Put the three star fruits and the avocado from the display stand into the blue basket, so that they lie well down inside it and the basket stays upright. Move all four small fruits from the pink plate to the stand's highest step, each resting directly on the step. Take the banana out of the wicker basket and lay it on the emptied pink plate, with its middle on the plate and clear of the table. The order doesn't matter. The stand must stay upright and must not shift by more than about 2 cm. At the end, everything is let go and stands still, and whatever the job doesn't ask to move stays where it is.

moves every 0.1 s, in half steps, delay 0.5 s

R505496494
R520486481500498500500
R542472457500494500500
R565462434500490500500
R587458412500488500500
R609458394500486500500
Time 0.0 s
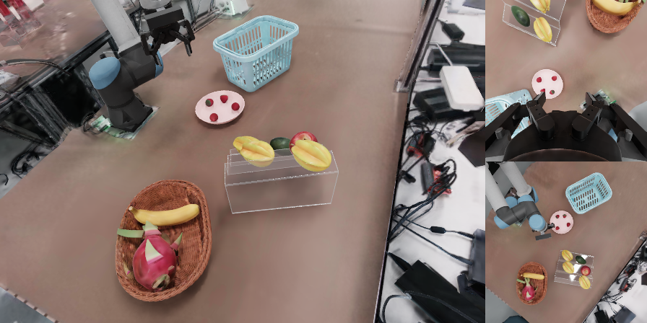C549 R435607448499600502409500459085

R627464377500486500500
R640478365500484500500
R651496359499482501500
R658514357499480501500
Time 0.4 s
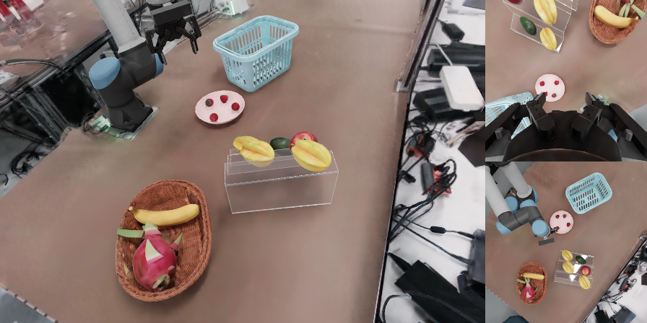C549 R448600435500600502412501453085

R660534359500482500500
R657554364500482500500
R649570376500482500500
R639582391499482501500
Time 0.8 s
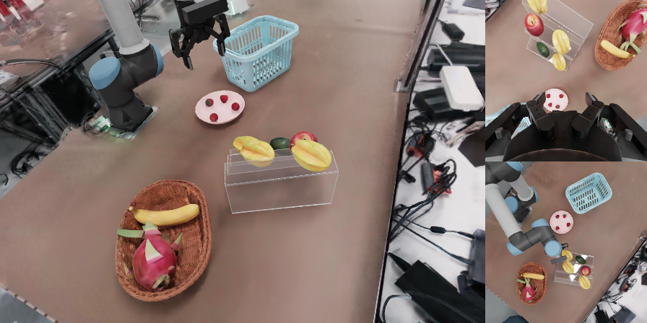C549 R473596411500600501417500445085

R621588405500486500500
R604588421500488500500
R583580438500490500500
R562566459500490500500
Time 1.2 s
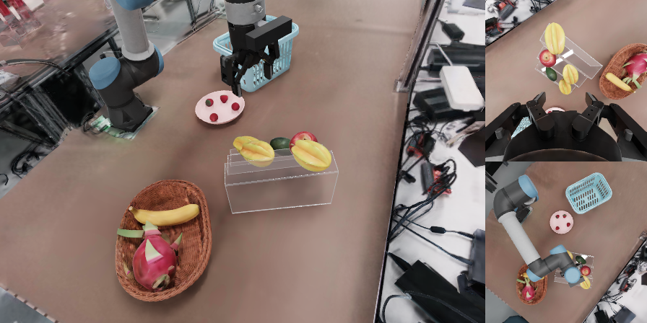C549 R502605386500600501424500435085

R537544477
R515522492
R504510498
R501506501
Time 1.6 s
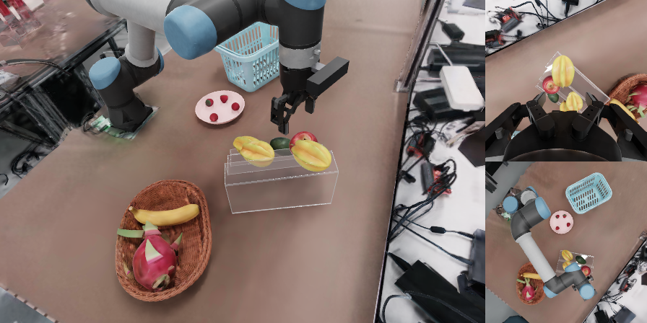C549 R520619372500600500429500430085

R501506501
R499504501
R499504501
hold
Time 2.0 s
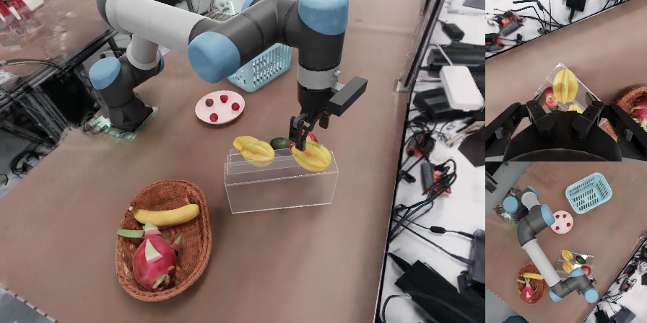C549 R523623370500600500430500429085

hold
hold
hold
R500512500500496500500
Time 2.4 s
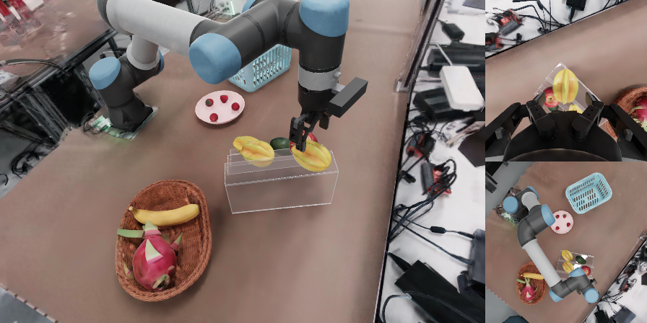C549 R523623370500600500430500429085

R501524499500492500500
R501532499500488500500
R501522499500492500500
R500524500
R500528500
R500536500
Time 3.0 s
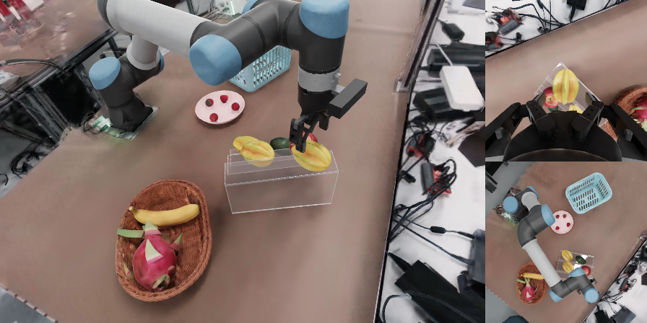C549 R523625370500600500432500427085

R500534500
R500532500
R500530500
R500528500
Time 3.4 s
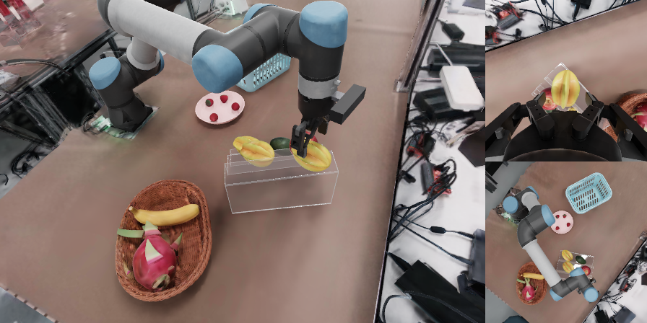C549 R523629370500600500434500425085

R500520500
R500516500
R500516500
R500516500
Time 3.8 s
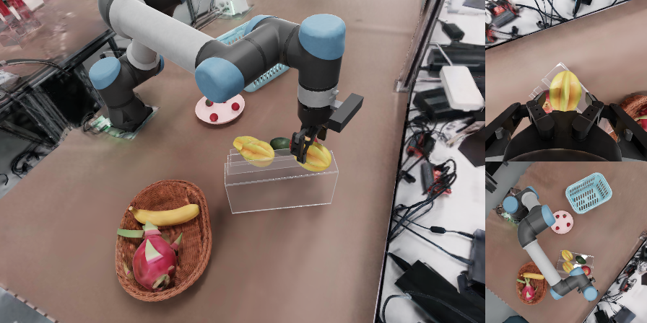C549 R523634370500600500434500425085

R499514501
R500510500
R500510500
R500504500500500500460
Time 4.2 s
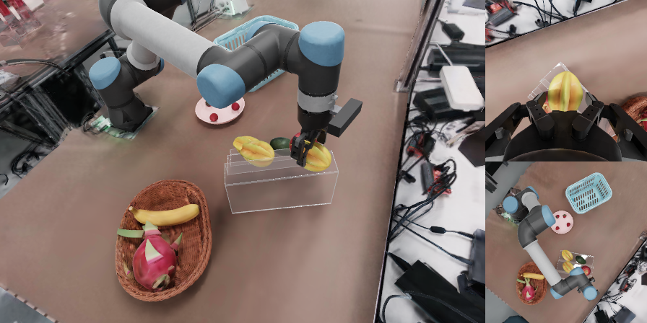C549 R523636370500600500434500425085

R500502500500500500460
R500500500500500500460
R500496500500500500460
R499496501500500500460
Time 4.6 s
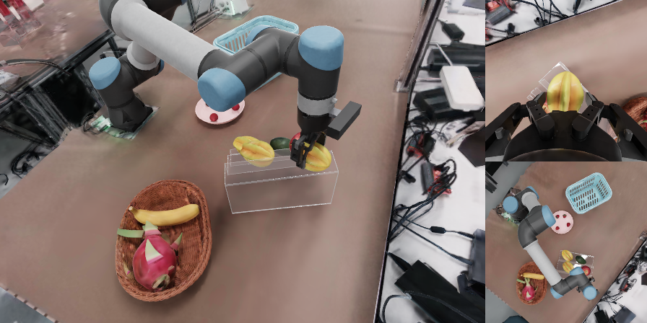C549 R523638370500600500434500425085

R499496501500500500460
R500494500500500500460
R500490500
R500480500
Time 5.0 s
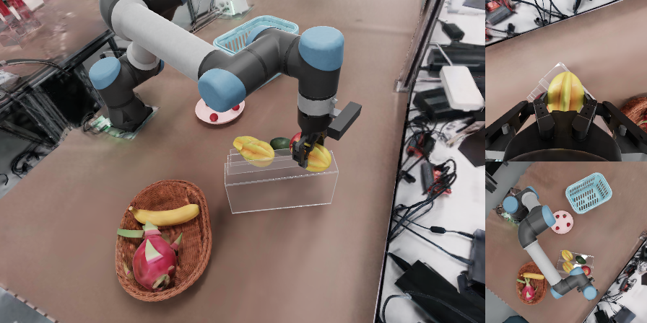C549 R523638370500600500434500425066

R500472500
R500462500
R500470500
R500482500
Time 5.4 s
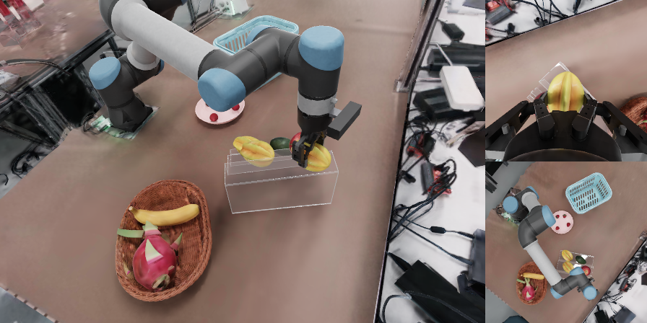C549 R523637370500600500434500425066

R500490500
R500490500
R500494500
hold
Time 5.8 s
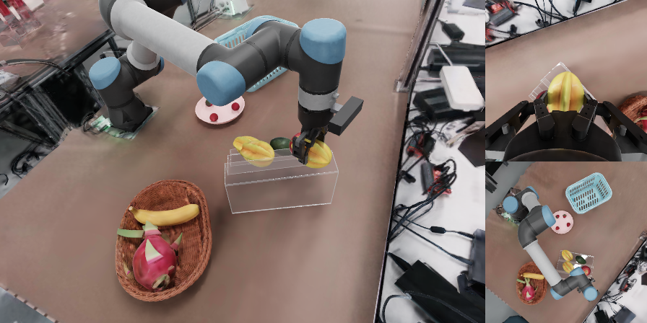C549 R523633370500600501434500425066

hold
hold
hold
hold
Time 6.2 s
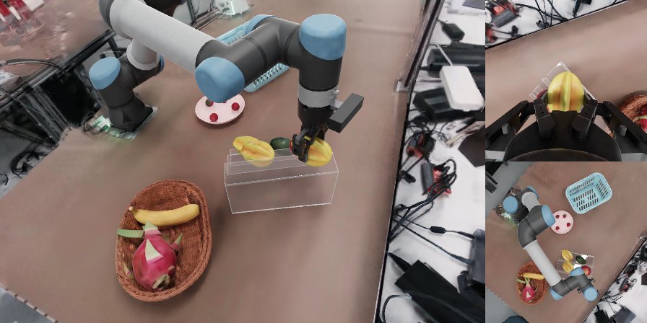C549 R523633370500600500434500425066

R509478529497496500490
R518440584494490500490
R522426606494488500490
R512452570497492500490
R504488522
R499504501
R499504501
hold
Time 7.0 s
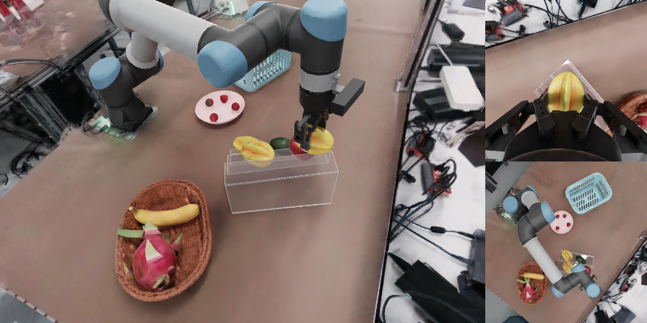C549 R526623383500600498438498421066

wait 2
R504500517499498501490
R512496567497494503490
R523492639496486504490
R524490713495478506490
R514488768490472508490
R489488808488468508460
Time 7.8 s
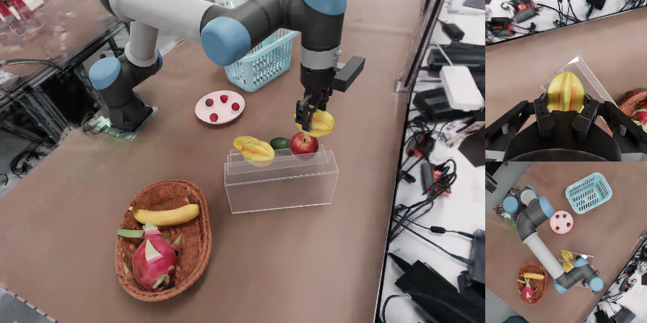C549 R527622386500600497439498421066

R484492703490480505460
R461494710490478505460
R434498737489472503460
R440498710490474502460
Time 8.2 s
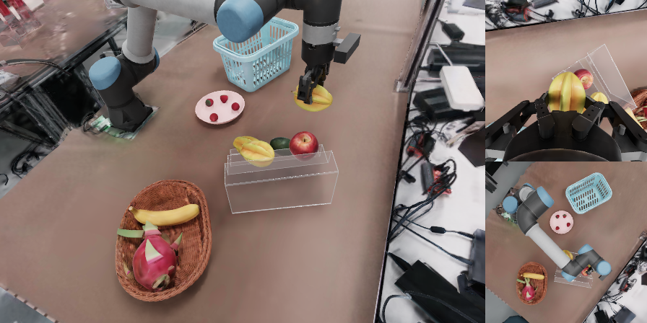C549 R530621425496600493451492413063

R421500692489476501460
R395504697487474502460
R347510747483464501490
R348512702486468498490
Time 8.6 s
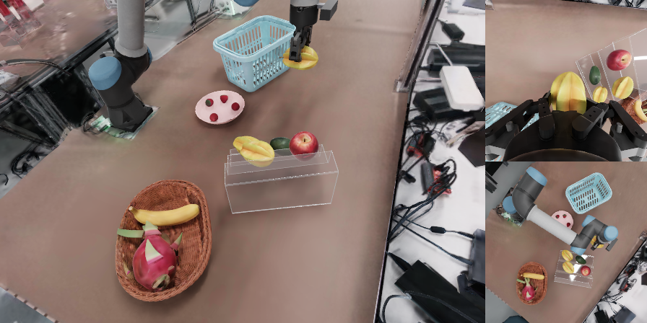C549 R523620463494599486464485408053

R361512654487474496490
R389510608491480498490
R431506562494486497490
R470504524499494499490
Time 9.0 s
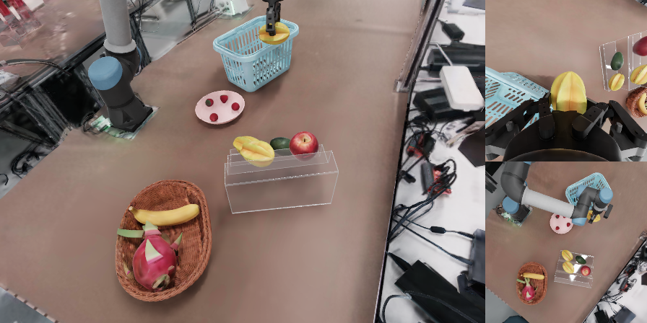C549 R500621505497597476484476404053

R495502506
hold
hold
hold
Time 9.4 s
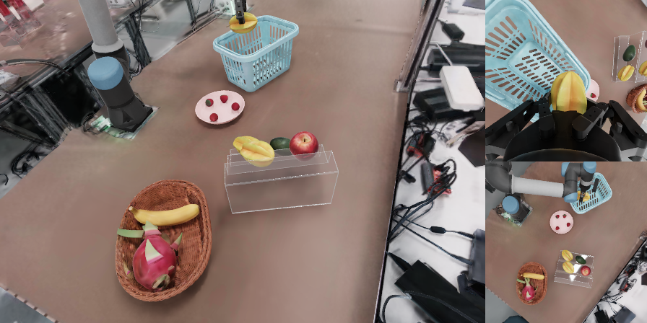C549 R482623524502596471495471404053

R506514500
R517554499
R528606496499498501490
R532654488500496503490
R526680483499494504490
R514686478499494504490
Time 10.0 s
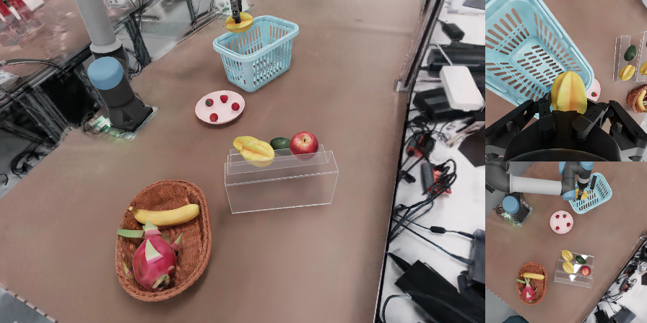C549 R482624524503596471495471404053

R502672477499496504490
R492638479
R491592486499498501490
R494544492
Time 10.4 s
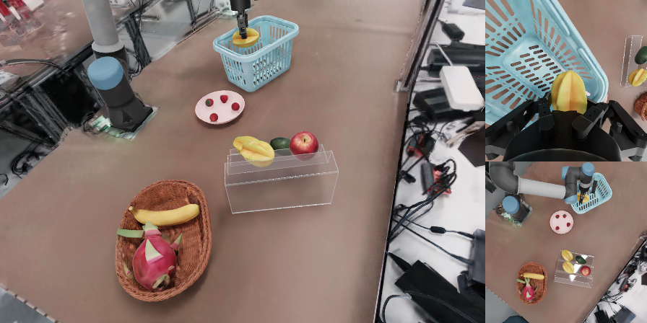C549 R487651522502596471498471404053

R498516496
R499506499
R499506499
R499504499
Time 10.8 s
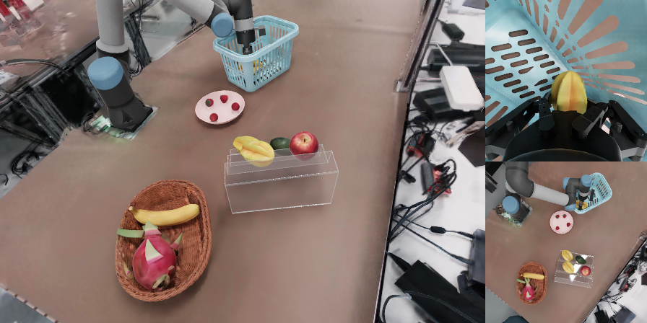C549 R487672520502596471499471404053

R499504499
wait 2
R500502500501500501532
R500502500500500500532
R500500500500500500532
R500500500500500500525
R500500500501500501513
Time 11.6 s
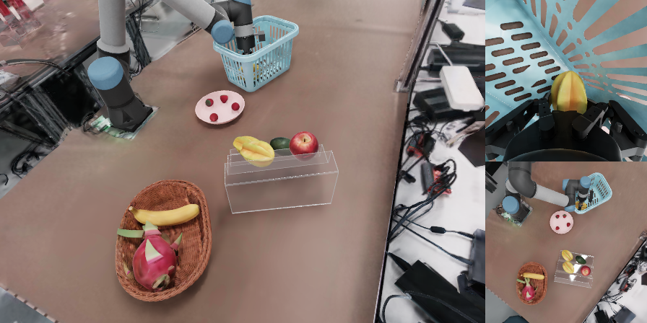C549 R486674519502595470500470405053

hold
hold
hold
hold
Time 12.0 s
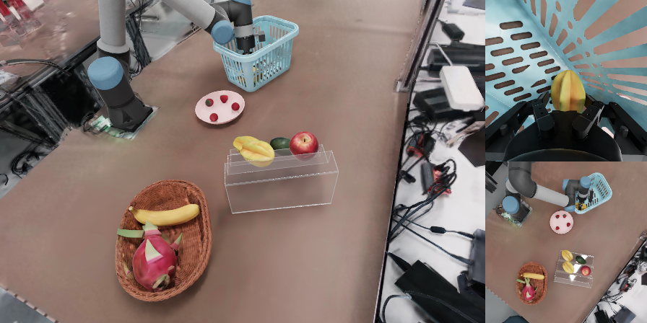C549 R486674519502596470500470404084

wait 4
R500488503
R499476504
R500478503
R500488503
R501496501
R501496501
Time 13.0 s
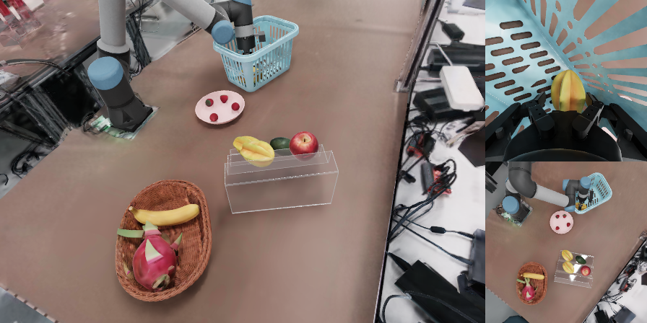C549 R486673519501596471500471404085

hold
hold
hold
hold
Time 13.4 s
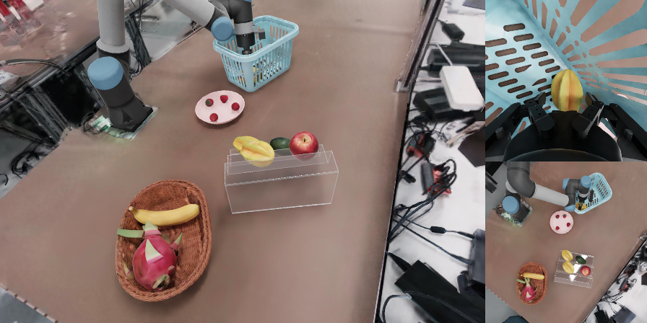C549 R486671519501596471500471404085

R503486500500504497500
R508448497503518494500
R515394492505536491500
R515342484509552487500
R503306479511562485500
R486288474512566484500
R467288473511566485500
R453308474509560487500
R451346480508550491500
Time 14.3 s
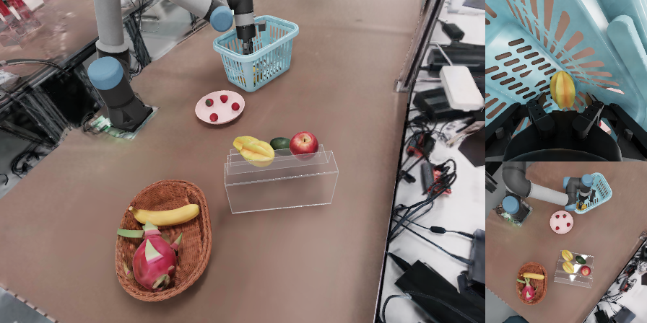C549 R488655518500596473481474405085

R464402486505532494500
R484458494503514497500
R497490497
hold
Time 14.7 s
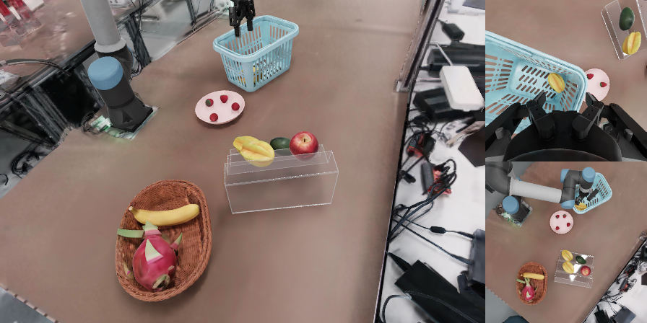C549 R482614513500598480440484422085

hold
hold
hold
R499512489501506499500
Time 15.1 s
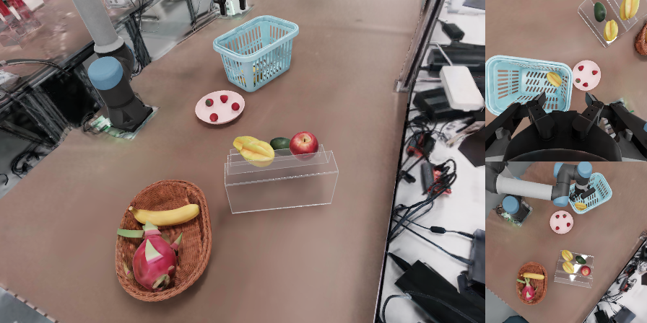C549 R479605512500598482432487428085

R501542460504520498500
R497584419507540498500
R490624383508560497500
R470654360510574495500
R446668351510584495500
R420672358512588495500
R403662375512588495500
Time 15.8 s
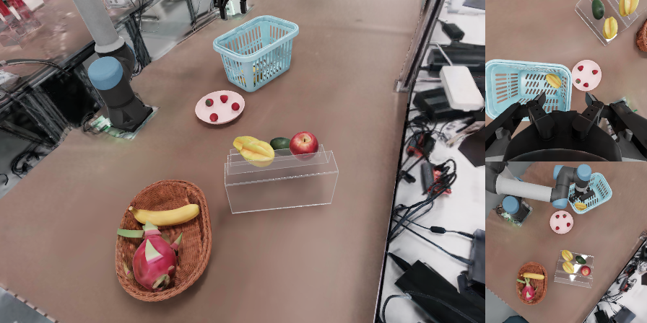C549 R479615503498599485421490439085

R394644399511582494500
R399620427508572497500
R415590453506556497500
R445556477504534498500
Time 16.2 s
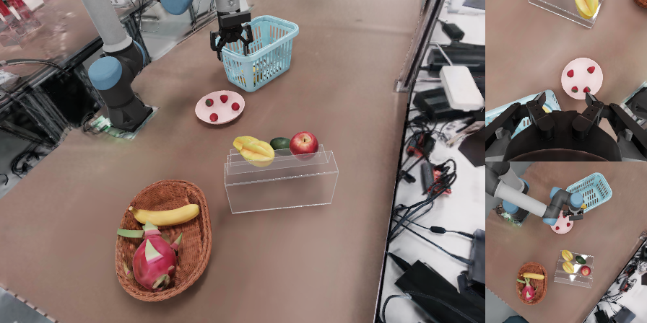C549 R471641480496600492402494480085

R474524490501516499500
R493506499
hold
hold
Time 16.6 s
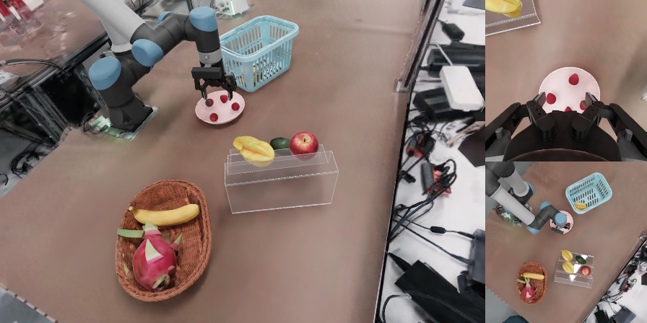C549 R452665464497600500404497528085

hold
R499512501500500500469
R500522500500502500469
R500530500499502499471
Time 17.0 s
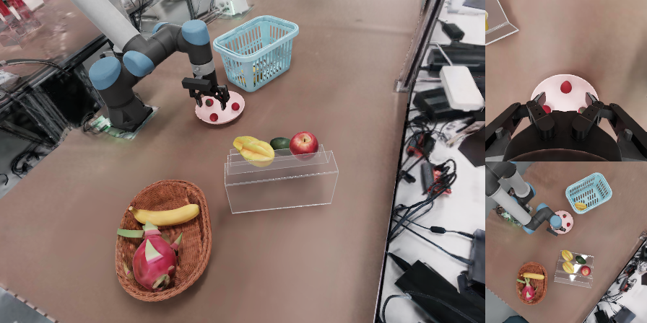C549 R450667464498600501406497533085

R499524501499504499485
R497524500
R497522500
R497524500
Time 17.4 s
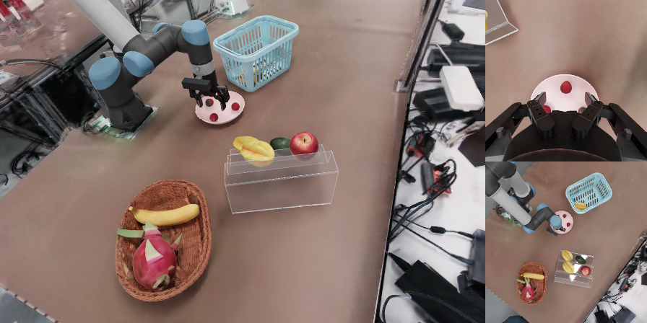C549 R450669463498600501406498533061

R497520503
R499514501
R499514501
R497514500
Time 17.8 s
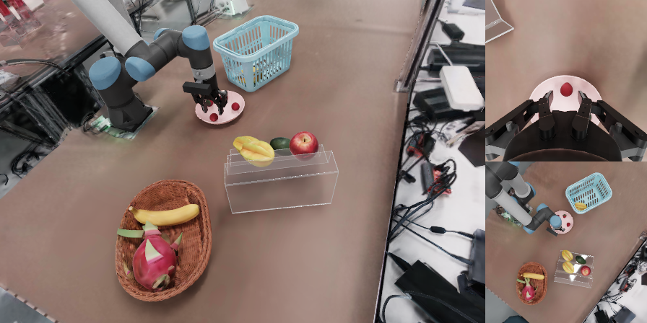C549 R450673463499600500406499535053

R497512500
R499510501
R499508501
R499508501
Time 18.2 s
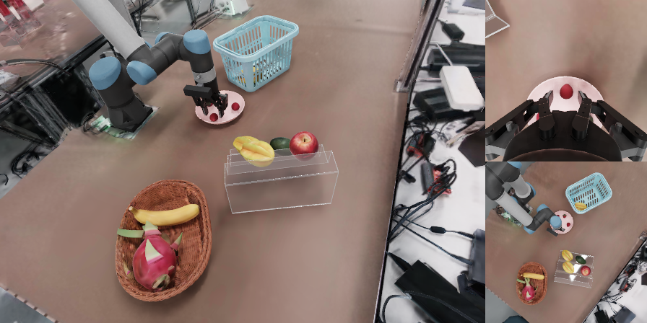C549 R450675463499600500406499535053

R497506500
R497506500501498501460
R497502500501498501460
R499500501501500501460
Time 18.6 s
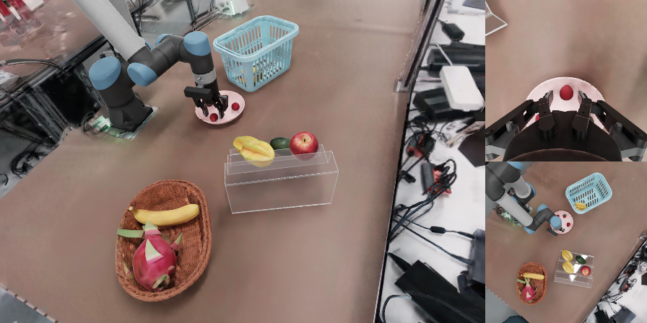C549 R450676464499600500406499535053

R499498501500500500463
R500496500500500500472
R500496500500500500473
R500494500500500500473
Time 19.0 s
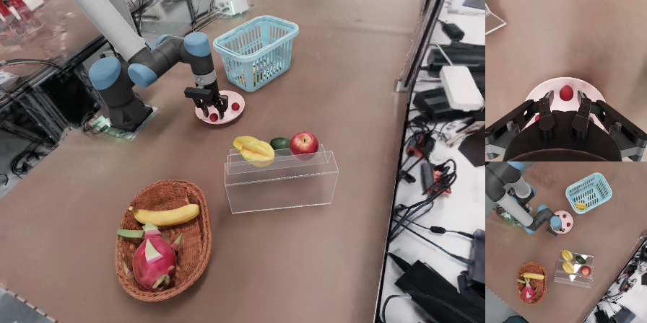C549 R450676464498600501406498534032

R500492500
R501482499
R501474499
R501478499
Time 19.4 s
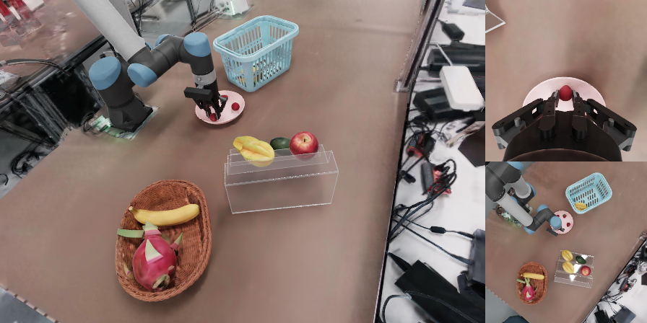C549 R450676464498600501406498535027

R501488499
R501498499
hold
R515484484500504500490
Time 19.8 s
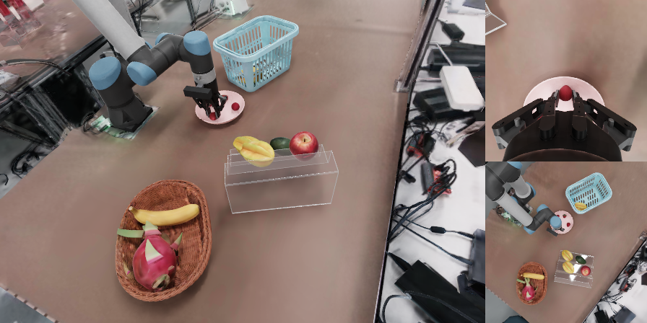C549 R450674464498600501406498534027

R546448440500514500490
R579398388500528500490
R589364354500538500490
R572360360500538500490
R544396400500526500490
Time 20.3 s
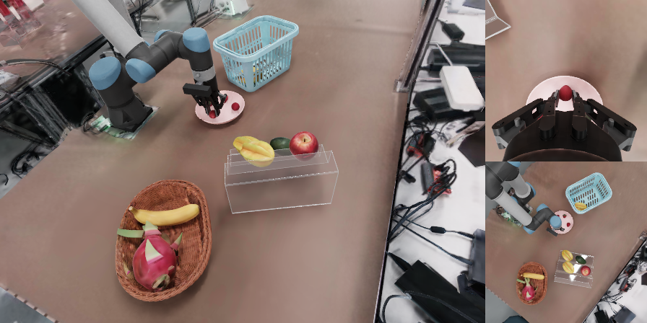C549 R450672463498600501406498535027

R519448452500512500490
R505488488
hold
hold
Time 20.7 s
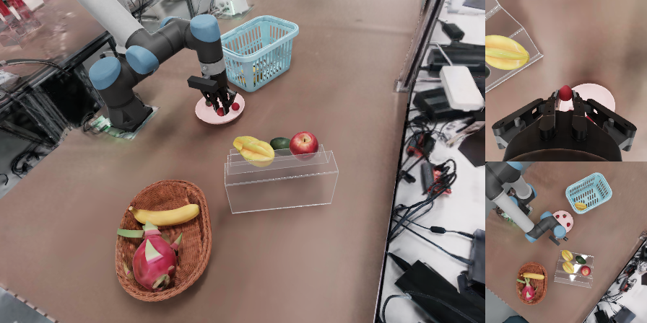C549 R465648439498600501416498555027

hold
R504500496
R519492482500504500490
R540482461500510500490
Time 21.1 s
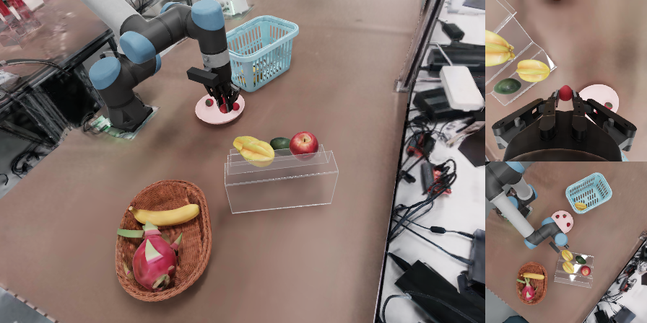C549 R467644435498600501418498557027

R563472439500516500490
R581466422500520500490
R596462409500524500490
R605460398500526500490
R612464388501530499490
R613468384501530499490
R611476382500532500490
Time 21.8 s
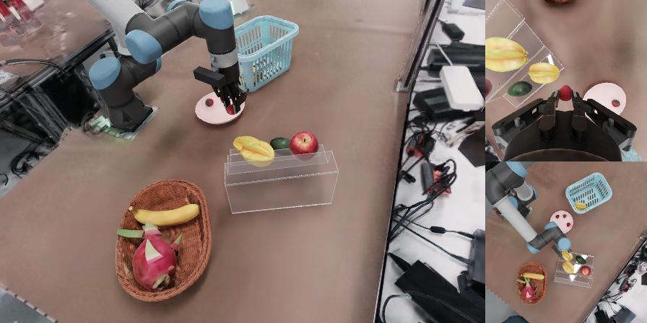C549 R479639423499600501424499565027

R606482385501532501490
R599490390501532501490
R590498398500530500490
R580504408500528500490
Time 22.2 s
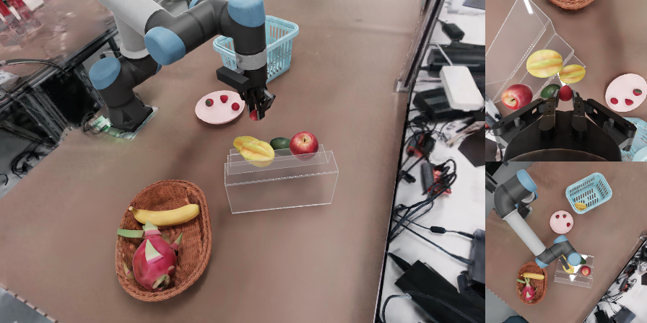C549 R499632403500600501437499578027

R568508419500526500490
R554510431501524501490
R541512445500518500490
R531512460500514500490
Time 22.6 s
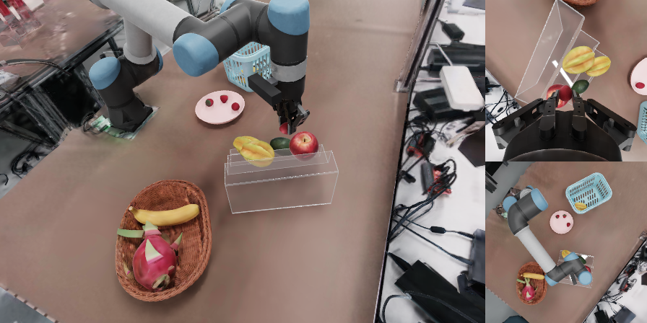C549 R517630384500600501454499589027

R519510476500508500490
R508506488
R500504497
hold
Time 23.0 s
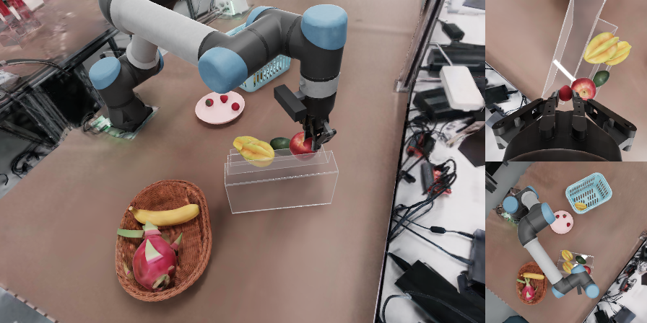C549 R527632372500600501466499594027

hold
hold
hold
R499514499
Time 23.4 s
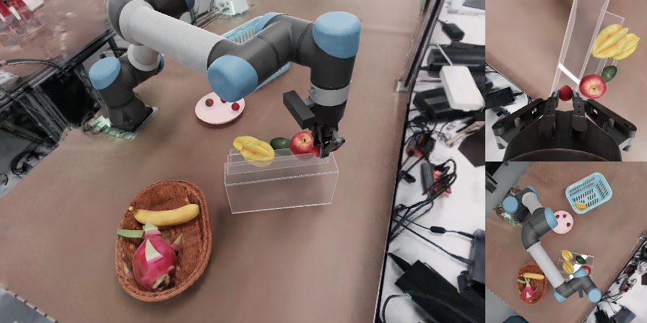C549 R528632370500600501469499595027

R499524499
R499532499
R500530500
R500522500
R500514500
R500512500
R500512500
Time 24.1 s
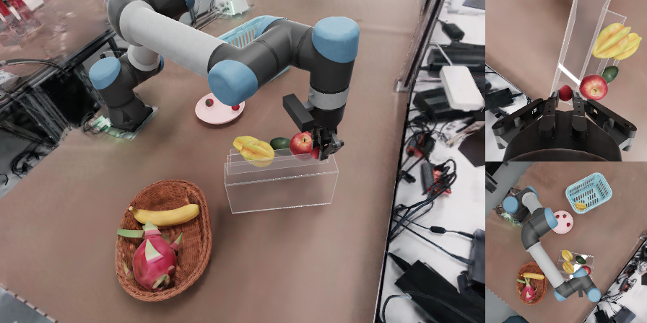C549 R528635370500600501469498595027

R500512500
R500508500500500500514
R500506500500500500514
R500504500500500500514
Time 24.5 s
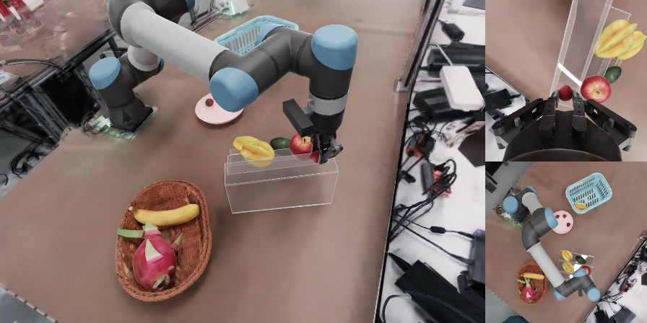C549 R528638370500600501469499595027

R500502500500500500508
hold
hold
hold
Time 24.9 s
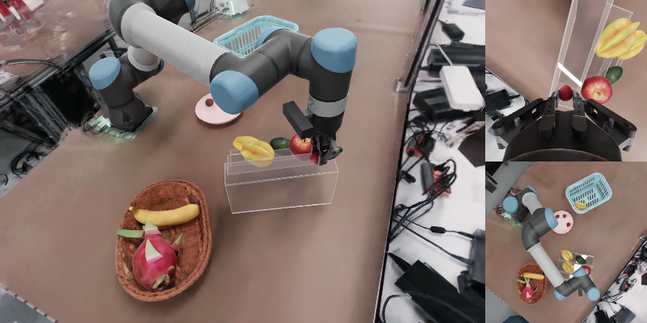C549 R528639370500600501469499595033

hold
hold
hold
hold
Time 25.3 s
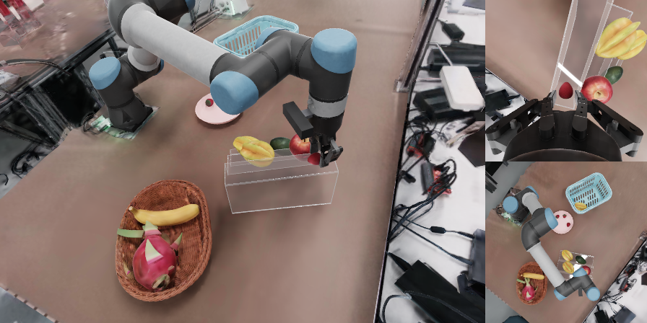C549 R528639370500600501469499595041

R500490500
R500478500
R500466500
R500466500
R500464500500500500523
R500462500500500500523
R500466500500500500522
R500480500500500500510
R500490500
R500494500
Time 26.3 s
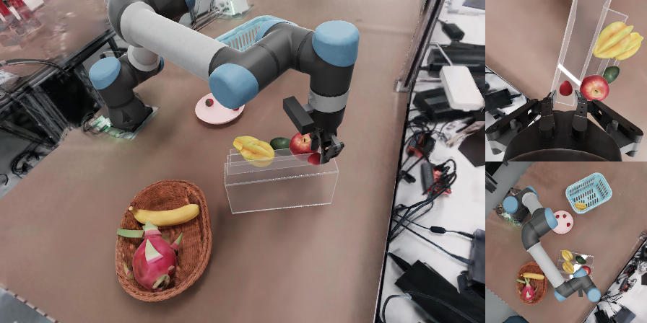C549 R528634370499600502469498595048

R500494500
R500494500
R500496500
hold
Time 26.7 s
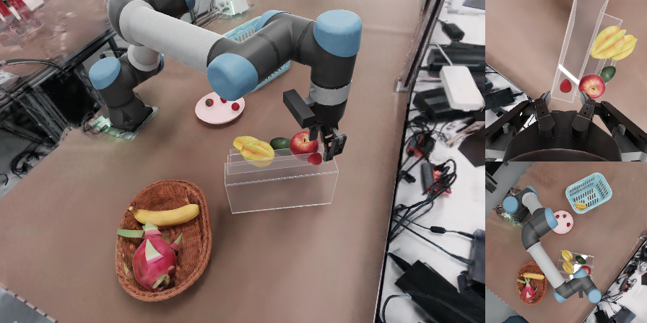C549 R528631370499600502469498595064

hold
R497498503497504500500
R485500511492512503500
R469500523485524508500
R452498535478534512500
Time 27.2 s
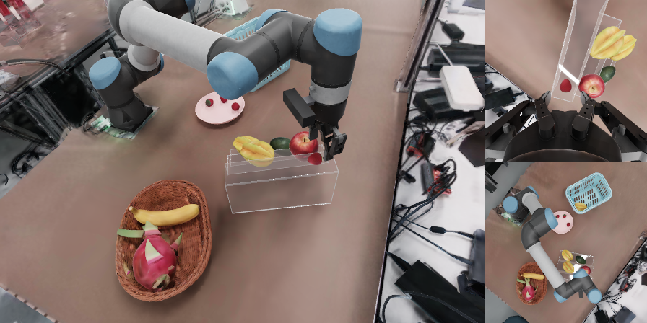C549 R528631370499600502469498595064

R441494541472540513500
R436494544469542510500
R437494543471540506500
R445494537475532504500
R464492524483520501500
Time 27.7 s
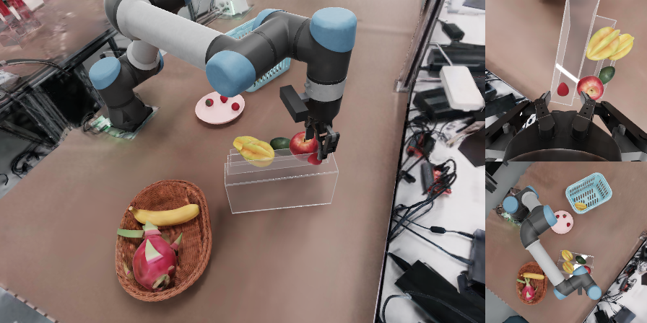C549 R523632373494600495481504598064

R484492512492508500500
R499494504
R500494503
R501494501
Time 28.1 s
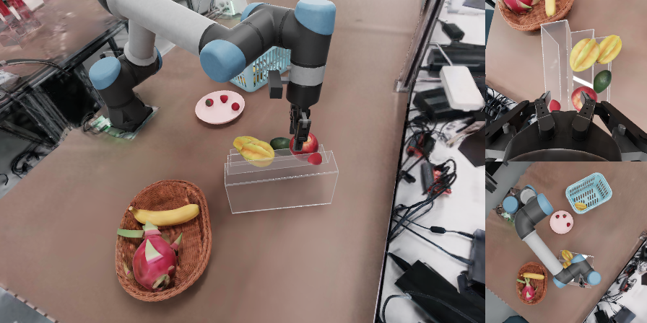C549 R512632380486597480505521598064

R500496503
R501496501
hold
hold
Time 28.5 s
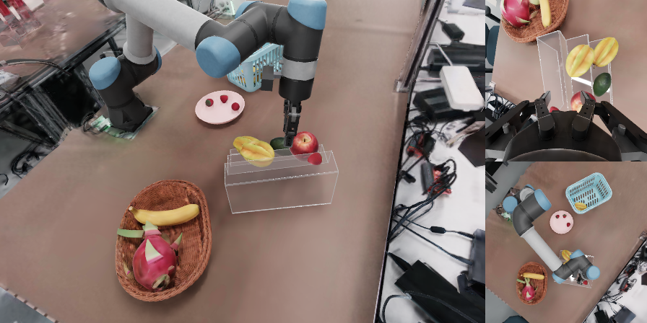C549 R510631382485596477509525597064

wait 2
R497502503497504500500
R489508512493512502500
R477518525483524504500
R465526536475532504500
R457530542468538503500
R453528546465540500500
R453524546464538498500
R454520542466534496500
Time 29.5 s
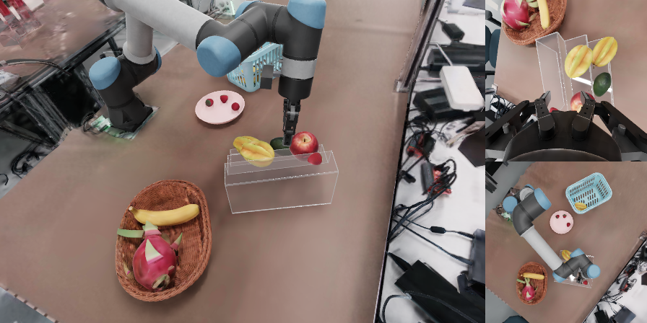C549 R508633383482595474515529595064

R462514533471526496500
R476508521480516495500
R489504509491508498500
R496502502
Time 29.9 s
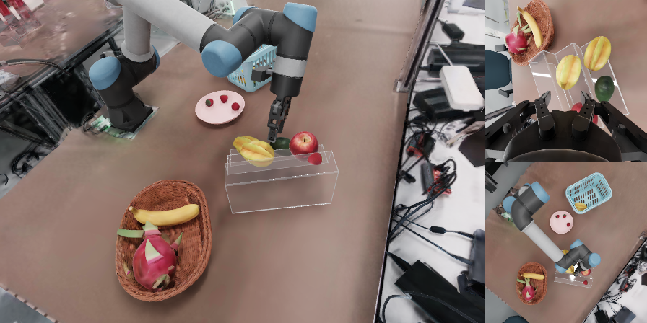C549 R499638392472586458538550578064

hold
hold
hold
R497512494500502503500
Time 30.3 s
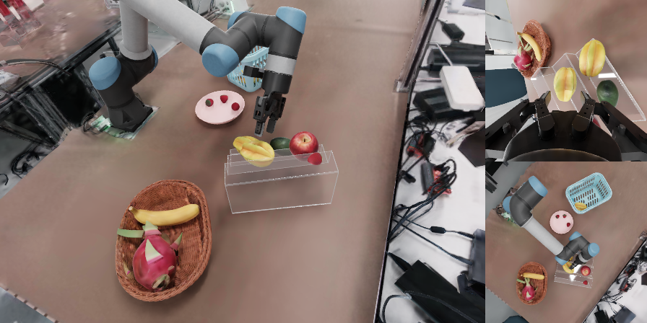C549 R495639396470582451547557567064

R492522488502506504500
R489528482502510504500
R492520488501508501500
R494520489
R494522489
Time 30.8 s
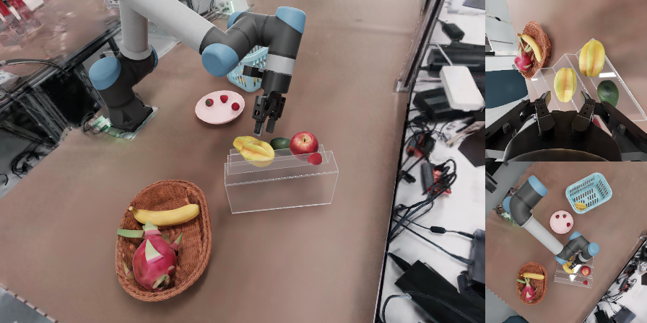C549 R495640395469582452547558567064

R491526486
R494520492
R494516495
R494516495
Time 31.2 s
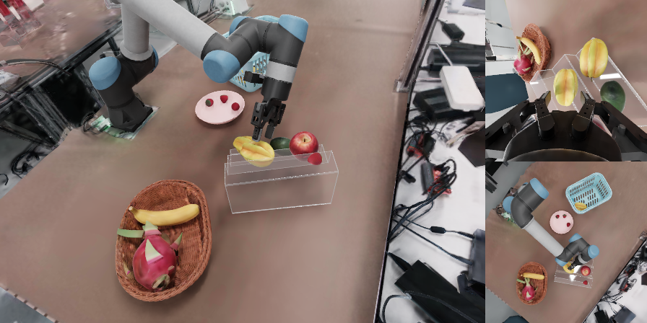C549 R493643393466582453549558565064

R494516495
R496514496
R497512497
R497512497
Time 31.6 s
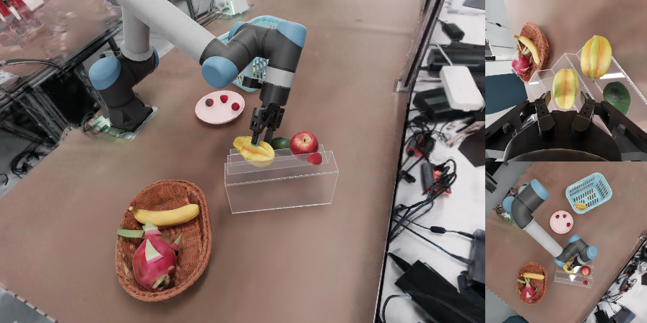C549 R493645392466582453549558565064

R499508499501500501460
R499506499501500501460
R499504499501500501460
R499502499500500503460
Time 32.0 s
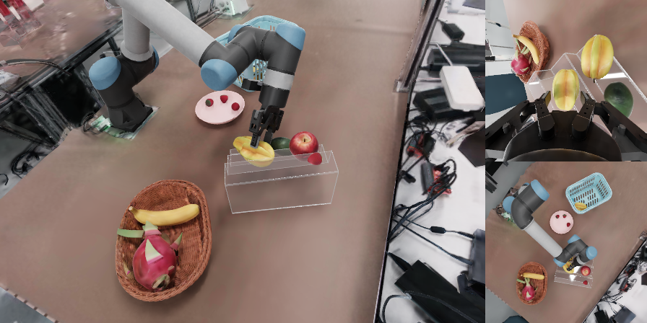C549 R492647391466582453549558565064

R500500500501500501460
R500498500501500501460
R500496500500500500460
R500494500
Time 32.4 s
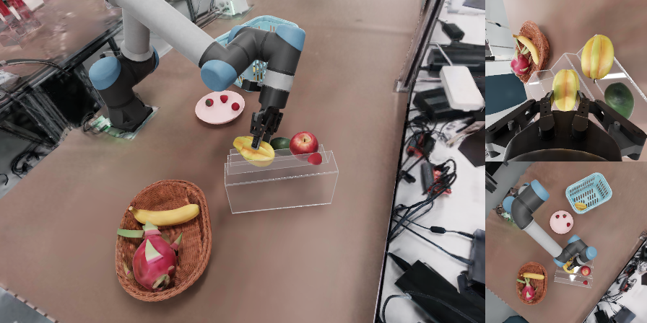C549 R492647391466582454549558565043

R499484507
R496474513
R494468519
R495472517
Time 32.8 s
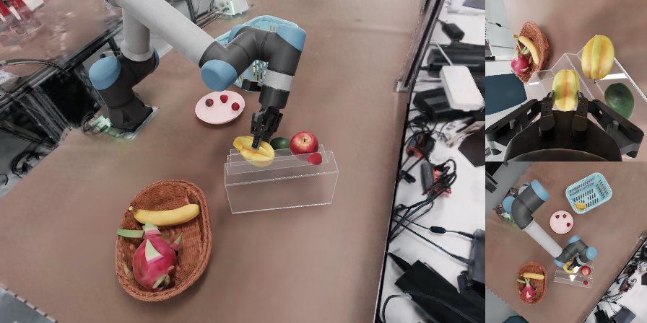C549 R492647391465582454549558566042

R498482511
R499490504
R499494501
R500494503
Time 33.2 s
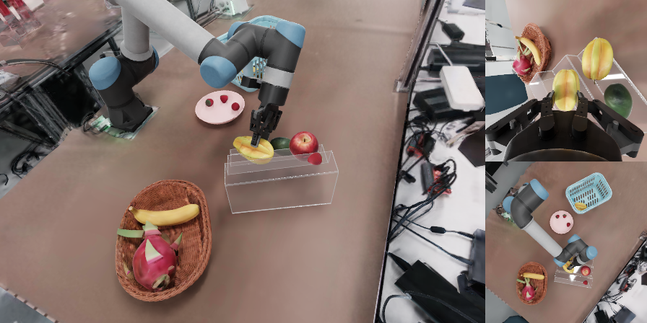C549 R491644393465582454549558565042

R501496501
R500496500
hold
hold
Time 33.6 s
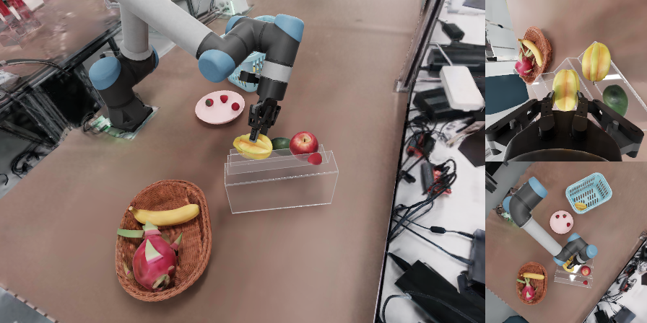C549 R491642394465582454549558565042

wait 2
R503498506501498501490
R509496517506492503490
R519492536510482504490
R530488557516472506490
R538484577520462507490
R543480593523454510490
R544476610527446511490
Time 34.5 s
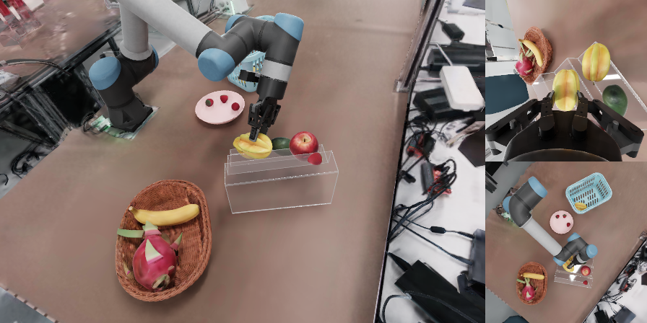C549 R491641395466582454547557567042

R546472625529440513490
R544470639530436514490
R540466649530430514490
R534462657533426514490
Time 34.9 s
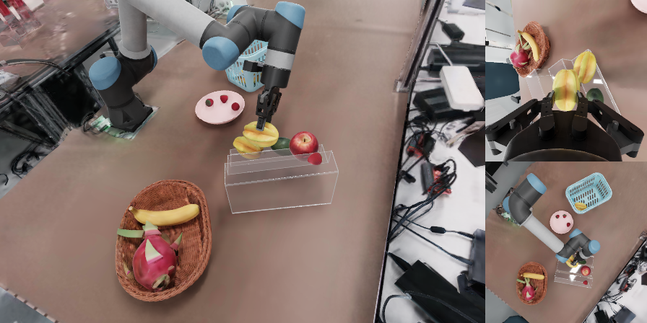C549 R497639407472586457529551581042

R527460664533424514490
R520458669532422513490
R512456669530422511490
R501454666529422510490
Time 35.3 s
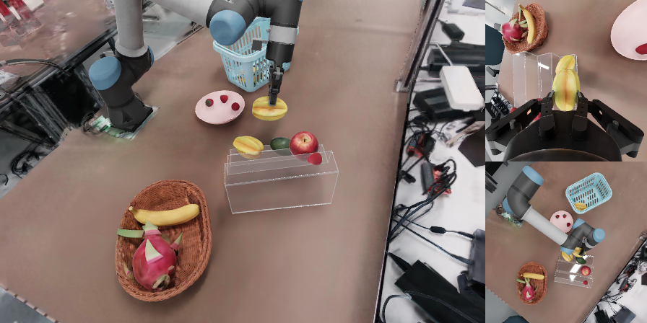C549 R505634431479591464490535593042

R494454662527424509490
R485456654526426507490
R481458644524430506490
R477460630523436504490
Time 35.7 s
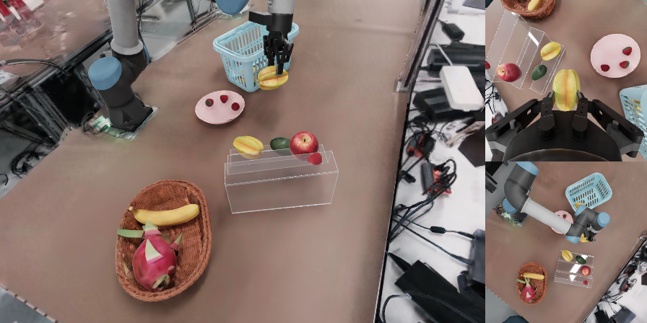C549 R509625465488596476439511578042

R475462617520444505490
R475466599517452505490
R477472582514460502490
R482480559510470501490
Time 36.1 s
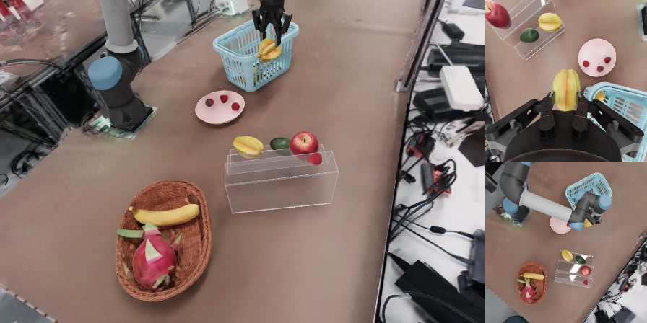C549 R506618492491599488410497544042

R489488536506482500490
R494496516503492500490
R499498504
hold
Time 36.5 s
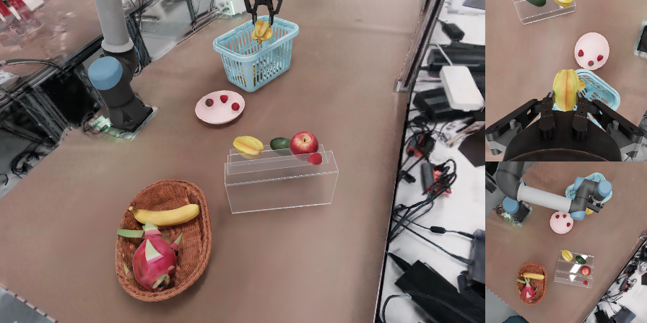C549 R502612510491600495401492515042

hold
hold
hold
R500502503
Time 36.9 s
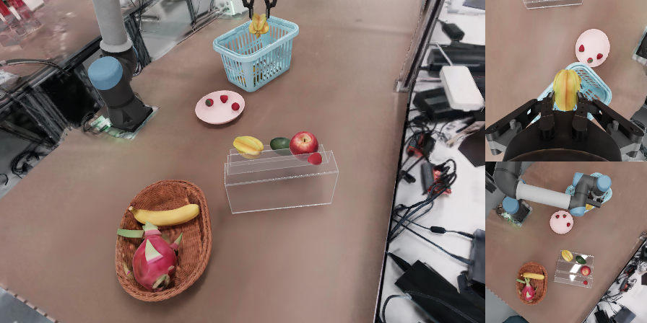C549 R501611513492600497401492509042

R502504507503492500490
R502508515504482498490
R504512525508470497490
R505518534510462495490
R505520539512456492490
R504520544514448491490
R502520548514442488490
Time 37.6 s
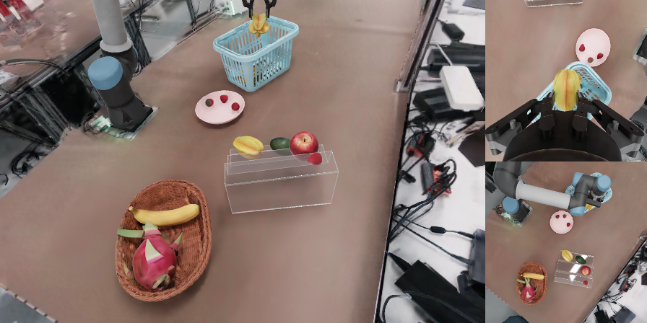C549 R501611514492600498400493505042

R501520552515438486490
R499522555513436485490
R497522557513434485490
R497520557512432481490
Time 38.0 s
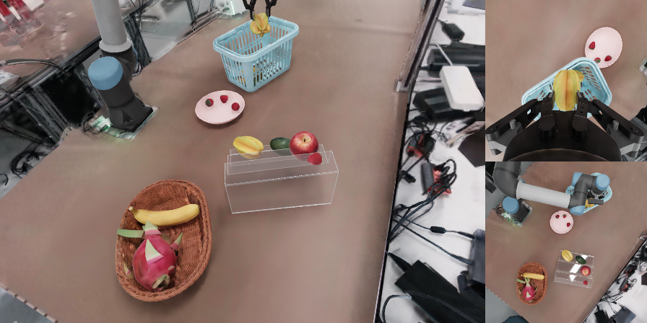C549 R502615521497600505404499473042

R496518555512434481490
R494516554510436480490
R493514550509440481490
R493514547507444480490
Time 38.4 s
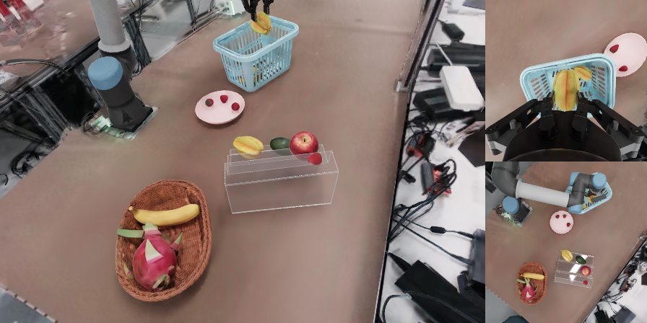C549 R502618531503599513423511437042

R491512543508448483490
R491510537506456484490
R492506530505464486490
R493504523502474489490
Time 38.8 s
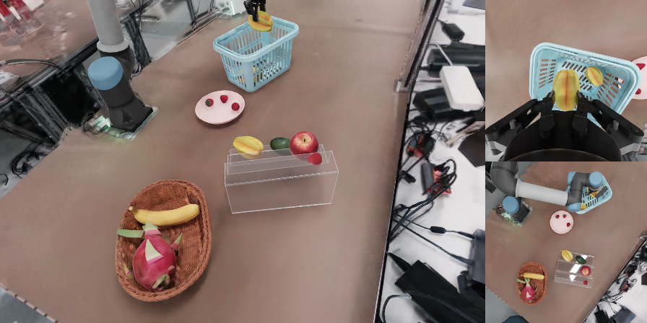C549 R501621539508597521451522416042

R495504514501482493490
R496502507501492499490
hold
hold
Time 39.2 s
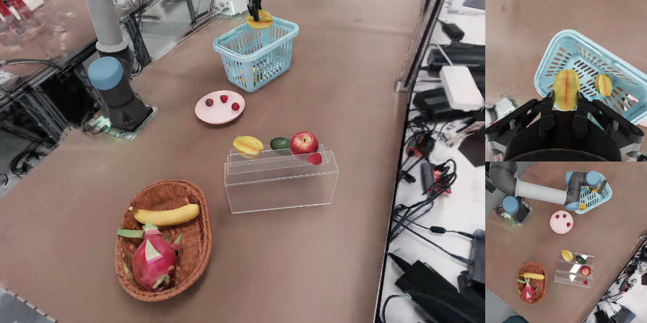C549 R500622547511595528482530406042

hold
hold
R507520504
R519568512
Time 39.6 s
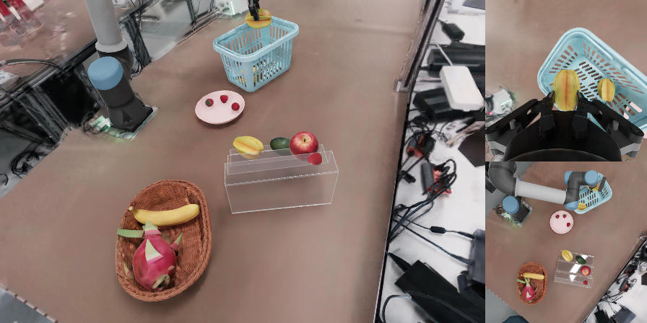C549 R499623548511595530488531406042

R532632521
R533680529500498500490
R523694531
R508676526
R498624517
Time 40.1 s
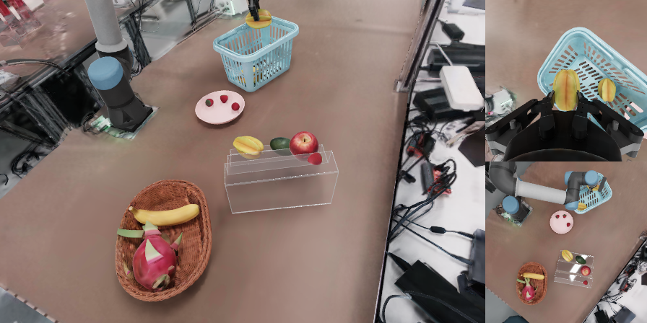C549 R501629549512595530488531406042

R496562507
R497520503
R499508499
R499508499
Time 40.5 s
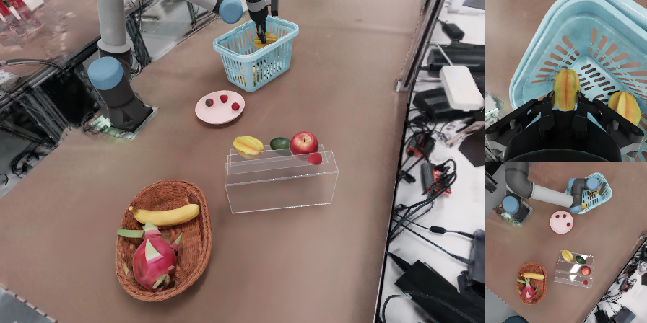C549 R505657554512595530489531406042

R499508499
R499508499
R500504500
R500502500
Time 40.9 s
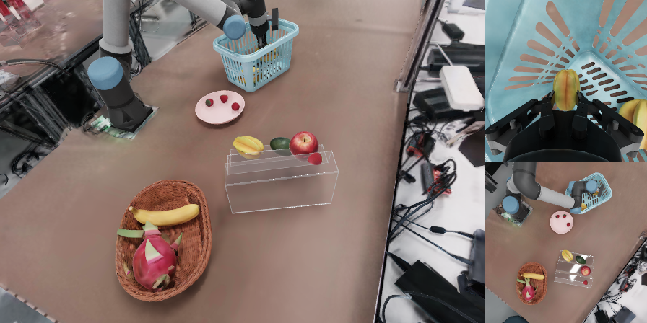C549 R505664555512595530489531406042

hold
R500502500500498500515
R500502500500498500515
R500500500500500500515
R500500500500500500510
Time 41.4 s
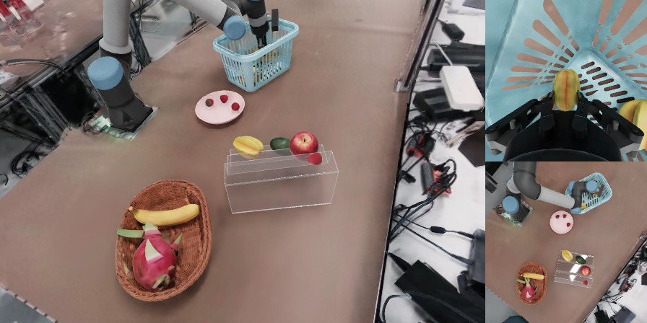C549 R505665555512595530489531406042

hold
hold
hold
hold
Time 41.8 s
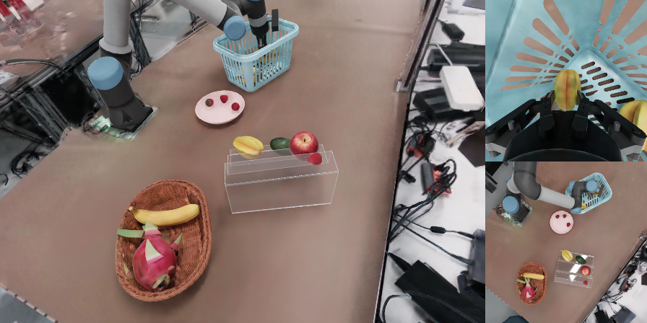C549 R505665555511595530489531406057

hold
hold
hold
R499486499
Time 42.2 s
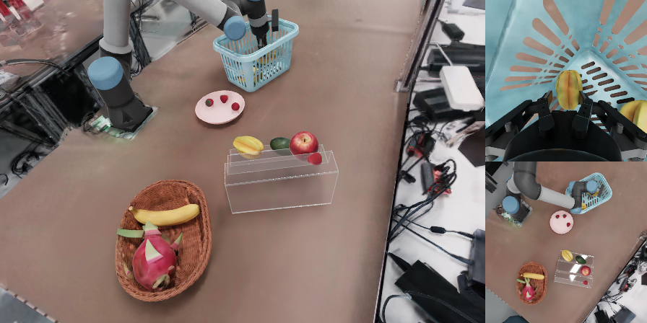C549 R505665555511595530489531406057

R498476496
R500476497
R501488499
R501494501
R500494500
R500494500
R500494500
hold
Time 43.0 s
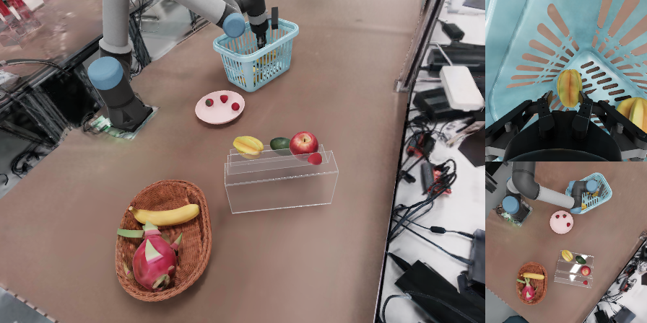C549 R505663554511595530489531405057

hold
hold
hold
hold
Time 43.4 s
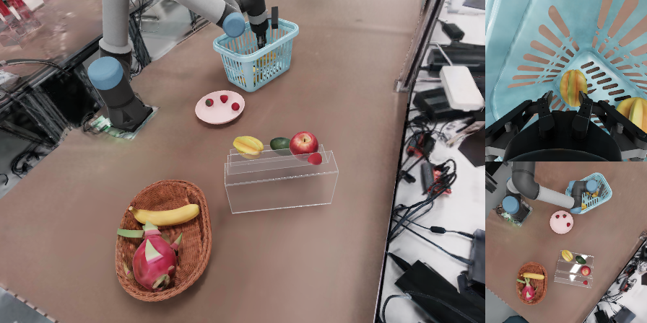C549 R505662554511595530489531406057

hold
R499492489500506503500
R494466456499520507500
R483430412496540513500
R465398369494560519500
R439376340493576526500
R410366325493586529500
R382366326493592529500
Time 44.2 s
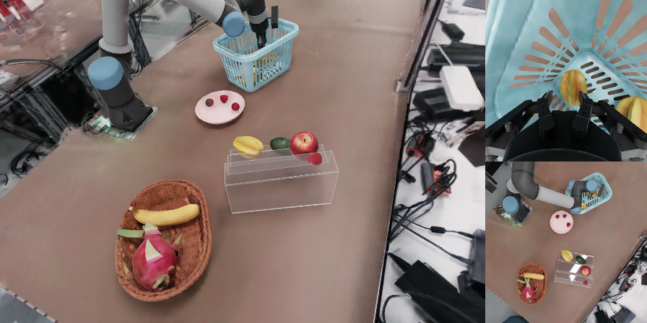C549 R504660552511595529485531406057

R360374339491596527500
R347390362491592527500
R347408389491584525500
R360430417491572522500
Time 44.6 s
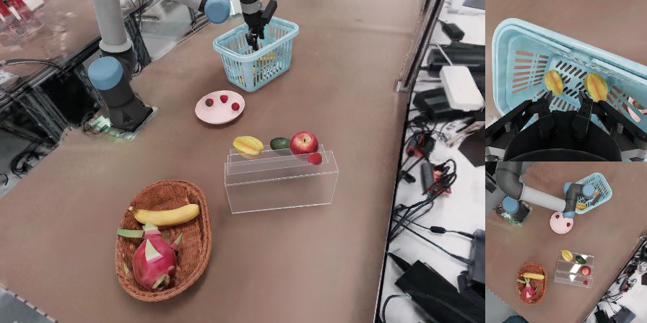C549 R495639526508597522443522421057

R387452444494558516500
R427474467496536510500
R468490485499516504500
R493500496
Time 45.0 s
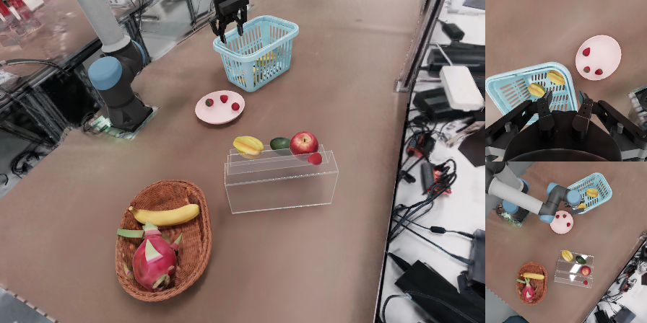C549 R468618499501599514406506465057

R500502497
hold
hold
hold
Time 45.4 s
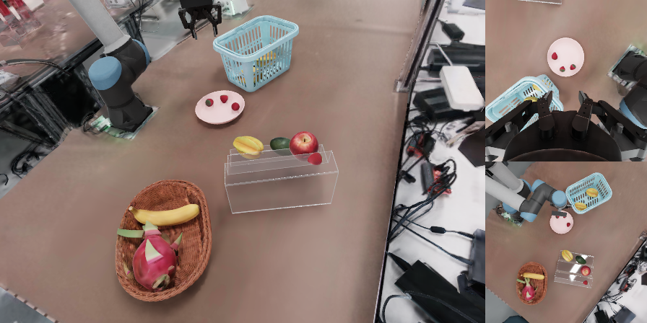C549 R453611492497599511400498491057

hold
R507514498499502501500
R521548495497512503500
R536596490495524506500
R545640486493534507500
R540670488492540509500
R525684493492542509500
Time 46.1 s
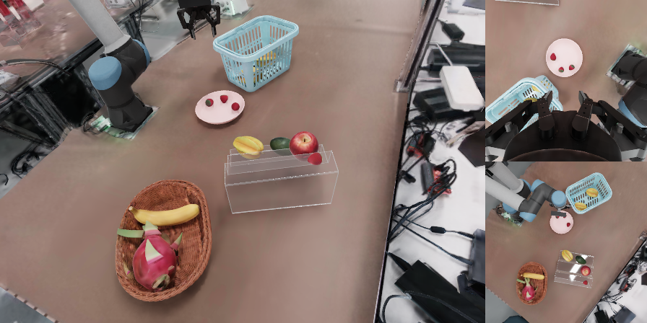C549 R453612492497599511400498492057

R507680498492542509500
R492660503493538507500
R486626506493532507500
R486580506496522504500
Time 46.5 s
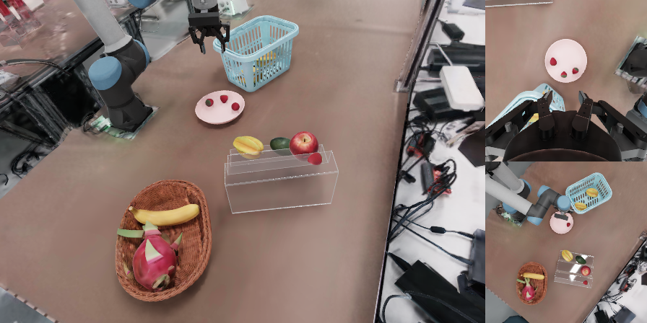C549 R460638489494600508401493514057

R492536503497510503500
R496510502
hold
hold
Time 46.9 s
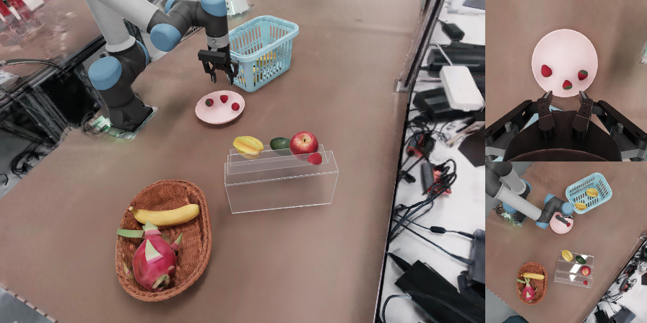C549 R460663490492600505407490535057

hold
R500514500500500500491
R499524501500500500491
R497530500500502500492
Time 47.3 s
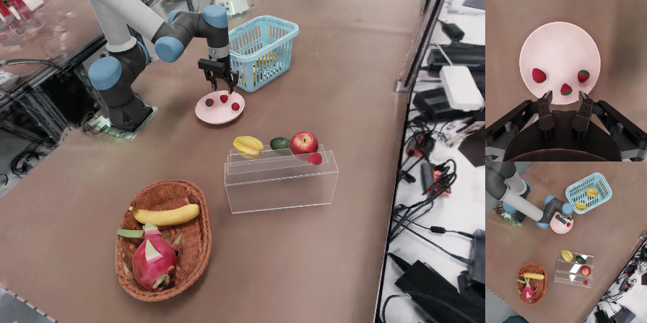C549 R459667490491599504409490539057

R497522500
R497520500
R499518501
R499520501
R499518501
R499512501
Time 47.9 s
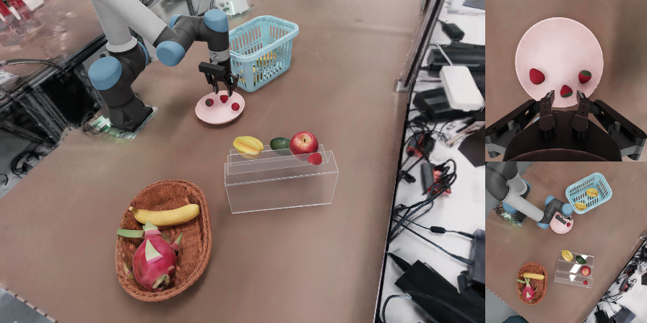C549 R459672490491599504409490540048

R499510501
R499512501
R499510501
R499508501
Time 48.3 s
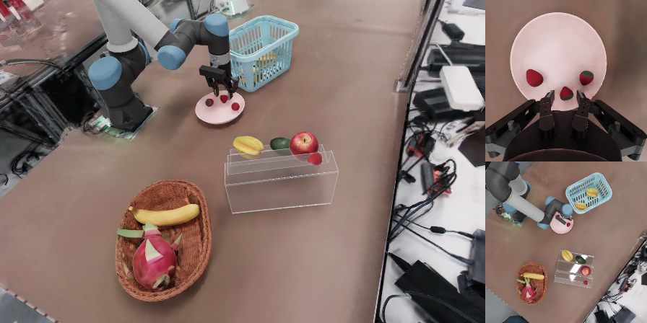C549 R459675490491599504409490540048

R499504501
R499504501
R499504501
R499502501500500500460
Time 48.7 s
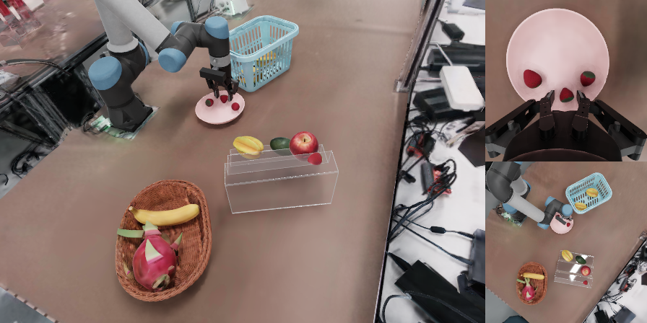C549 R459677490491599504409490540048

R499500501500500500460
R500498500500500500460
R500496500500500500468
R500494500500500500472
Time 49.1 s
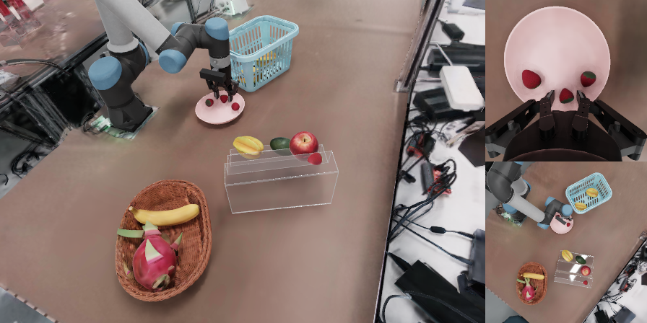C549 R458677490491599504409490540048

R500492500500500500472
R501492499499500499473
R501490499
R503482500
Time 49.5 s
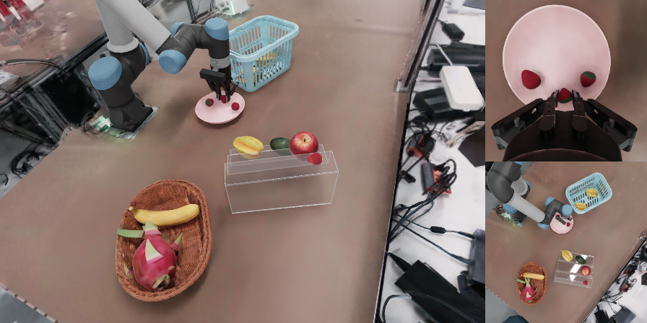C549 R458677490491599504409490540027

R501472501
R503476500
R501486499
R501496499
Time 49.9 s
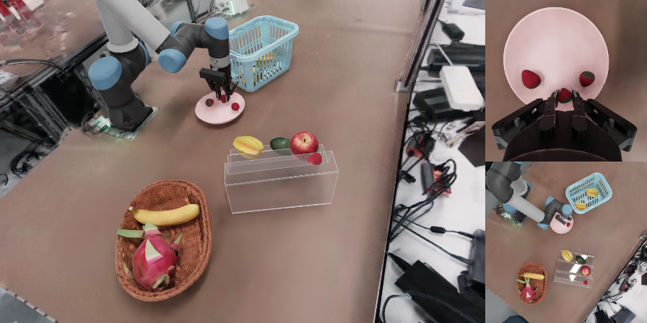C549 R458676490491599504409490540027

R503496500
hold
hold
hold
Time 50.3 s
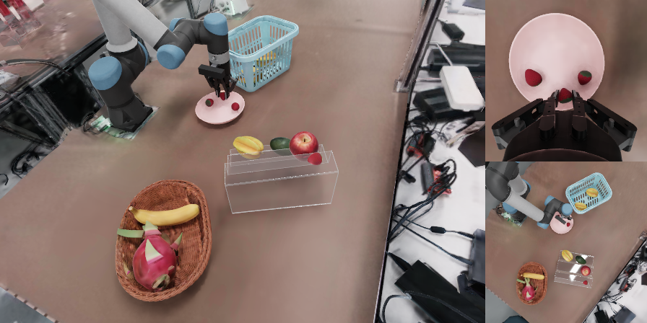C549 R458673490491599504409490540027

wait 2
R515486489500502500490
R552450463500510500490
R594398431501520499490
R617354406500528497490
R610332399499530499490
R585342409499528499490
R551386438499520499490
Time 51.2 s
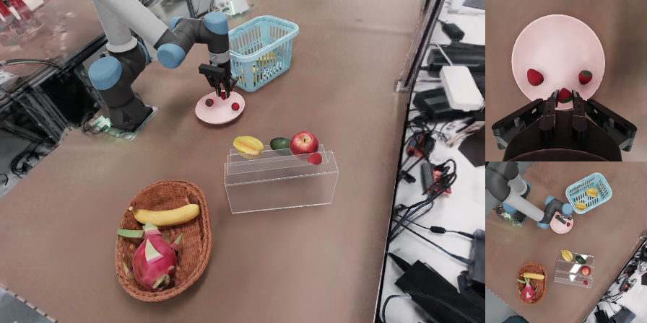C549 R464668487491600504410490543027

R521446471499510499490
R505486494
hold
hold
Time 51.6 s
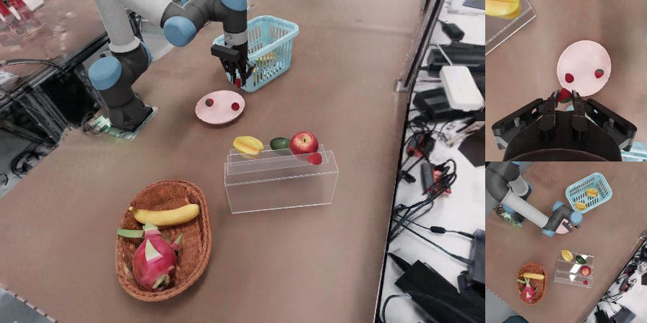C549 R481643471492600505418491557027

hold
R508498488501504499490
R530492457501516499490
R561484412500534500490
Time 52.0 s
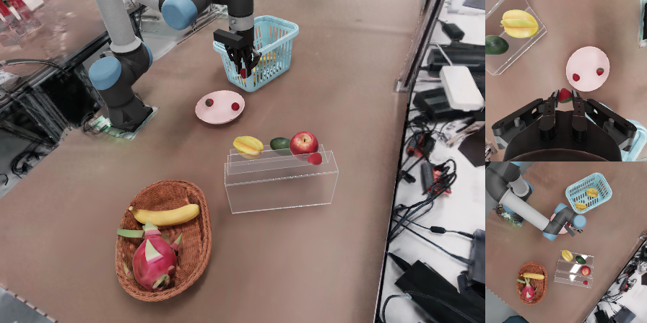C549 R483636468493600505421492560027

R588480364501552501490
R600480321501566501490
R599484285503574500490
R587490260500578500490
R566500247501580501490
R545508250501578501490
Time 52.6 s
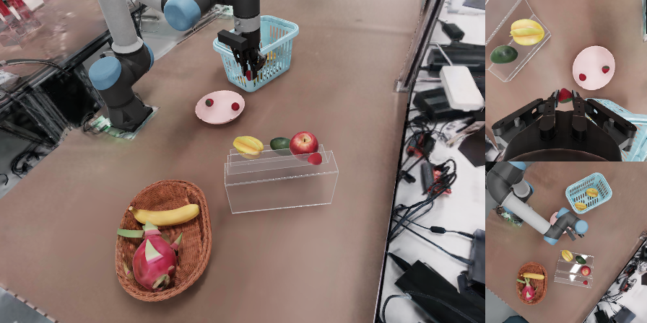C549 R495632450495600506437492577027

R523516265503572500490
R505520297503562500490
R493520343503548500490
R494516403503532500490
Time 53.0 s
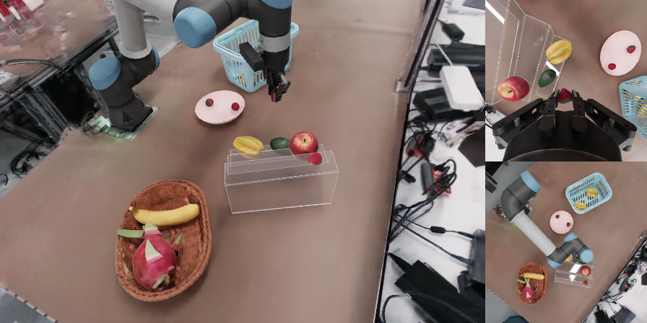C549 R508630413498600508474492596027

R495512458501514501490
R499510489
R500510500
R500508500
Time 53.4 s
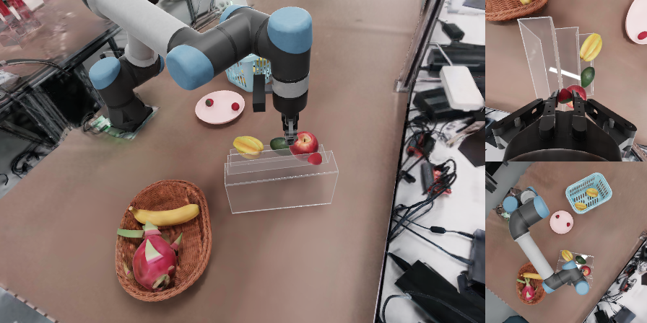C549 R511631374502600509515491598027

R500508500
R500508500
R501506501
hold
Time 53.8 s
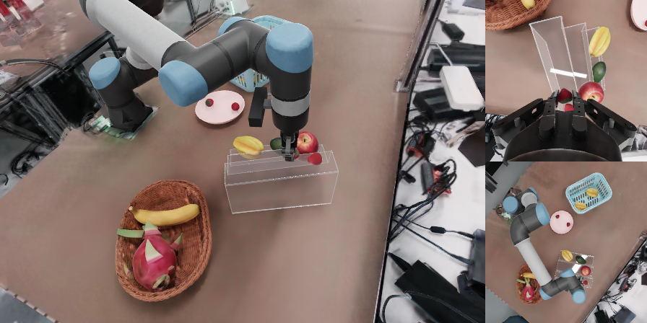C549 R510632369502600509521491597027

hold
hold
hold
R500512500
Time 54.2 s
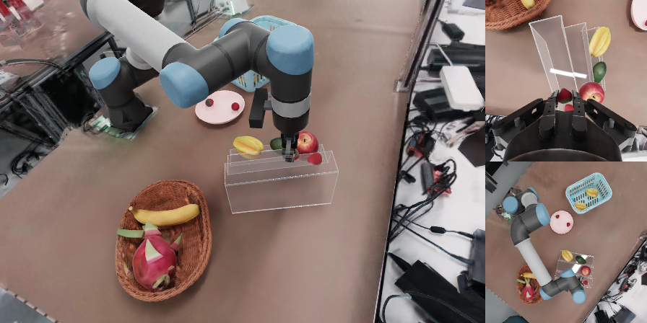C549 R510633369502600509521490597027

R500524500
R500532500
R500530500
R500520500
R500514500
R500510500
R500510500
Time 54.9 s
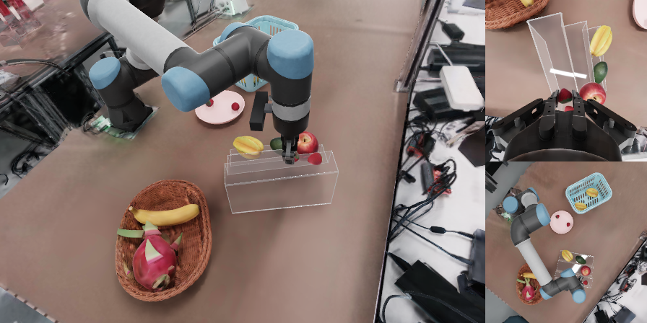C549 R510636369502600509521490597027

R500508500
R500506500500500500514
R499504501500500500514
R499502501500500500514
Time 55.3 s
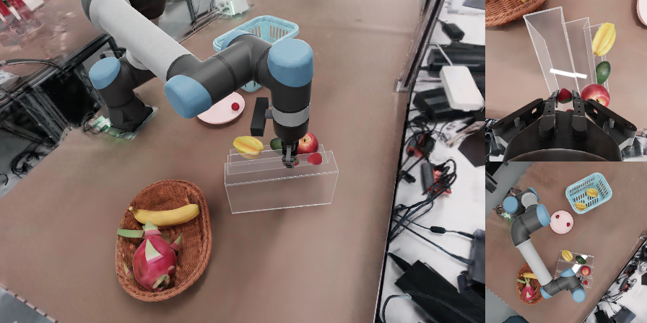C549 R510639369502600509521490597027

R500500500500500500508
R500498500
hold
hold
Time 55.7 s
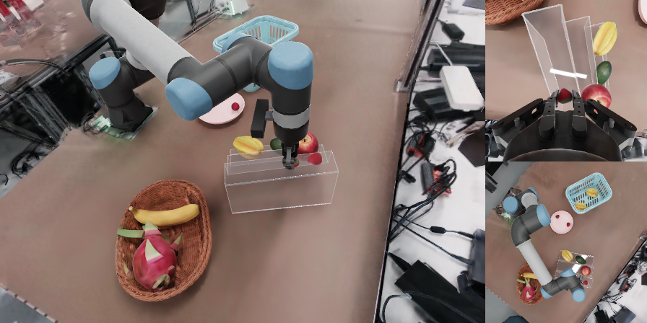C549 R511640369502600509521490597033

hold
hold
hold
hold
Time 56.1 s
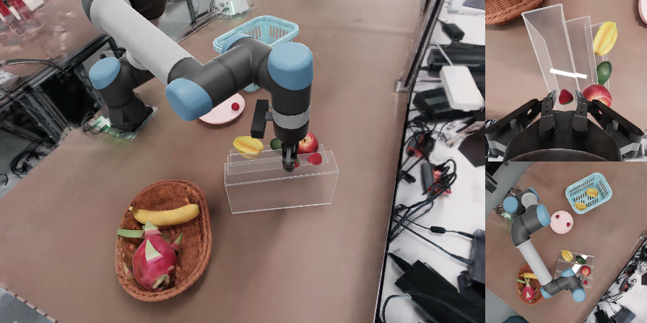C549 R510640369502600509521490597041

R500486500
R500474500
R500464500
R500468500
R500466500500500500523
R500466500500500500523
R500470500500500500521
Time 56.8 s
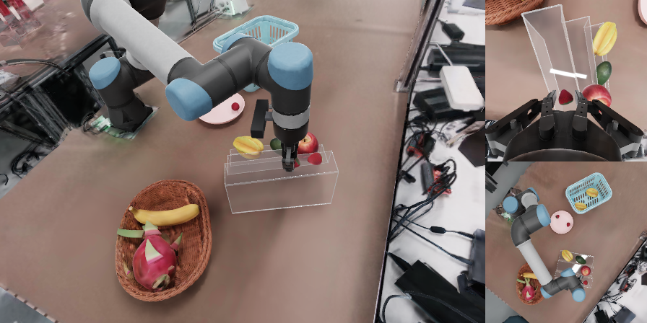C549 R510638369502600509521490597041

R500482500500500500510
R500492500
R500494500
hold
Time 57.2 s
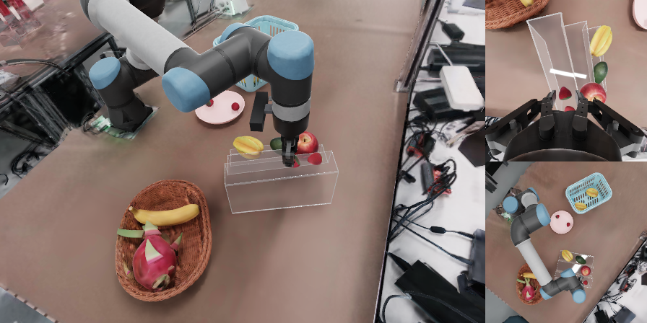C549 R510633369502600510521490597054

hold
hold
R491498519489504506500
R476498554470514516500
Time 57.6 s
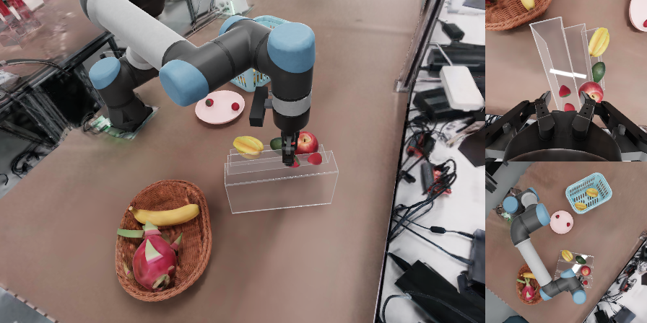C549 R510631369502600510521490597064

R467496567461520519500
R477496544475514513500
R491498513490504505500
hold
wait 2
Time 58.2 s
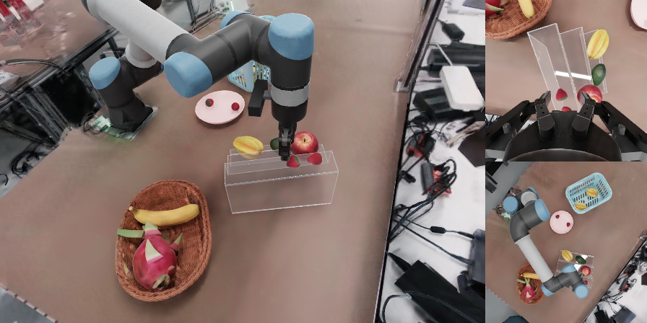C549 R507631377494600496528506596064

hold
R498510511497502503500
R491536543491508510500
R477566585478516518500
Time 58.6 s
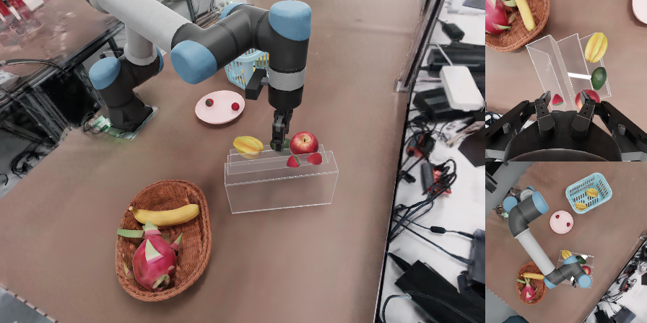C549 R506631378492599492529510595064

R461588621466520523500
R444592640453522522500
R430586644449520518500
R423568630448516510500
R429548603458512505500
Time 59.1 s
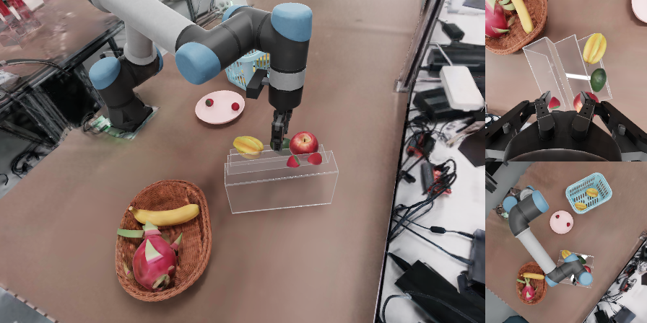C549 R504636385486598487533517593064

R450526565470508500500
R477510528486504501500
R495500506
hold
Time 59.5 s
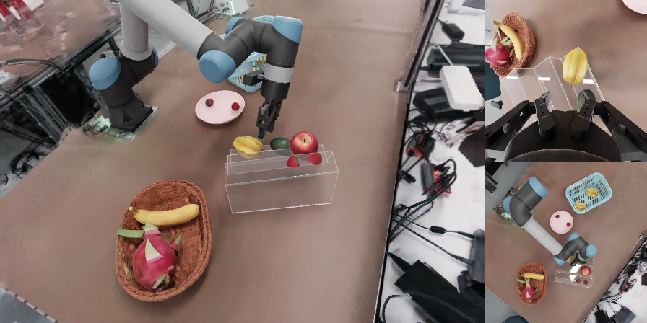C549 R491653413471586458540551576064

hold
hold
R497510494499504499500
R494520486498508496500
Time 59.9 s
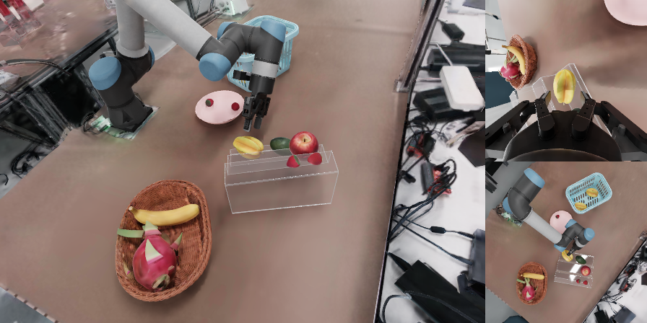C549 R486655418470582451542558570064

R492526482497510494500
R494520486498508496500
R492520490
R491522489
R491526489
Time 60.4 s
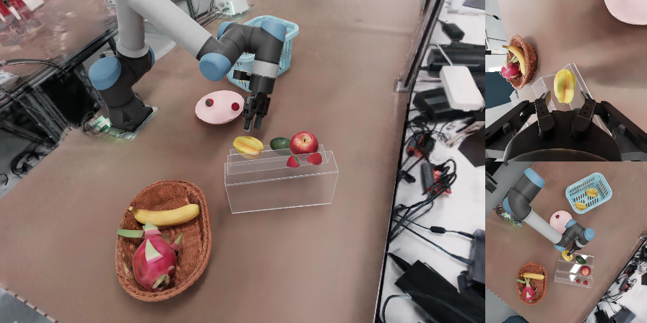C549 R486657417470582451545558568064

R492522490
R494518492
R494518492
R495516493
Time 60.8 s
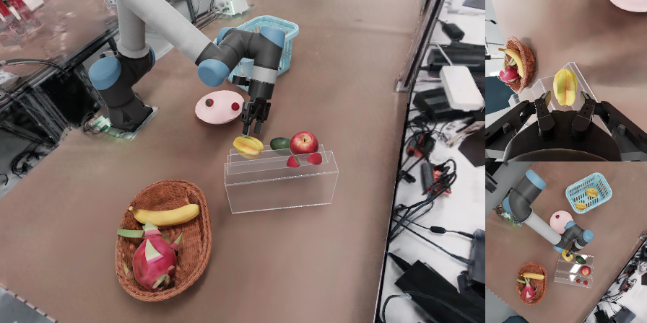C549 R485660415470582451547557567064

R496514496
R497510497
R497510497
R497508497500500503460
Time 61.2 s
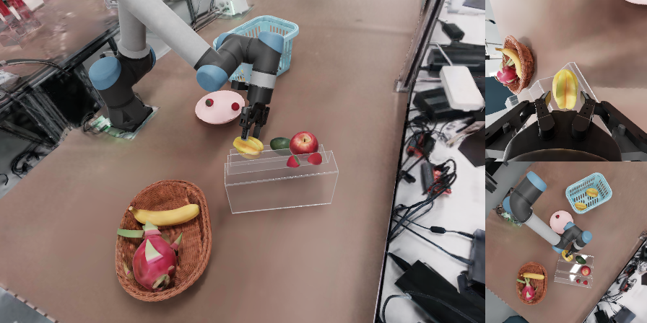C549 R484662413470582451548557567064

R497506500500500503460
R497502500501500501460
R499502501501500501460
R499500499501500501460
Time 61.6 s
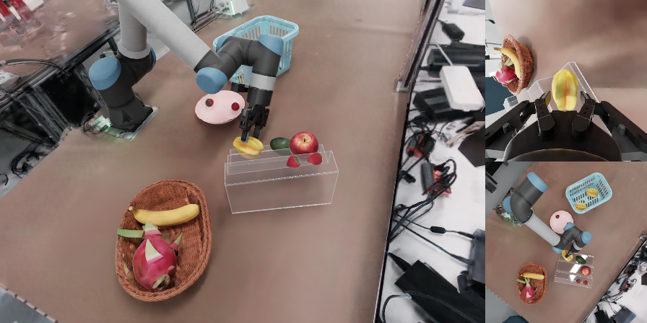C549 R484663413470582451547557567063

R499498501500500500460
R500496500500500500460
R500494500500500500460
R501484501
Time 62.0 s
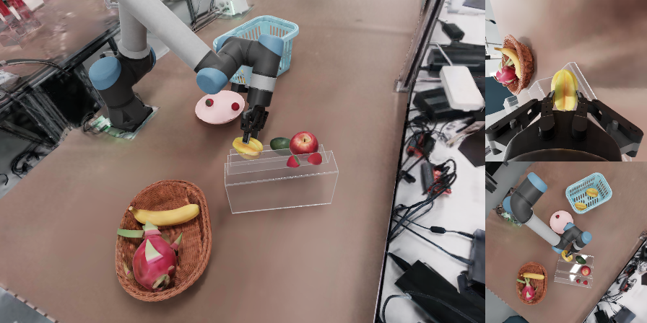C549 R484663413469582451547558567040

R502474504
R503464506
R503474503
R501486501
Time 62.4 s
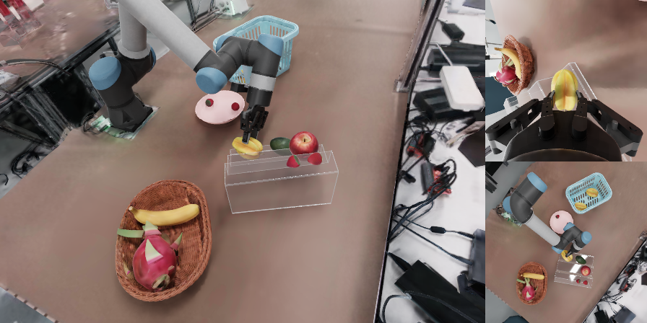C549 R483662413469582451547558567040

R500496500
R501496501
R503496500
R501496499
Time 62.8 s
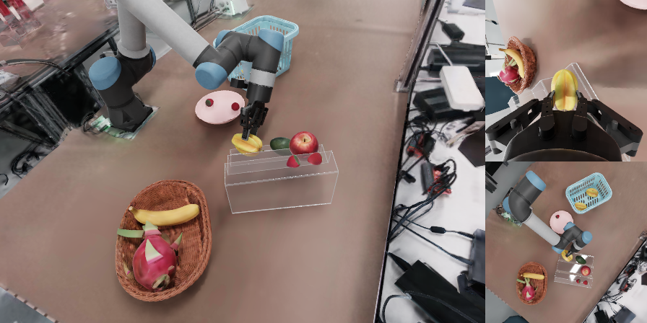C549 R484658414469582451547558567040

hold
hold
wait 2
R507488522503500497490
R524458581508498491490
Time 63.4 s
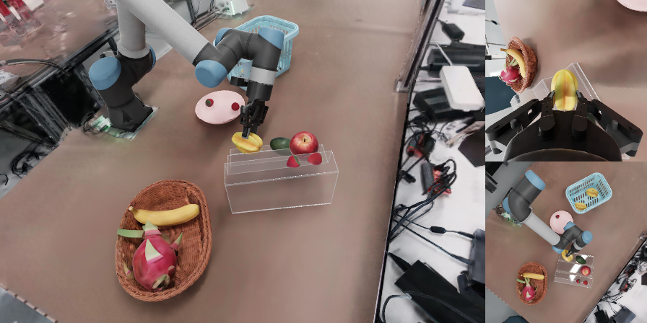C549 R484657413469582451547558567040

R538414661516494485490
R535376736526492480490
R507350781532492480490
R494398691522496488490
R466398687521498492490
R442396690522498493490
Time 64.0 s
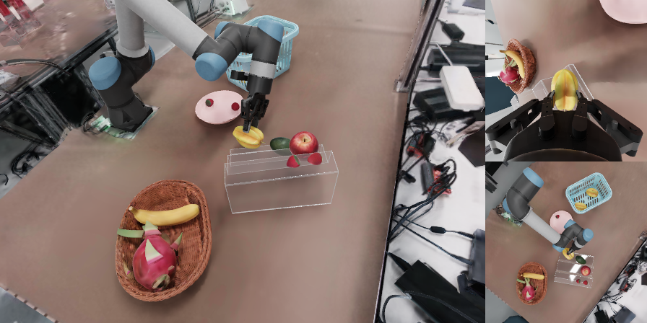C549 R487651426473585455548552570040

R420376724526498492490
R435418644517498496490
R468464565508500500490
R494492516
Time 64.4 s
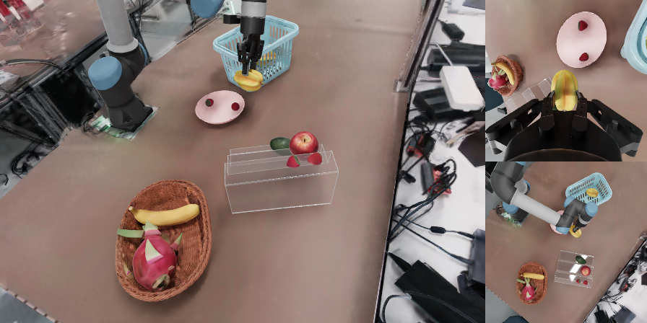C549 R487631465482593468550537579040

hold
hold
hold
R513504525
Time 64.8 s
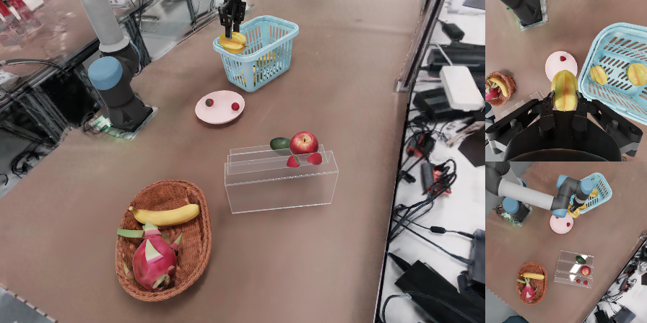C549 R475613495486597480550525583040

R540514587
R565530669
R567546730
R546552736
R522544676
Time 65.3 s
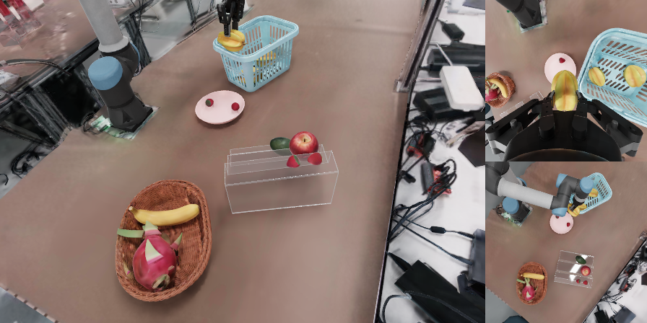C549 R476613496486597480550525583040

R506526586
R500510521
hold
hold
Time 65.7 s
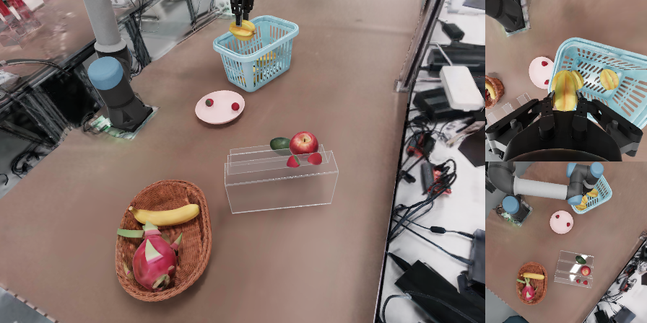C549 R487620531486597480550524583040

hold
R503522500
R510572498
R514636494
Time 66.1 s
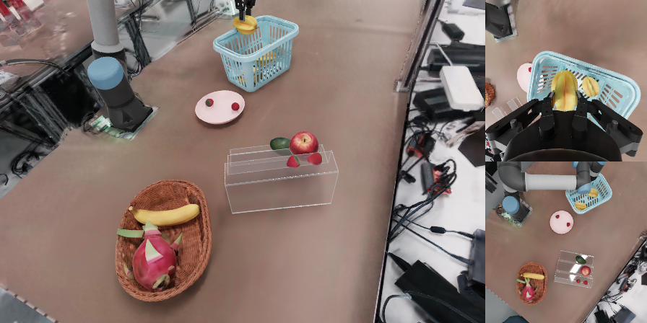C549 R488623542486597480550524583040

R511680488
R499690483
R488668481
R485616484
R491554492
R497516497
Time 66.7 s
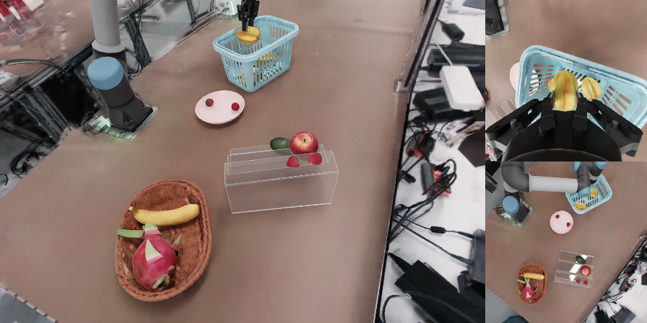C549 R490646541486597480550524583040

hold
hold
hold
hold
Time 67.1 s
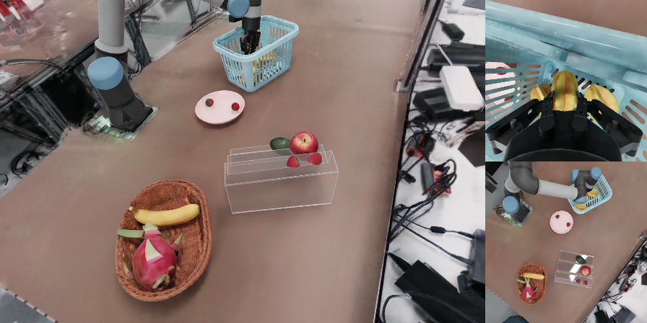C549 R488665539486597480550524583040

hold
R500500500500500500517
R500500500500500500517
R500500500500500500517
R500500500500500500512
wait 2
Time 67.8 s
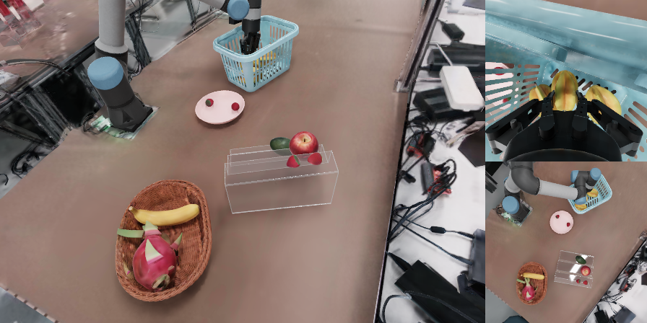C549 R488665539486597480550525583042

hold
hold
hold
hold
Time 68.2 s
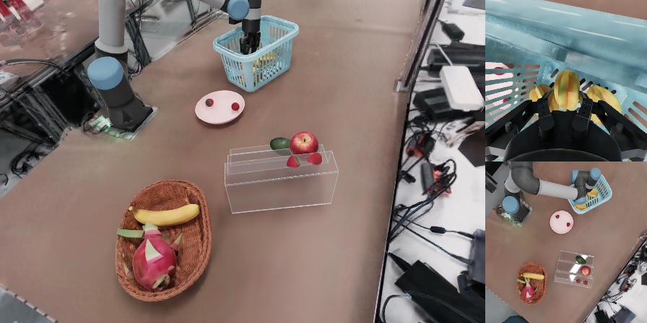C549 R488665539486597480550525583057

hold
R500488500
R501476501
R501478501
R503486503
R501494501
R501494501
R501494501
R501494501
R501496501
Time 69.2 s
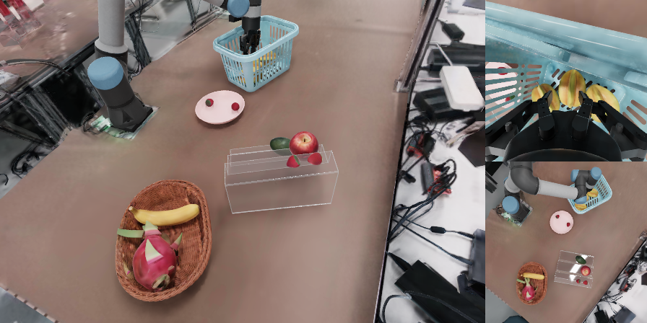C549 R488663539485597480550525583057

hold
hold
R506472476
R515406411506498500500
R514324329511498497500
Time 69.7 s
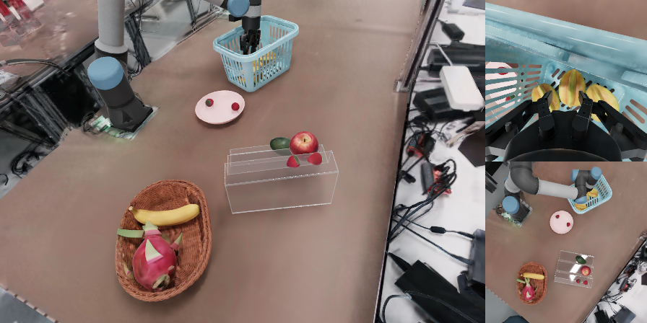C549 R488662539486597480550525583057

R491268271514496494500
R483342342508498494500
R456354352508496494500
R439368370507498495500
R434366367507498495500
R466440442
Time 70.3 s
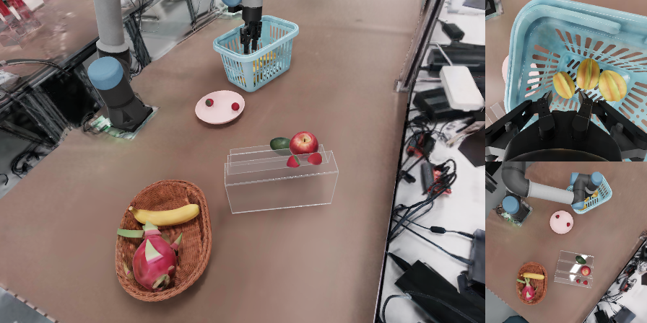C549 R489637514487598485549520585057

R492486485
hold
hold
hold
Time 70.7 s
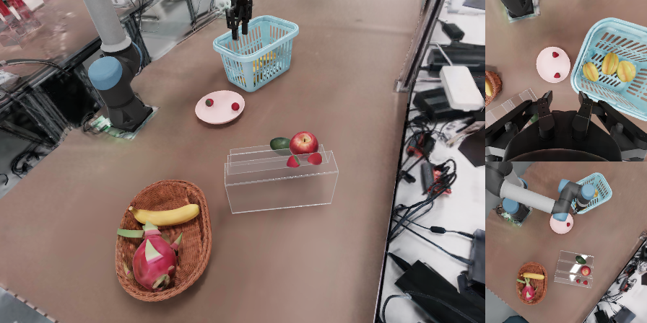C549 R479610487491599489549514586057

R501512496501498499500
R505542488507498498500
R507584477511496497500
R507622466517496496500
R498650458519494493500
R486664455522494490500
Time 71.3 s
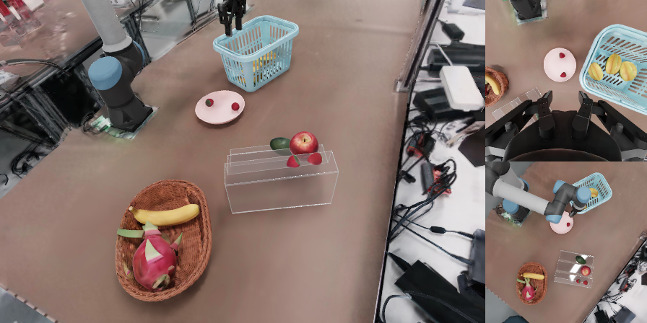C549 R479610486492599490548513587057

R474666457522494488500
R463656467521494489500
R456638477519494488500
R454614485516494488500
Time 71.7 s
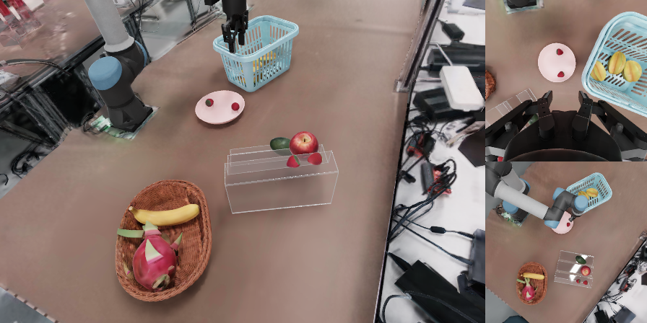C549 R479632480496600500546502589057

R460584491511496488500
R473552497507498493500
R487524499
R496510502
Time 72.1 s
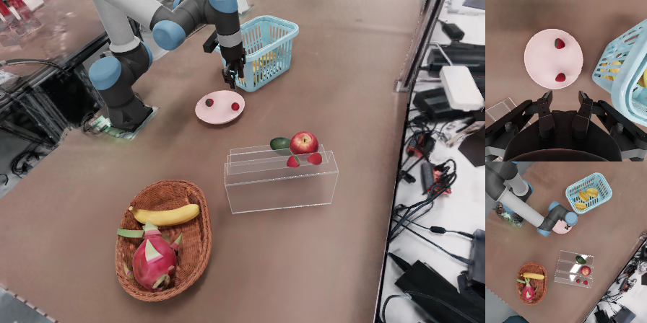C549 R474656475502599511542489590057

R497504500
R497504500
R497504500
R499504501
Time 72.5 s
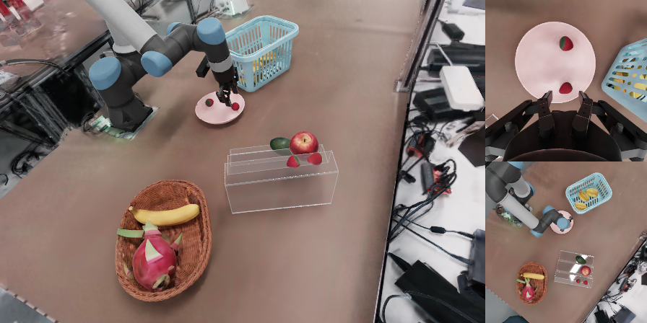C549 R469666473508598517540481590057

hold
hold
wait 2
R500512503497496500500
R502522504496494502500
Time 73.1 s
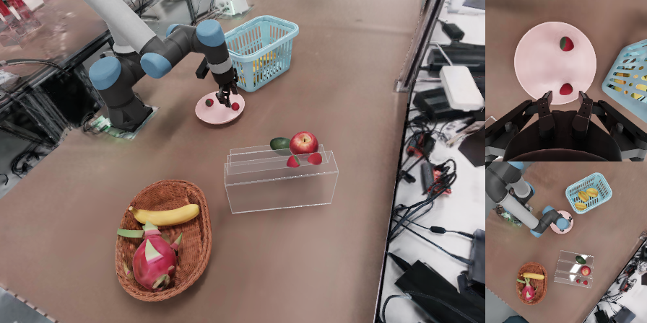C549 R469667473508598517540481590057

R500530506496494502500
R500522503496496502500
R500520503
R501518501
R502520504
R500518503
R500512503
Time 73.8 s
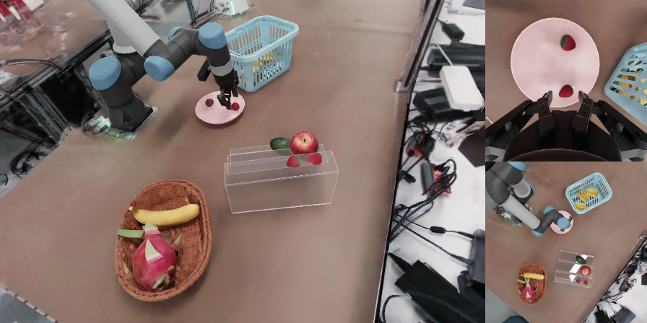C549 R469671474507599515537484591057

R500512503
R501512501
R501510501
R500506500
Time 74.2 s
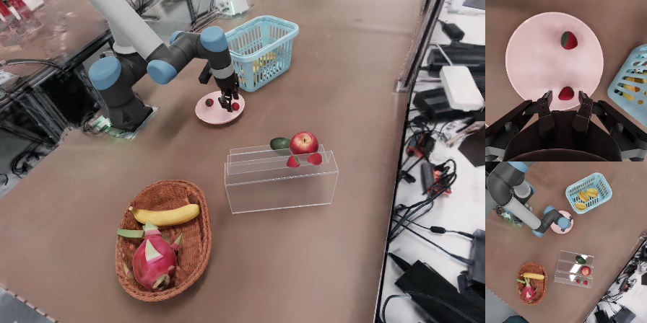C549 R469674475507599514537484592057

R500504500
R500504500
R500504500
R500500500500500500460
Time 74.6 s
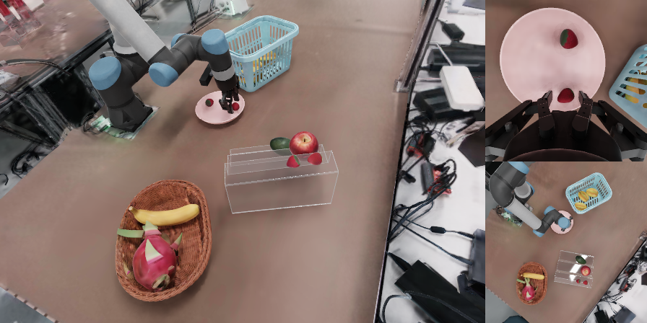C549 R469676475507599514537484592057

R500500500500500500460
R500496500500500500460
R500496500500500500460
R500494500500500500467
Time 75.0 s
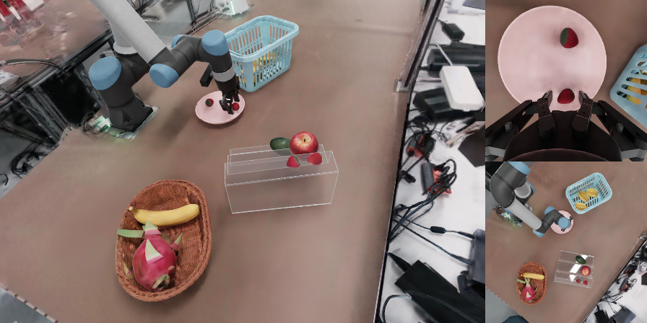C549 R469677475507599514537484592056

R500494500500500500468
R501490499500500500468
R501490499
R501480499
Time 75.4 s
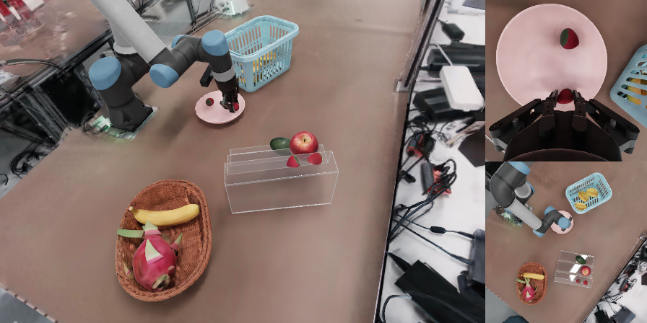C549 R469677475507599514537484592032

R501472499
R503476500
R504486498
R503496497
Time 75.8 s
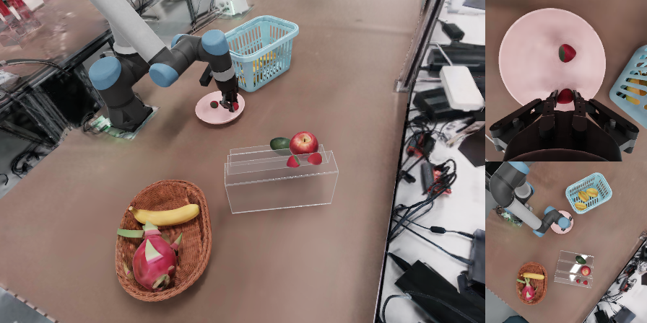C549 R469676475506599515537484592032

R503496497
R501496499
R501496499
hold
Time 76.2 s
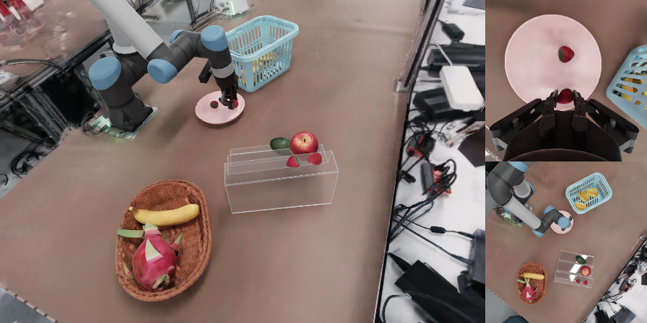C549 R469673475506599515537484592032

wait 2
R512484487500504500490
R539448454500518500490
R569400414500534500490
R578364390499544499490
R567362393499544499490
R540396423500532500490
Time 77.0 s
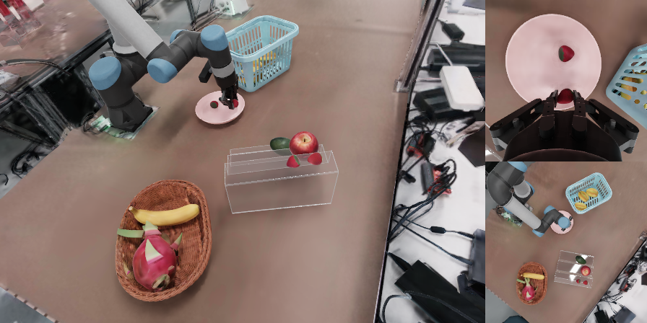C549 R469672475506599514537484592032

R517448464500516500490
R502486491
hold
hold
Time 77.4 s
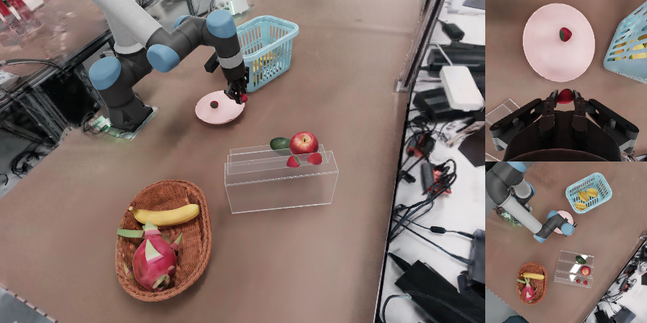C549 R483649456510599512559484579032

hold
R508496483
R528486436500504500490
R553472367500510500490
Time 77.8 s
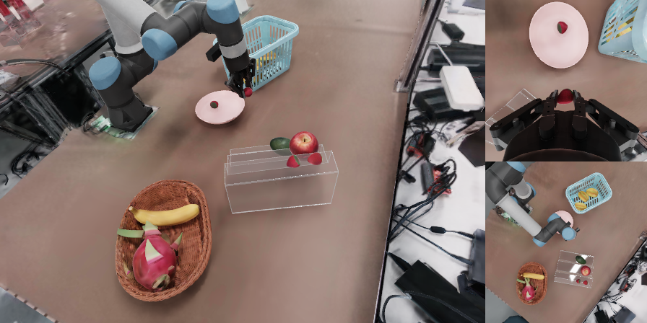C549 R484645453511599511563484576032

R565462303501516501490
R561458256501518501490
R543462232501520501490
R520470230500518500490
R497478252501518499490
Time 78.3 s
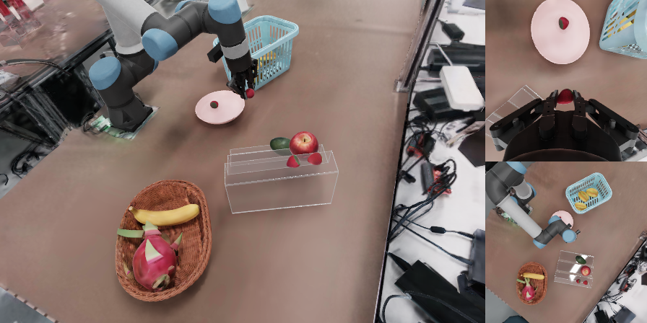C549 R490641438511599511566484574032

R483488301501514499490
R483496372501508501490
R491502444
R498506487
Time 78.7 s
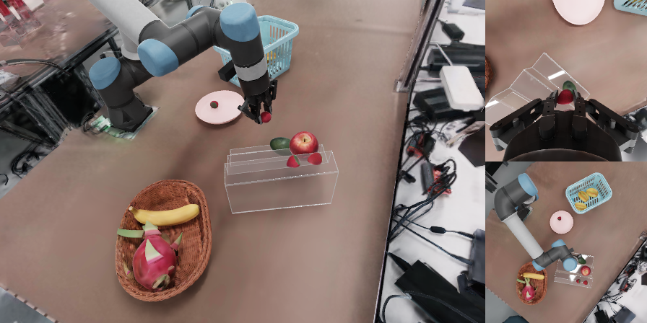C549 R497634391513599509574484565032

R499508499
R499506499
R500506500
R500506500
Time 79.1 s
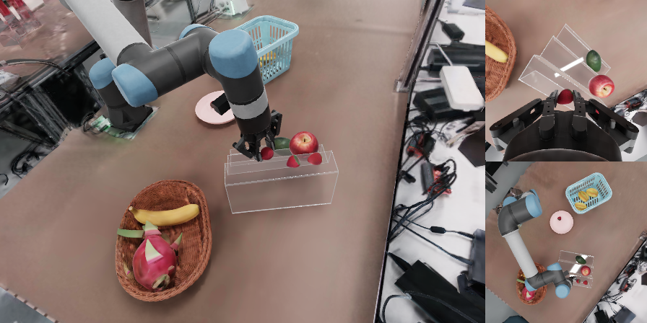C549 R495632369513599509577484562032

R500504500
hold
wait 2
R500514500
R500524500
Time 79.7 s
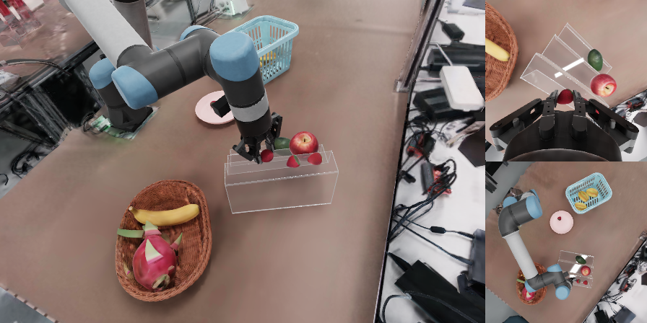C549 R495632369513599509577484562032

R500532500
R500530500
R500520500
R500512500
R500510500
R500510500
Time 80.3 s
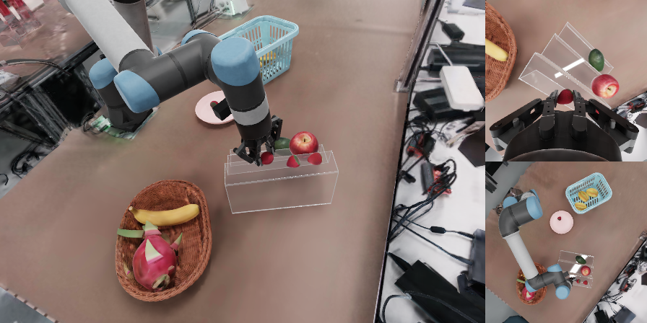C549 R495636369512599509577484562032

R500510500
R500504500501500499514
R500504500501500499514
R500502500500502500514
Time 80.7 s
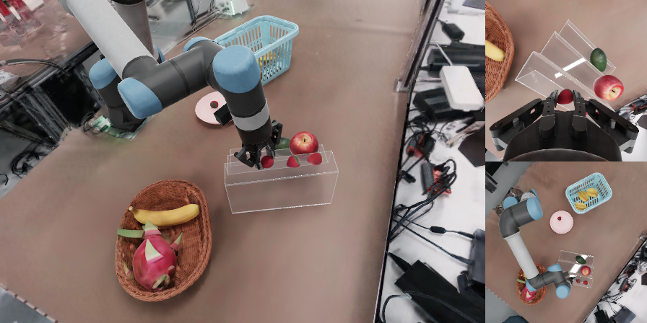C549 R495639369512599509577484562032

R500502500500502500509
hold
hold
hold
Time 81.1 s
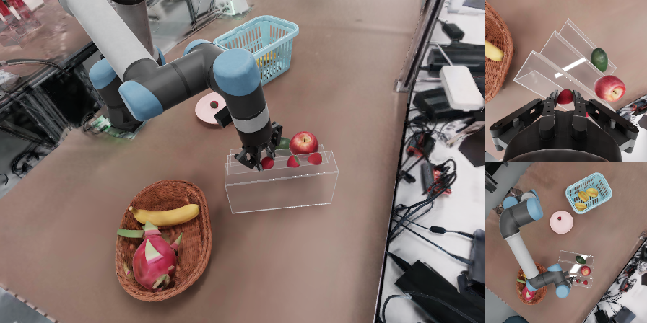C549 R495639369513599510577484562037

hold
hold
hold
hold
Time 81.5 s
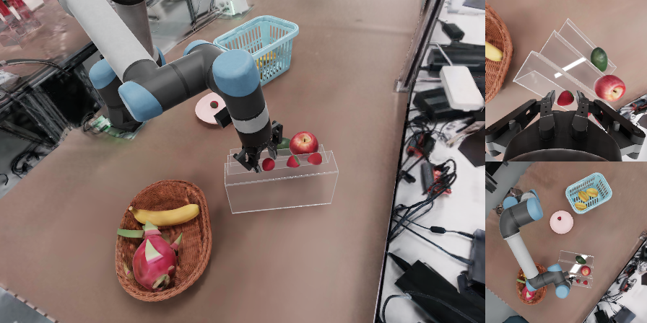C549 R495639369513599510577484561045

R500488500
R500476500
R500466500
R500464500
R501462499499500499528
R501460499499500499528
R501464499499500499527
R500474500499500499515
R500484500
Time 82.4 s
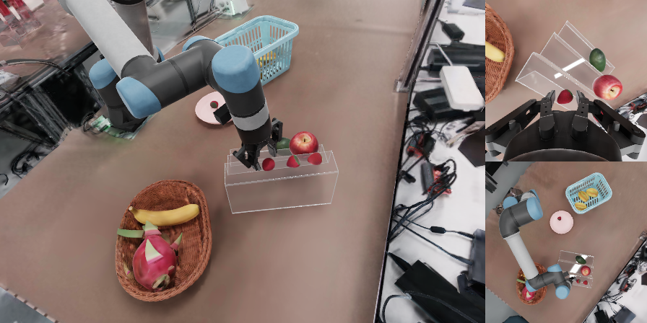C549 R494636369513599510578484561046

R500488500
R500488500
R500488500
R500492500
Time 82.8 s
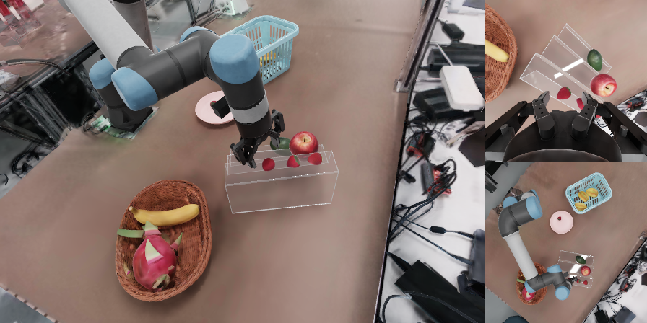C549 R495632369513599510578484561074

R501496499
hold
hold
hold
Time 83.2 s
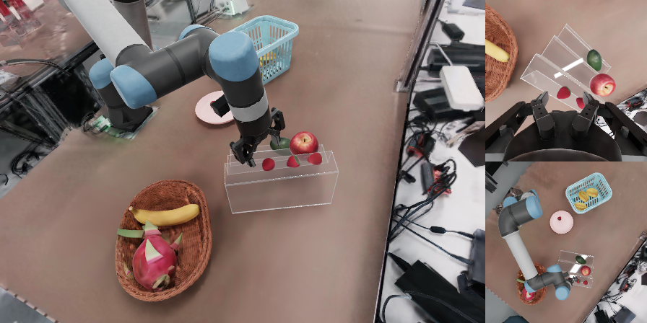C549 R494631369513599510577484561074

hold
R501506528496502507500
R503520589485510519500
R500528643475516528500
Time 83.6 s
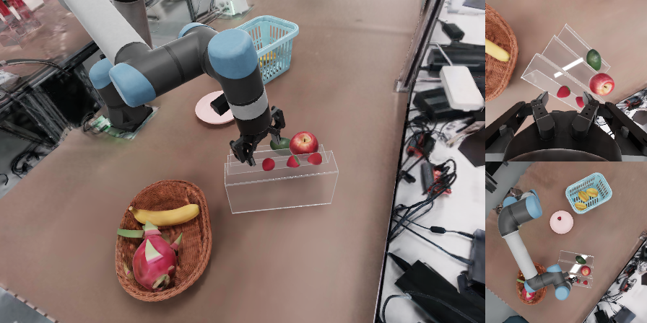C549 R495631369513599510577484561074

R497524632474516523500
R497510570485508511500
R500504518494502503500
hold
hold
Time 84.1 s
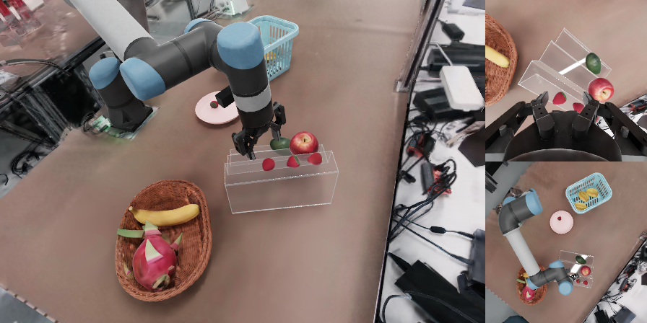C549 R495634382504600502581496558074

hold
hold
R512514511499504504500
R540544536492508512500
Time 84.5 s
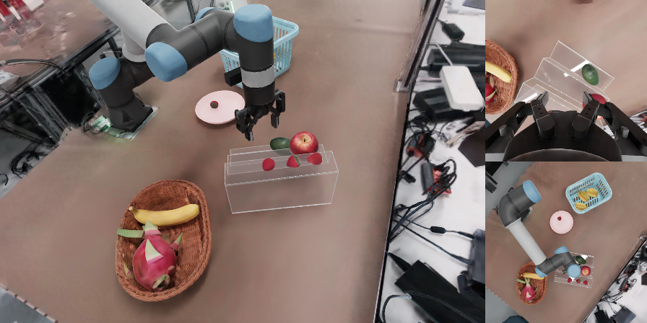C549 R494635391499600495583504555074

R573580571483514522500
R593602597474516525500
R589598599471516523500
R563572576477510514500
R530538538489504506500
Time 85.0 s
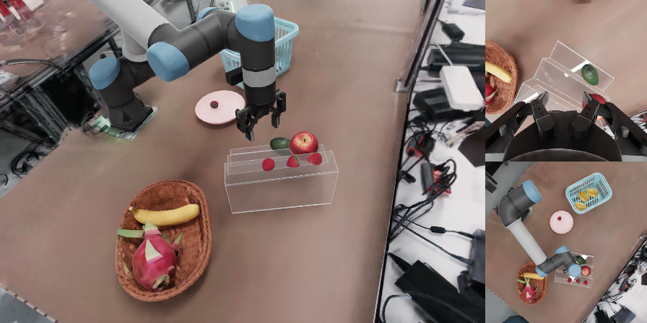C549 R499639395494600492585509552074

R508514510
R501504499
hold
hold
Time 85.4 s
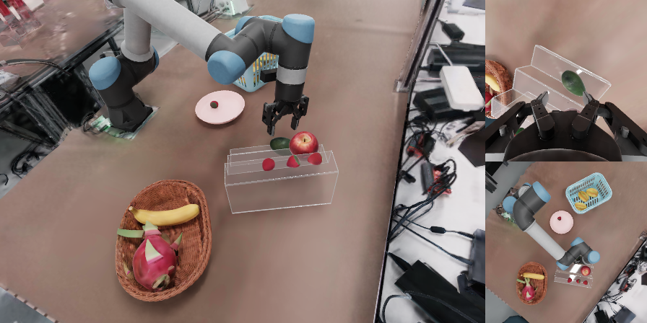C549 R512653410482596479587526542074

hold
hold
hold
hold
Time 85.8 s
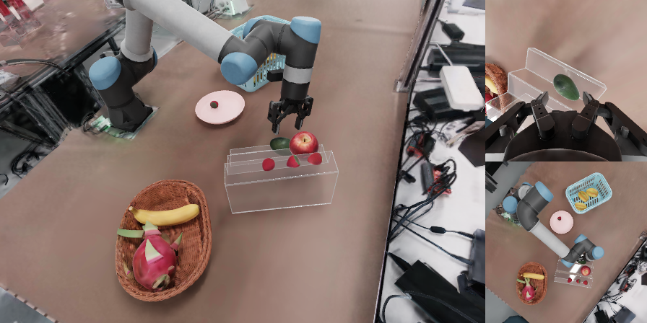C549 R513654411481596478587527542074

R499512499497500506511
R497524494496498510511
R495532493495496514510
R497522494498496509500
R496520496
R494522495
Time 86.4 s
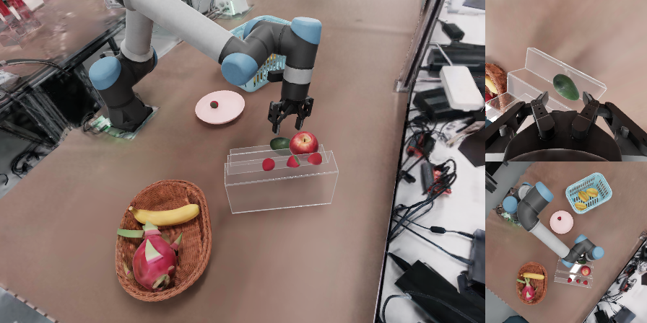C549 R513655411480595477586528542075

R491530495
R493530493
R493528493
R491526492
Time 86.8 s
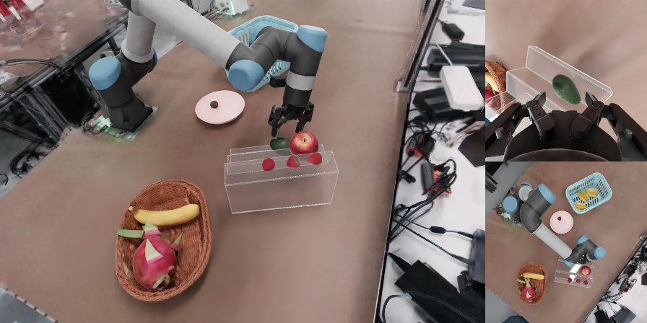C549 R512659410475594475584533543084

R491520495
R493516496
R494514497
R494512497
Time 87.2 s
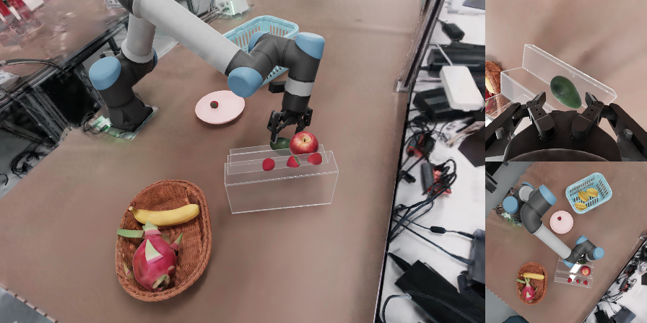C549 R511664409476594475584533543084

R494510497
R497508497
R497506497
R497502497500500500460
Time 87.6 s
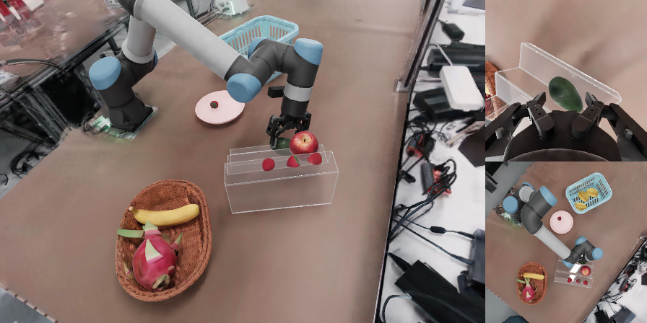C549 R510667408476594475584533543084

R497500497500500500460
R497498500500500500460
R500494500500500500460
R499490501500500500460
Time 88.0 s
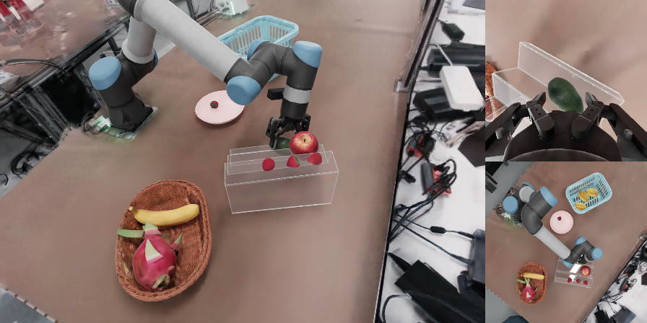C549 R510669408475594475584533543084

R499488501500500500460
R499488501500500500460
R500488500
R502478504
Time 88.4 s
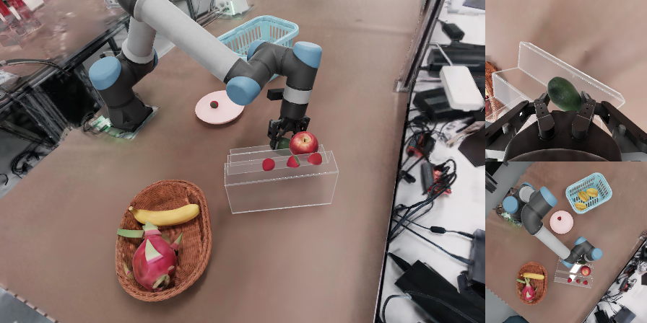C549 R510668407475594475584533543065

R500468508
R501460511
R500468508
R503478506
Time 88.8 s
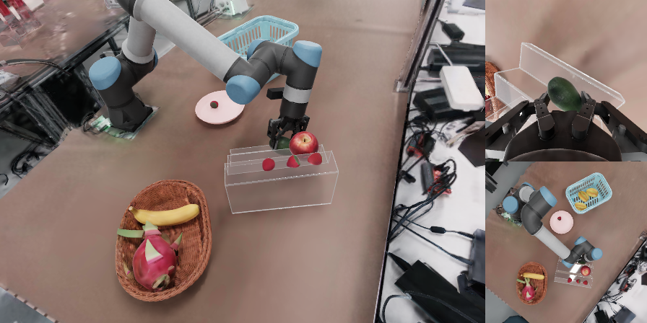C549 R510668408475594476584534543065

R503488503
R503490503
R501492501
R501492501
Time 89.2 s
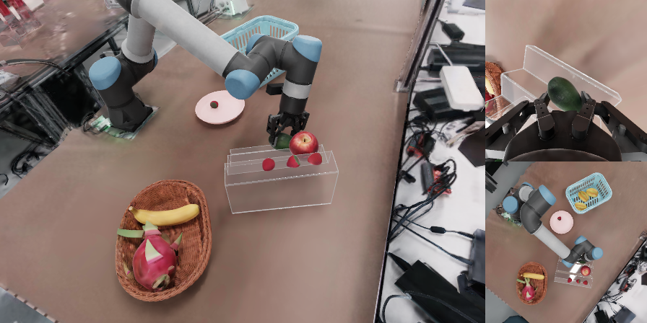C549 R509663409475594476584534543064

R501494501
R501496501
hold
hold
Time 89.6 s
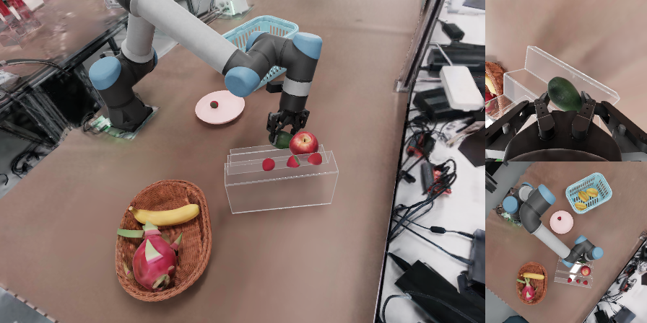C549 R510662409475594475584534543064

hold
R511488526500498497490
R538456604502490491490
R563414713506476484490
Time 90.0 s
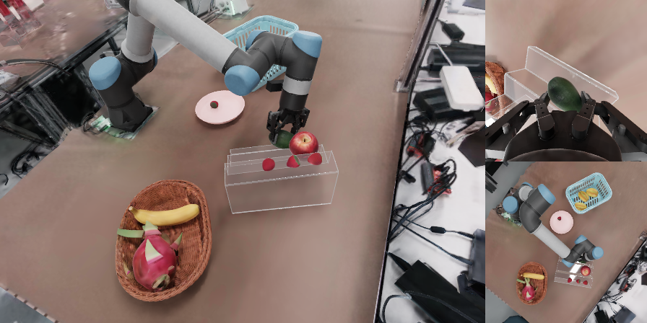C549 R510662409475594475584534543064

R566378818512466478490
R537414730508474485490
R511404763512472484490
R476388807516466482490
R476402772513470485490
R444408751515472489490
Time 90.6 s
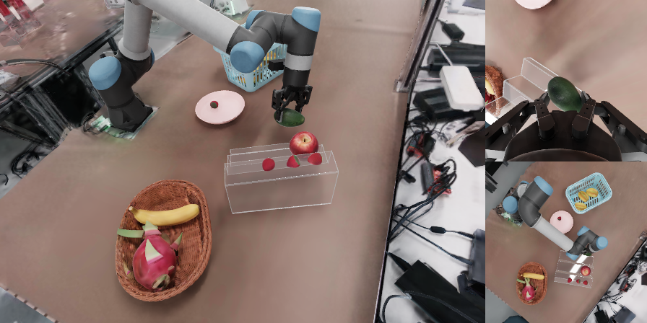C549 R519649441486596476580525554064

R416412742517472491490
R423424711515474492490
R428446648511480494490
R451466593508488497490
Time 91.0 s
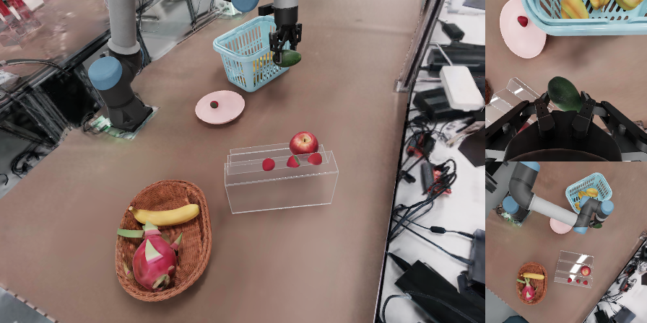C549 R518629494502599483570511571064

R457472577506490497490
R488496519
R499504499
R499504499
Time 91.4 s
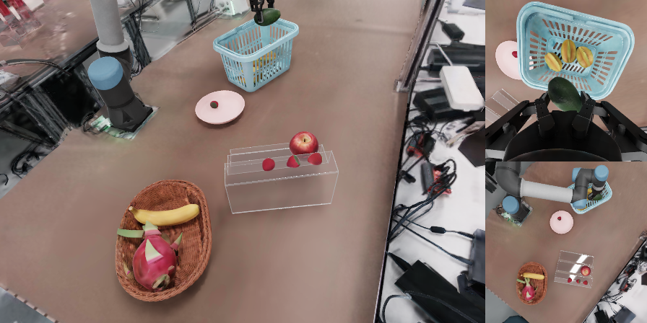C549 R507617526508599492560502580064

R499504499
hold
hold
hold
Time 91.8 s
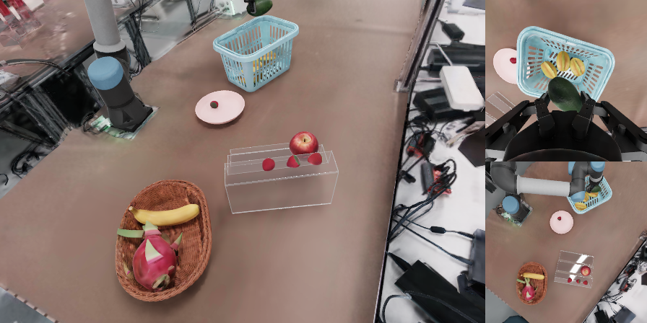C549 R501613536510599495556499583063

R507518501
R527564503
R550626505500500503490
R561684504
R557716503
R543728501499502501490
R527714497
R511678494499502504490
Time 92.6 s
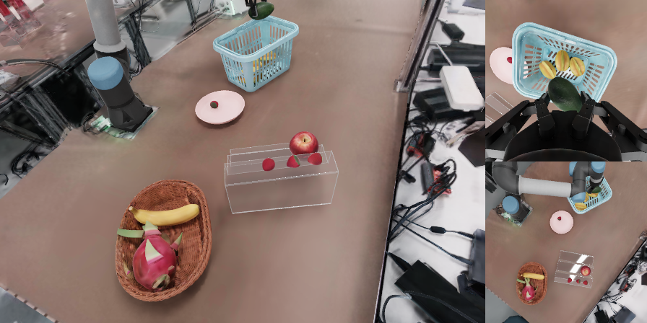C549 R505622537510599495556499583063

R503618494
R500556497
R499518499
R499506499
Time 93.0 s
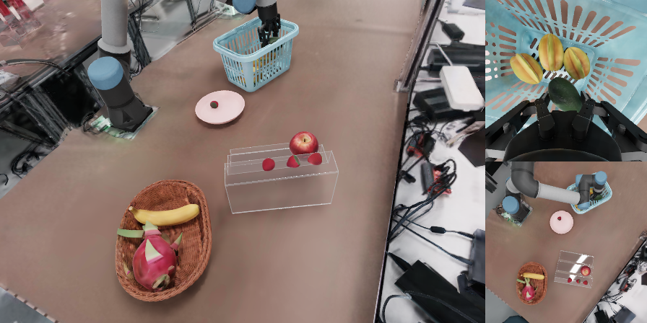C549 R514665537508599494557500582063

R499506499
R499506499
R499506499
R499506499
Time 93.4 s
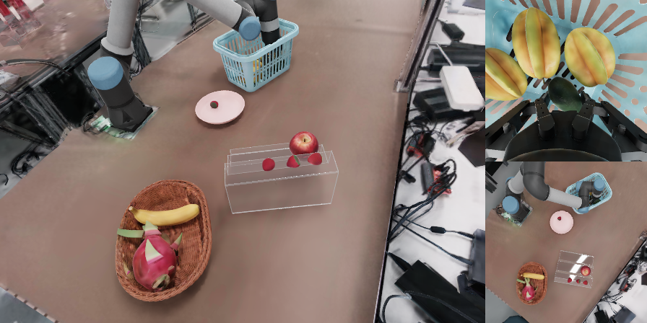C549 R514675536507600494557501582063

R499506499
R499506499
R499506499
R499506499
R499506499
R499506499
R499506499
R499506499500500500520
R499506499500500500520
R499504499500500500520
R500504500499500501513
R500504500
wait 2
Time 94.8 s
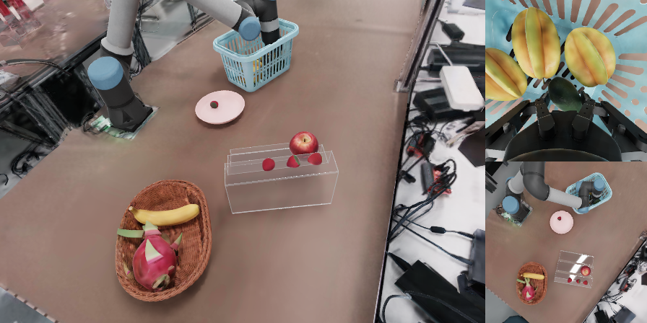C549 R514675536507600494557501582075

hold
hold
hold
hold
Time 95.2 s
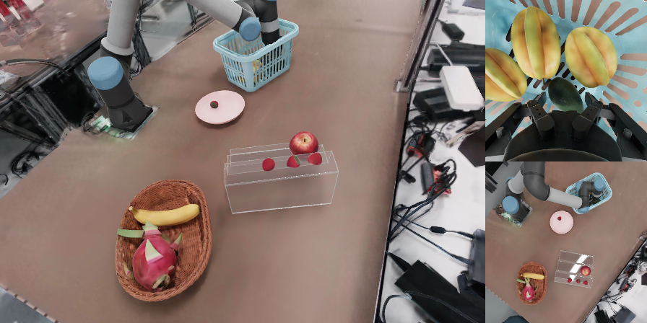C549 R514676536507600494557501582083

hold
R500488500
R499476501
R500478500
R501486501
R503494500
R501494501
R501494499
R500494500
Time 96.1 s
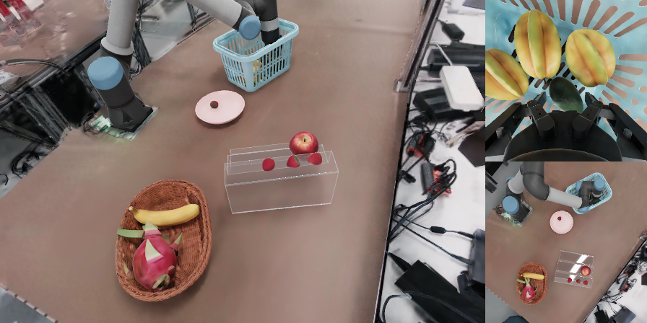C549 R513673536506600493557502582083

R500496500
hold
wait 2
R494476492
R475418474
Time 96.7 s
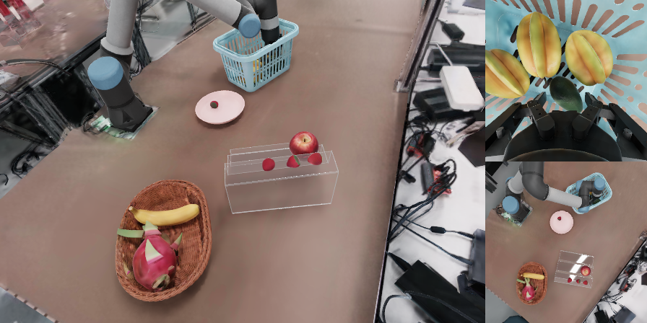C549 R514673536507600494557501582083

R445352453501498501500
R416314441
R408328444503498503500
R427380461
R462446482
R488488495
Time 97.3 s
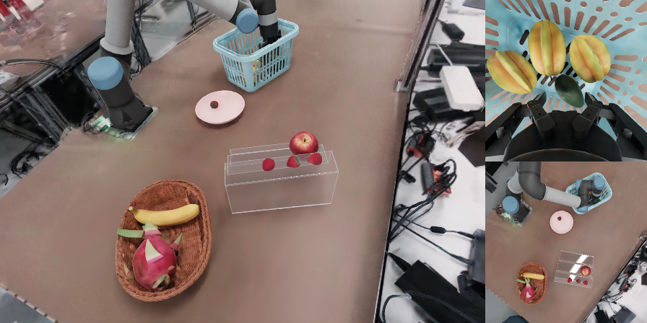C549 R508656531506600494557502582083

R499504499
hold
hold
hold
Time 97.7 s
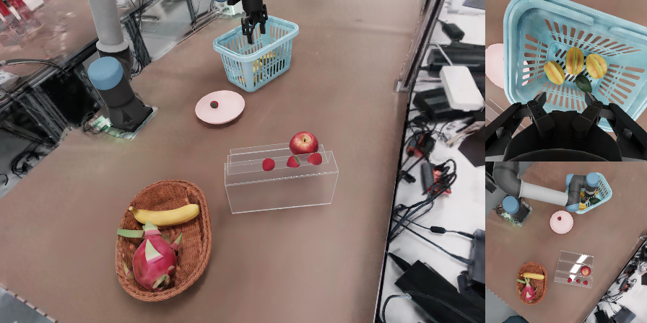C549 R496636525506600495556501583083

hold
R489498477
R455486416501498501500
R406476348
R360478312503498503500
R339490323
R349504363501498501500
R394508418
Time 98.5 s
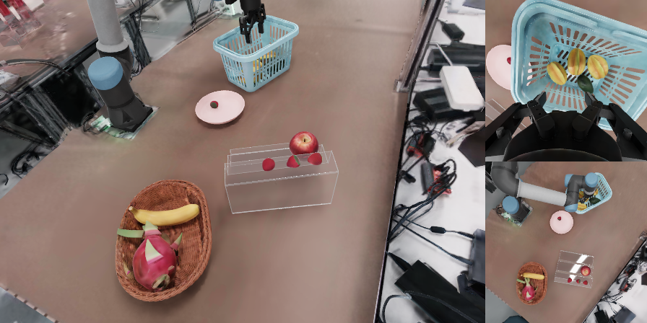C549 R491635516505600495556501583083

R450506466
R487502494
hold
hold
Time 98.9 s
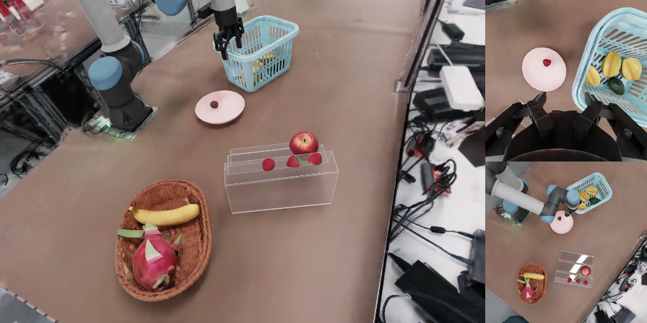C549 R467633488504600496555501583083

hold
hold
R497522497501498501500
R486576495503496503500
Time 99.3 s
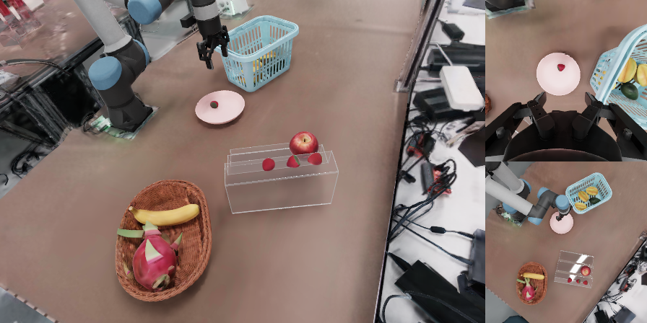C549 R461634484504600496555501584083

R466640493503496506500
R445674499505494507500
R434662502505494507500
R445612504504496504500
R470552503
R492514500
hold
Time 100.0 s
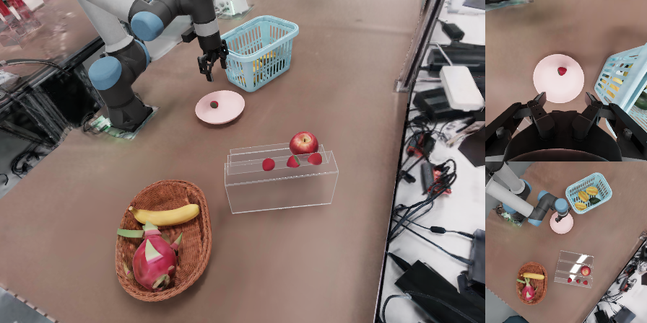C549 R456654483502600498553501585083

hold
hold
R500502500500506500500
R501502501500520500500
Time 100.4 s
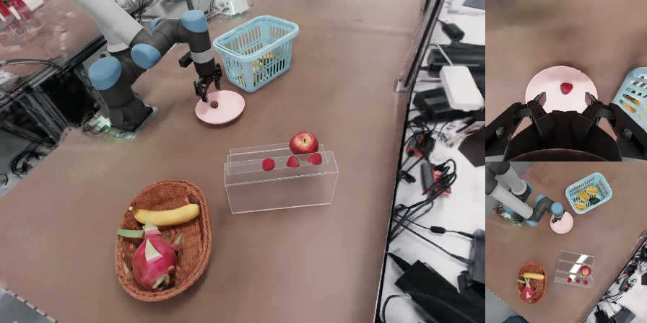C549 R449668484500600500551500586083

R500502503500538500500
R500502503500548500500
R500502503500548500500
R500500503500534500500
R500500503500516500500
hold
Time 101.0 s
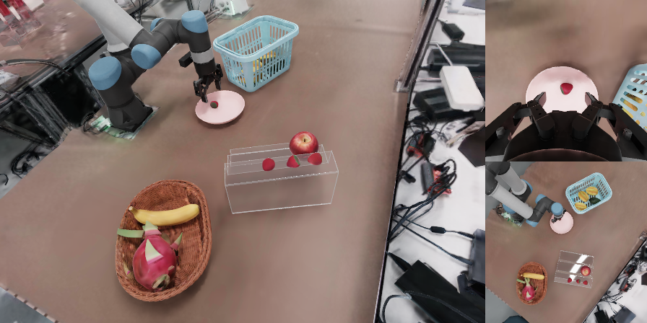C549 R449668484500600500560500580083

hold
hold
hold
R500500500500506500500
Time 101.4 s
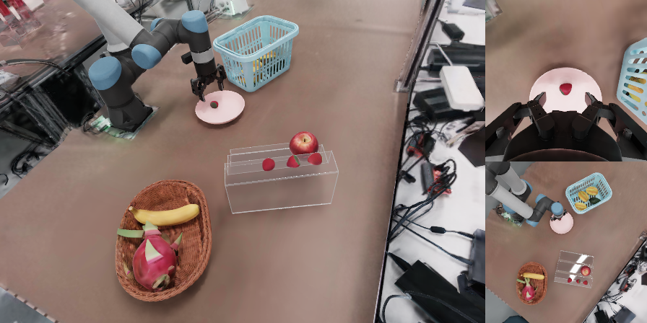C549 R449668484500600500577500564083

R500500500499520501500
R501500499500538503500
R500500497500548503500
R501500496501546501500
R500500497501532501500
R501500499501516501500
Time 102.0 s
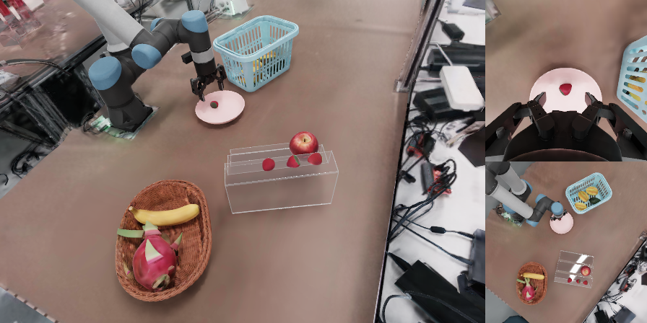C549 R449668485500600500581500558083

hold
hold
hold
hold
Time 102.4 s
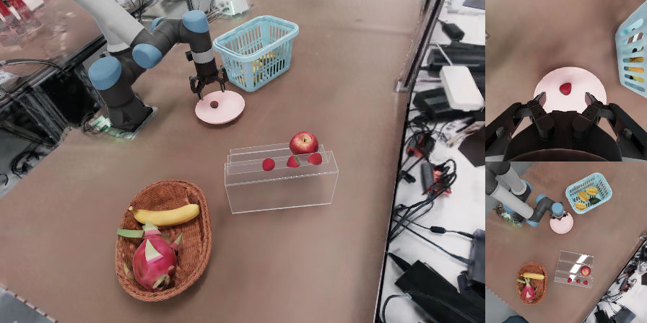C549 R449668484499600501593501537083

R500512500499502501469
R500522500500504503469
R499528501500506503470
R497522500502504504485
R497522500
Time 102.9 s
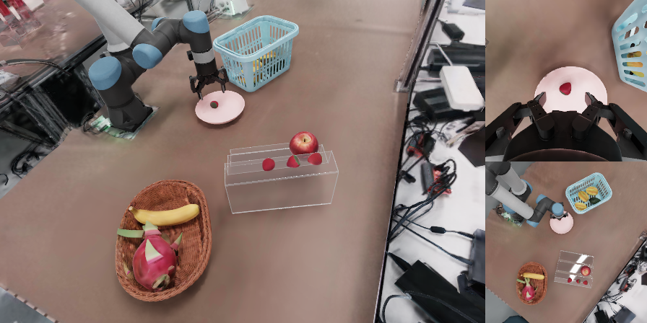C549 R449668484499600501593501536083

R499520499
R500520500
R499516501
R499516501
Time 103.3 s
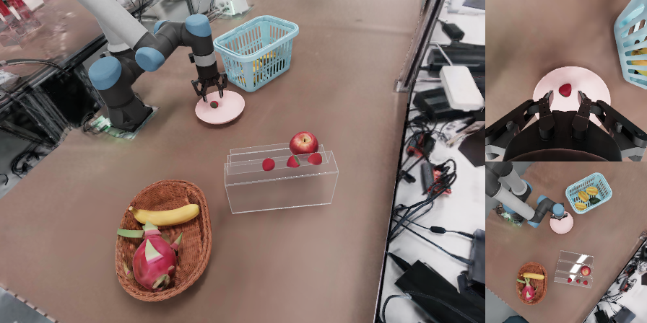C549 R449672484497600501594502533051

R497514500
R497510500
R497508500
R499506501
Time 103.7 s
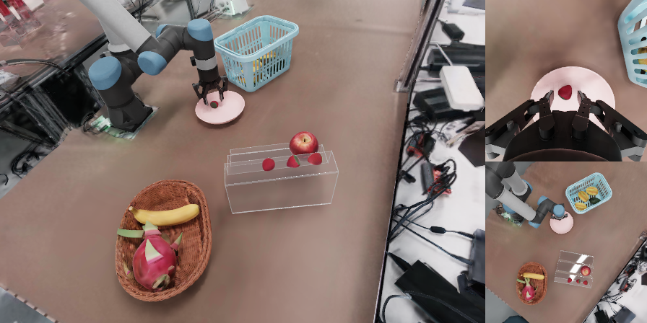C549 R449675484496600502594503533051

R499506501
R499504501
R497502500500500500460
R497500500500500500460
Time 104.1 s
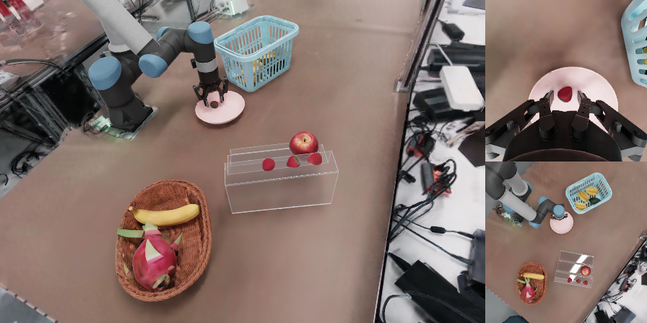C549 R449677484496600502594503533051

R497498500500500500460
R500496500499500499465
R500496500499500499471
R500494500500500500471
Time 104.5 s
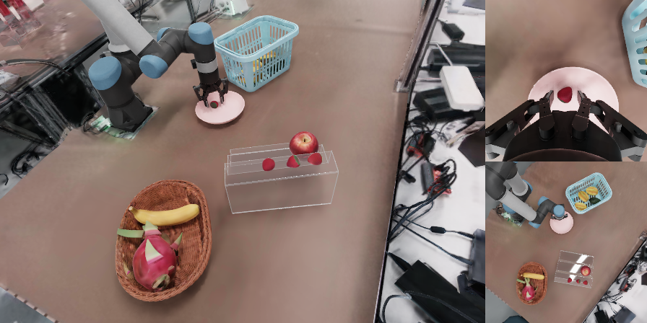C549 R449678484496600502594503533049

R500494500500500500472
R501492499
R501482499
R501472499
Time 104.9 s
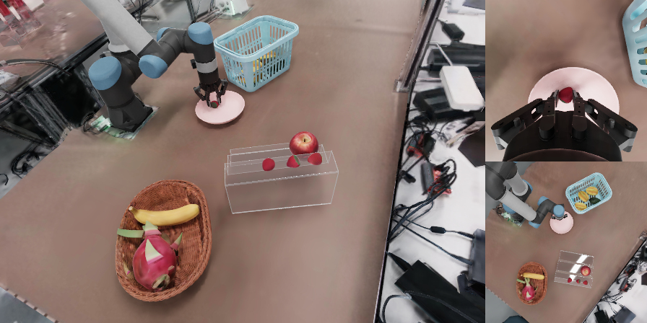C549 R449677484496600501594503533028

R501476499
R501488499
hold
hold
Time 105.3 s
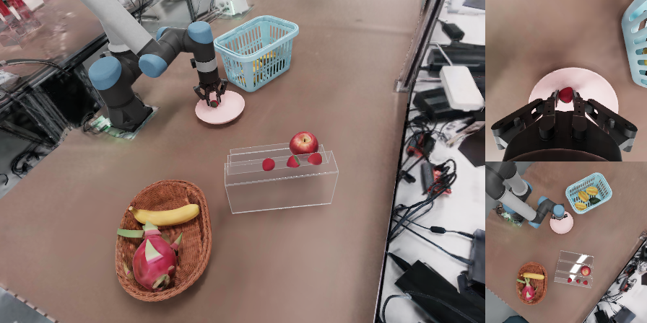C549 R449676485496600501594503533028

hold
hold
hold
R514490478500504500490
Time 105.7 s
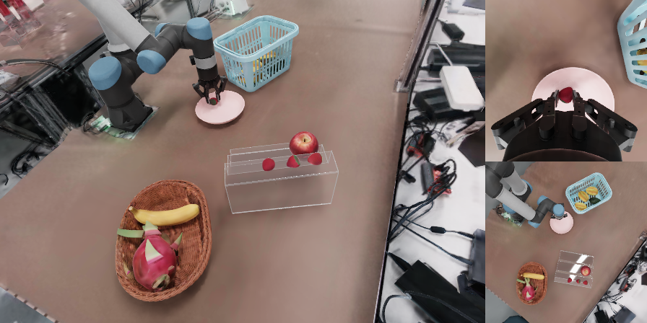C549 R449673484496600501594503533028

R546460423500512500490
R576418345500522500490
R579384281500530500490
R555368256500532500490
R524378279500530500490
R503414347500520500490
R498462428500510500490
R499494483
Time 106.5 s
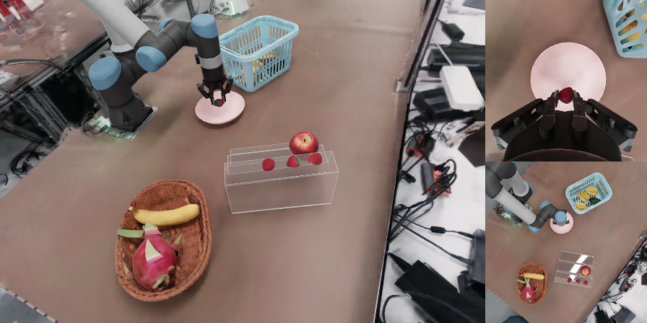C549 R459661461497600502598503522028

hold
hold
hold
hold
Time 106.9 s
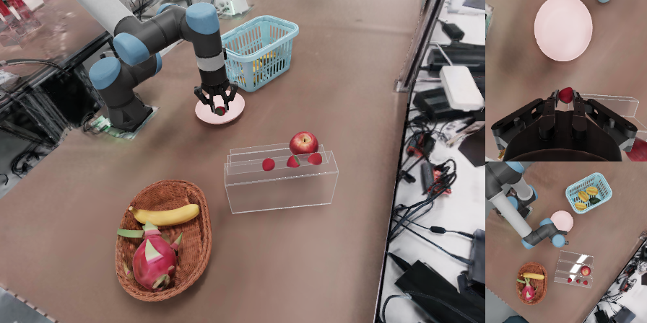C549 R462643431497600502600502508028

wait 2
R506496487500504500490
R523486451500516500490
R546470399500534500490
R560462350500550500490
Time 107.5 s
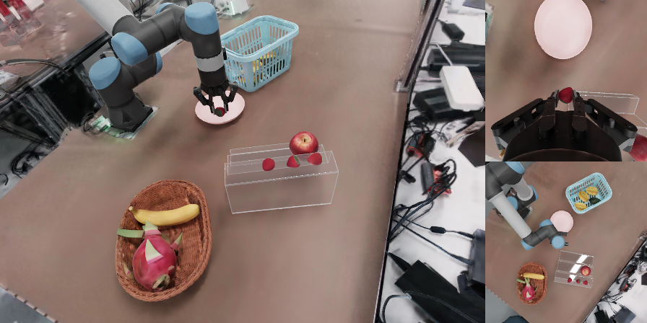C549 R462644431497600502600503507028

R564458315501560499490
R558462299501564499490
R546468299501564499490
R530478317501558501490
R516488353501548501490
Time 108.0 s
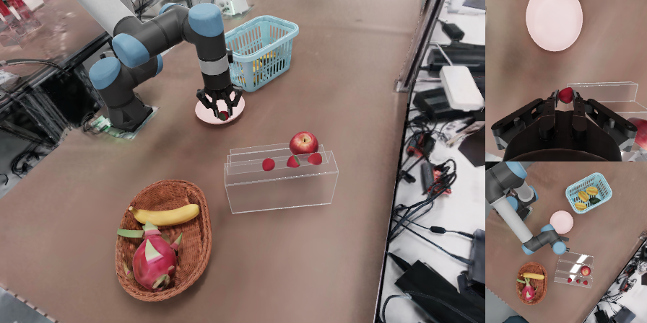C549 R469640416498600502599503490028

R508494405501530501490
R502498456500514500490
R499498489
hold
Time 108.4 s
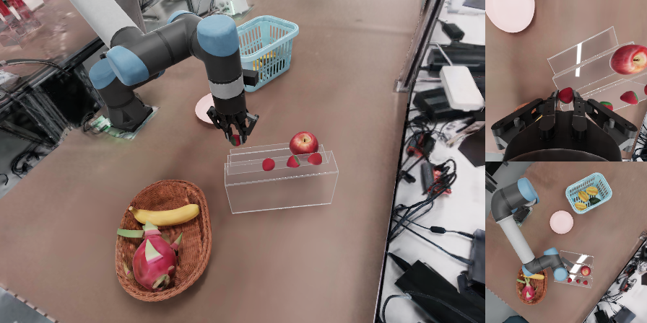C549 R478634380499600503588502452028

hold
hold
R500510500
R500522500
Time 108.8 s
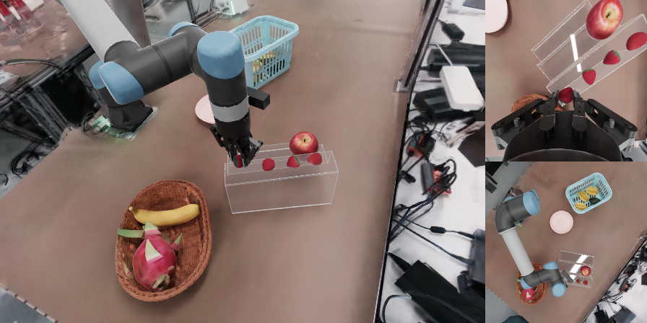C549 R479633368499600504581503441028

R500530500
R500530500
R500520500
R500514500
R500512500
R500512500
R500512500
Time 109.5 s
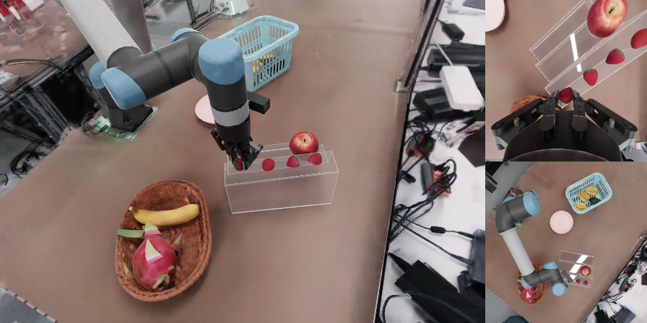C549 R479637368499600503581503441028

R500508500500500500514
R500506500500500500514
R500504500501500499514
R500502500501500499508
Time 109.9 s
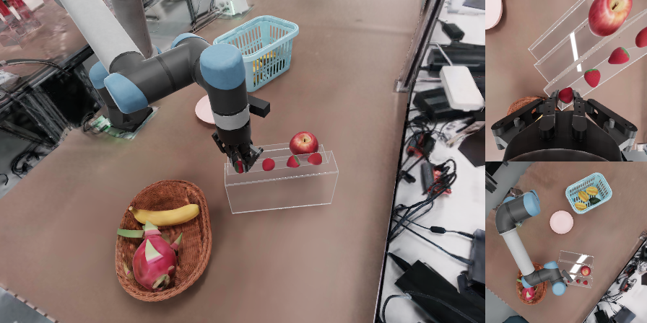C549 R479639368499600503581503441028

hold
hold
hold
hold
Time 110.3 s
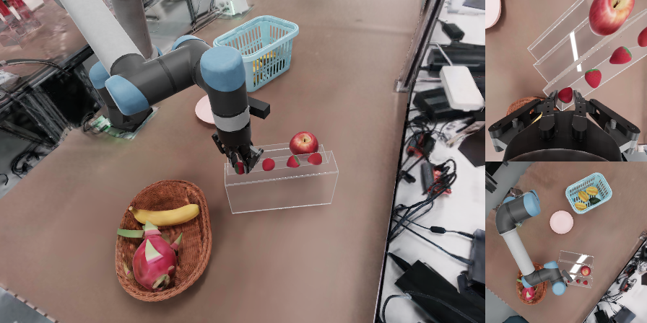C549 R479640368499600503581503441042

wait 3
R500488500
R500476500
R500466500
R501466499
R501464499500500500524
R501460499499500501524
R500464500497500500522
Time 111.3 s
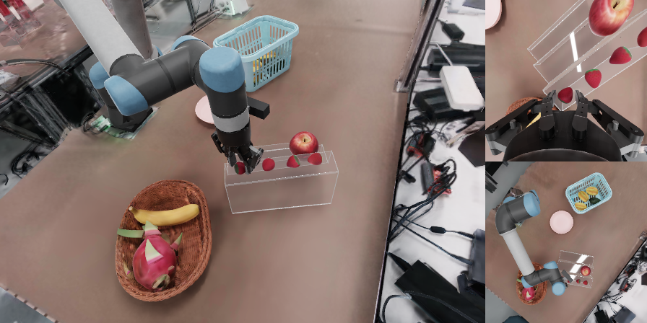C549 R479639368499600504581503441042

R500476500499500499511
R500486500
R500490500
R500492500
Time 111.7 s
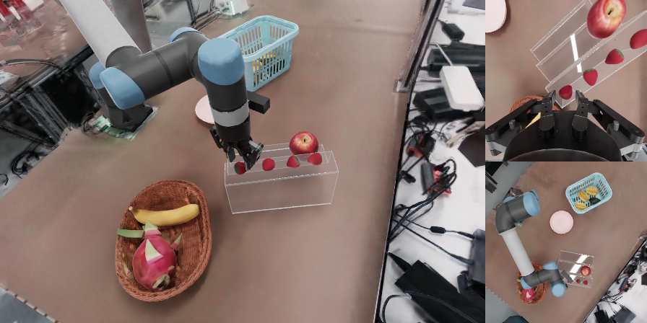C549 R479633368499600505581504441060

R500492500
R500492500
R500494500
R500494500
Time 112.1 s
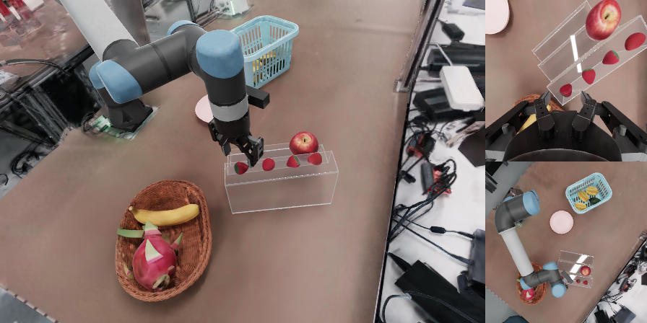C549 R479632368499600505581503441066

R500496500
hold
hold
hold
hold
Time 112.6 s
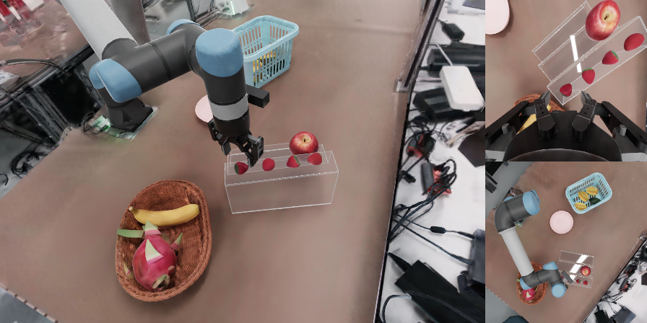C549 R479631368499600504581503441066

R497500500500492500500
R494498500499484499500
R490498499497474500500
R489498498497468500500
R486500498499460501500
R484500499500454500500
R482500500500448500500
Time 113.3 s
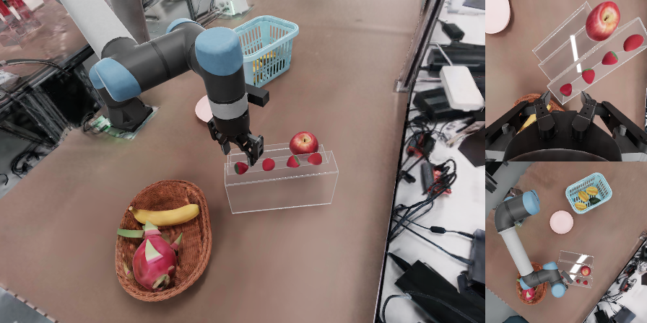C549 R479631368499600504583503445066

R482500500500444500500
R480500498500442500500
R479500500499442501500
R479500500499440501500
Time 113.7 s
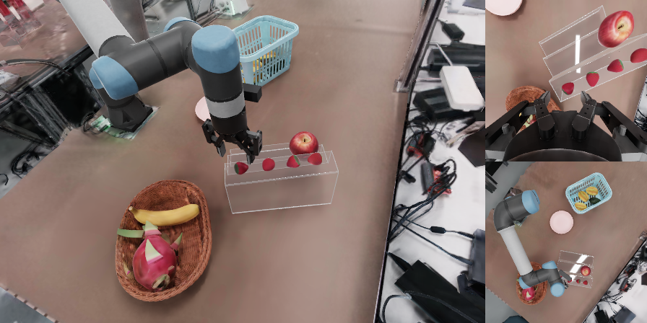C549 R476630368499600503595502469066

R479500500499440501500
R480500498500440500500
R480500498500444500500
R482500500500446500500
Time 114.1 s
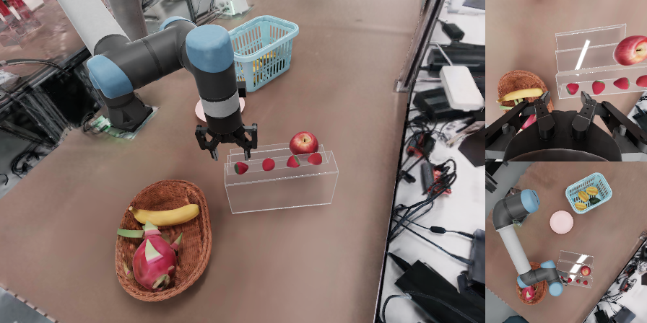C549 R473630368498600502600502501066

R482502500499450501500
R483502501499454501500
R486502501499462501500
R489500501501468501500
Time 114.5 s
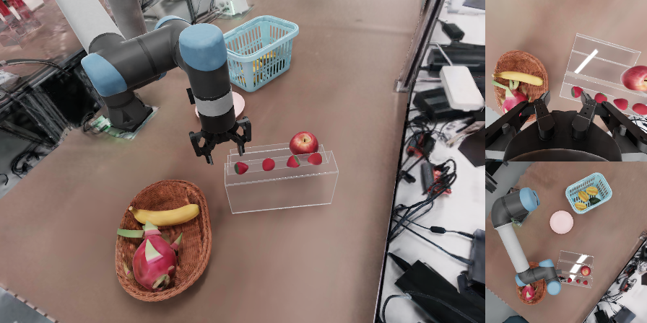C549 R470629368497600500591502541066

R490502499501478501500
R493502499500486500500
R496502499
hold
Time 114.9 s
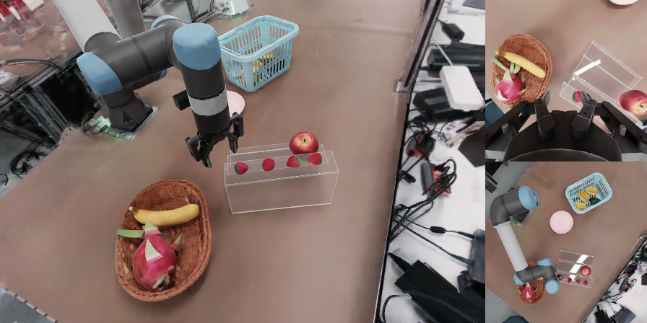C549 R467629368497600499576503565066

hold
hold
hold
R497504497501498501500
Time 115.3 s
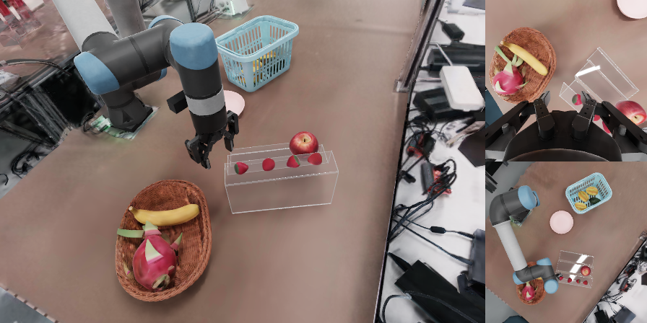C549 R466629368497600499570503571066

R490510493501492501500
R479520487500486500500
R466532480500478500500
R456540474499472501500
R448546472500466503500
R440552471500462503500
R435558471501460501500
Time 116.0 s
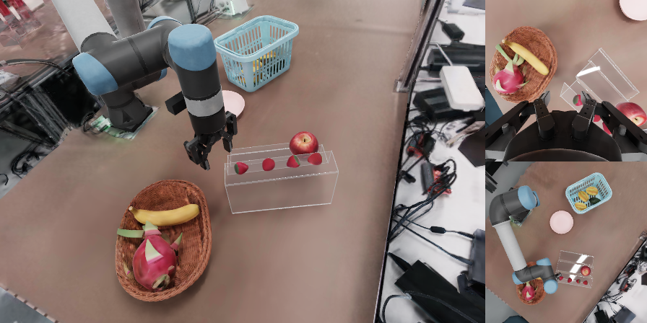C549 R464630367497600499567503574066

R429560471501456501500
R426562474501456501500
R427560480500456503500
R428560484502458504500
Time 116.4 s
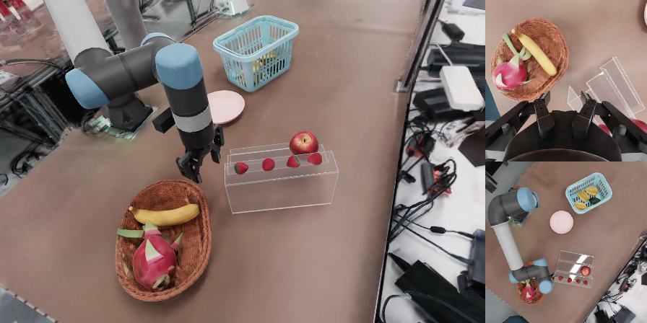C549 R456638362496600498552504586066

R430554488502460504500
R436548491503462503500
R443544494501468501500
R455536497501472501500
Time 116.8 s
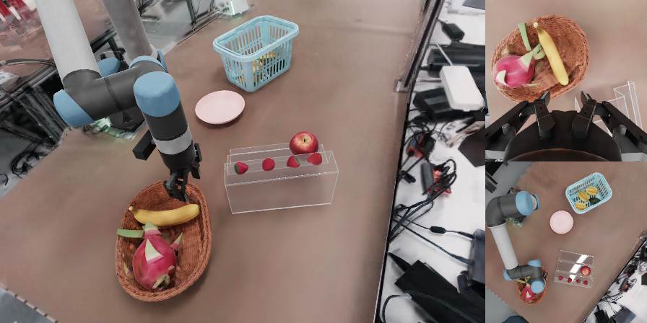C549 R441649357496600497523504597066

R466528499501480501500
R479518500501486501500
R490512499
R497508500
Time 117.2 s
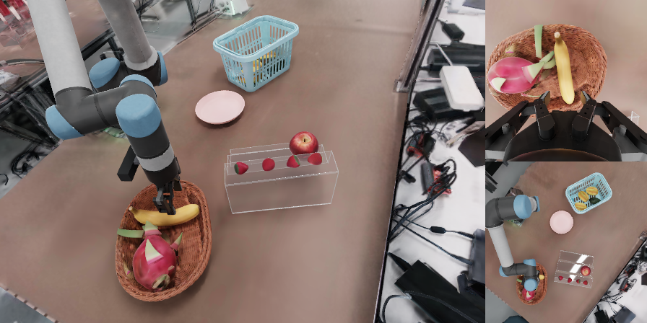C549 R431656355495600496502504600066

R500506500
R500506500
R500506500
R500504500
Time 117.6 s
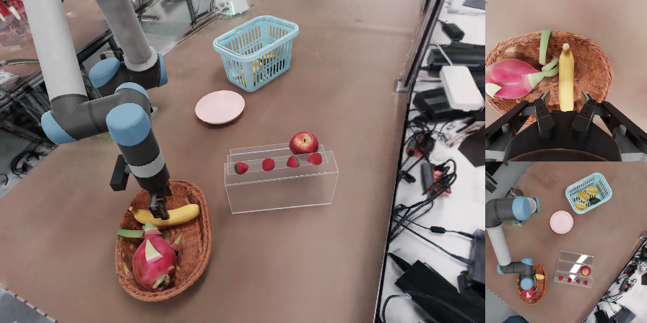C549 R426659355495600496492504600066

hold
hold
hold
R500512500499500499500
R497524500498498496500
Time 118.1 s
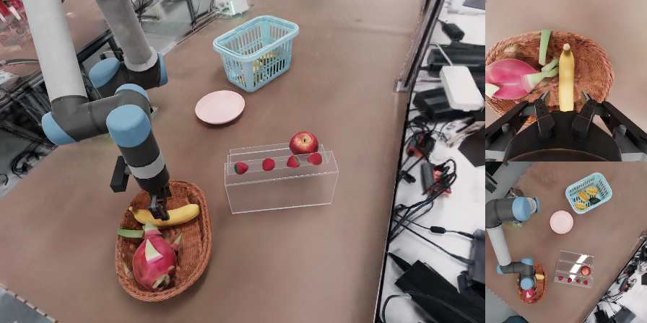C549 R426659355495600496492503600066

R497532500498496493500
R497522500
R500522500
R500526500
R500532500
R500530500
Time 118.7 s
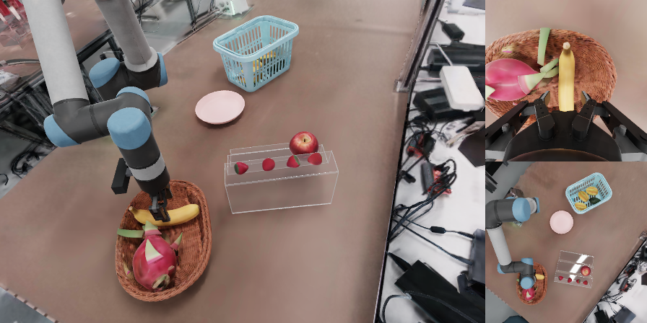C549 R426663355497600495491504600066

R500528500
R500526500
R499520501
R499516501
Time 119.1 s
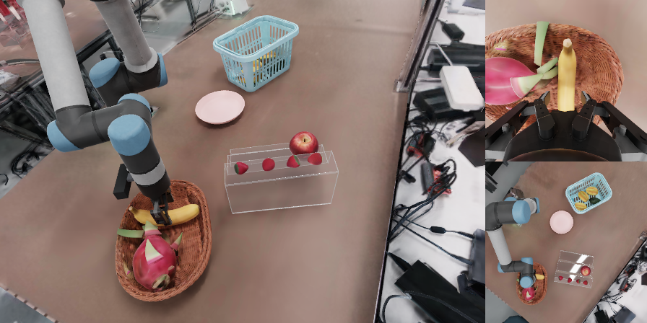C549 R426668354498600495491505599066

R497514500
R500512500
R500510500
R501506501
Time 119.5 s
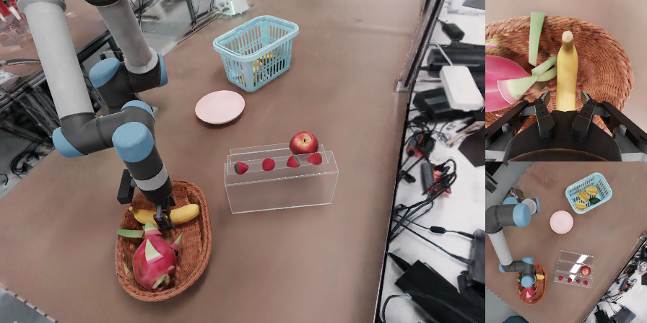C549 R426672354498600495491505599066

R499506501
R499502501500500500460
R500500503500500500460
R501498501501500501460
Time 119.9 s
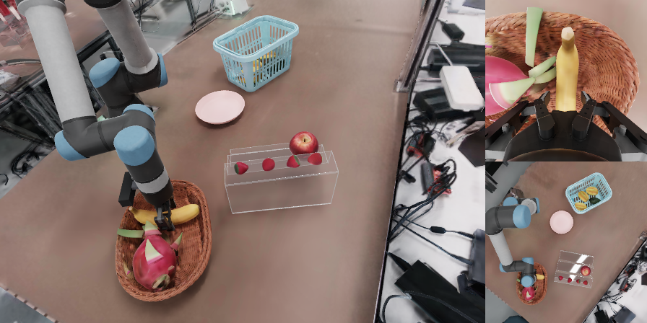C549 R425674354498600495491505599066

R501496501501500499460
R501494501500500500461
R501494501500500500462
R500492500500500500463
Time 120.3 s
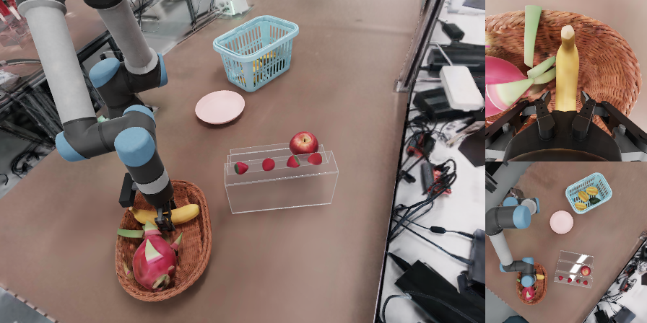C549 R425674354498600495491505599044

R500488500500500500463
R498482509
R497474516
R494470522
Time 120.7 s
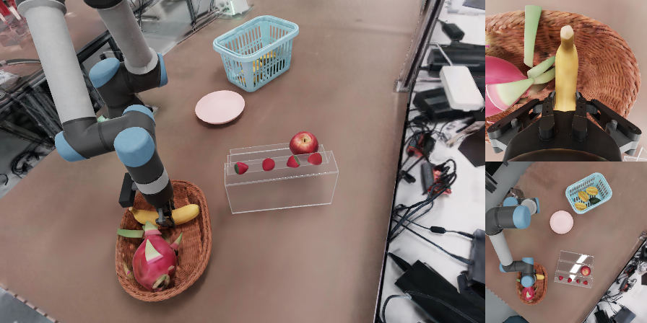C549 R425674354498600496491504599037

R496478513
R497488506
R500494500
R500496500
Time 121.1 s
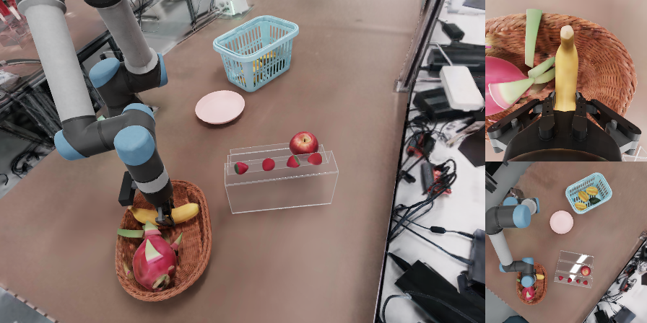C549 R425671356497600496491504599037

R500496500
hold
hold
hold
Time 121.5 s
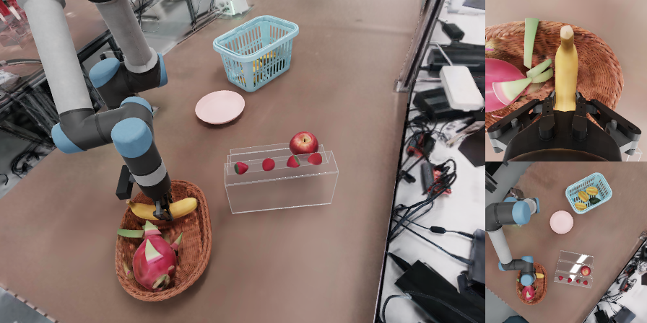C549 R424669357497600496491504599037

hold
hold
R518468522500496500490
R556400572500488500490
R584344625500482500490
R574356624500482500490
R538422569499490499490
R511478518
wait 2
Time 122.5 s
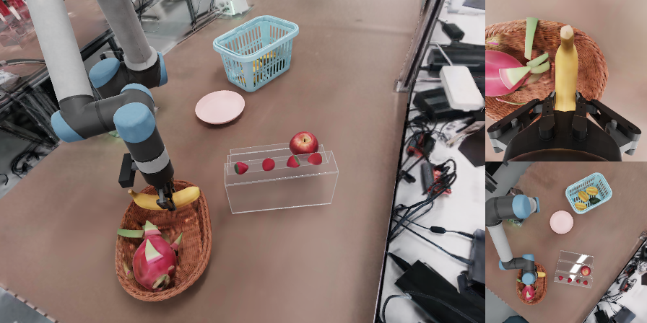C549 R432655368498600496485504599037

hold
R511504512500496500490
R538514548500486500490
R570528601501472501490
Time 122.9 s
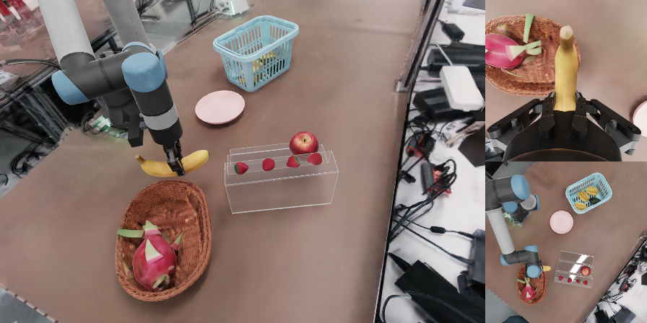C549 R437645377499600495480504598037

R597542655500458500490
R604550701499446501490
R594556736499438501490
R571558758499434501490
R542560764500432500490
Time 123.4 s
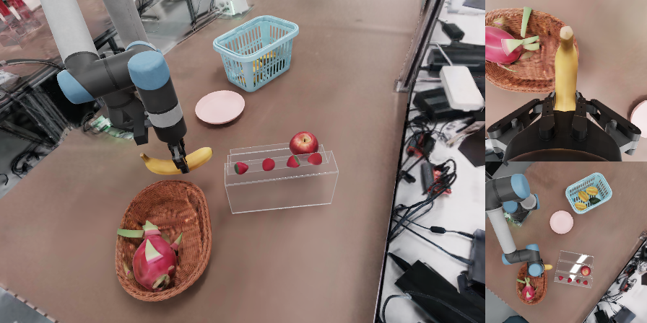C549 R443647384499600495473504596037

R510556754499434499490
R486550730499438501490
R469542693497448500490
R465532643499460501490
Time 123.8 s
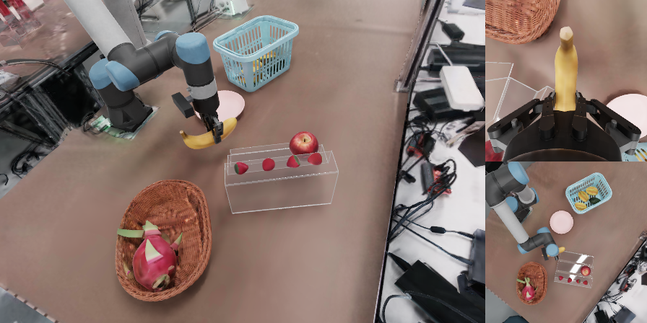C549 R460657425500600495440504580037

R472520588499476499490
R488508537500488500490
R495502509
hold
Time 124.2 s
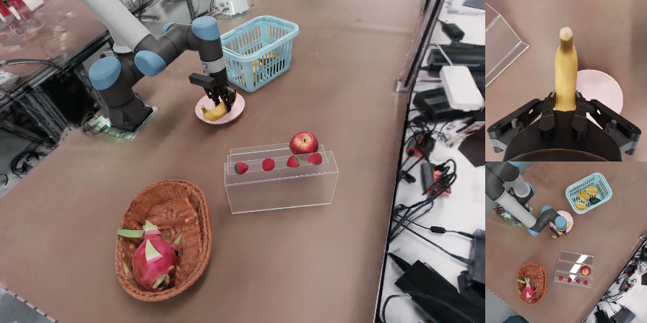C549 R459668471502600494413504548036

hold
hold
hold
R501510499
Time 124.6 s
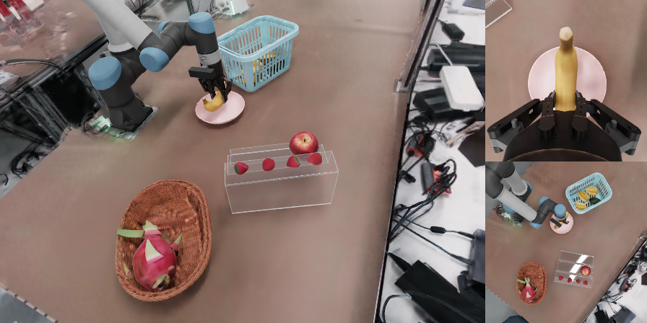C549 R456669479502600495409504541036

R501518499
R500524500
R499522499
R499522499
R499520499
R499518501
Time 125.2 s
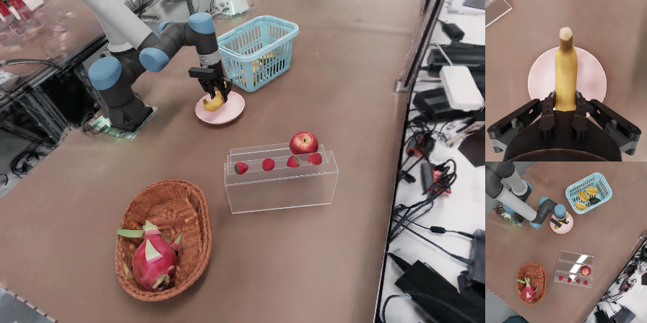C549 R456671479502600494409505541036

R499516501
R499516501
R497516500
R499512499
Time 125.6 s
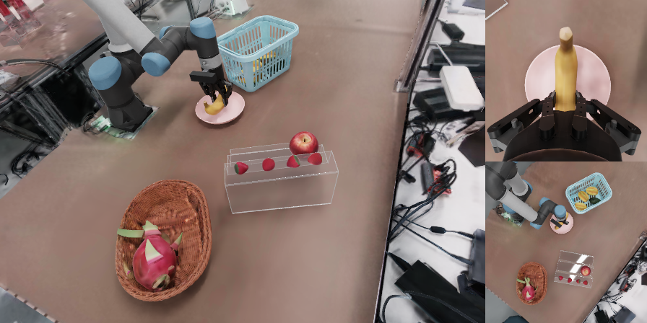C549 R456674478503600494409505541036

R499510499
R500506500500500500522
R499506501500500500522
R499504501500500500522
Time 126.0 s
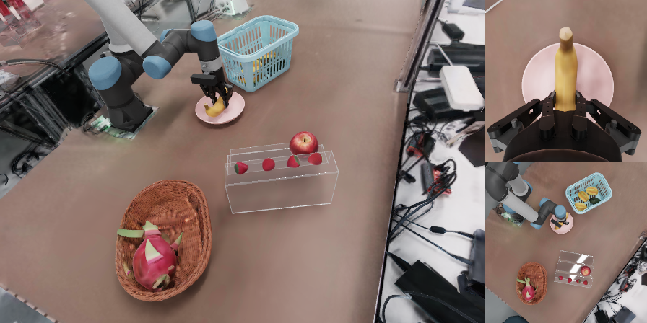C549 R456676478503600494409505541036

R499504501501500501516
R499502501501500501505
hold
hold
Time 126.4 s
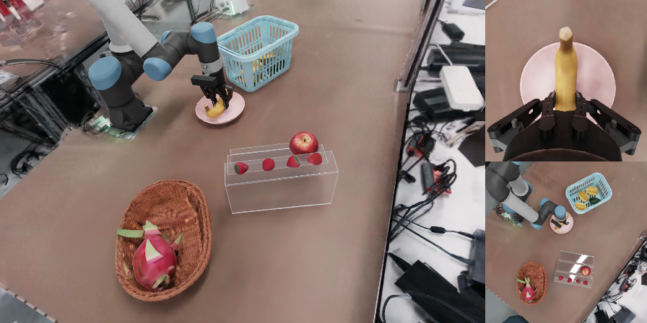C549 R456677478503600494409505541043

hold
hold
hold
hold
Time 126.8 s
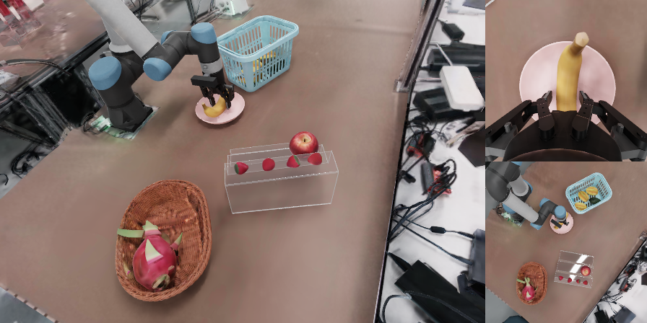C549 R456677478503600495409504541059

hold
R500488500
R500476500
R500472500
R501484499
R503494500
R503496500
R503496500
hold
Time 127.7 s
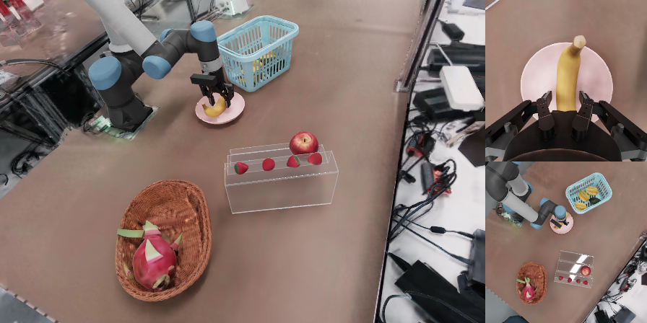C549 R456675479502600495409504541059

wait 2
R504486498
R508454497
R511412497
R507378501
R499364504
R490376508
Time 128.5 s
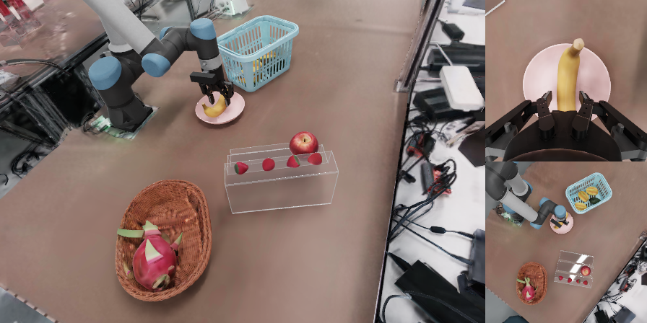C549 R456673478502600495409504541059

R489412506
R493460505
R497490503
hold
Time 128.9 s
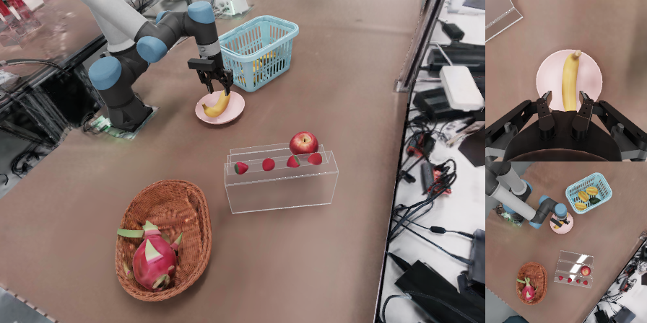C549 R457652479502600495409504541059

hold
hold
hold
hold
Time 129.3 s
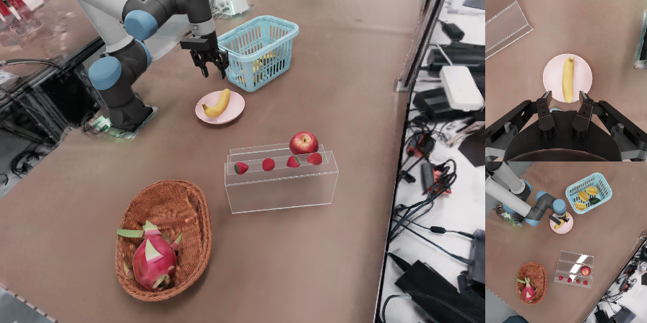C549 R456644479502600495409504541059

hold
hold
hold
hold
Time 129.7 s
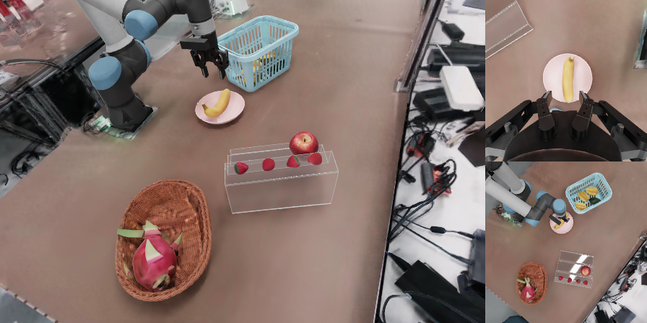C549 R456644479502600495409504541059

hold
hold
hold
hold
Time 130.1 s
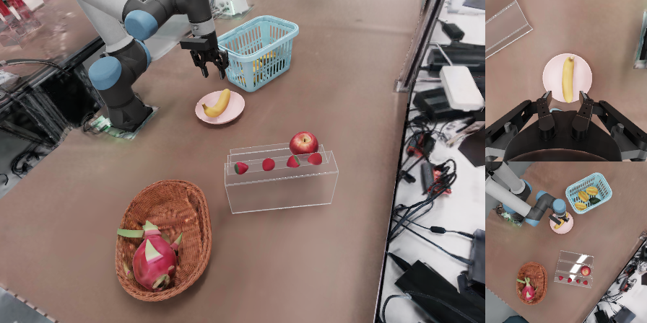C549 R456644479502600495409504541059

done
